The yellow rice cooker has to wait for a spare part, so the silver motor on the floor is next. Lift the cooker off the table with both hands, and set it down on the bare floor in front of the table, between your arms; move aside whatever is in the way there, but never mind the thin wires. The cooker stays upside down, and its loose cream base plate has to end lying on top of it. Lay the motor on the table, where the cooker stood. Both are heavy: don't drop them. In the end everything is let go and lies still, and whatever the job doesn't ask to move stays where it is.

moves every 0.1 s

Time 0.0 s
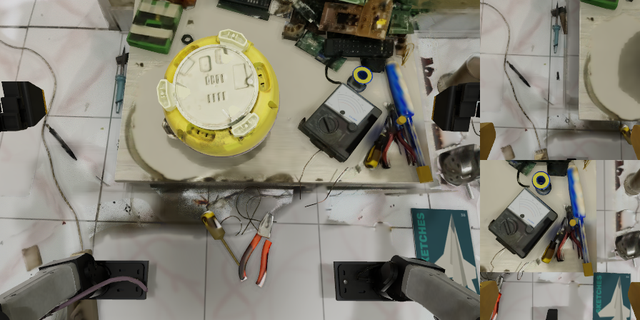C575 R587617299500590544600501499094 L411615301501587549600498501094

R495506497499501500500 L502501501500502500500
R490511494 L505501501501504500500
R482520488497502501500 L508502502501506501500
R478522484498504501500 L512503503501509501500
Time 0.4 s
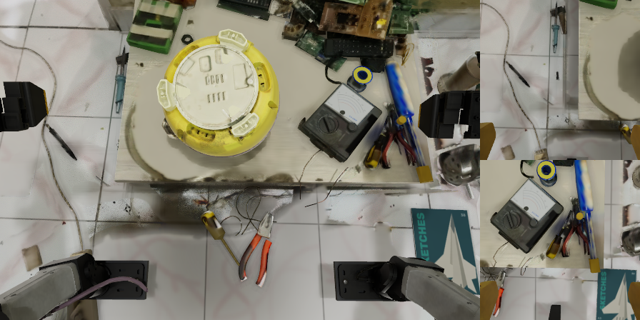C575 R583623297498591541600501500094 L412615301502587549600498499094

R477524482498506500500 L516503504502513501500
R477526483498507500500 L518504504503515501500
R479527483497508500500 L521504504503517501500
R479527483497509501500 L523503503504518501500
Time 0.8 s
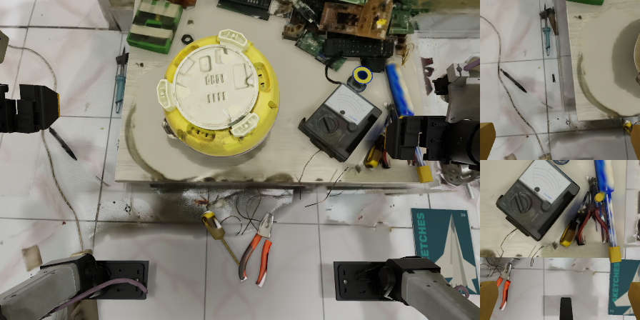C575 R575631292499593537600502499094 L415617303506587548599499490094

R479527483497509501500 L524501503504519501500
R479527484498509501500 L524501502504519501500
R480527484498510500500 L524500502505519501500
R480527484498510500500 L524501502505519500500
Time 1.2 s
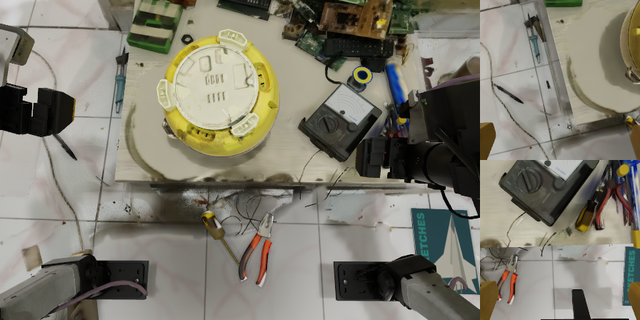C575 R565642285500595531600502496094 L422619305513586549596501472094

R480527484498510500500 L524501501505519500500
R480527485498510501500 L524500501505519500500
R480527485498510501500 L524500501505519501500
R479527485499510501500 L524500501505519501500
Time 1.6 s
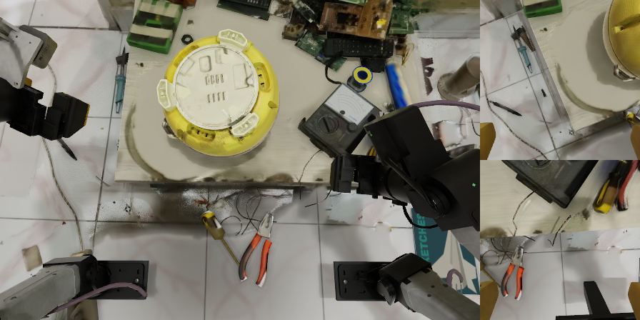C575 R556652279501596526600502492094 L428620306520585549591503458094

R479528485499510501500 L524501502504519500500
R479529485498510501500 L524502502504520500500
R479529485497510500500 L524503503504520500500
R479530485497510500500 L525505503503520500500
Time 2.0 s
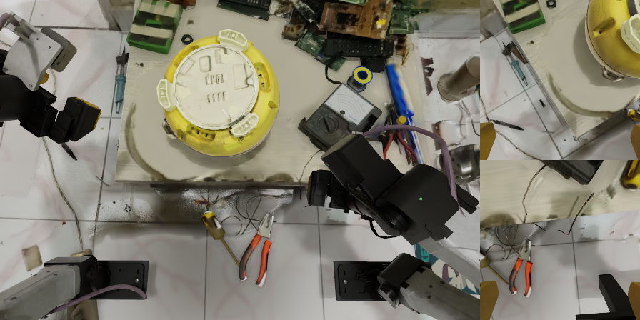C575 R548661274501597523599502487094 L433620306526584548583506444094

R479530485497510500500 L525507504502519500500
R480530485497510500500 L524507504502519500500
R479531485497510500500 L524507504503519500495
R479531484496509500500 L524506503503519500495
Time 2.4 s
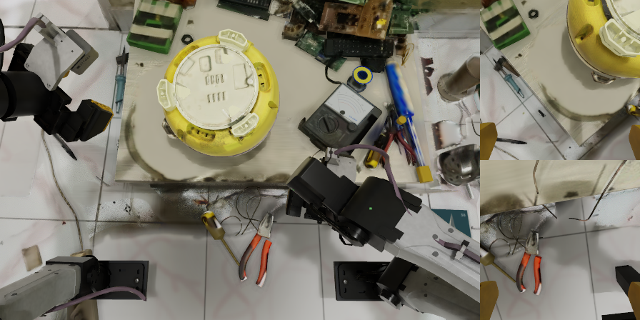C575 R539671269501598519598502482094 L439622308532583545573508432091

R480532483496509500500 L525506503503520500500
R480532482496509500500 L525506503503520500500
R480533481495508500500 L524505503503520500500
R480533482494508501500 L524504503503519500500
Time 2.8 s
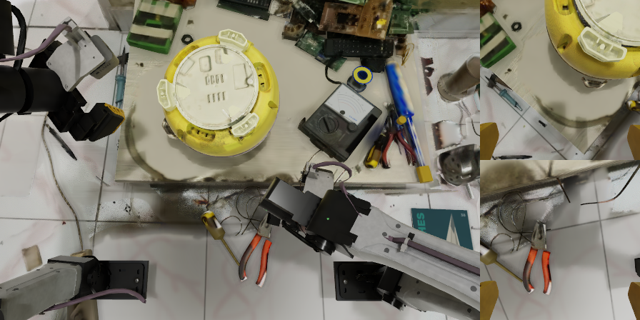C575 R531682264502599515597501477094 L445624309538584540561510421089

R481534482493508501500 L524503504504519500500
R482535481493508501500 L525501504505519499500
R483536481494507500500 L525499504505520499500
R484537481494506500500 L525498504505520499500
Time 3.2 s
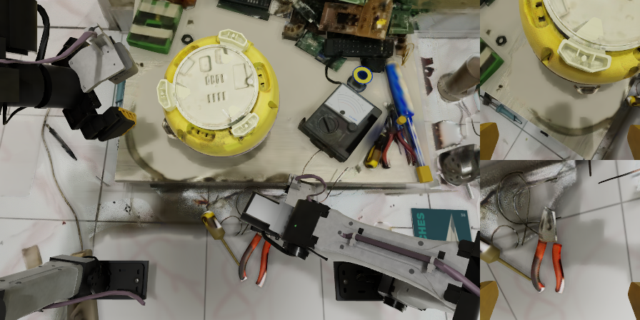C575 R524691260501599511596502472094 L450627310542584535549511414089

R487538483494506500496 L525497505505520499500
R489539484494506499495 L525495505506519498500
R492540485494506499495 L524494504506519498500
R494538486494505499500 L523494503506518498500
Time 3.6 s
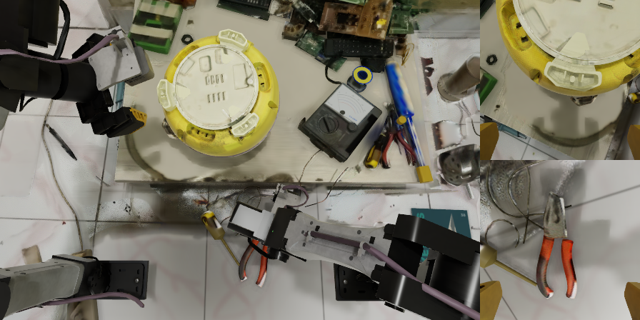C575 R518706256500600506595502467088 L456629311546584529533514407089

R499527489496504499500 L519494503505515498500
R500523490496503499500 L516494501504512498500
R499521491496503499500 L514493501504511498500
R500522491496503499500 L513493500503510497500
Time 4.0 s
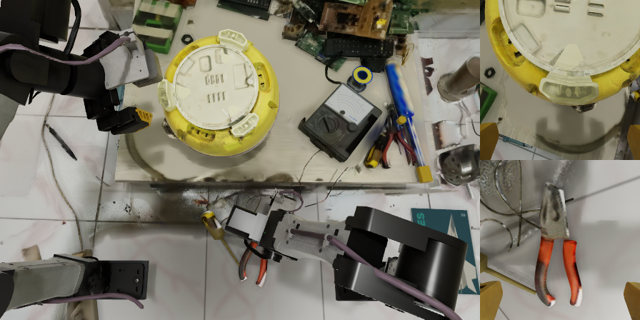C575 R517714254501600502593500464088 L459629312548584526524516404089

R499519492497502499500 L513493501503509497500
R498513494 L512493500503507497500
R499511494498501500495 L511493500503507497500
R497509496498501501495 L511493500503507497500
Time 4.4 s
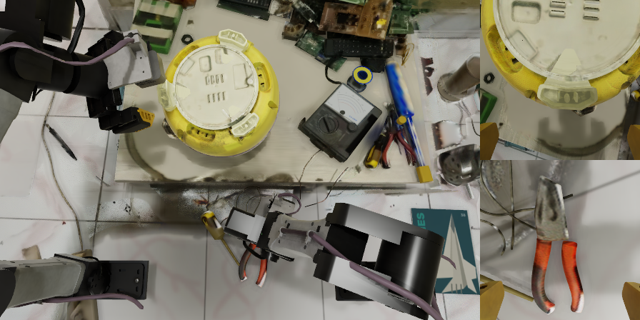C575 R516718253501600501593499463085 L460629312549584525521516404089

R498510495 L511493501503507497500
R499510495498501500500 L511493501502507497500
R498510495 L511493500502507497500
R498508495 L510493500502506497500
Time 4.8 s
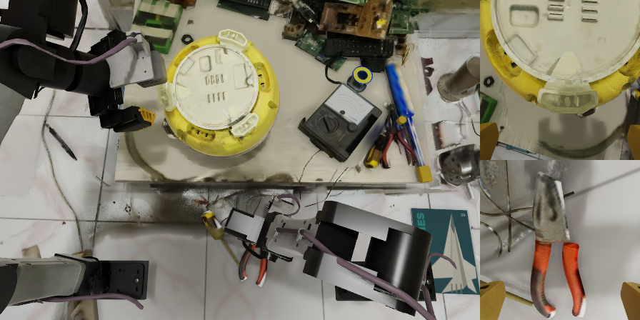C575 R516721253501600499593499462083 L461630313550584524518517403089

R498505496 L510493499502505497500
R497503497 L509493500502505497500
R497502498 L509493500502504497500
R497502498 L508493500502504497500
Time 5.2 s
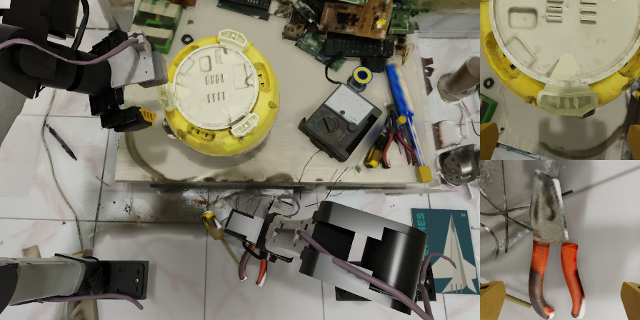C575 R516722252501600499593498462083 L461629313550583523517517403089

R497502498 L508493499502504497500
R497502498 L506494499502504497500
R498501498 L504496500501503498500
R498500499 L503498500
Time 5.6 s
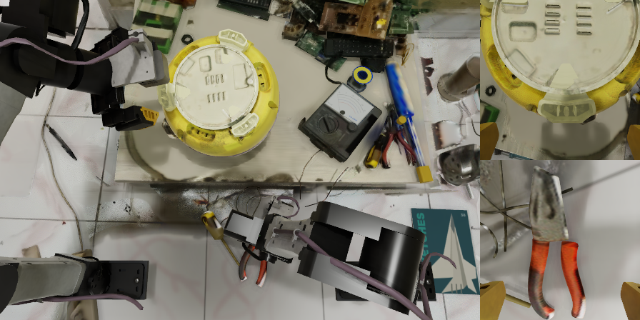C575 R516722252501600499593498462083 L463628313553582523514518403089

hold
hold
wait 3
R499504501 L500503501
R499509500 L501506501
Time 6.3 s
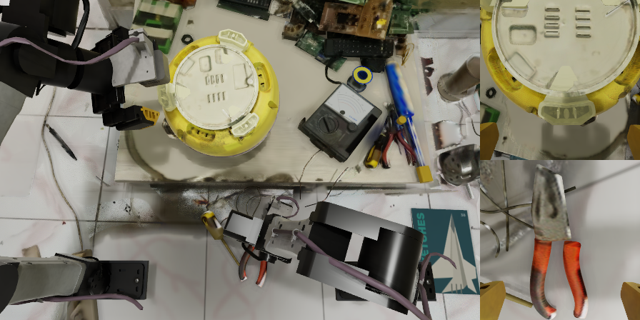C575 R515723252500600499593499462083 L463628313553581523514518403089

R500520500 L505514503
R501528499 L508522503
R503533498 L508529501497498501500
R504534498 L508530501496497501500
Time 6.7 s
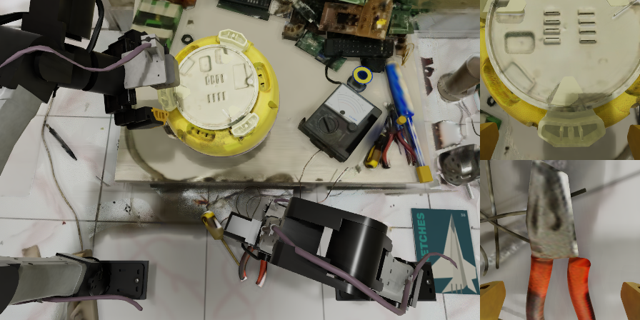C575 R514733252500600499593500462083 L467632315555580524512521403089

R503526498 L504525500496496501500
R503518499 L501520500496496502500
R502508499 L498515500497496502500
R501503500 L497512500497496502500
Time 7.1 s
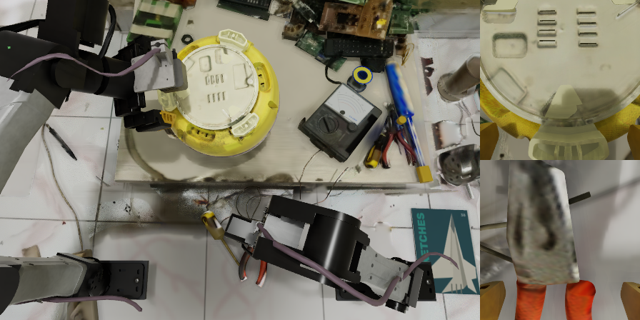C575 R515739251501600499593499462083 L469635315555580523512520403089

L496512499497496503500
L496511499497497503500
L495511499497497503500
L495510500498497502500
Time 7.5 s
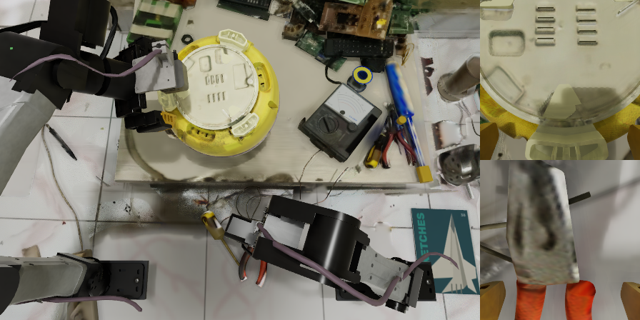C575 R515739251501600499593499462083 L469636315555580523512520403089

L496508500498497502500
L497505500
R501501500499500500460 L498502500500498501460
R501501500499500500460 L499501500500499500460
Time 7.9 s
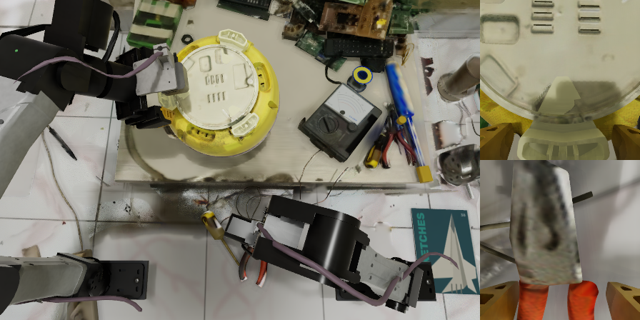C575 R514739252500600499593500462058 L468639315553582523515518403063

R501500500500500499460 L500499500500500500460
R504500499499500498460 L500498500501500500460
R502500500500500499460 L500498500501500500460
R502500500500500499460 L500498500500500500460
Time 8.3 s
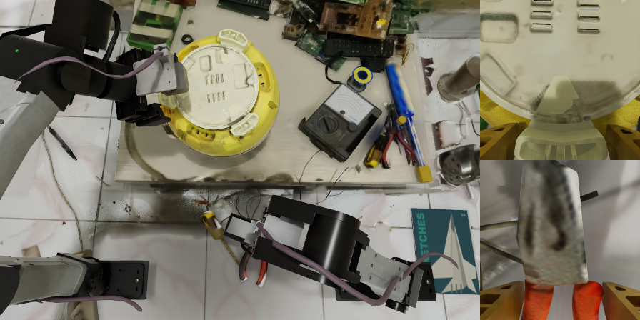C575 R514739252499600499593500462055 L468639315553582523515518403059

R502496500 L499494499
R502491500 L499489498
R501481500 L498478496
R500470501 L498468496
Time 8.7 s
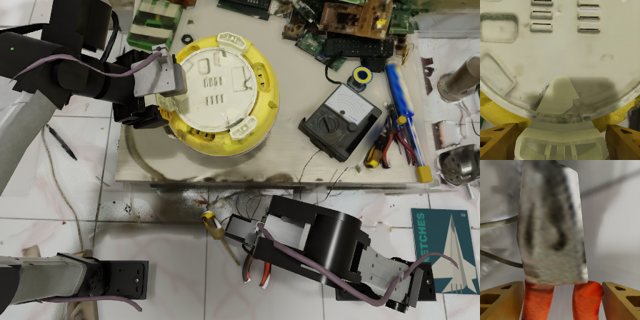C575 R517737250505600497592494462055 L467637312551584520515515402059

R493467503501500504490 L499467499504500498490
R487470505502500506490 L501470502505501497490
R491480504502500505490 L501480501503501498490
R495488502501500503490 L502483502503501498490
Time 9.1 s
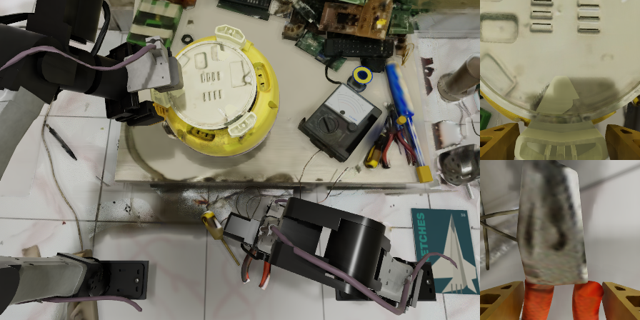C575 R516731251503600498592496462055 L466632312551583521515516402059

R496490502501500503490 L502486503503501498490
R495490502501500503490 L501489502503501498490
R495491502501500503490 L502489502503501498490
R495491502501500503490 L501490502502501498490
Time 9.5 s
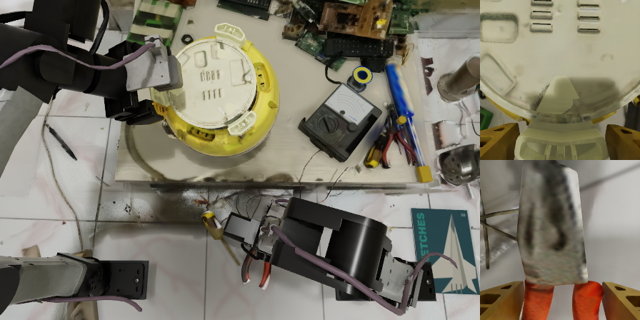C575 R516731251503600498592496462054 L466631312551583522515516402059

R495492502501500503490 L501490502502501498490
R497495501 L502494501
R500498500 L502498500
L502499499
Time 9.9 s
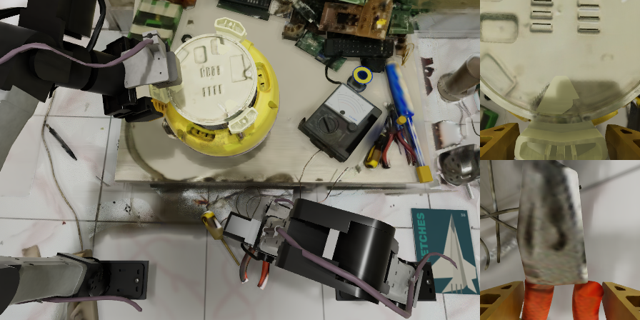C575 R515729251501600498592499462054 L467629313552582523515518403059

L502499499
hold
hold
hold
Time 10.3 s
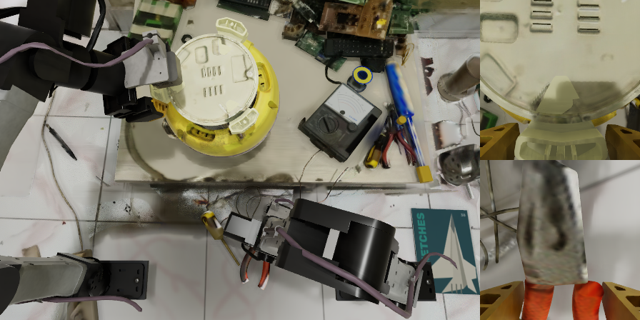C575 R515729251501600498592499462054 L467628312553582523514518403059

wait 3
R501500501500498500490 L493500499500496500490
R504500501500496500490 L486500498499493500490
R506500501500493500490 L472499496498487499490
R509500501500491500490 L461498492497481499490
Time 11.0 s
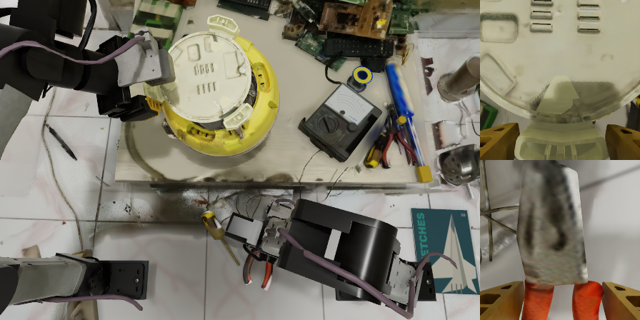C575 R517729251502600498594498466054 L463628313552582525520517404059

R511500503500489501490 L456497488497478498490
R512500504500487501490 L456497487496477499490
R513500504500485501490 L455499487495476499490
R513501503500484500490 L455502488495476499490
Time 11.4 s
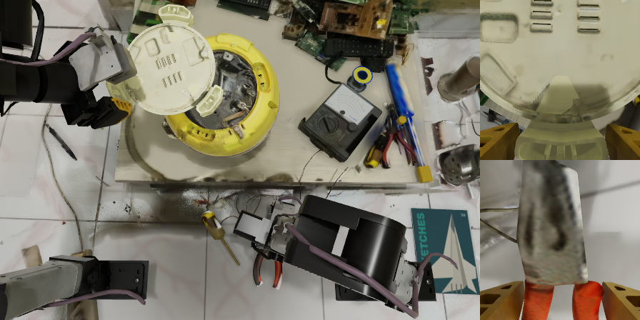C575 R521729251502600498597498477054 L449626311547581534541514410059

R514501503500483500490 L454503488495475500490
R514501504500483500490 L454503487495475500490
R514501504500483501490 L456505488494474500490
R514501504500482501490 L457508488494474500490
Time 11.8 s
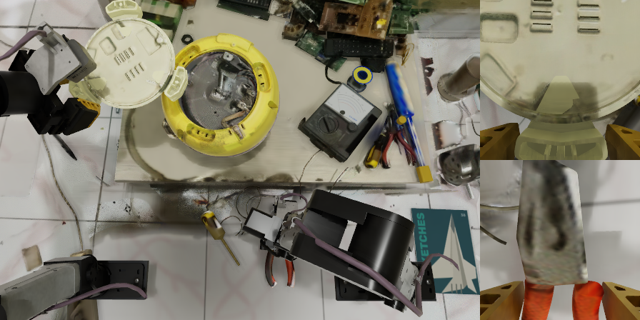C575 R526729252502600498600498493054 L435625309539582542562510422059

R514500503500482500490 L461513489494473500490
R515501503500482500490 L464515489493472500490
R514501504500482501490 L469519491494472500490
R515501504500482500490 L472521493494471500490
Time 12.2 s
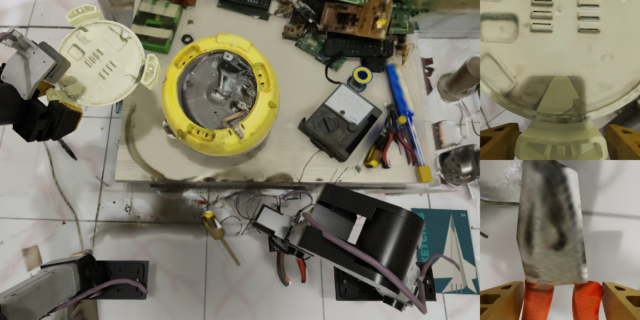C575 R531729253501600498600499509054 L425629307530583546579506439059

R515501503500482500490 L477531494494470499490
R514501503500482500490 L481538495494470499490
R515501503500482500490 L489543494493471499490
R515501503500482500490 L495545495493472500490
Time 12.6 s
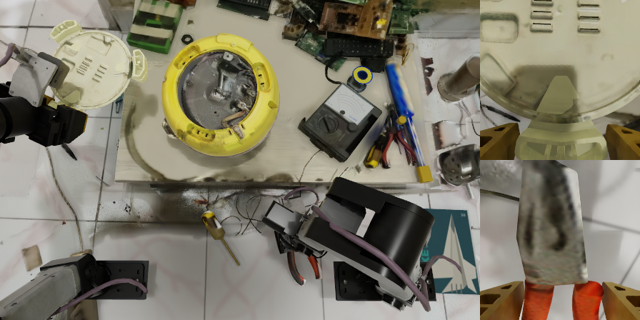C575 R536728253502600498597499525054 L422640308520585549592502460059

R515502503500482500490 L503544496494474501490
R514502503500482500490 L505543497495475501490
R514502502500482500490 L506542497496476501490
R514502502500482500490 L505541497496476501490
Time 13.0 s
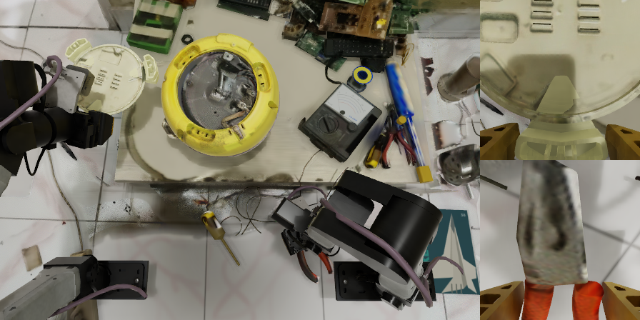C575 R541729254501600498592500540054 L428653309513586549597499476059

R514503502500482500490 L505542497496476502490
R512503502500482500490 L505544499495476502490
R512506501500483499490 L503547498494476502490
R511508501500485499490 L502548498495475503490
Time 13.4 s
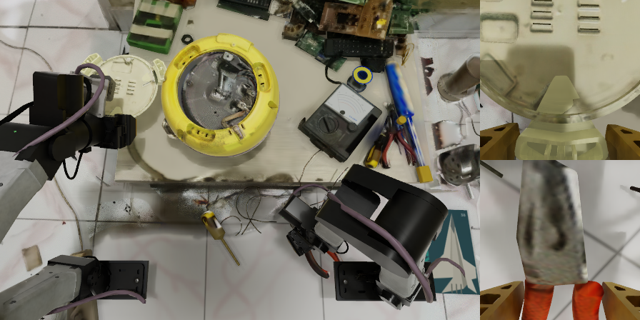C575 R543729256500600499584501554054 L434665311507588547600497492059

R513513500499489498490 L501546497496478503490
R516518497498492497490 L500543496497481504490
R516516494498495496490 L495532494498485504490
R513514494498496496490 L493528493499489505490
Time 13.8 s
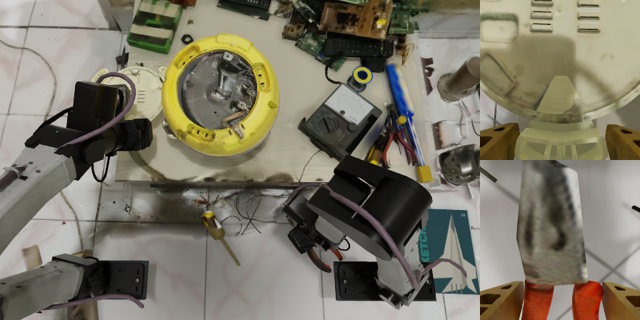C575 R544732257498600501580501560054 L438676312502589545600496504059

R512512494497498496490 L492525494500492505490
R511512495497499497490 L493526494499493505490
R509511496498499497490 L493524492498494505490
R507509496499499498490 L492519492499495505490
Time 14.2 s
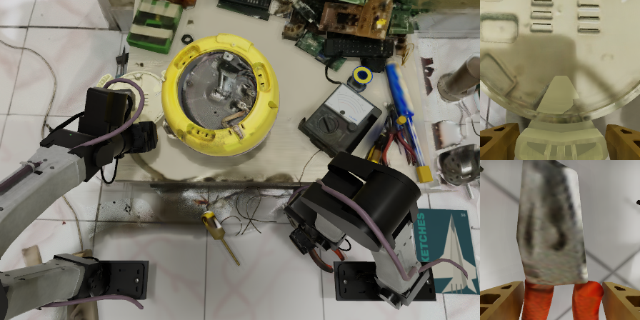C575 R545734257499600500579501561054 L439681312501589545600495506059

R507510496498499497490 L492516493500495505490
R507510495498500497490 L492515493500495506490
R507511495498500497490 L492516493499495506490
R506511497 L491517492499495506490
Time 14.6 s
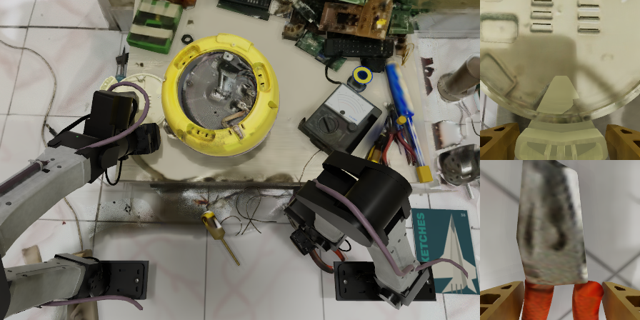C575 R546736256499600500579501561054 L440684312501589545600495506059

R505511497 L491516493499495505490
R506509497498500497490 L490514492499495505490
R505507497 L490511493500496505490
R504506498 L490508493500496506490
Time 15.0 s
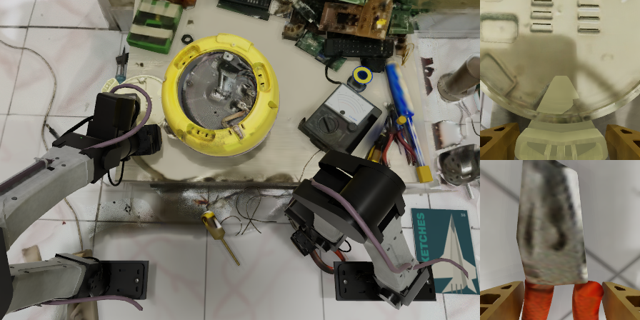C575 R546737256500600499579500561054 L440686312501589545600495507059

R505506498 L490508492499496506490
R505506497 L490508492499496506490
R504505498 L489508493500496505490
R502503499 L490507493499496504490
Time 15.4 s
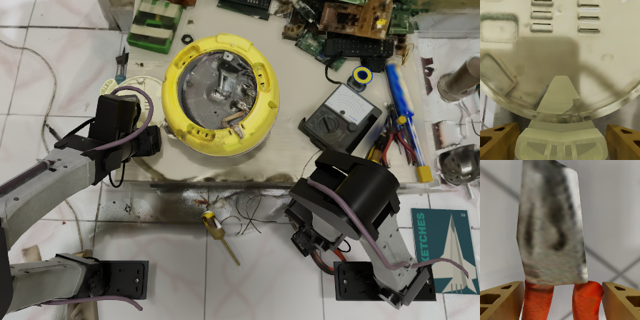C575 R547738255502600498579500561054 L439687312498589546600498508059

R501501500500500500529 L493505494499497503528
R501500500500500500529 L496504495499498502528
R500500501500500500523 L497503496499499501522
L500500499
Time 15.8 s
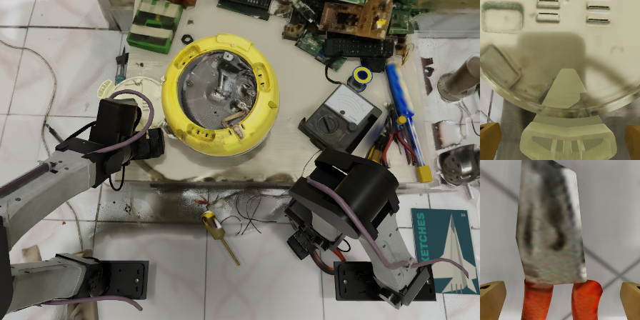C575 R547738255502600498579500561082 L437688310495589545599500510085

L501499501
L501498501
hold
L501498501
L501498502
L501498501
L501498501
L501498501
L501498501
L501498501
L501498501
L501498501
L501498501
L501498501
L501498502
R500491500 L501495496
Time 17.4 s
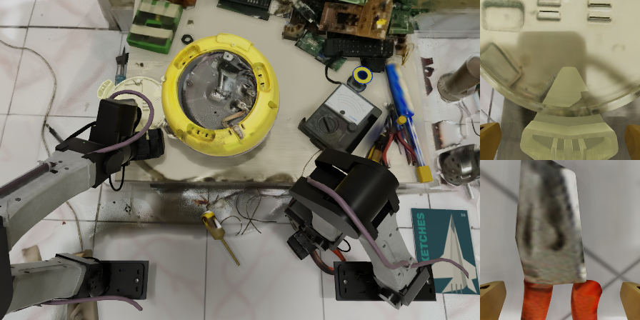C575 R547738255502600498579500561082 L437689310495589544599501510085

R500483500 L500491491
R495469505503500502500 L500487486
R494459506504500504500 L499489482
R497458503504499503500 L499494480
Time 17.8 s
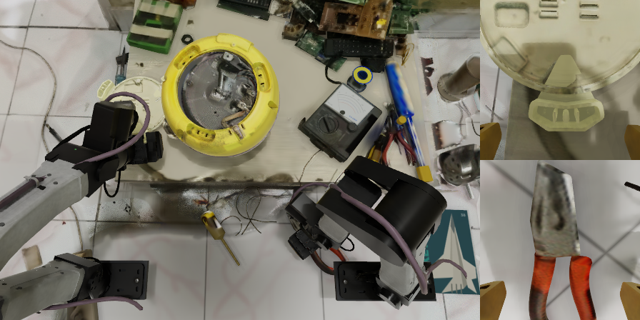C575 R547730256502600497579500561082 L438683307496589546600500509085

R496459505505499504500 L499496480
R496459505505499504500 L499498480498497500500
R497458505506499504500 L499498479498496500500
R495468507506499504500 L498499484498495500500
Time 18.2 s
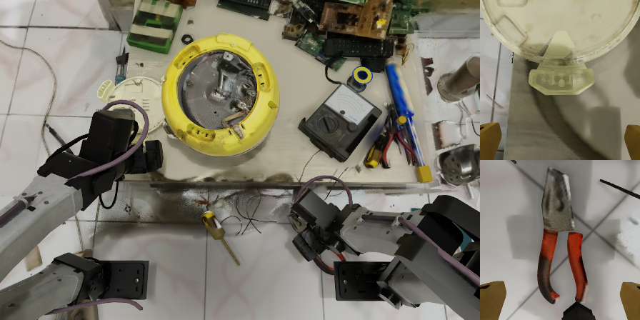C575 R547714256499600500579501562082 L439680300497589545600499508085

R495468508506499503500 L499501484498495500500
R496464507506499502500 L501502483497494501500
R491456512508498505500 L502503480497494501500
R487464515509499506500 L500503485498494500500
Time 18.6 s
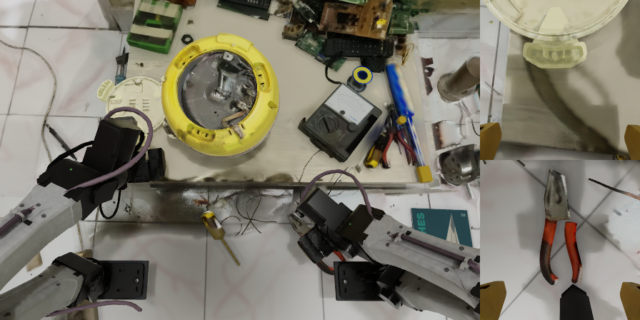C575 R548704255499600502579500562082 L441679295497591542600499509085

R489464514508499505500 L500503485498493500500
R492461510507499503500 L501505482497493500500
R491455512508498504500 L503505480497493500500
R489463513508499505500 L500505485498493501500
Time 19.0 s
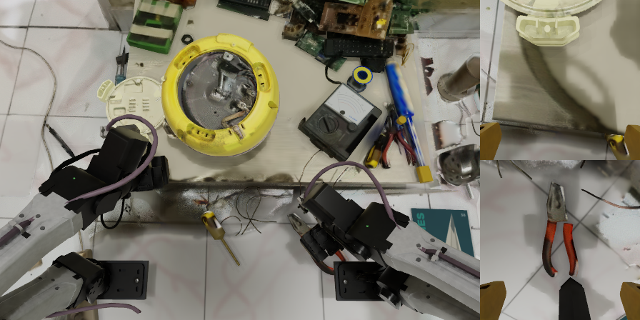C575 R547692257496600506578499562082 L443679290497592540599498511085

R490463512508498505500 L500505485498493501500
R493460509507498504500 L501506483497493501500
R491453511508498505500 L503505481497493500500
R490461511508498505500 L501505486498493500500
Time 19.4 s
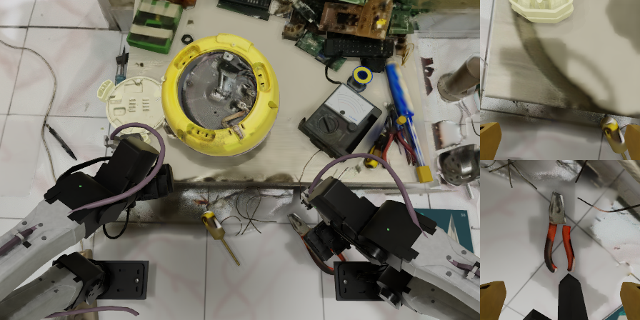C575 R546679259493599510578499563082 L446679284497593537599498514085

R492461510507498504500 L500505486498492501500
R494459508506498503500 L501506483497492501500
R492452510508498504500 L502505482497492501500
R492461510508499504500 L501504487499493500500
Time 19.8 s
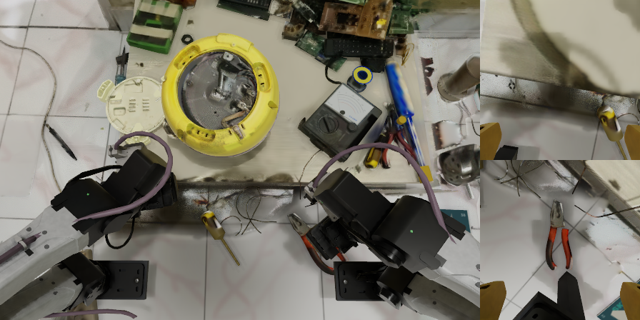C575 R545667261491599513577499563082 L449679279496594534599498517085

R492462512508498504500 L501504488499492500500
R492460513507498504500 L502505485498493501500
R489454516508498504500 L503506482497492501500
R491464513507498503500 L501505488499493501500
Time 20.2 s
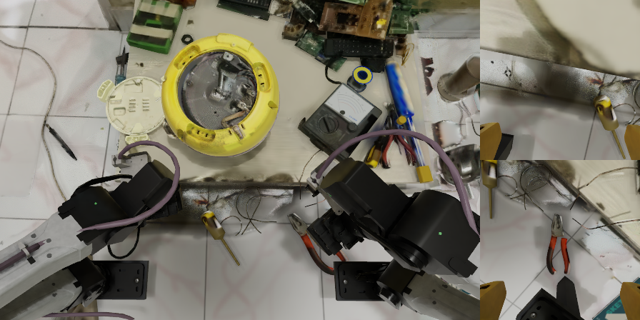C575 R542655264486597519576498565082 L451679274496595531598497519085

R490468517506499503500 L502505489499492501500
R489468521506499503500 L503506487498492501500
R486463526508498504500 L505507484497492501500
R490471519506498503500 L502506489498492501500
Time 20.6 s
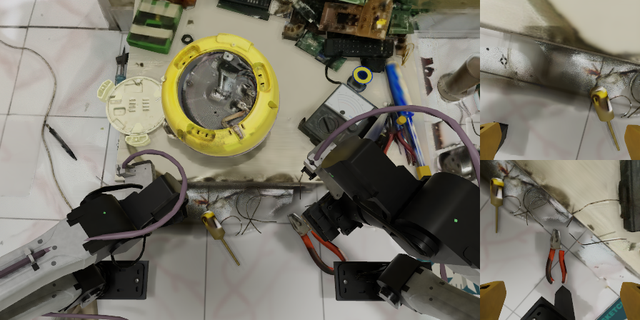C575 R538645270483596524576498565082 L454680269496596529597497523085

R488474521507498503500 L505509486497491501500
R486475526507498503500 L510511482496491500500
R488479522506499503500 L507511485496492501500
R486480525507498503500 L509513485495490500500
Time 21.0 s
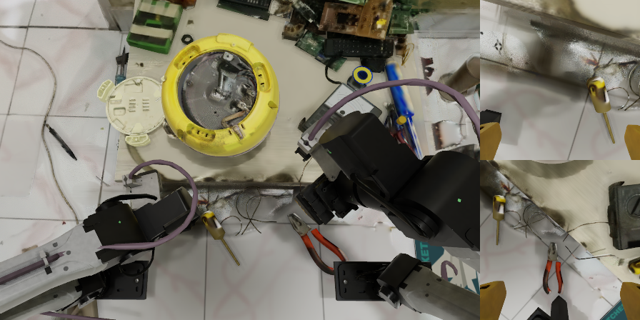C575 R534640277481594527575496566082 L457682264496596527596497527085

R482480530508498504500 L512517483494490499500
R477479537509498505500 L516522481493489499500
R477481538508498505500 L518524482493489498500
R477483538508498504500 L516527484492489499495
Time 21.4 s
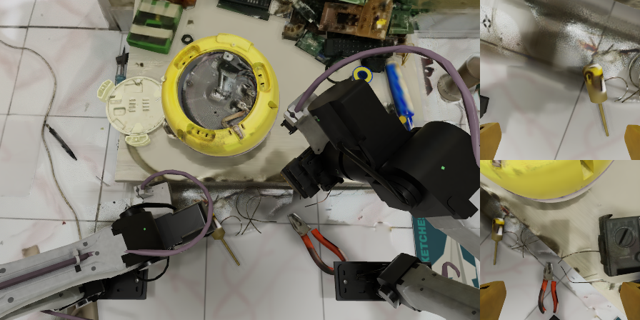C575 R527635288477591534574494567082 L463688259496598521595497532085

R477484538508498505500 L515529485492489499495
R476485538507498505496 L514531488492489499500
R476485538507498505500 L513533489492490500500
R475485538507497505500 L510534491492491501500
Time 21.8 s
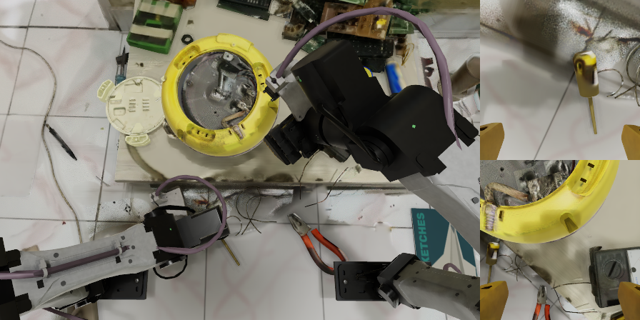C575 R520633301474588540574492567079 L470697257497599515592496540081

R475485537507497505500 L509534492492492501500
R475484537507497505500 L510534493492492500494
R474484537507497506500 L511534494492492500494
R474485537507497506500 L511534494492492501500
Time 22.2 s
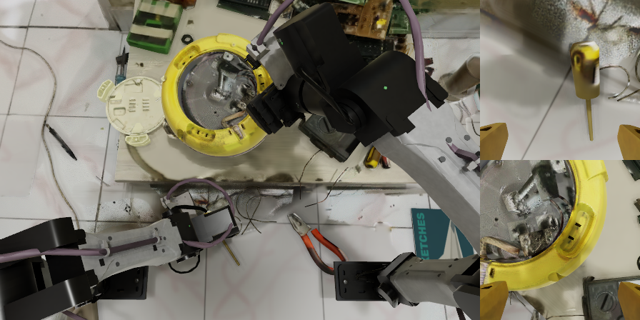C575 R513630314470584545573491567079 L474707256498600509589498545076

R476486535506497506500 L512531496493492500500
R482488524505498504500 L510522497495494500500
R484488521504498504500 L508518497495494500500
R484487520505498504500 L507517498496495500500
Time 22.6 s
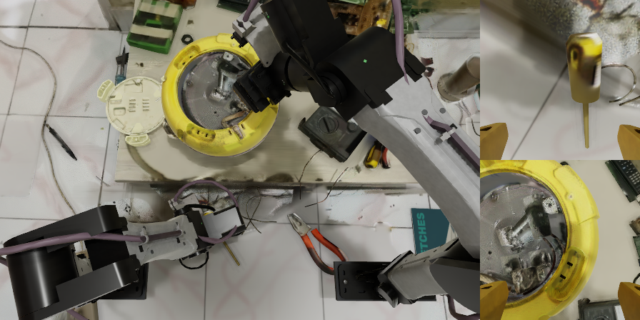C575 R508628322467581548573490568079 L477714255498600505587499549076

R484488520505498504500 L507517498496495500500
R486491517504498504500 L505515498496496500500
R489491513503498504500 L504512498497496500500
R490491511503499504500 L503512499497496500495
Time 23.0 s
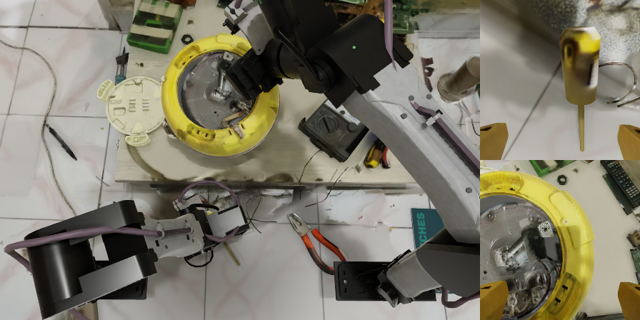C575 R505627327465579550572489568079 L479717255499600503586499551075

R490490510503499503500 L502512499497496501495
R490491510503499503500 L502512499497496501500
R490492510502499503500 L502511499497496501500
R491493510502499503500 L503511499497496500500
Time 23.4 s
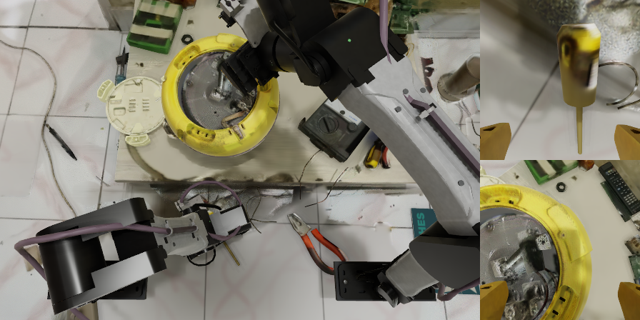C575 R503626330464578551572489568079 L480719255499600502586500552071

R492493509502499503500 L502511499497496500500
R494494506502499503500 L500509499498497501500
R494494504502499503500 L499508499498497501500
R494493503502499502500 L499507500498497501500
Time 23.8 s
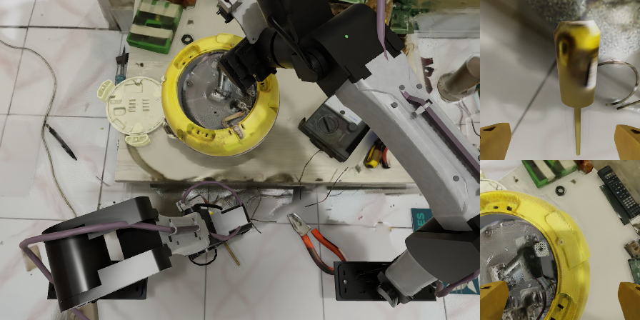C575 R502626331464578551572489568079 L481720255500600501585500552071

R495494502 L499507500498497501500
R495494502 L499506500498497501500
R495495502 L499506499498497501500
R496496502 L499505499
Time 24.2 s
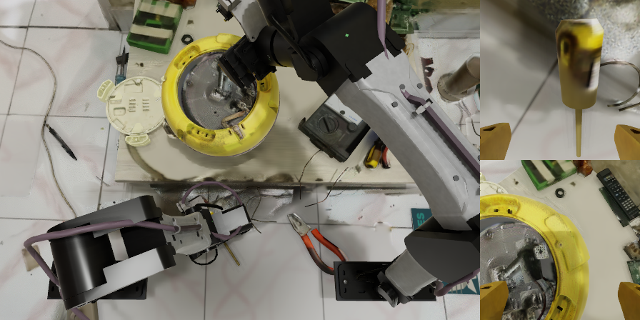C575 R502625332463577552572489568079 L480721254499600500585501553071

R496497501 L499503500
R497498500
R498499500
hold
hold
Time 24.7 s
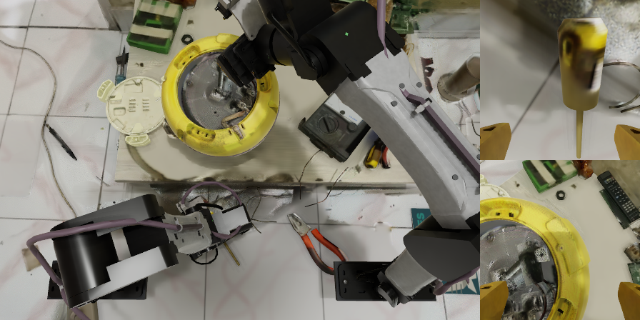C575 R501625332462577552572489568079 L480722254499600499584502554071

hold
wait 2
L500504502
L500507504
L500517509500499501500
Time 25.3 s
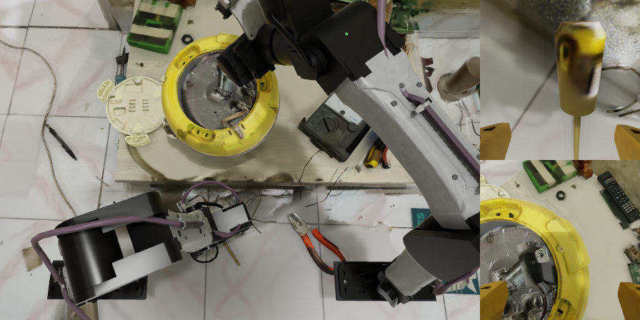C575 R501625332462576552572489568079 L481724255499600499583501555071

L501524513500498501500
L500529514
L498530512500500501500
L497523507
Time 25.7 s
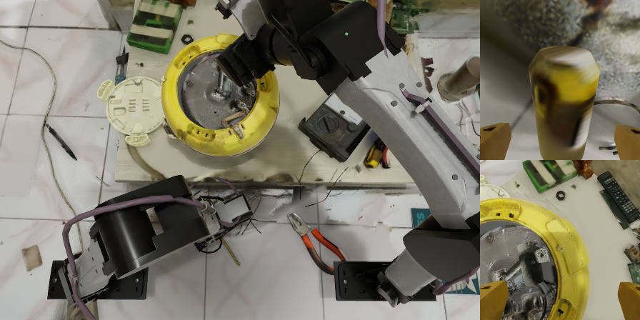C575 R501625332462576552572489568079 L481733260499600499581501559071

L497517503
L498508501
L499503501
hold
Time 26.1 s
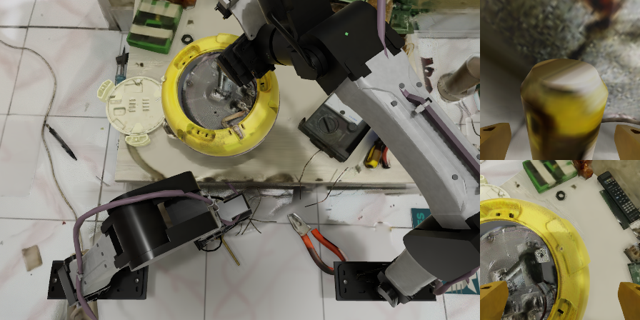C575 R501625332462576552572489568079 L481736261499600499581502559071

hold
hold
hold
hold
hold
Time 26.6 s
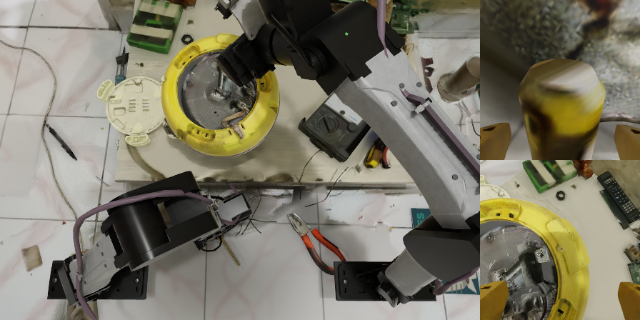C575 R501625332462576552572489568079 L481736261499600499582502557071

L499500500500500501460
L499500499500500501460
L499500500501500500460
L500500500501500500462
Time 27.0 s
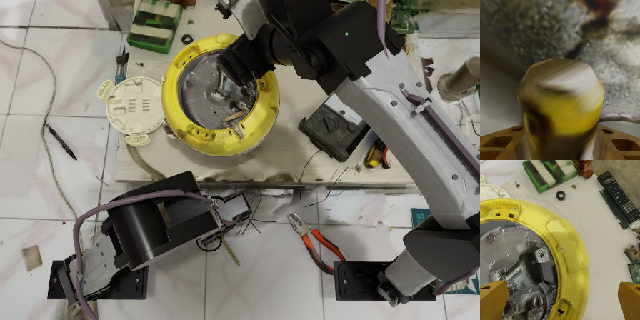C575 R501625332462576552572489568079 L481736261499600499582501557038

L498500499500500501463
L498500499500500501463
L499496499
L499491498
L500480496
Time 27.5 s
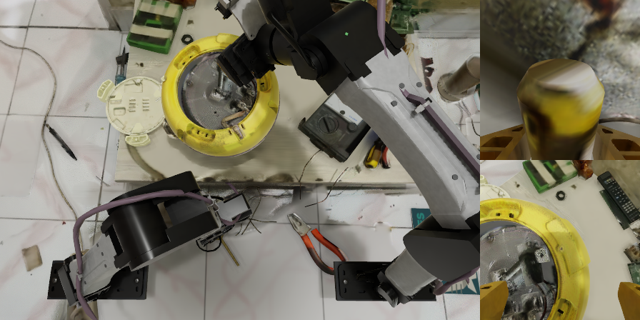C575 R501625332462576552572489568079 L480736260497600498582503557038

L501470495
L506468497502499497490
L508473498503499496490
L503483497
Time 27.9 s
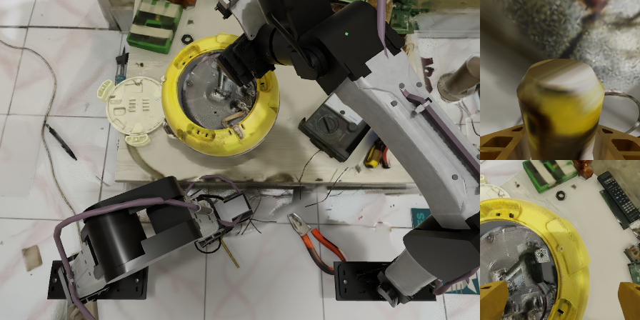C575 R501625332462576552572489568079 L481729259498600499582502557038

L500489497
L500492498
L501492499
L501492499
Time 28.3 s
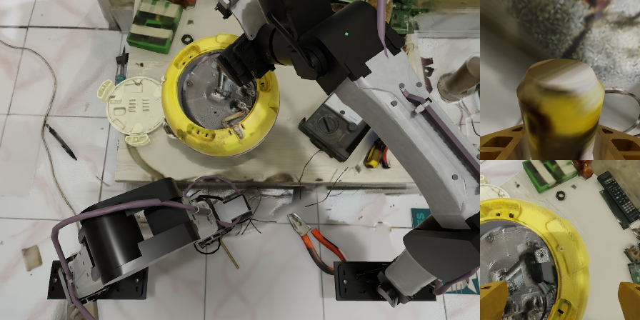C575 R501625332462576552572489568079 L481728259498600499582502557038

L501492499
L502494500
L501497500
hold
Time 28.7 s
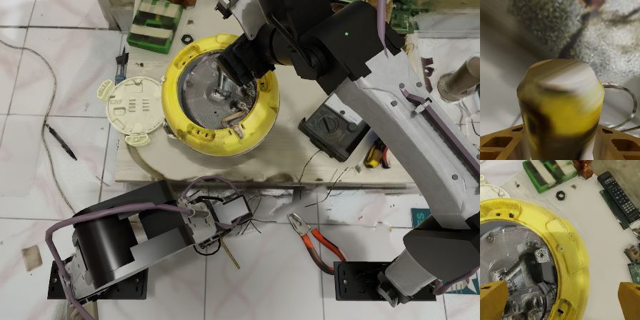C575 R501625332462576552572489568079 L481727259499600500582501558038

hold
hold
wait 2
L496500497499504500490
L492500495499507500490
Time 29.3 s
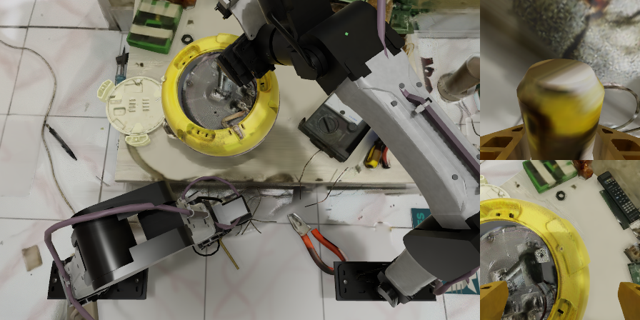C575 R501625332462576552572489568079 L480727258498600500582502557038

L483501490500514500490
L477501486500521499490
L474502488500526499490
L474502492500528500490
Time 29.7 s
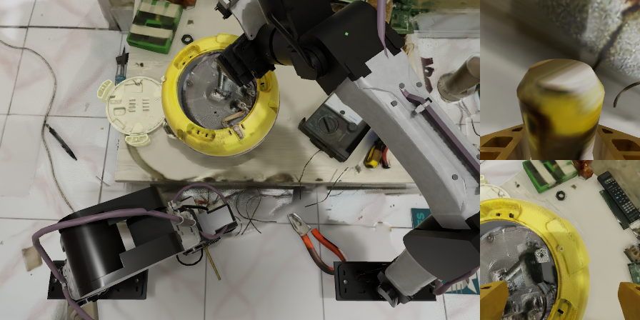C575 R501625332462576552572489568079 L471727254498600499590502543038

L479502496500529500490
L482501499500529499490
L484501502500529499490
L483502503500529499490
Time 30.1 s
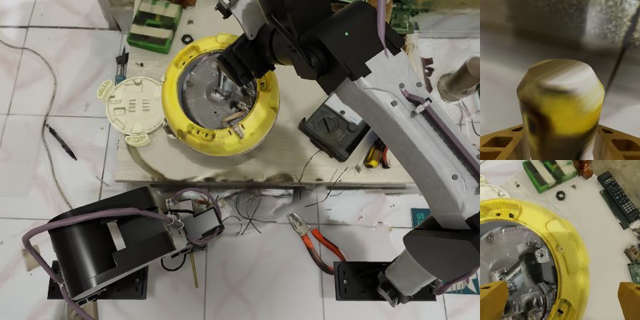C575 R501625332462576552572489568079 L465727252498600499599502517038

L483502503500530499490
L481502503500530500490
L482502504500530500490
L483503504500530499490
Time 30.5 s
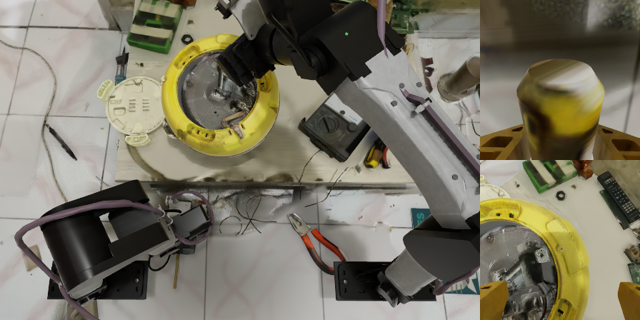C575 R501625332462576552572489568079 L459727252498600499600502494038

L485504504500531499490
L487504503500531499490
L486509502499525500490
L487513501499518501490
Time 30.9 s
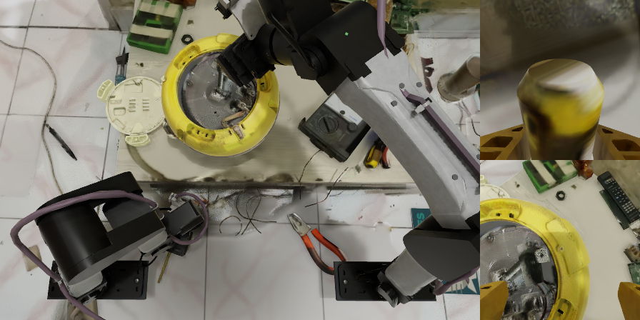C575 R501625332462576552572489568079 L456728254501600501594499466038

L486516499498513502490
L485514496498509503490
L488512496498506503490
L491512496498504502490
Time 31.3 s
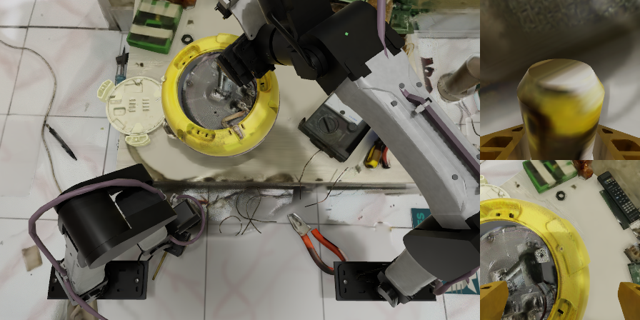C575 R501625332462576552572489568079 L454731254501600501591500459038

L492513497498502502490
L493513497498501502490
L493513497498501502490
L495511498
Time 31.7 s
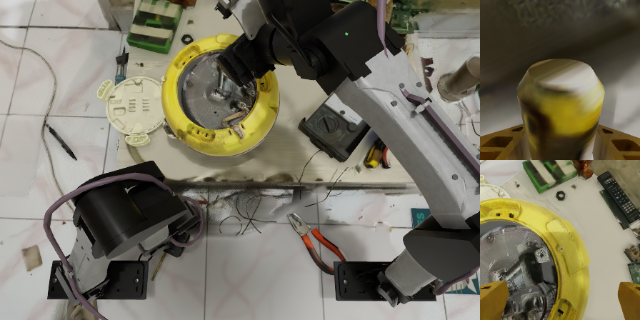C575 R501625332462576552572489568079 L453734253500600500591500459038

L496508499
L498506500
L499506501
L498506501
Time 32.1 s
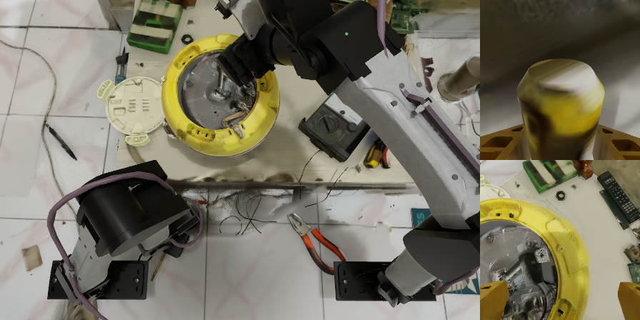C575 R501625332462576552572489568079 L452735253499600500591500459038

L498505500
L498504500
L500502501499501500534
L501501501500501500534
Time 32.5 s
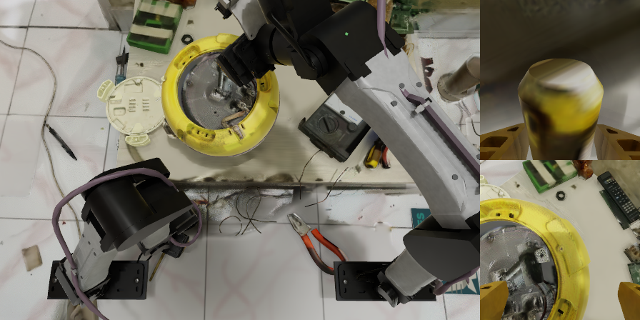C575 R501625332462576552572489568079 L451736253499600499591501458056

L501500500500500500527
hold
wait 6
L500492500
L500483500
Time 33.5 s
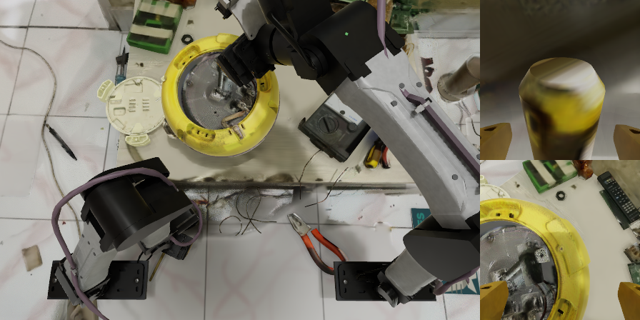C575 R501625332462576552572489568079 L451735252497600498591502458070

L506463504502499497500
L510449505503498495500
L513438505505495493500
L518435506507491492500
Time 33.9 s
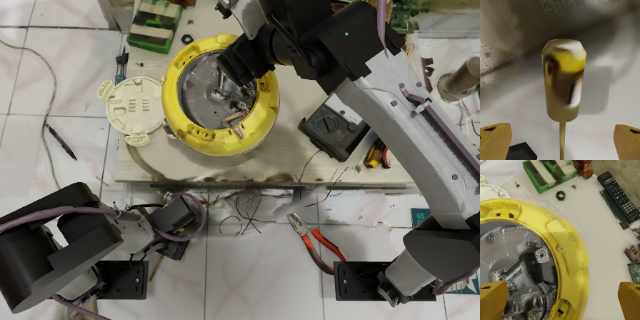C575 R501625332462576552572489568079 L451720253497600498591502459070

L520433505508489491500
L525432509509488490500
L528430512510487489500
L527429512510486490500
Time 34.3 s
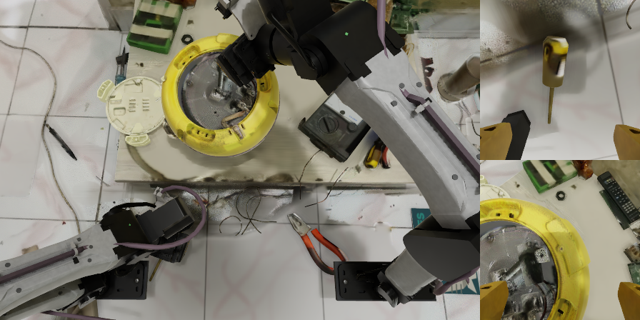C575 R501625332462576552572489568079 L455698252501600502595499468070

L526429511509486490500
L525428511509486490500
L523428513509486490500
L521428516510485490500
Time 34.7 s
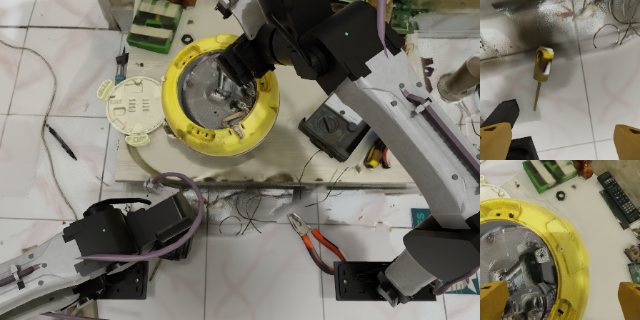C575 R501625332462576552572489568079 L461675254507599509598495480070

L518430525510484490500
L516432532510484490500
L512441540510484490500
L508452545509483492500
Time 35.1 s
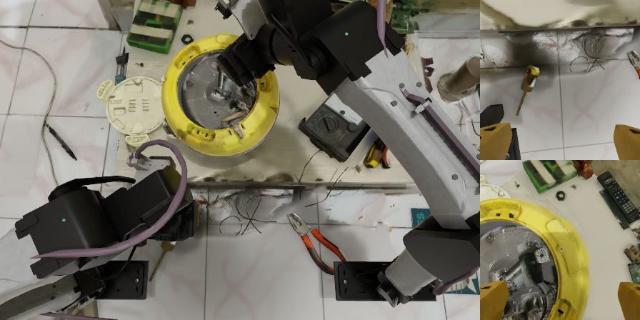C575 R501625332462576552572489568079 L468651265515597521599485497070

L502464544508485494500
L501471542507488494500
L499477541507489495500
L500479543507491495500
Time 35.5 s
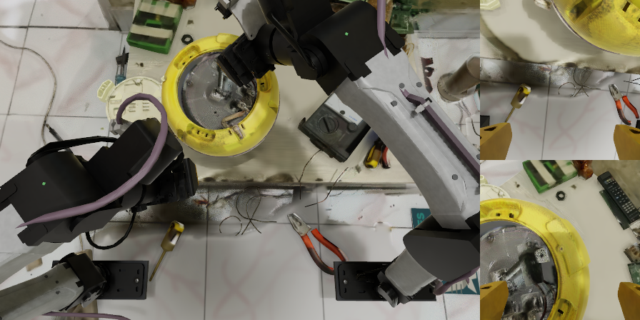C575 R501625332462576552572489568079 L468643278517594529597479513070

L500481544507492495500
L500482544507493495500
L500482543507494495500
L500482540506495495500
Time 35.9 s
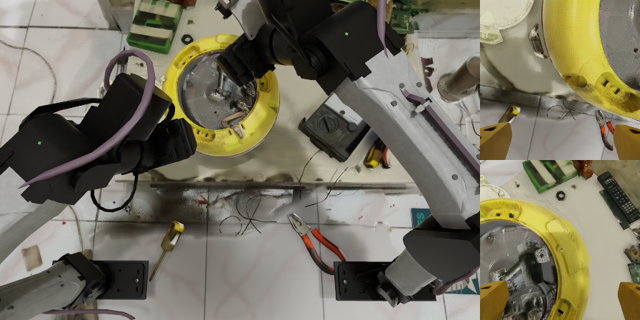C575 R501625332462576552572489568079 L467639291517592536594474522070

L501486528505498496500
L502487524504498496500
L503487522504499496500
L503487523504498496500
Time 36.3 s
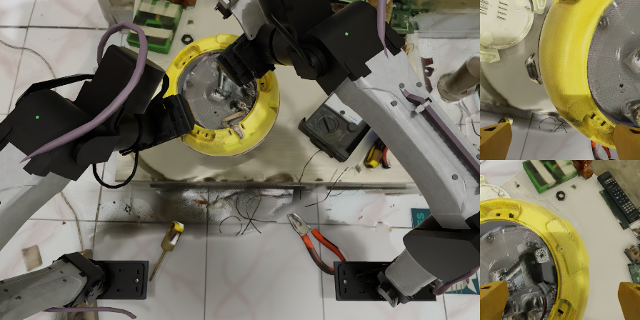C575 R501625332462576552572489568079 L466637301517590540592471527070

L503488520504499496500
L503489515503500496500
L503490513503500497500
L503490512503500497500
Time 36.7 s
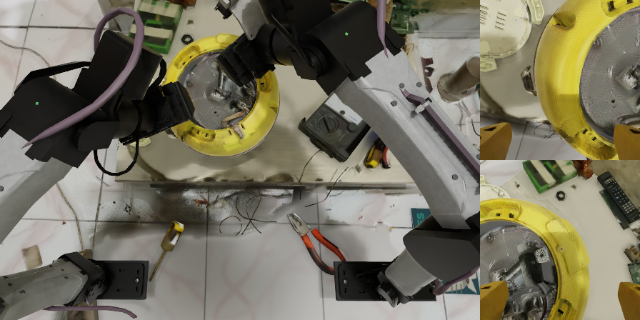C575 R501625332462576552572489568079 L466636305517589542591469529070

L503490512503500497500
L502490512503500497500
L503490512503500497500
L503491511503500497500
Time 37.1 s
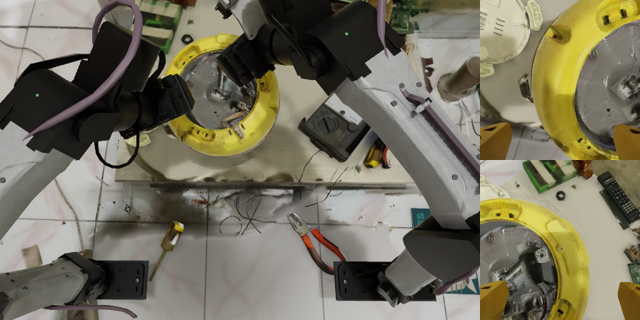C575 R501625332462576552572489568079 L466635308517589543590468530070

L503492509503501497500
L503492506502501497500
L503492504502501498500
L503492504502501498500
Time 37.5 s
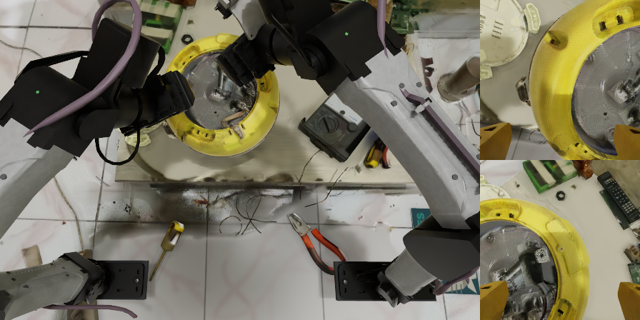C575 R501625332462576552572489568079 L467635309517588544589467530070

L502493503
L502493503
L502494503
L501496502
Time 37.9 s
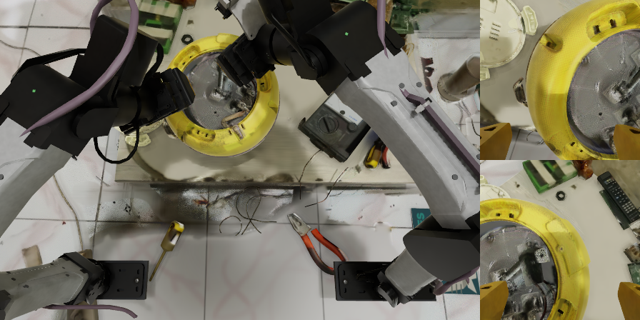C575 R501625332462576552572489568079 L467633310518588545589466530070

L501498501
hold
hold
R501501499499501501500 L500501502500502500500
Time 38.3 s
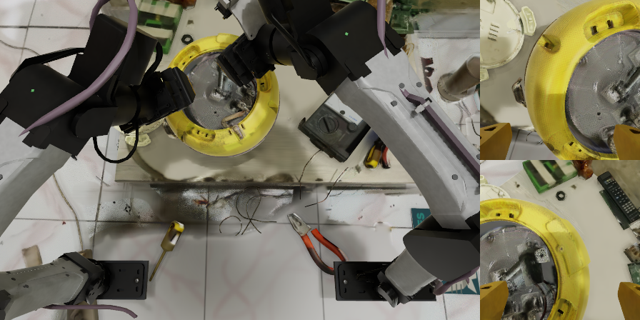C575 R501625332462576552572489568079 L467633310519587545589465529070

R502502498499503501500 L500501503499504500500
R504505495498508502495 L499503505498507501500
R507508493497513502495 L500504507497511502500
R512510489496519503500 L500506508496515503500
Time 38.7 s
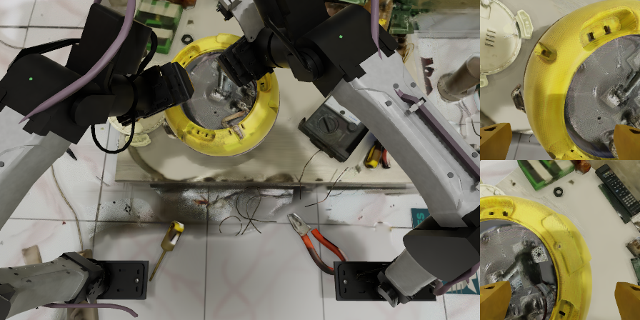C575 R502628332465578552577491564074 L466633313521588543591466524070

R514505486497523504500 L500507509496519504500
R516500484498526505500 L501508509495521504500
R518498484499528506500 L501508509495523503500
R518500486499529506500 L502509508496522502500
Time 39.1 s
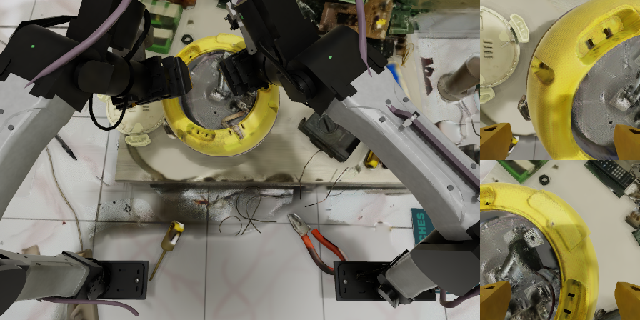C575 R504632328475579556589496545074 L465636317524591534595471509070

R518501487499529505500 L503509507496520502500
R517504490499524504495 L504510505497516502500
R517506491499520503495 L504512504498512501500
R515510494500513502500 L503515502499508500500
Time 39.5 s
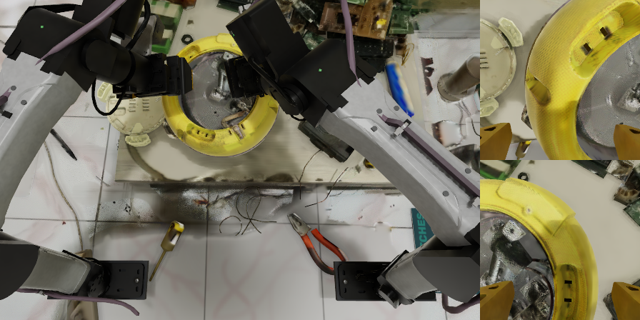C575 R507635327485580558597500526070 L466639320527592528596473495070

R512510496501509501500 L503516502499505500500
R509507497502505501500 L501518498497503500500
R509504497502504501500 L500522495495501501500
R509503497502503500500 L499522496496501501500
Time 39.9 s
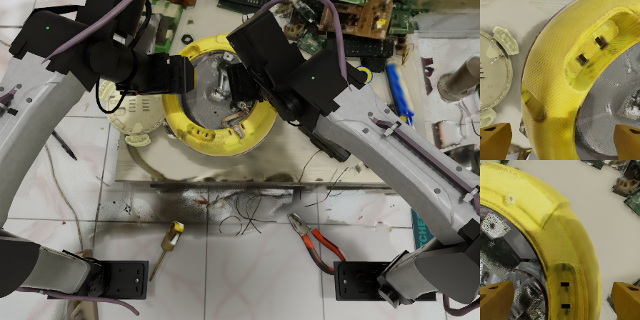C575 R508641327486580558598501522070 L467641322529591529596472492070

R509501497502503500500 L499521496496500501500
R509500498502502500500 L499520495495500501500
R509500498502502500500 L499519495496500501500
R509501498 L499520495496500501500
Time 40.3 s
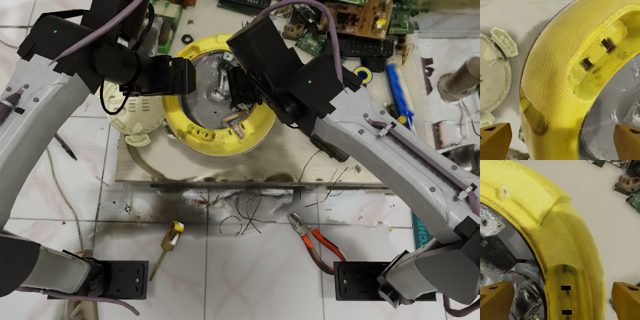C575 R507643327486580558598501522070 L467644323529591529596472492070

R509501497 L499519494495500501500
R509498497 L499516494495500501500
R509495497 L499514494496500501500
R509493497 L499513494496500501500
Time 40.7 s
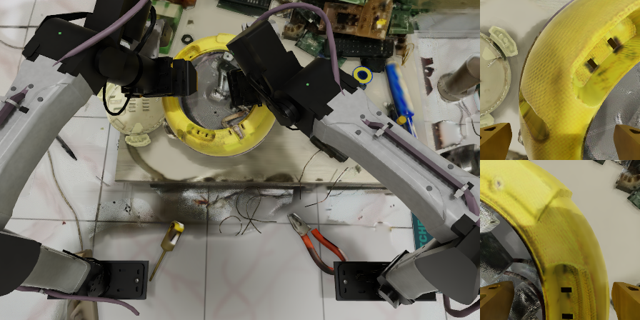C575 R507645327486580558598501522070 L467645323529591528596472492070

R509493497 L499512493496500501500
R509493497 L498512493496500501500
R507493499 L498512493496500501500
R506496500501502500460 L499509495497500501460
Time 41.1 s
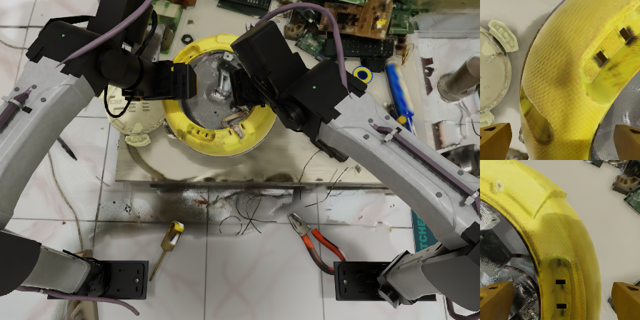C575 R509643326486579559598501522059 L467647322529592526596473492059

R504500500500501499460 L500504497498500500460
R502502500500501499460 L500503498499500500460
R503502500500501499466 L500503499499499500461
R502502500500501499466 L500503499498498500462
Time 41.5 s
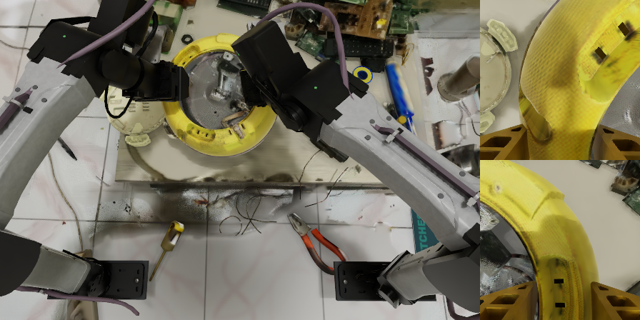C575 R509643326486579560598501521034 L467647322529592526596473490039

R502502500500501499466 L499503499498498500462
R502502500 L499503499
R502501500 L499503499
R502502500 L499503499498498500490
R501501500 L499503499498497500490
L499503499498497499490
L499503499498497499490
L499503499498497500490
L499503499498497500490
L499503499498497500490
L499503499498497499490
L499503499498497499490
L499503499498497500490
L499503499498497500490
R499486502502500502490 L501490501501499499490
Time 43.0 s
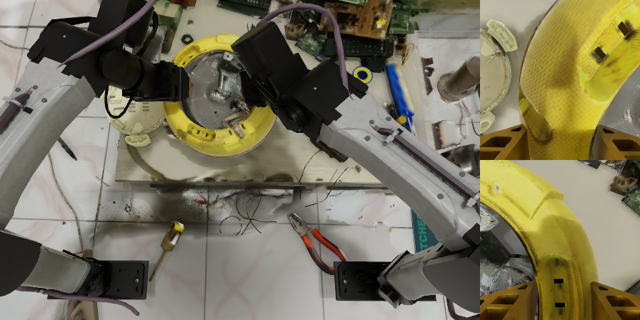C575 R509643326487579560598501520034 L467647322529592526596473490039

R497472503505501503490 L503476502504500498490
R496451500508501505490 L505459499506500497490
R494431498511501508490 L506441498509499495490
R494430488511499509490 L505439488510497494490
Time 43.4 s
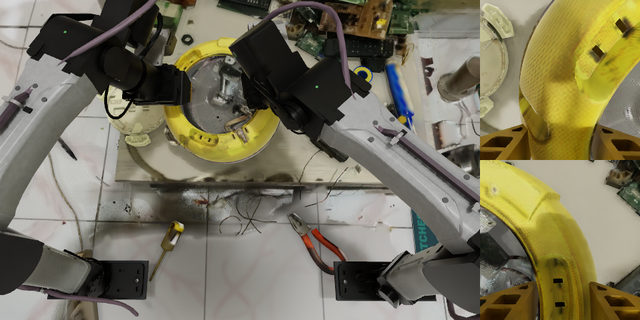C575 R510640323490581558598499519033 L468645317527594520596474491037

R494432481513498509490 L506441481513497493490
R495437484513498510490 L506446484514497493490
R496441477513498511490 L505448474514496492490
R495449469512497512490 L505455466513496492490
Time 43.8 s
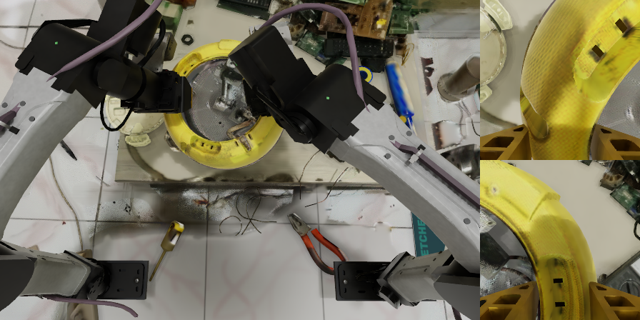C575 R511635319491580560598496520032 L470641313526594523596475491036

R495456474510497512490 L504461471511496493490
R495458472509497512490 L505463470510496492490
R495459469509497511490 L507464468511496492490
R495460474509498512490 L505465473511497492490
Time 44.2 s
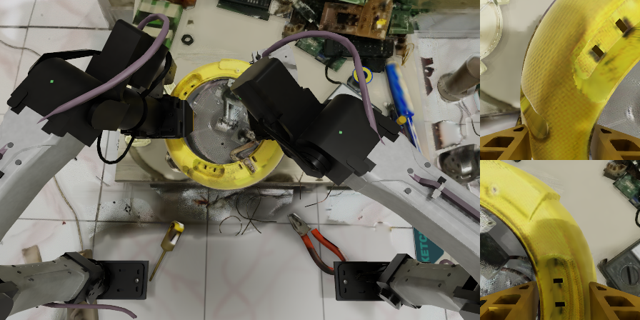C575 R512635309489580559597497523032 L471640301525594524597476494036

R495460471509498512490 L505464471510496492490
R495462469508498512490 L506466467510496492490
R494463474508498512490 L504467473510496492490
R494465471507497512490 L505468470509496491490
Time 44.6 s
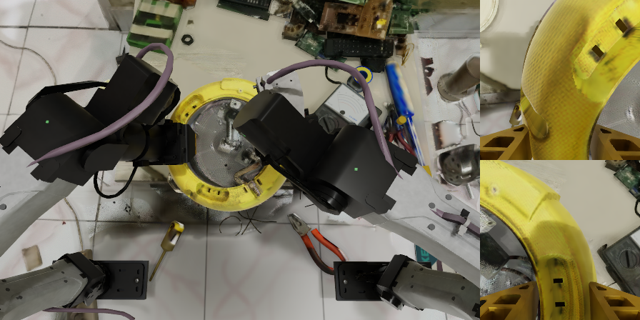C575 R514633299488579560597496525032 L472639291524594525597476496036

R494466469507498512490 L506469467509496491490
R494466473507498512490 L505469473509496491490
R494468471506498513490 L506469470509496491490
R494469469506498513490 L506471468509496491490
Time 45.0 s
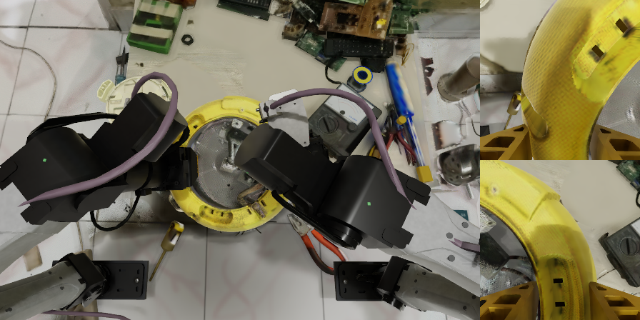C575 R515633290487579560596496527032 L473638281522594526597477498036

R494469474506498512490 L506471473508496490490
R493471472505498513490 L505472471508496490490
R493472469505498513490 L506473468508496490490
R493472473505499513490 L505472473508497489490
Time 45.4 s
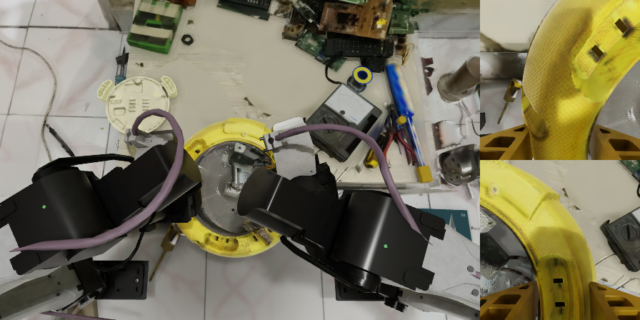C575 R516632279485579560595495530032 L475638268521594527597478502035

R493474472504499513490 L505473472507496489490
R493474469504499513490 L505474468507496489490
R493474475504499513490 L506473474507497489490
R493477474504499513490 L506476473506497489490
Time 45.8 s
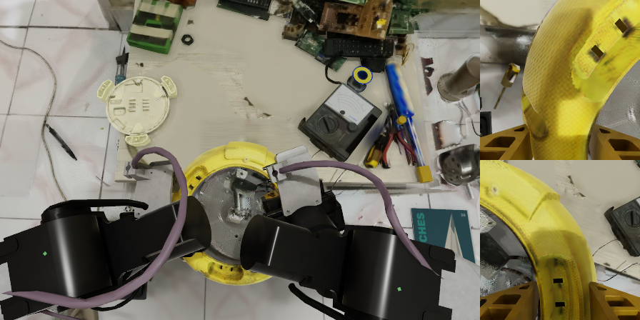C575 R517632270484579559594495533032 L476638258520594528597478504035

R494478471504499513490 L506477470507497490490
R494477475504500513490 L505476476507498489490
R494484476503500513490 L506483476506497489490
R495490475504500512490 L507490476507498490490
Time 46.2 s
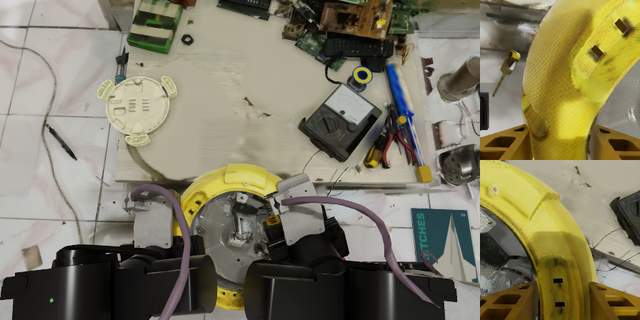C575 R517633260481579559593495536032 L477639247519594529597478508035

R495489481503500512490 L507489482507498489490
R495499486503501512490 L507498488506499489490
R496507490504502512490 L508506494507500490490
R495516493504502512490 L506515498508501490490
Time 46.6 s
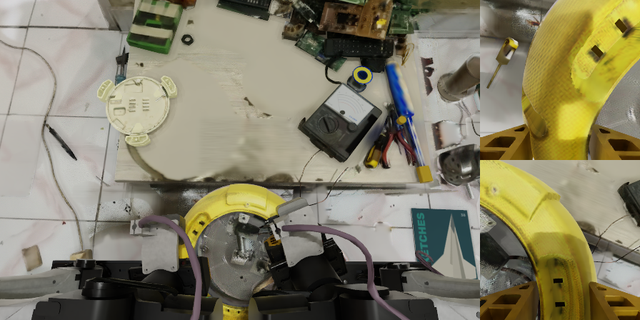C575 R518640254481579558592495538032 L478646240518594529597478510035

R492518498504503512490 L505517503508501490490
R491518502504503512490 L504517507508501490490
R491517503504503512490 L504516508508501490490
R491517503504502512490 L505516508508501490490
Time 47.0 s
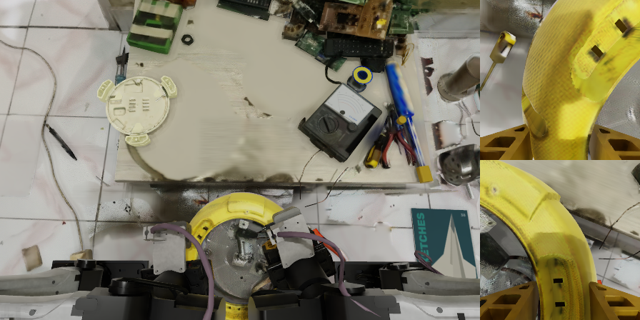C575 R518657253480579558592496538032 L478662239518594528597478510035

R491517503504502511490 L505517508508501490490
R491517503504503511490 L505517508508501490490
R490519503504503510490 L505518508508501491490
R490522503504503510490 L505521508508501493490
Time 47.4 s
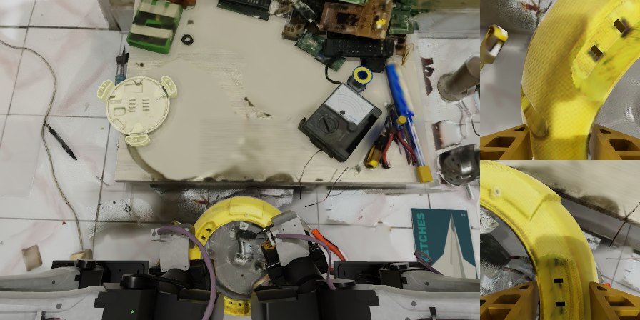C575 R518670253478579558592498538033 L478675239522593528596475509035

R490525503504503509490 L505523508508501494490
R491511503504503508490 L506510508508500494490
R490508503504503507490 L505507508508500495490
R490511503504503507490 L506510508508500495490
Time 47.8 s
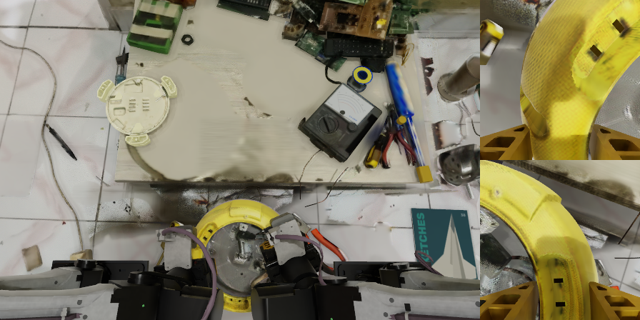C575 R518678253477578558592499539033 L478684239523593528596474509035

R490514503504503507490 L506513508508500495490
R491510503504503507490 L506510508508500495490
R490506503504503507490 L506506508508500495490
R491505503504503506490 L506504508508500496490
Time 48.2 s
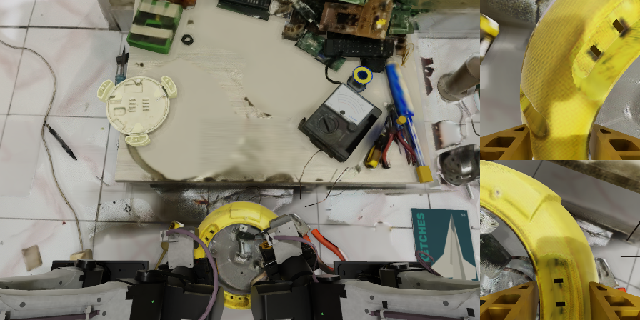C575 R518687253477578558592499538033 L478692239523593528596473509035

R493501502503503505490 L503500508508500497490
R496500500501503503490 L500498507507500499490
R498503499500502502490 L496500506507501500490
R500506497499502501490 L493502506506501502490
R500505497499502501540 L494502506506501501540
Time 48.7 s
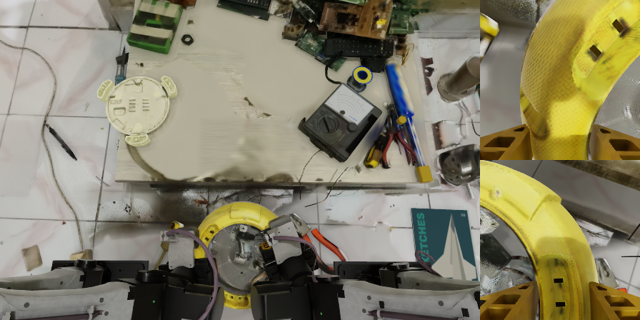C575 R518687253477578558592499538037 L478693239524593528596473509039

R500505497499502501540 L494502506506501501540
R498505496499501501540 L494501506506501502540
R495503495499500501514 L498498505505501501511
R495504495498499501508 L499497504505501500505
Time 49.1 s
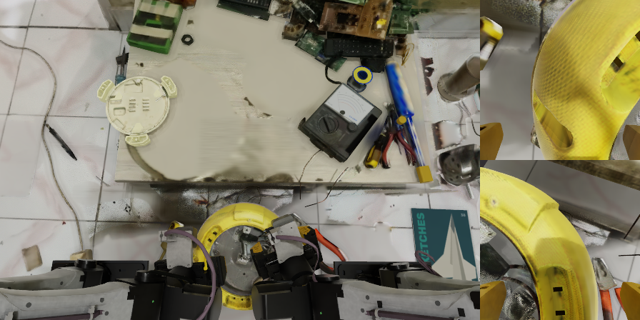C575 R519688253478578559593499536082 L477694239523593530596474508083

R495502496 L500498503504501500500
R496501496 L500498503
R498501496 L499499502
R497501496
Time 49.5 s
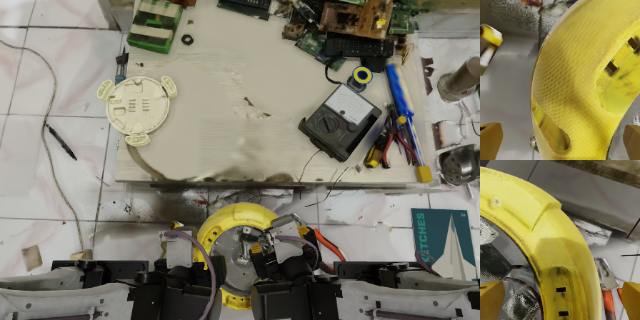C575 R519688253477578559593500536084 L477694240523592533596473507083

R497494495 L500492498
R497486494 L500485496
R495471492 L504470492
R489456491499501505500 L510457490499499495500
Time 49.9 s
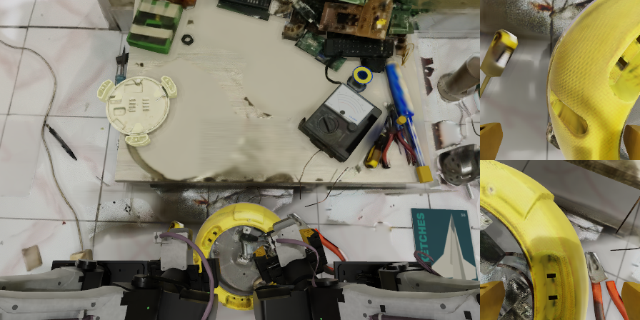C575 R521685251481579558593494537084 L473690239518593534598480504084

R485453491499501507500 L512456490498497493500
R486457492500501508500 L515459490498496491500
R490472495500501506500 L513472493498496492500
R492482498500501505500 L512483496498497493500
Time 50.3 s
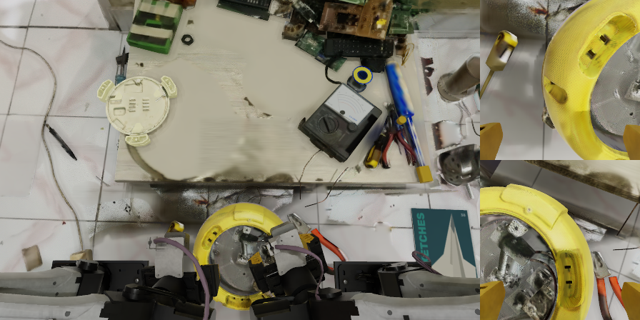C575 R518676248479579557593498537084 L474680237520592534597478504084

R494488501501501504500 L510490497498497495500
R495489501501501504500 L509491497498497495500
R495489501501501503500 L509491497498497495500
R495489501501501503500 L509491498498498495500
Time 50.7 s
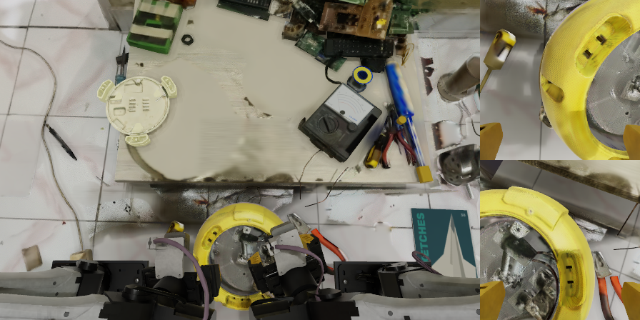C575 R518675248479579557593499537084 L474680237520592534597477505084

R495491501501500503500 L507492498498498496500
R497494501 L505495499499499497500
R499497501 L503498499
hold
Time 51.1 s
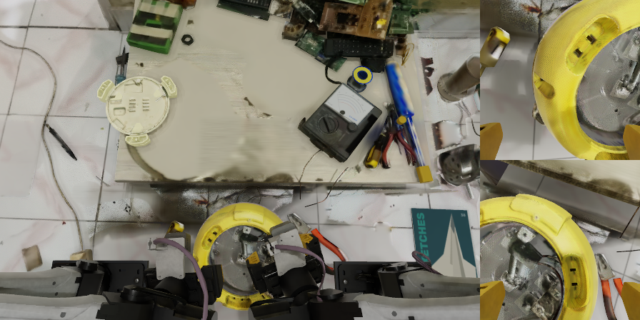C575 R517673248477578558593501536084 L476678236523592533596474507084

hold
hold
R507499504499502501500 L498500503
R514498509498504502500 L496500507500500501500
R526499515496506503500 L494500509
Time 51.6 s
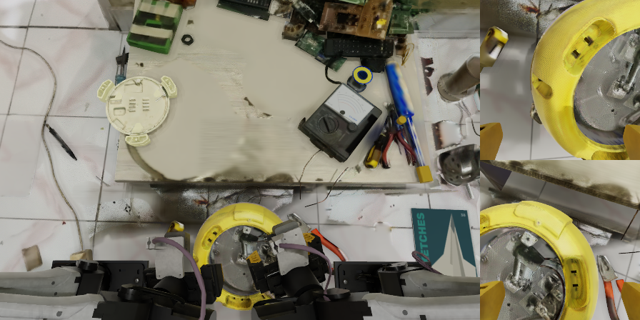C575 R517670250474577558594506535084 L476677237524591533596472508084

R537505521495508502500 L492502511501501503500
R544510522494509500500 L490503513501502504500
R543512520493508499500 L487505516501502506500
R542512518492507500500 L485506517501503506500
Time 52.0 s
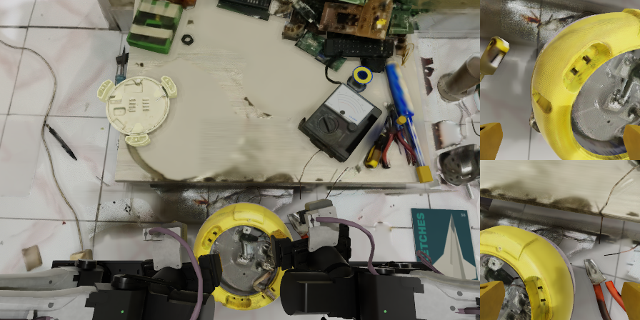C575 R528668258475577559596513523084 L476675241524591535595471509084

R542513516491506500500 L483508517501503507500
R541514515491505499500 L482509516500504507500
R539515513490504499500 L481510516500504508500
R538516511490503499500 L481510516500504508500
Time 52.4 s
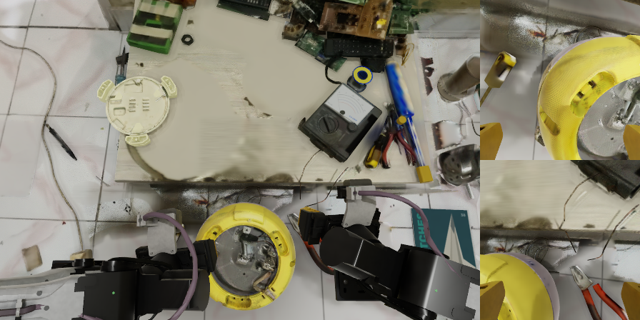C575 R544666268479578559597522506084 L472674248522591537596473510084

R536517509489501500500 L481510515500505508500
R534518507489500500500 L481510515500505508500
R531518505488498501500 L482511514499505508500
R528518503488496503500 L482511514499505508500
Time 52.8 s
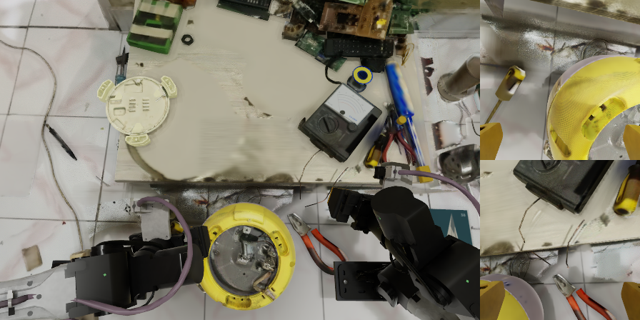C575 R559666275487581557596524489084 L469674255518591538597476511084

R526517502488495505500 L483511513499505507500
R523515502490494507500 L484510513499505507500
R521514504490494509500 L485510513499505506500
R520511506492495511500 L485510513499505506500
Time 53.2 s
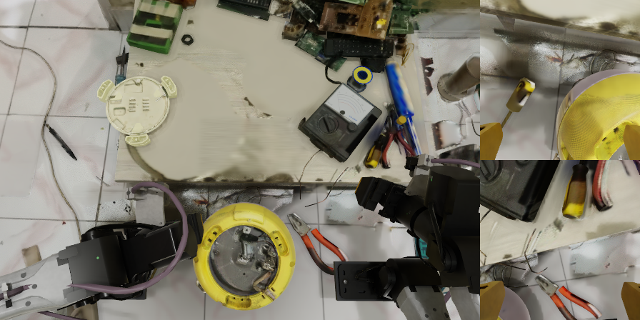C575 R574670277490587549594525475084 L465674261515591539597479511084

R521505509494497512500 L485509513499505506500
R522500512498498512500 L486510512499505506500
R524499514499499511500 L487510513499505505500
R526501513500500511500 L487510513498505505500
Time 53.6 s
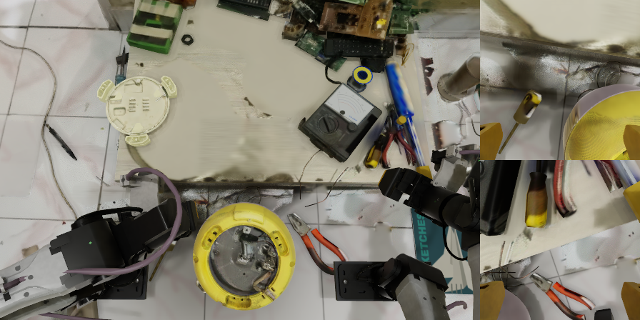C575 R585672279486590541589530465084 L461674267512591541598482511084

R529500514500502510500 L486510512498505506500
R531501514501503510500 L487510511498506506500
R533500515501504509500 L488509512498506505500
R534501514501505509505 L488509513498505505500
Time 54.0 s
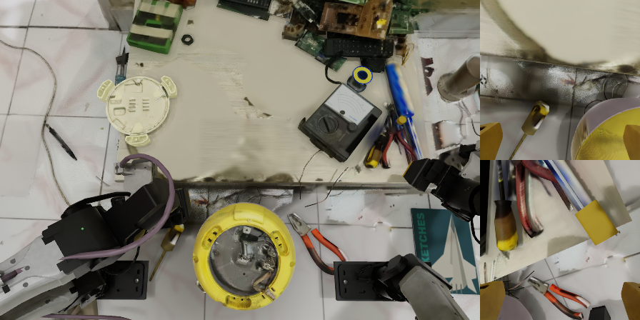C575 R598674281483591537583534455085 L457673273510590542598484511084

R534502513501506509505 L489509512498505505500
R535503513501507509500 L490509513498505505500
R535504513501508509500 L490508514498505504500
R535506512500508510500 L491507514498505504500
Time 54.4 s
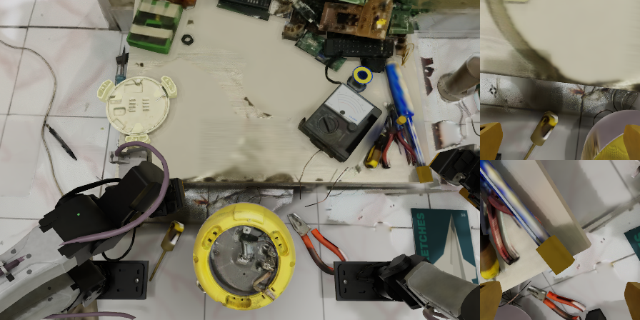C575 R612675285482592535576536445089 L453674278506591542599488511084

R535508512500509510500 L492505514498505504500
R534510512499510510500 L493504515499505503500
R534511512499510511500 L494501518500505502500
R534514511498512511500 L495501518500505502500
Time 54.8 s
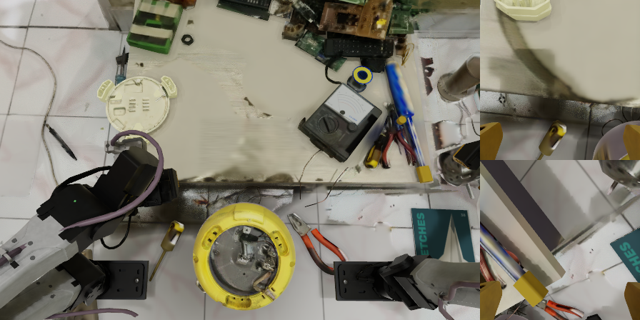C575 R625678289480592533568537437089 L450675283504591542599491511084

R534516511498513511500 L495501518499505502500
R532518510498512511500 L494501518499505502500
R533520510498511510500 L494501518500504502500
R532523510499510509500 L494501518500504502500
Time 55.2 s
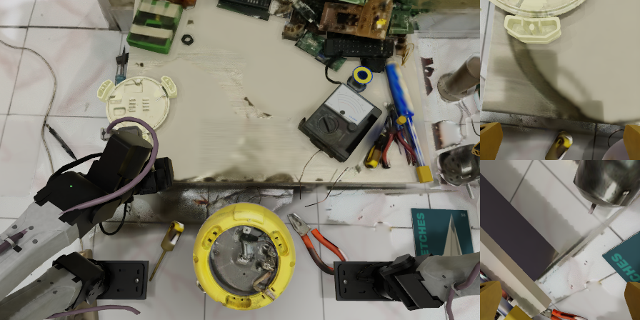C575 R638683293478592531559538429089 L447675289501590543599493511084

R531525510499509508500 L494501518500504502500
R530527510498509508500 L494501519500504502500
R530528510498509508500 L494501519500504502500
R528531509498509508500 L494502519499504502500
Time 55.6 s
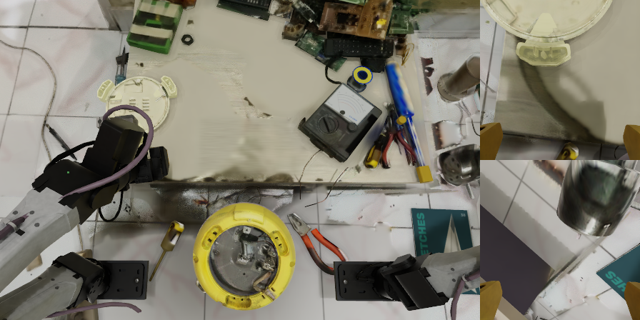C575 R649690297477593530552538424089 L444674295499590544599496511084

R527532509498509508500 L494502519499504502500
R526534508498509508500 L494502519500504502500
R526535509498509508500 L494502519500504502500
R526536508498510508500 L493502519500504502500
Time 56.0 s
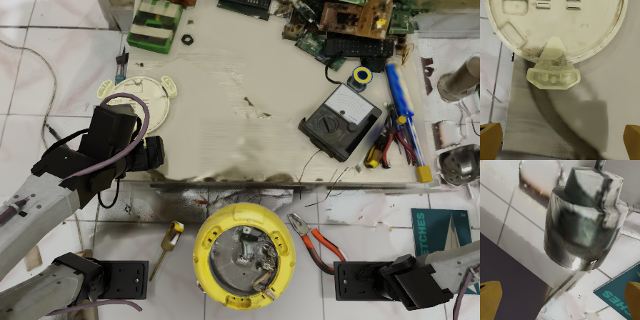C575 R658697301475593528547537420089 L441674300497590544599498511084

R524535508498509508500 L494502518500504501500
R515527504499508508500 L496502513499504501500
R512525502500507507500 L498503509499503500500
R511522502500506506500 L500503508499503500500
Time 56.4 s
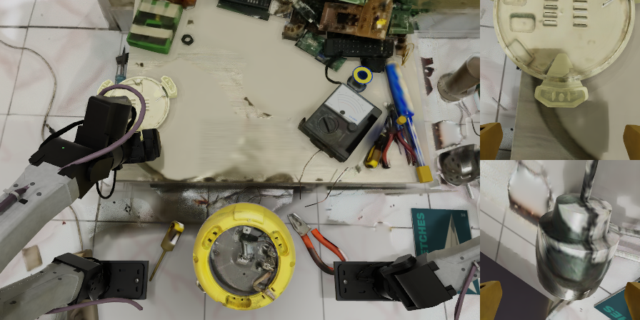C575 R666705305474593527540536416089 L439674304495589545599500510084

R512523502500506506500 L500503507
R508523500500506507500 L500503507
R505521499500505507500 L500502506
R504519498500505506500 L500503507
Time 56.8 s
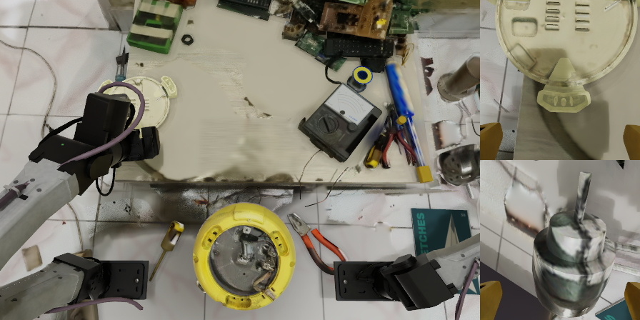C575 R670708306474593527537535414089 L438674306495589545599500510084

R504518498500504505500 L500503507
R503518498500504506500 L500503507
R502519498500504506500 L500503507500503500500
R502520498501504506500 L500503507
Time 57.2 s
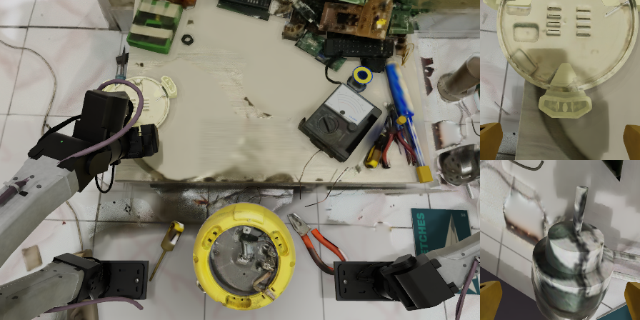C575 R672710307474593526536535413089 L438674307495589545600501510084

R501519497501504506500 L500503506
R499517495501504506500 L500503505
R497515495501503506500 L500503504
R496513495501503506500 L501503503
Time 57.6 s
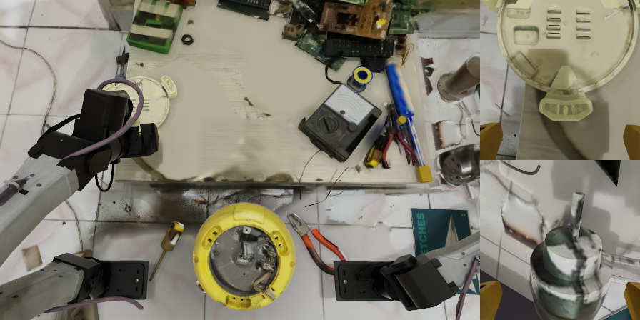C575 R673711308473593526535535413089 L438674308495589545600501509084

R496514496501503505500 L501504503
R496514495501503505500 L501504503
R495514495501502506500 L501503502
R494513495501502506500 L501501501
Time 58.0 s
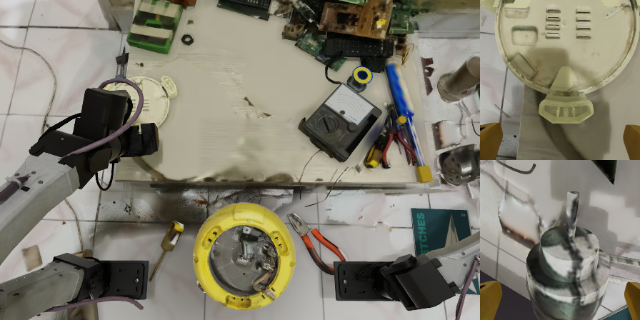C575 R673712307473593526533534412089 L437675308495589545600501509084

R496509499502501504500
R498501502
R499498503
R499498502
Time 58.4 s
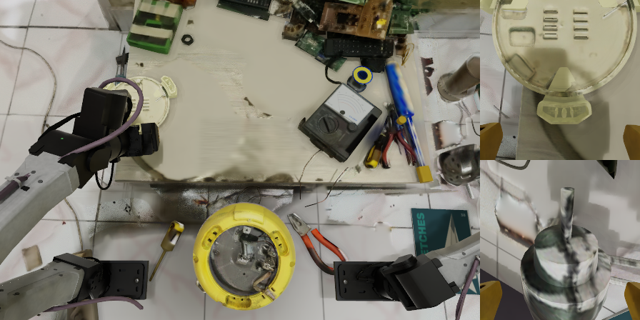C575 R672714306470591528531537412089 L438675308496589545600500507084

hold
hold
hold
R500503501 L500502501
R500507501 L500505501
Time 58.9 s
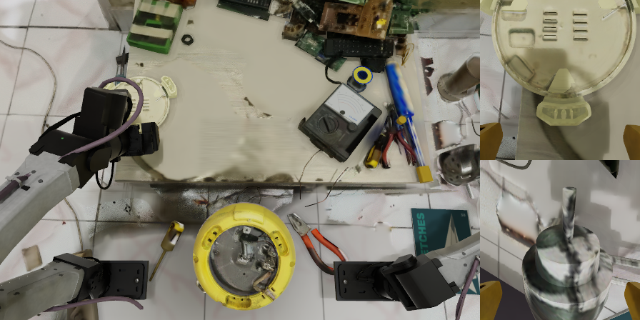C575 R672714306469591528531537412089 L438675309496589545600500507084

R499516503 L499509501
R498526504 L498513500
R496534506 L498519498
R495535507 L498525496497500501500
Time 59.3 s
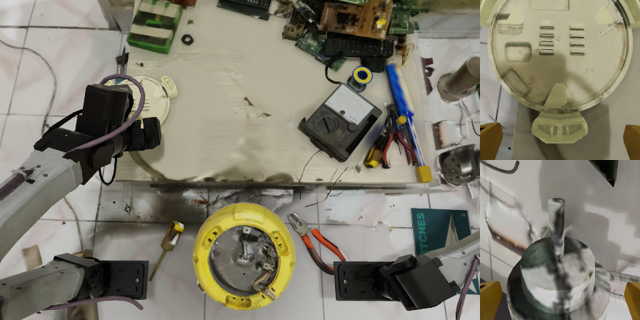C575 R672720306469591528530537412089 L438675312497587548600499508084

R496530510 L497530493495500501500
R497526514 L496532491494500501500
R494518514500498500492 L496529490495500501500
R490514509499498502492 L496527489495500501500
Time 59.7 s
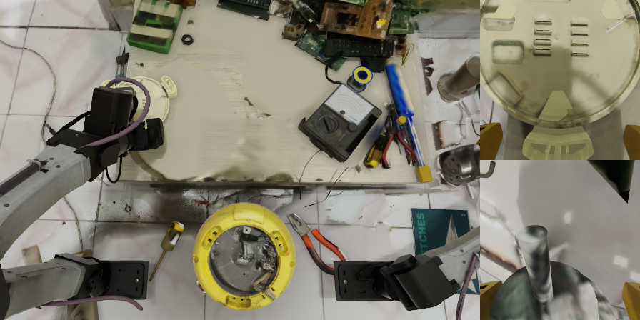C575 R670730308468591528530537412083 L438682314497588548600499508084

R489508505498497502490 L496523489495500501500
R490506502498498502494 L496520489496500502500
R493505501498498502500 L497516488496500501500
R494505500498498501500 L497514487496501502500
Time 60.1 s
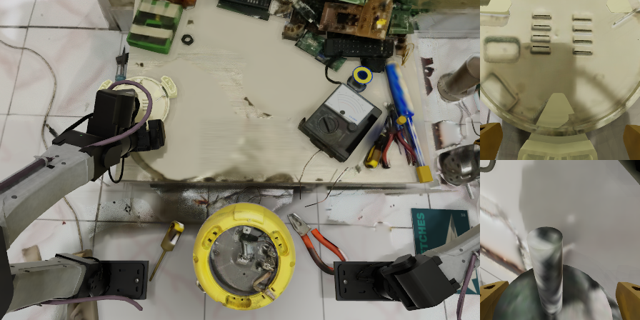C575 R669731309466590527530538412076 L438685315497588548600499509084

R494505500 L497512487496501502500
R494505500 L497512487496500502500
R494505500 L497512487496500501500
R494505500 L497512487496500501500
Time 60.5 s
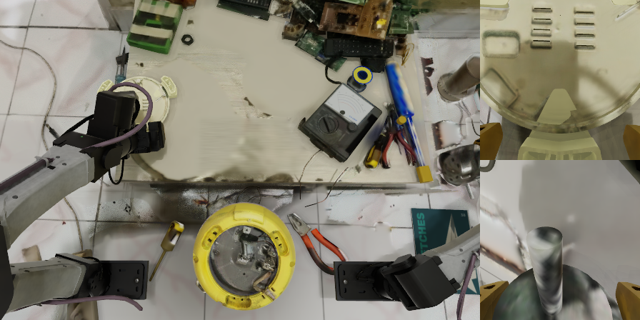C575 R669731309466590527530538412076 L438686313497588547600499508084

R494505500 L498509490497500501500
R494505500 L499504495
R495505499498498501460 L500502498499500500460
R496505498498499501460 L500501499499500500460
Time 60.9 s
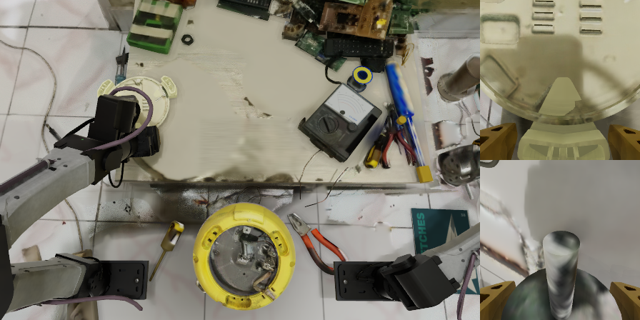C575 R668731310466590527531538413067 L437687312496589545600500508062

R499504497499500500460 L500501499499500500460
R499504496499500501460 L500501499500500500460
R498504496498500501460 L500501499499500500460
R499504497 L500501499499500500460
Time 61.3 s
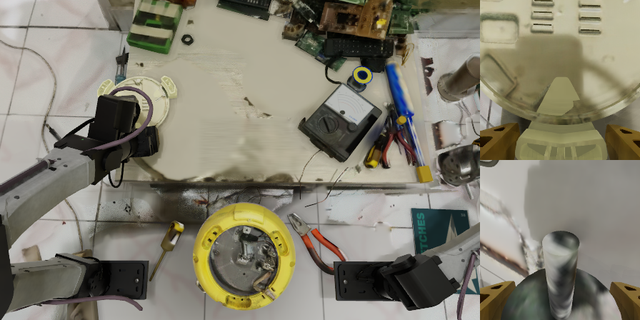C575 R668731310466590527531538413067 L437688312496589545600500508059

R498500496 L500496499
R496496495 L500492499
R493484493 L500480500
R490473490 L500470501
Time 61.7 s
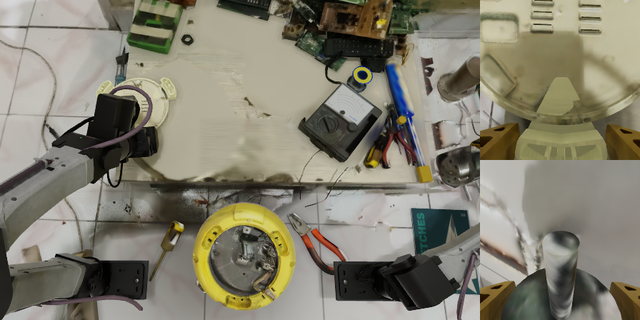C575 R666731309464590526530538412067 L437687311496590543600501508059

R493467491 L501470504
R502461497502500496490 L503473510506500499490
R500500500500500500490 L500500500500500500490
R500500500 L500500500
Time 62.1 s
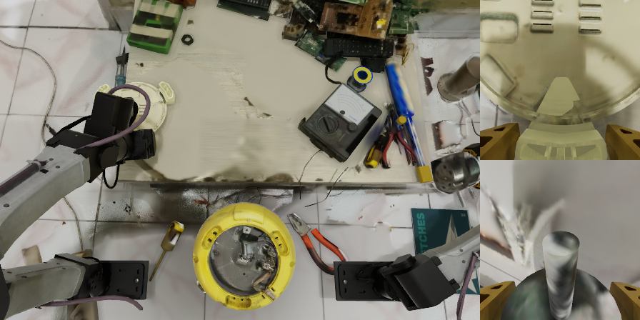C575 R660732305460589521530534411067 L436685308495592538600502508059

R503498503
R503498503
R503498503
R503493503
R503489503
R503485503
R503481503
R504481503
R504482504
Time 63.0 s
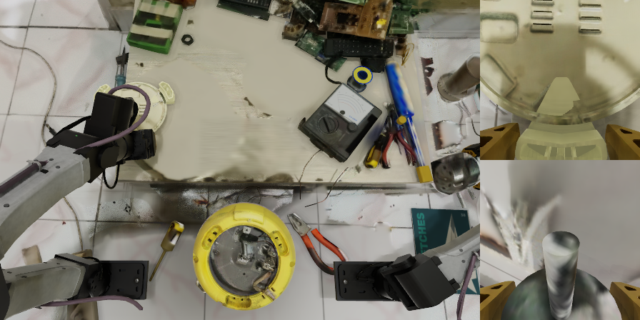C575 R660732304458589519530533411067 L436685308495592539600502508059

R505481505503501498490
R506481506503501498490
R505481506503501498490
R506481506503501498490
R505482506503501498490
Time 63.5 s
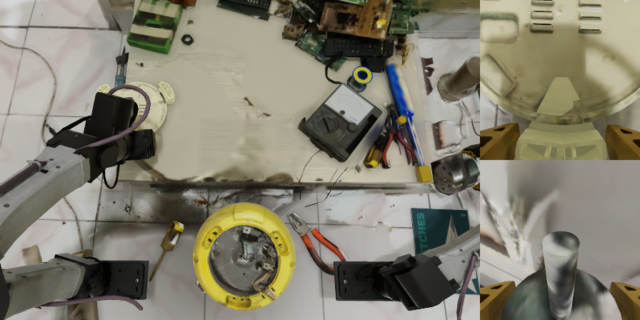C575 R659732304458589518530533410067 L436685308495592539600502508059

R507482507503501498490
R508482508504501498490
R509482508504501497490
R509482508504501497490
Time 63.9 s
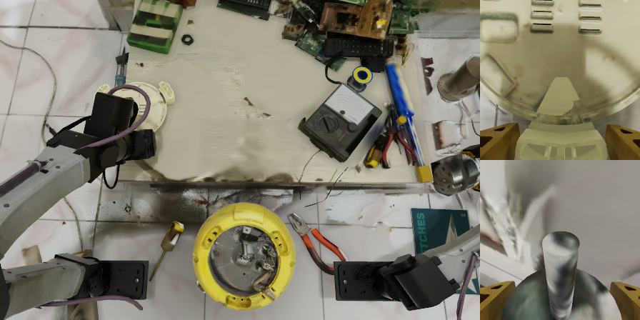C575 R659732303458589517530532410067 L436685308495592539600502508059

R508483508504501498490
R507485509504502498490
R505488508504502499490
R503492506503502500490
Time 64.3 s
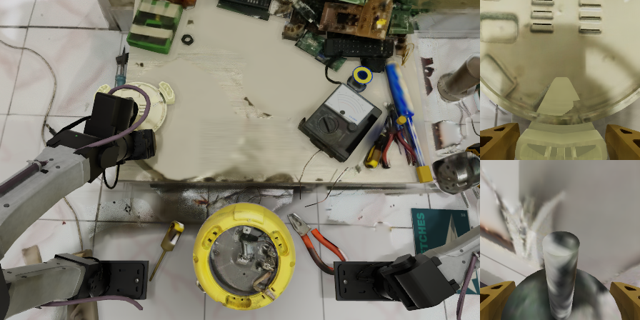C575 R661729304460590519531533411067 L436685308495592539600502508059

R501496504503502501490
R500499503
hold
hold
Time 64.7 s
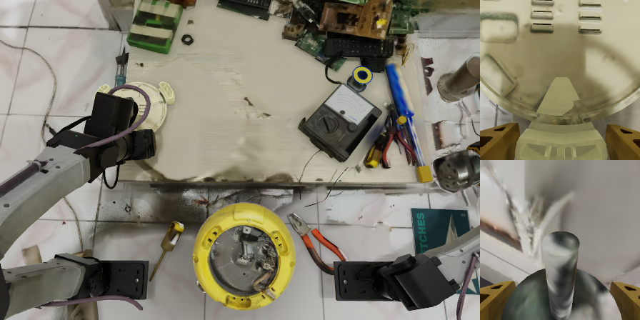C575 R661728305460589521530535411067 L436685308495592539600502508059

hold
hold
hold
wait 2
R499497499 L501491499
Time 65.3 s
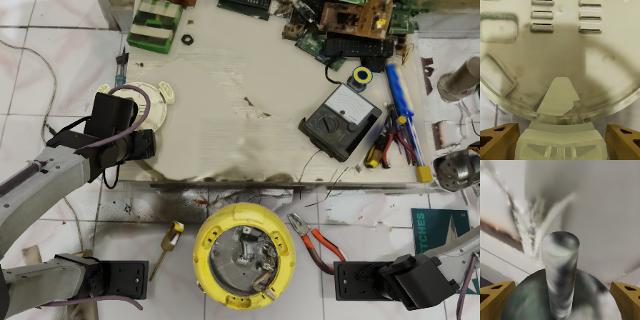C575 R661728305460589521530535411067 L436685308495592539600502508059

R499492499 L502482497
R498479497500501499490 L509466487502505500490
R497467496500502499490 L516452483505509500490
R497450495501504498490 L524446481508514499490
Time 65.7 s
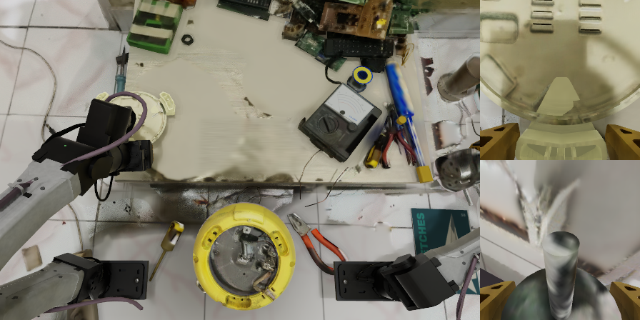C575 R660722305461589522529535411067 L438677298496593535600504503059

R498440495501505498490 L526447482509516499490
R497442494501505498490 L523461483508515500490
R497450494501505499490 L520471485507512500490
R496461492500505500490 L517478487506510501490
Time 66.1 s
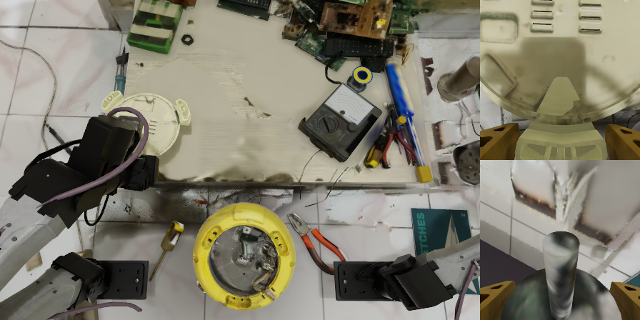C575 R661703305466590526528536411067 L445667290503591540599502488059

R494466490499505502490 L515483486505508501490
R494465490500505502490 L514487485505507501490
R496464491500504501490 L512490484504506502490
R497460493501504499490 L511495482504508502490
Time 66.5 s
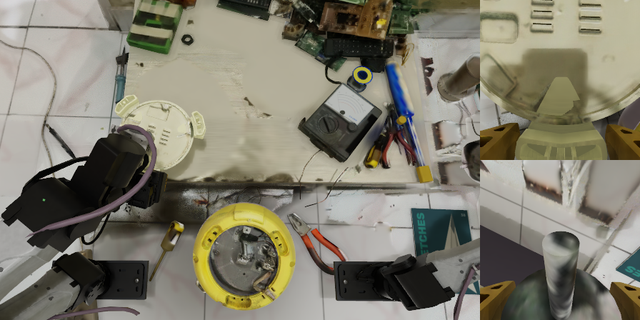C575 R659689303467590527524536410067 L451662283509590543597502475059

R498458494501505499490 L510499481504510503490
R498459495502505499490 L509500481505512503490
R495459496502505499490 L510501480505513503490
R495458498503505498490 L510502478505513503490
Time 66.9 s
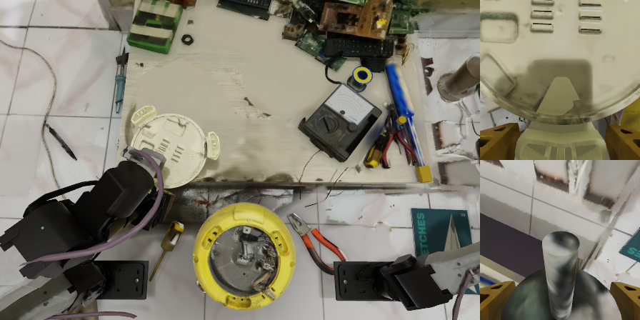C575 R657677301468590529521536409067 L455662276516588545592503462059

R493459499502505498490 L510503479504513504490
R484463502502503498490 L510504480505512504490
R476469505 L511505480505512503490
R471476505 L509505481505510503490
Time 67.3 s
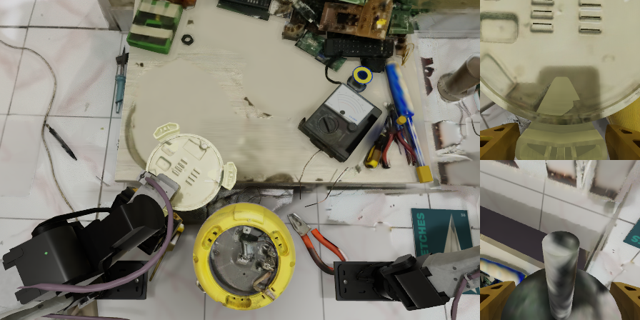C575 R652662300474591532518538409067 L461664266524587544582506443059

R463488509500498502490 L509504482505509502490
R458498511500496503490 L509505483505508502490
R456504512500496503490 L510505483505508502490
R469504511500497502490 L506503490504504502490
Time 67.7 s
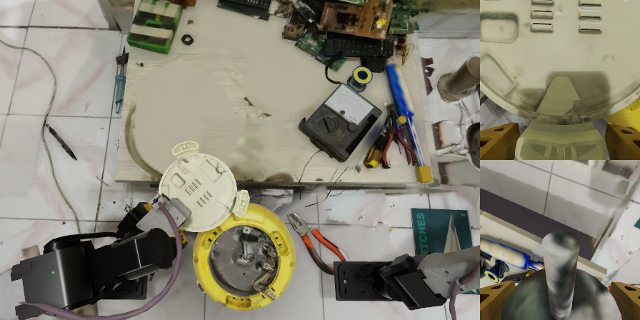C575 R641659302473591531522537410067 L464666259529586542574509433059

R469504510 L507503491505504501490
R467504511500498501490 L509504488505505502490
R459505511500497502490 L511505484505508502490
R468505510499498502490 L509503491505504501490
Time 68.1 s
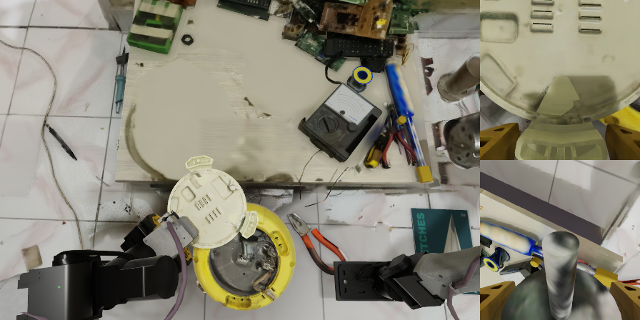C575 R627658305471591530526538411067 L468667252534585541565510425059

R469506510499498502490 L509504491505504501490
R468507511 L510505488506505501490
R461508512500498502490 L512506483506508501490
R469507509499498502490 L509504490505504501490
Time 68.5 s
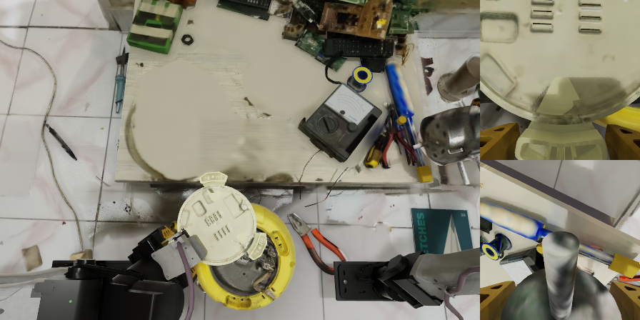C575 R615658307470591530529538412067 L471669245537584539557512419059

R470506510 L509503491505504500490
R468506512500499502490 L511504488506506500490
R461507513499498502490 L514504484506509500490
R469507510499498503490 L509504490506505501490
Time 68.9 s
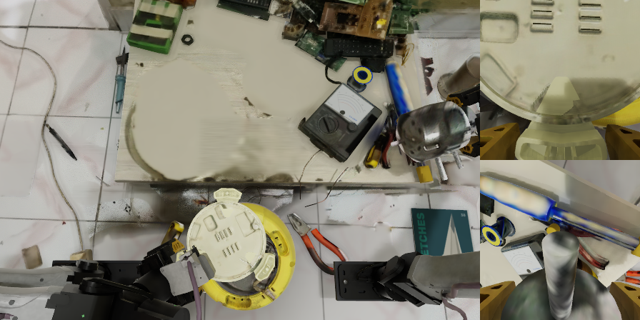C575 R604658310469591529532539414067 L475671239541584536548514413059

R470507511499499502490 L509505491506506501490
R468507512500499501490 L511506489507508500490
R461506514499498501490 L513507485507510501490
R469506510 L508506491507507502490
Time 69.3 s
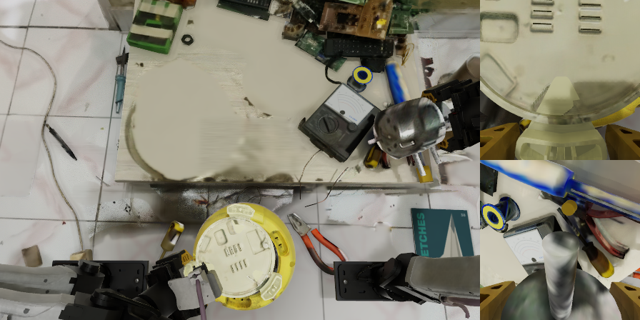C575 R594658312469591529535539415067 L478673234545583534540515410059

R470506511499500502490 L506509496506505502490
R468507513500500501490 L507512498506504501490
R462506515500499501490 L507516498506504501490
R470506512 L504513500506503502490
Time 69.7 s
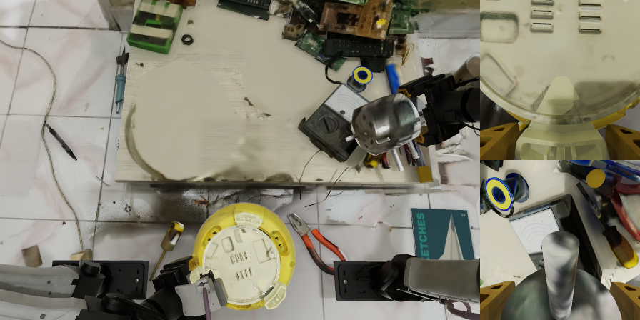C575 R581658314467590528538540416067 L481678231546582533536516408059

R470506512499500502490 L501512504506502502490
R468505514500500501490 L501513506505501501490
R461505516500499501490 L501516508505501501490
R469505512 L500512508505500502490
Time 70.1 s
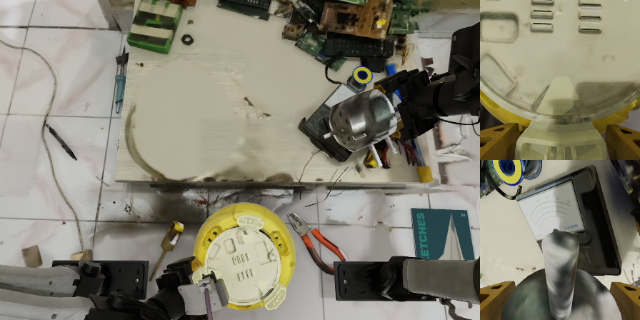C575 R572658317466590527540540417067 L481681231548582532534516407059

R470505512500500501490 L499510508505500503490
R468505515501499500490 L501508508505500502490
R462505517 L501509508504500501490
R469506514 L500508507504500502490
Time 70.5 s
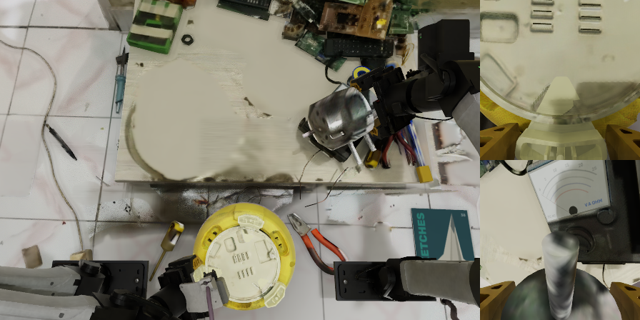C575 R559658318465590526543540419067 L481684232547582533534518408059

R469507517500500501490 L499505506504500502490
R467507521500499500490 L500503505504500502490
R461508525501499500490 L500502505504500501490
R469507524 L500502505504499501490
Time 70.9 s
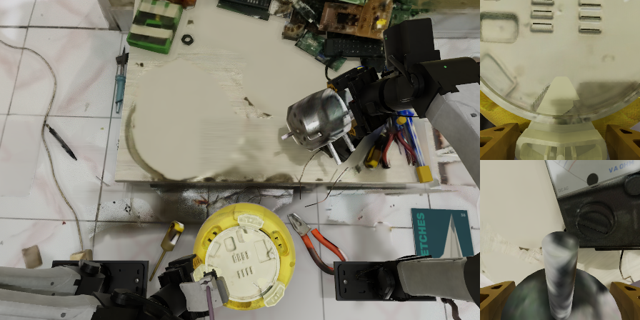C575 R548659318464590524545539420067 L481685232547582533533518408059

R468505527502500501490 L500502505504499501490
R465503530503500500490 L499502505503499502490
R458504533504499500490 L499502504503500502490
R465504528503499500490 L498502504503500502490
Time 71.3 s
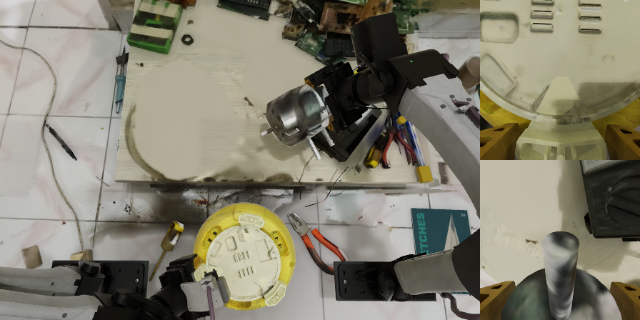C575 R539660321463590523547540421067 L482685232548581534534519408059

R466506527 L499501504
R464507530503500500490 L498501504
R457508533504500500490 L498501503
R464506529504500501490 L498501504
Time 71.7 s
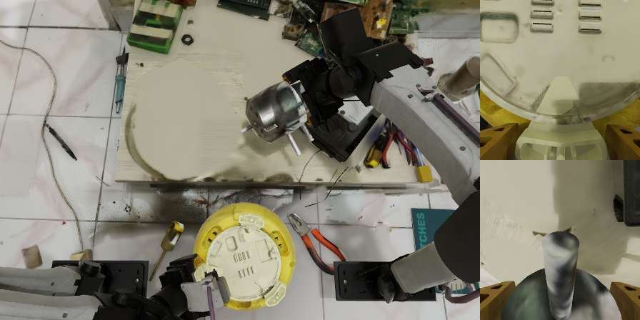C575 R527663324463590521549539422067 L482685232548581534533519408059

R464507528504500501490 L498501504502499501528
R462507530504500501490 L498501504502499501528
R455509533505500501490 L498501503502499502522
R463508528505500501490
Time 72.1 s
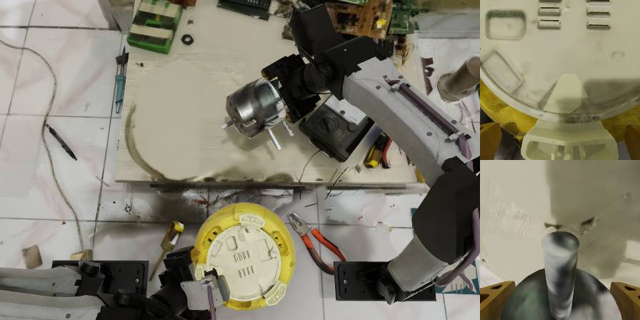C575 R516665328462590521550539423067 L481686234545581537534523409085

R462508527505500501490
R460508529505500501490 L502498498
R454509533505499501490 L502498498
R463508527505500501490 L502498498
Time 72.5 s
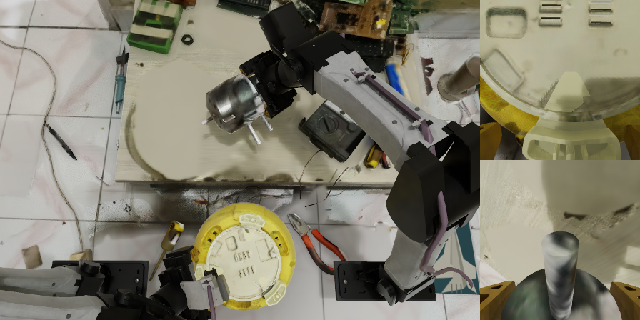C575 R507667331461590520551540424067 L481686234545581537534523409085

R465515524504500500490 L502492497
R466521525505500500490 L502487495
R471531526505500500490 L505474491498500497500
R479541522505501500490 L508463488497500494500
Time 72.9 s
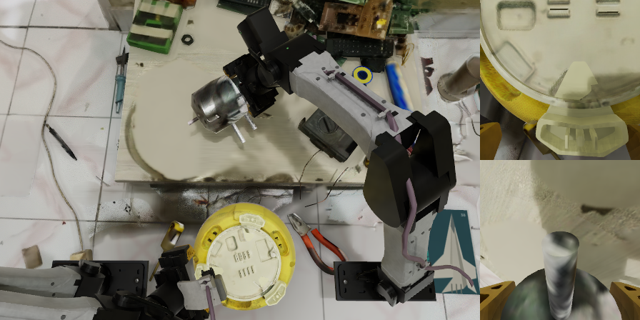C575 R498673334460590520552540425067 L478684234541583538532526409085

R487532518504501500490 L509469489497500493500
R493526514504502499490 L506466487497499493500
R496524509 L499463486498499496500
R496522509 L503467487497498494500
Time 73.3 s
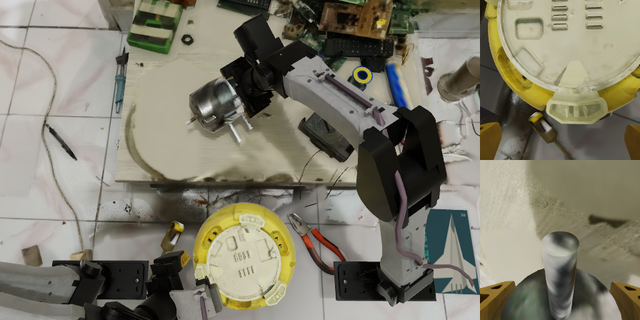C575 R496678336459589522552542425067 L477674231542583537531526408085

R499524506500501497490 L504464486497498492500
R500527504499501496490 L497462486498498494500
R500527504499501496490 L498464486497498494500
R503531502498501495490 L503469488496497492500
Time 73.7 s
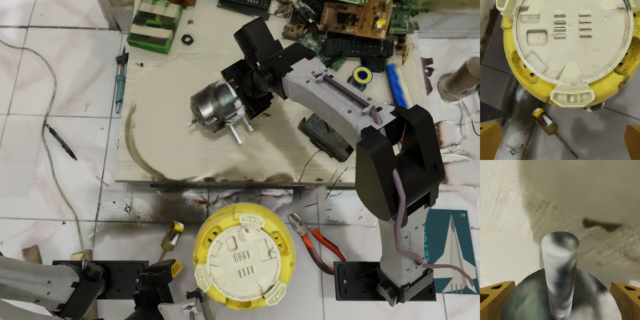C575 R496680336460589521552541425067 L475664228543583537531525408085

R505533500497501494490 L502476490497497494500
R503530501497501494528 L502483493498498495500
R502525504499501496528 L504487494498498495500
R500522506501501496522 L503492496498498496500
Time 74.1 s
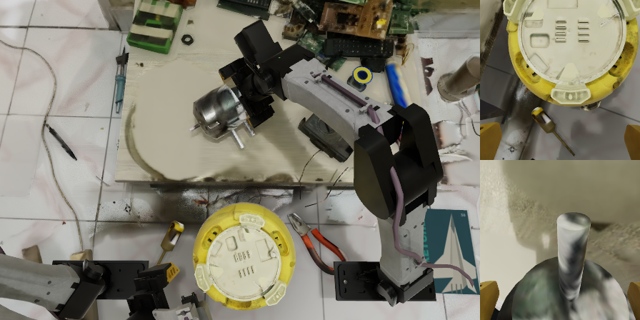C575 R497682334460590517551538423093 L475661226543582537532524409085

R503524506501500494500 L503493496498499496500
R504524507502501493500 L504493496498499496500
R504524507502501493500 L504493496498500496500
R512512503501501492500 L503494497499499497500
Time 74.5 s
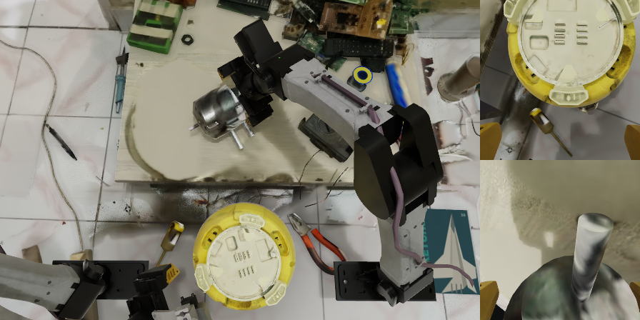C575 R496682335459589518551539423093 L475660226544582537533523409085

R521500497499501492500 L502496498
R521497496499501492500 L501497499
R520481497501500494500
R520467497503500495500
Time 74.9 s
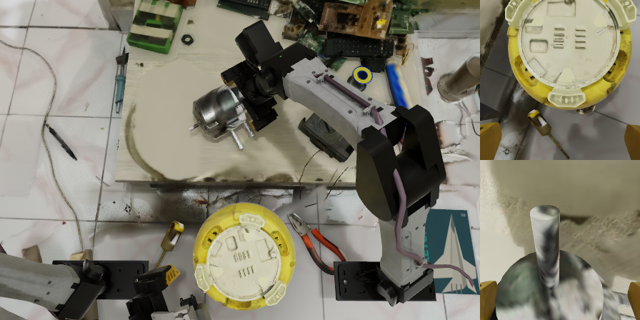C575 R499681330463592513553532422093 L476659225546581537535522409085

R520459499505500497500
R516466504506501498500
R516473504505501497500
R515481501502501496500
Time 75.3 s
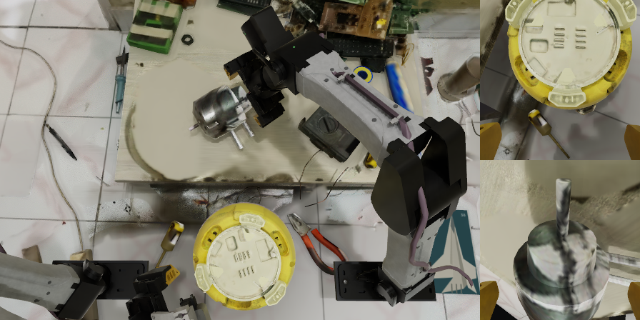C575 R501669329462591515553535422093 L475659225546581537535522409085

R515484500502501495500
R513483502503501496500
R513484503504501497500
R512486504504501497500
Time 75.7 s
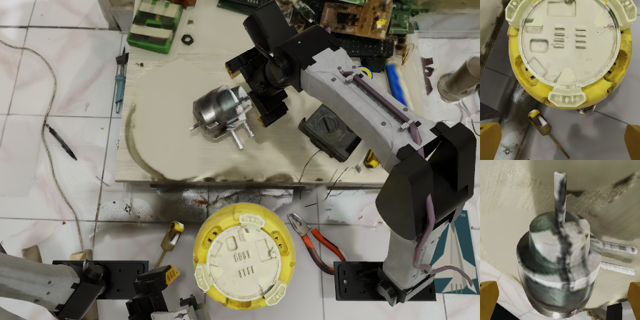C575 R502664327462591515553534422093 L475659225546581537535522409085

R513489503503501496500
R513491503502501496500
R512490503503501496500
R512490504503501496500
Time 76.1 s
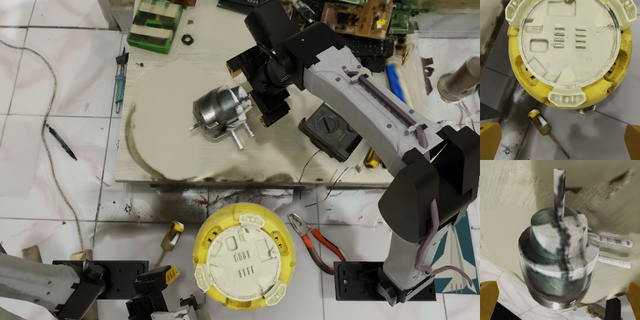C575 R502662326462592514553534422093 L475659225546581537535522409085

R512492505503501496500
R511495506503501496500
R511497505503501496500
R511498505503501496500
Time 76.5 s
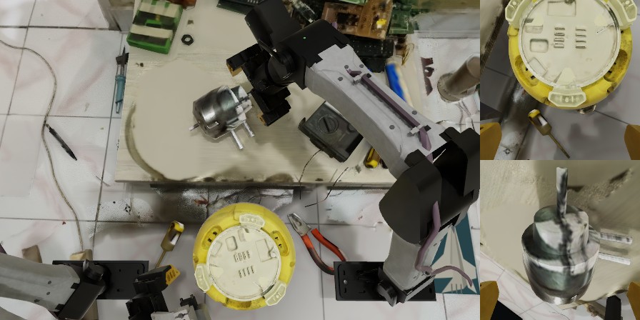C575 R502661326462591514553534422093 L475659225546581537535522409085

R511498505503501496500
R511499505503501496500
R510499504502501496500
R508500503502500497500
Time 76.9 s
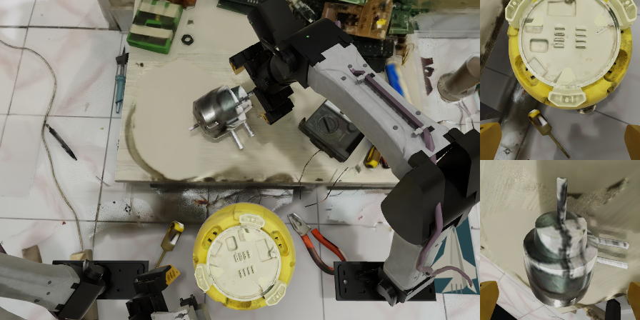C575 R504660327464592516553534423093 L475659225546581537535522409085

R504501502
hold
hold
hold
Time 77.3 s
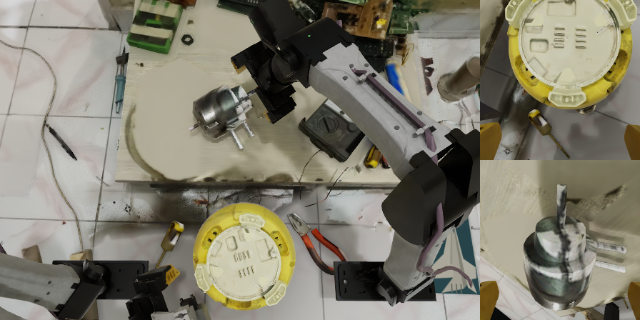C575 R505660328466592517554535423093 L475659225546581537535522409085

hold
hold
hold
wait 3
R500502499
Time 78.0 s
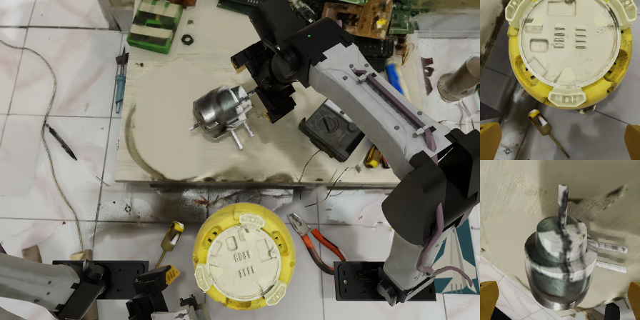C575 R505660328465592518554535423093 L475659225546581537535522409085

R500502499
R500502499
R500502499
R500502499
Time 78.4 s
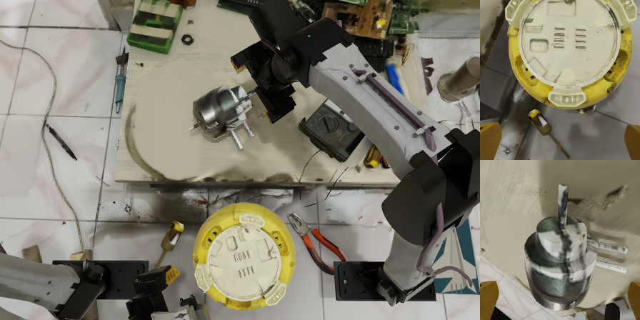C575 R505660328465592518554535423093 L475659225546581537535522409085

done
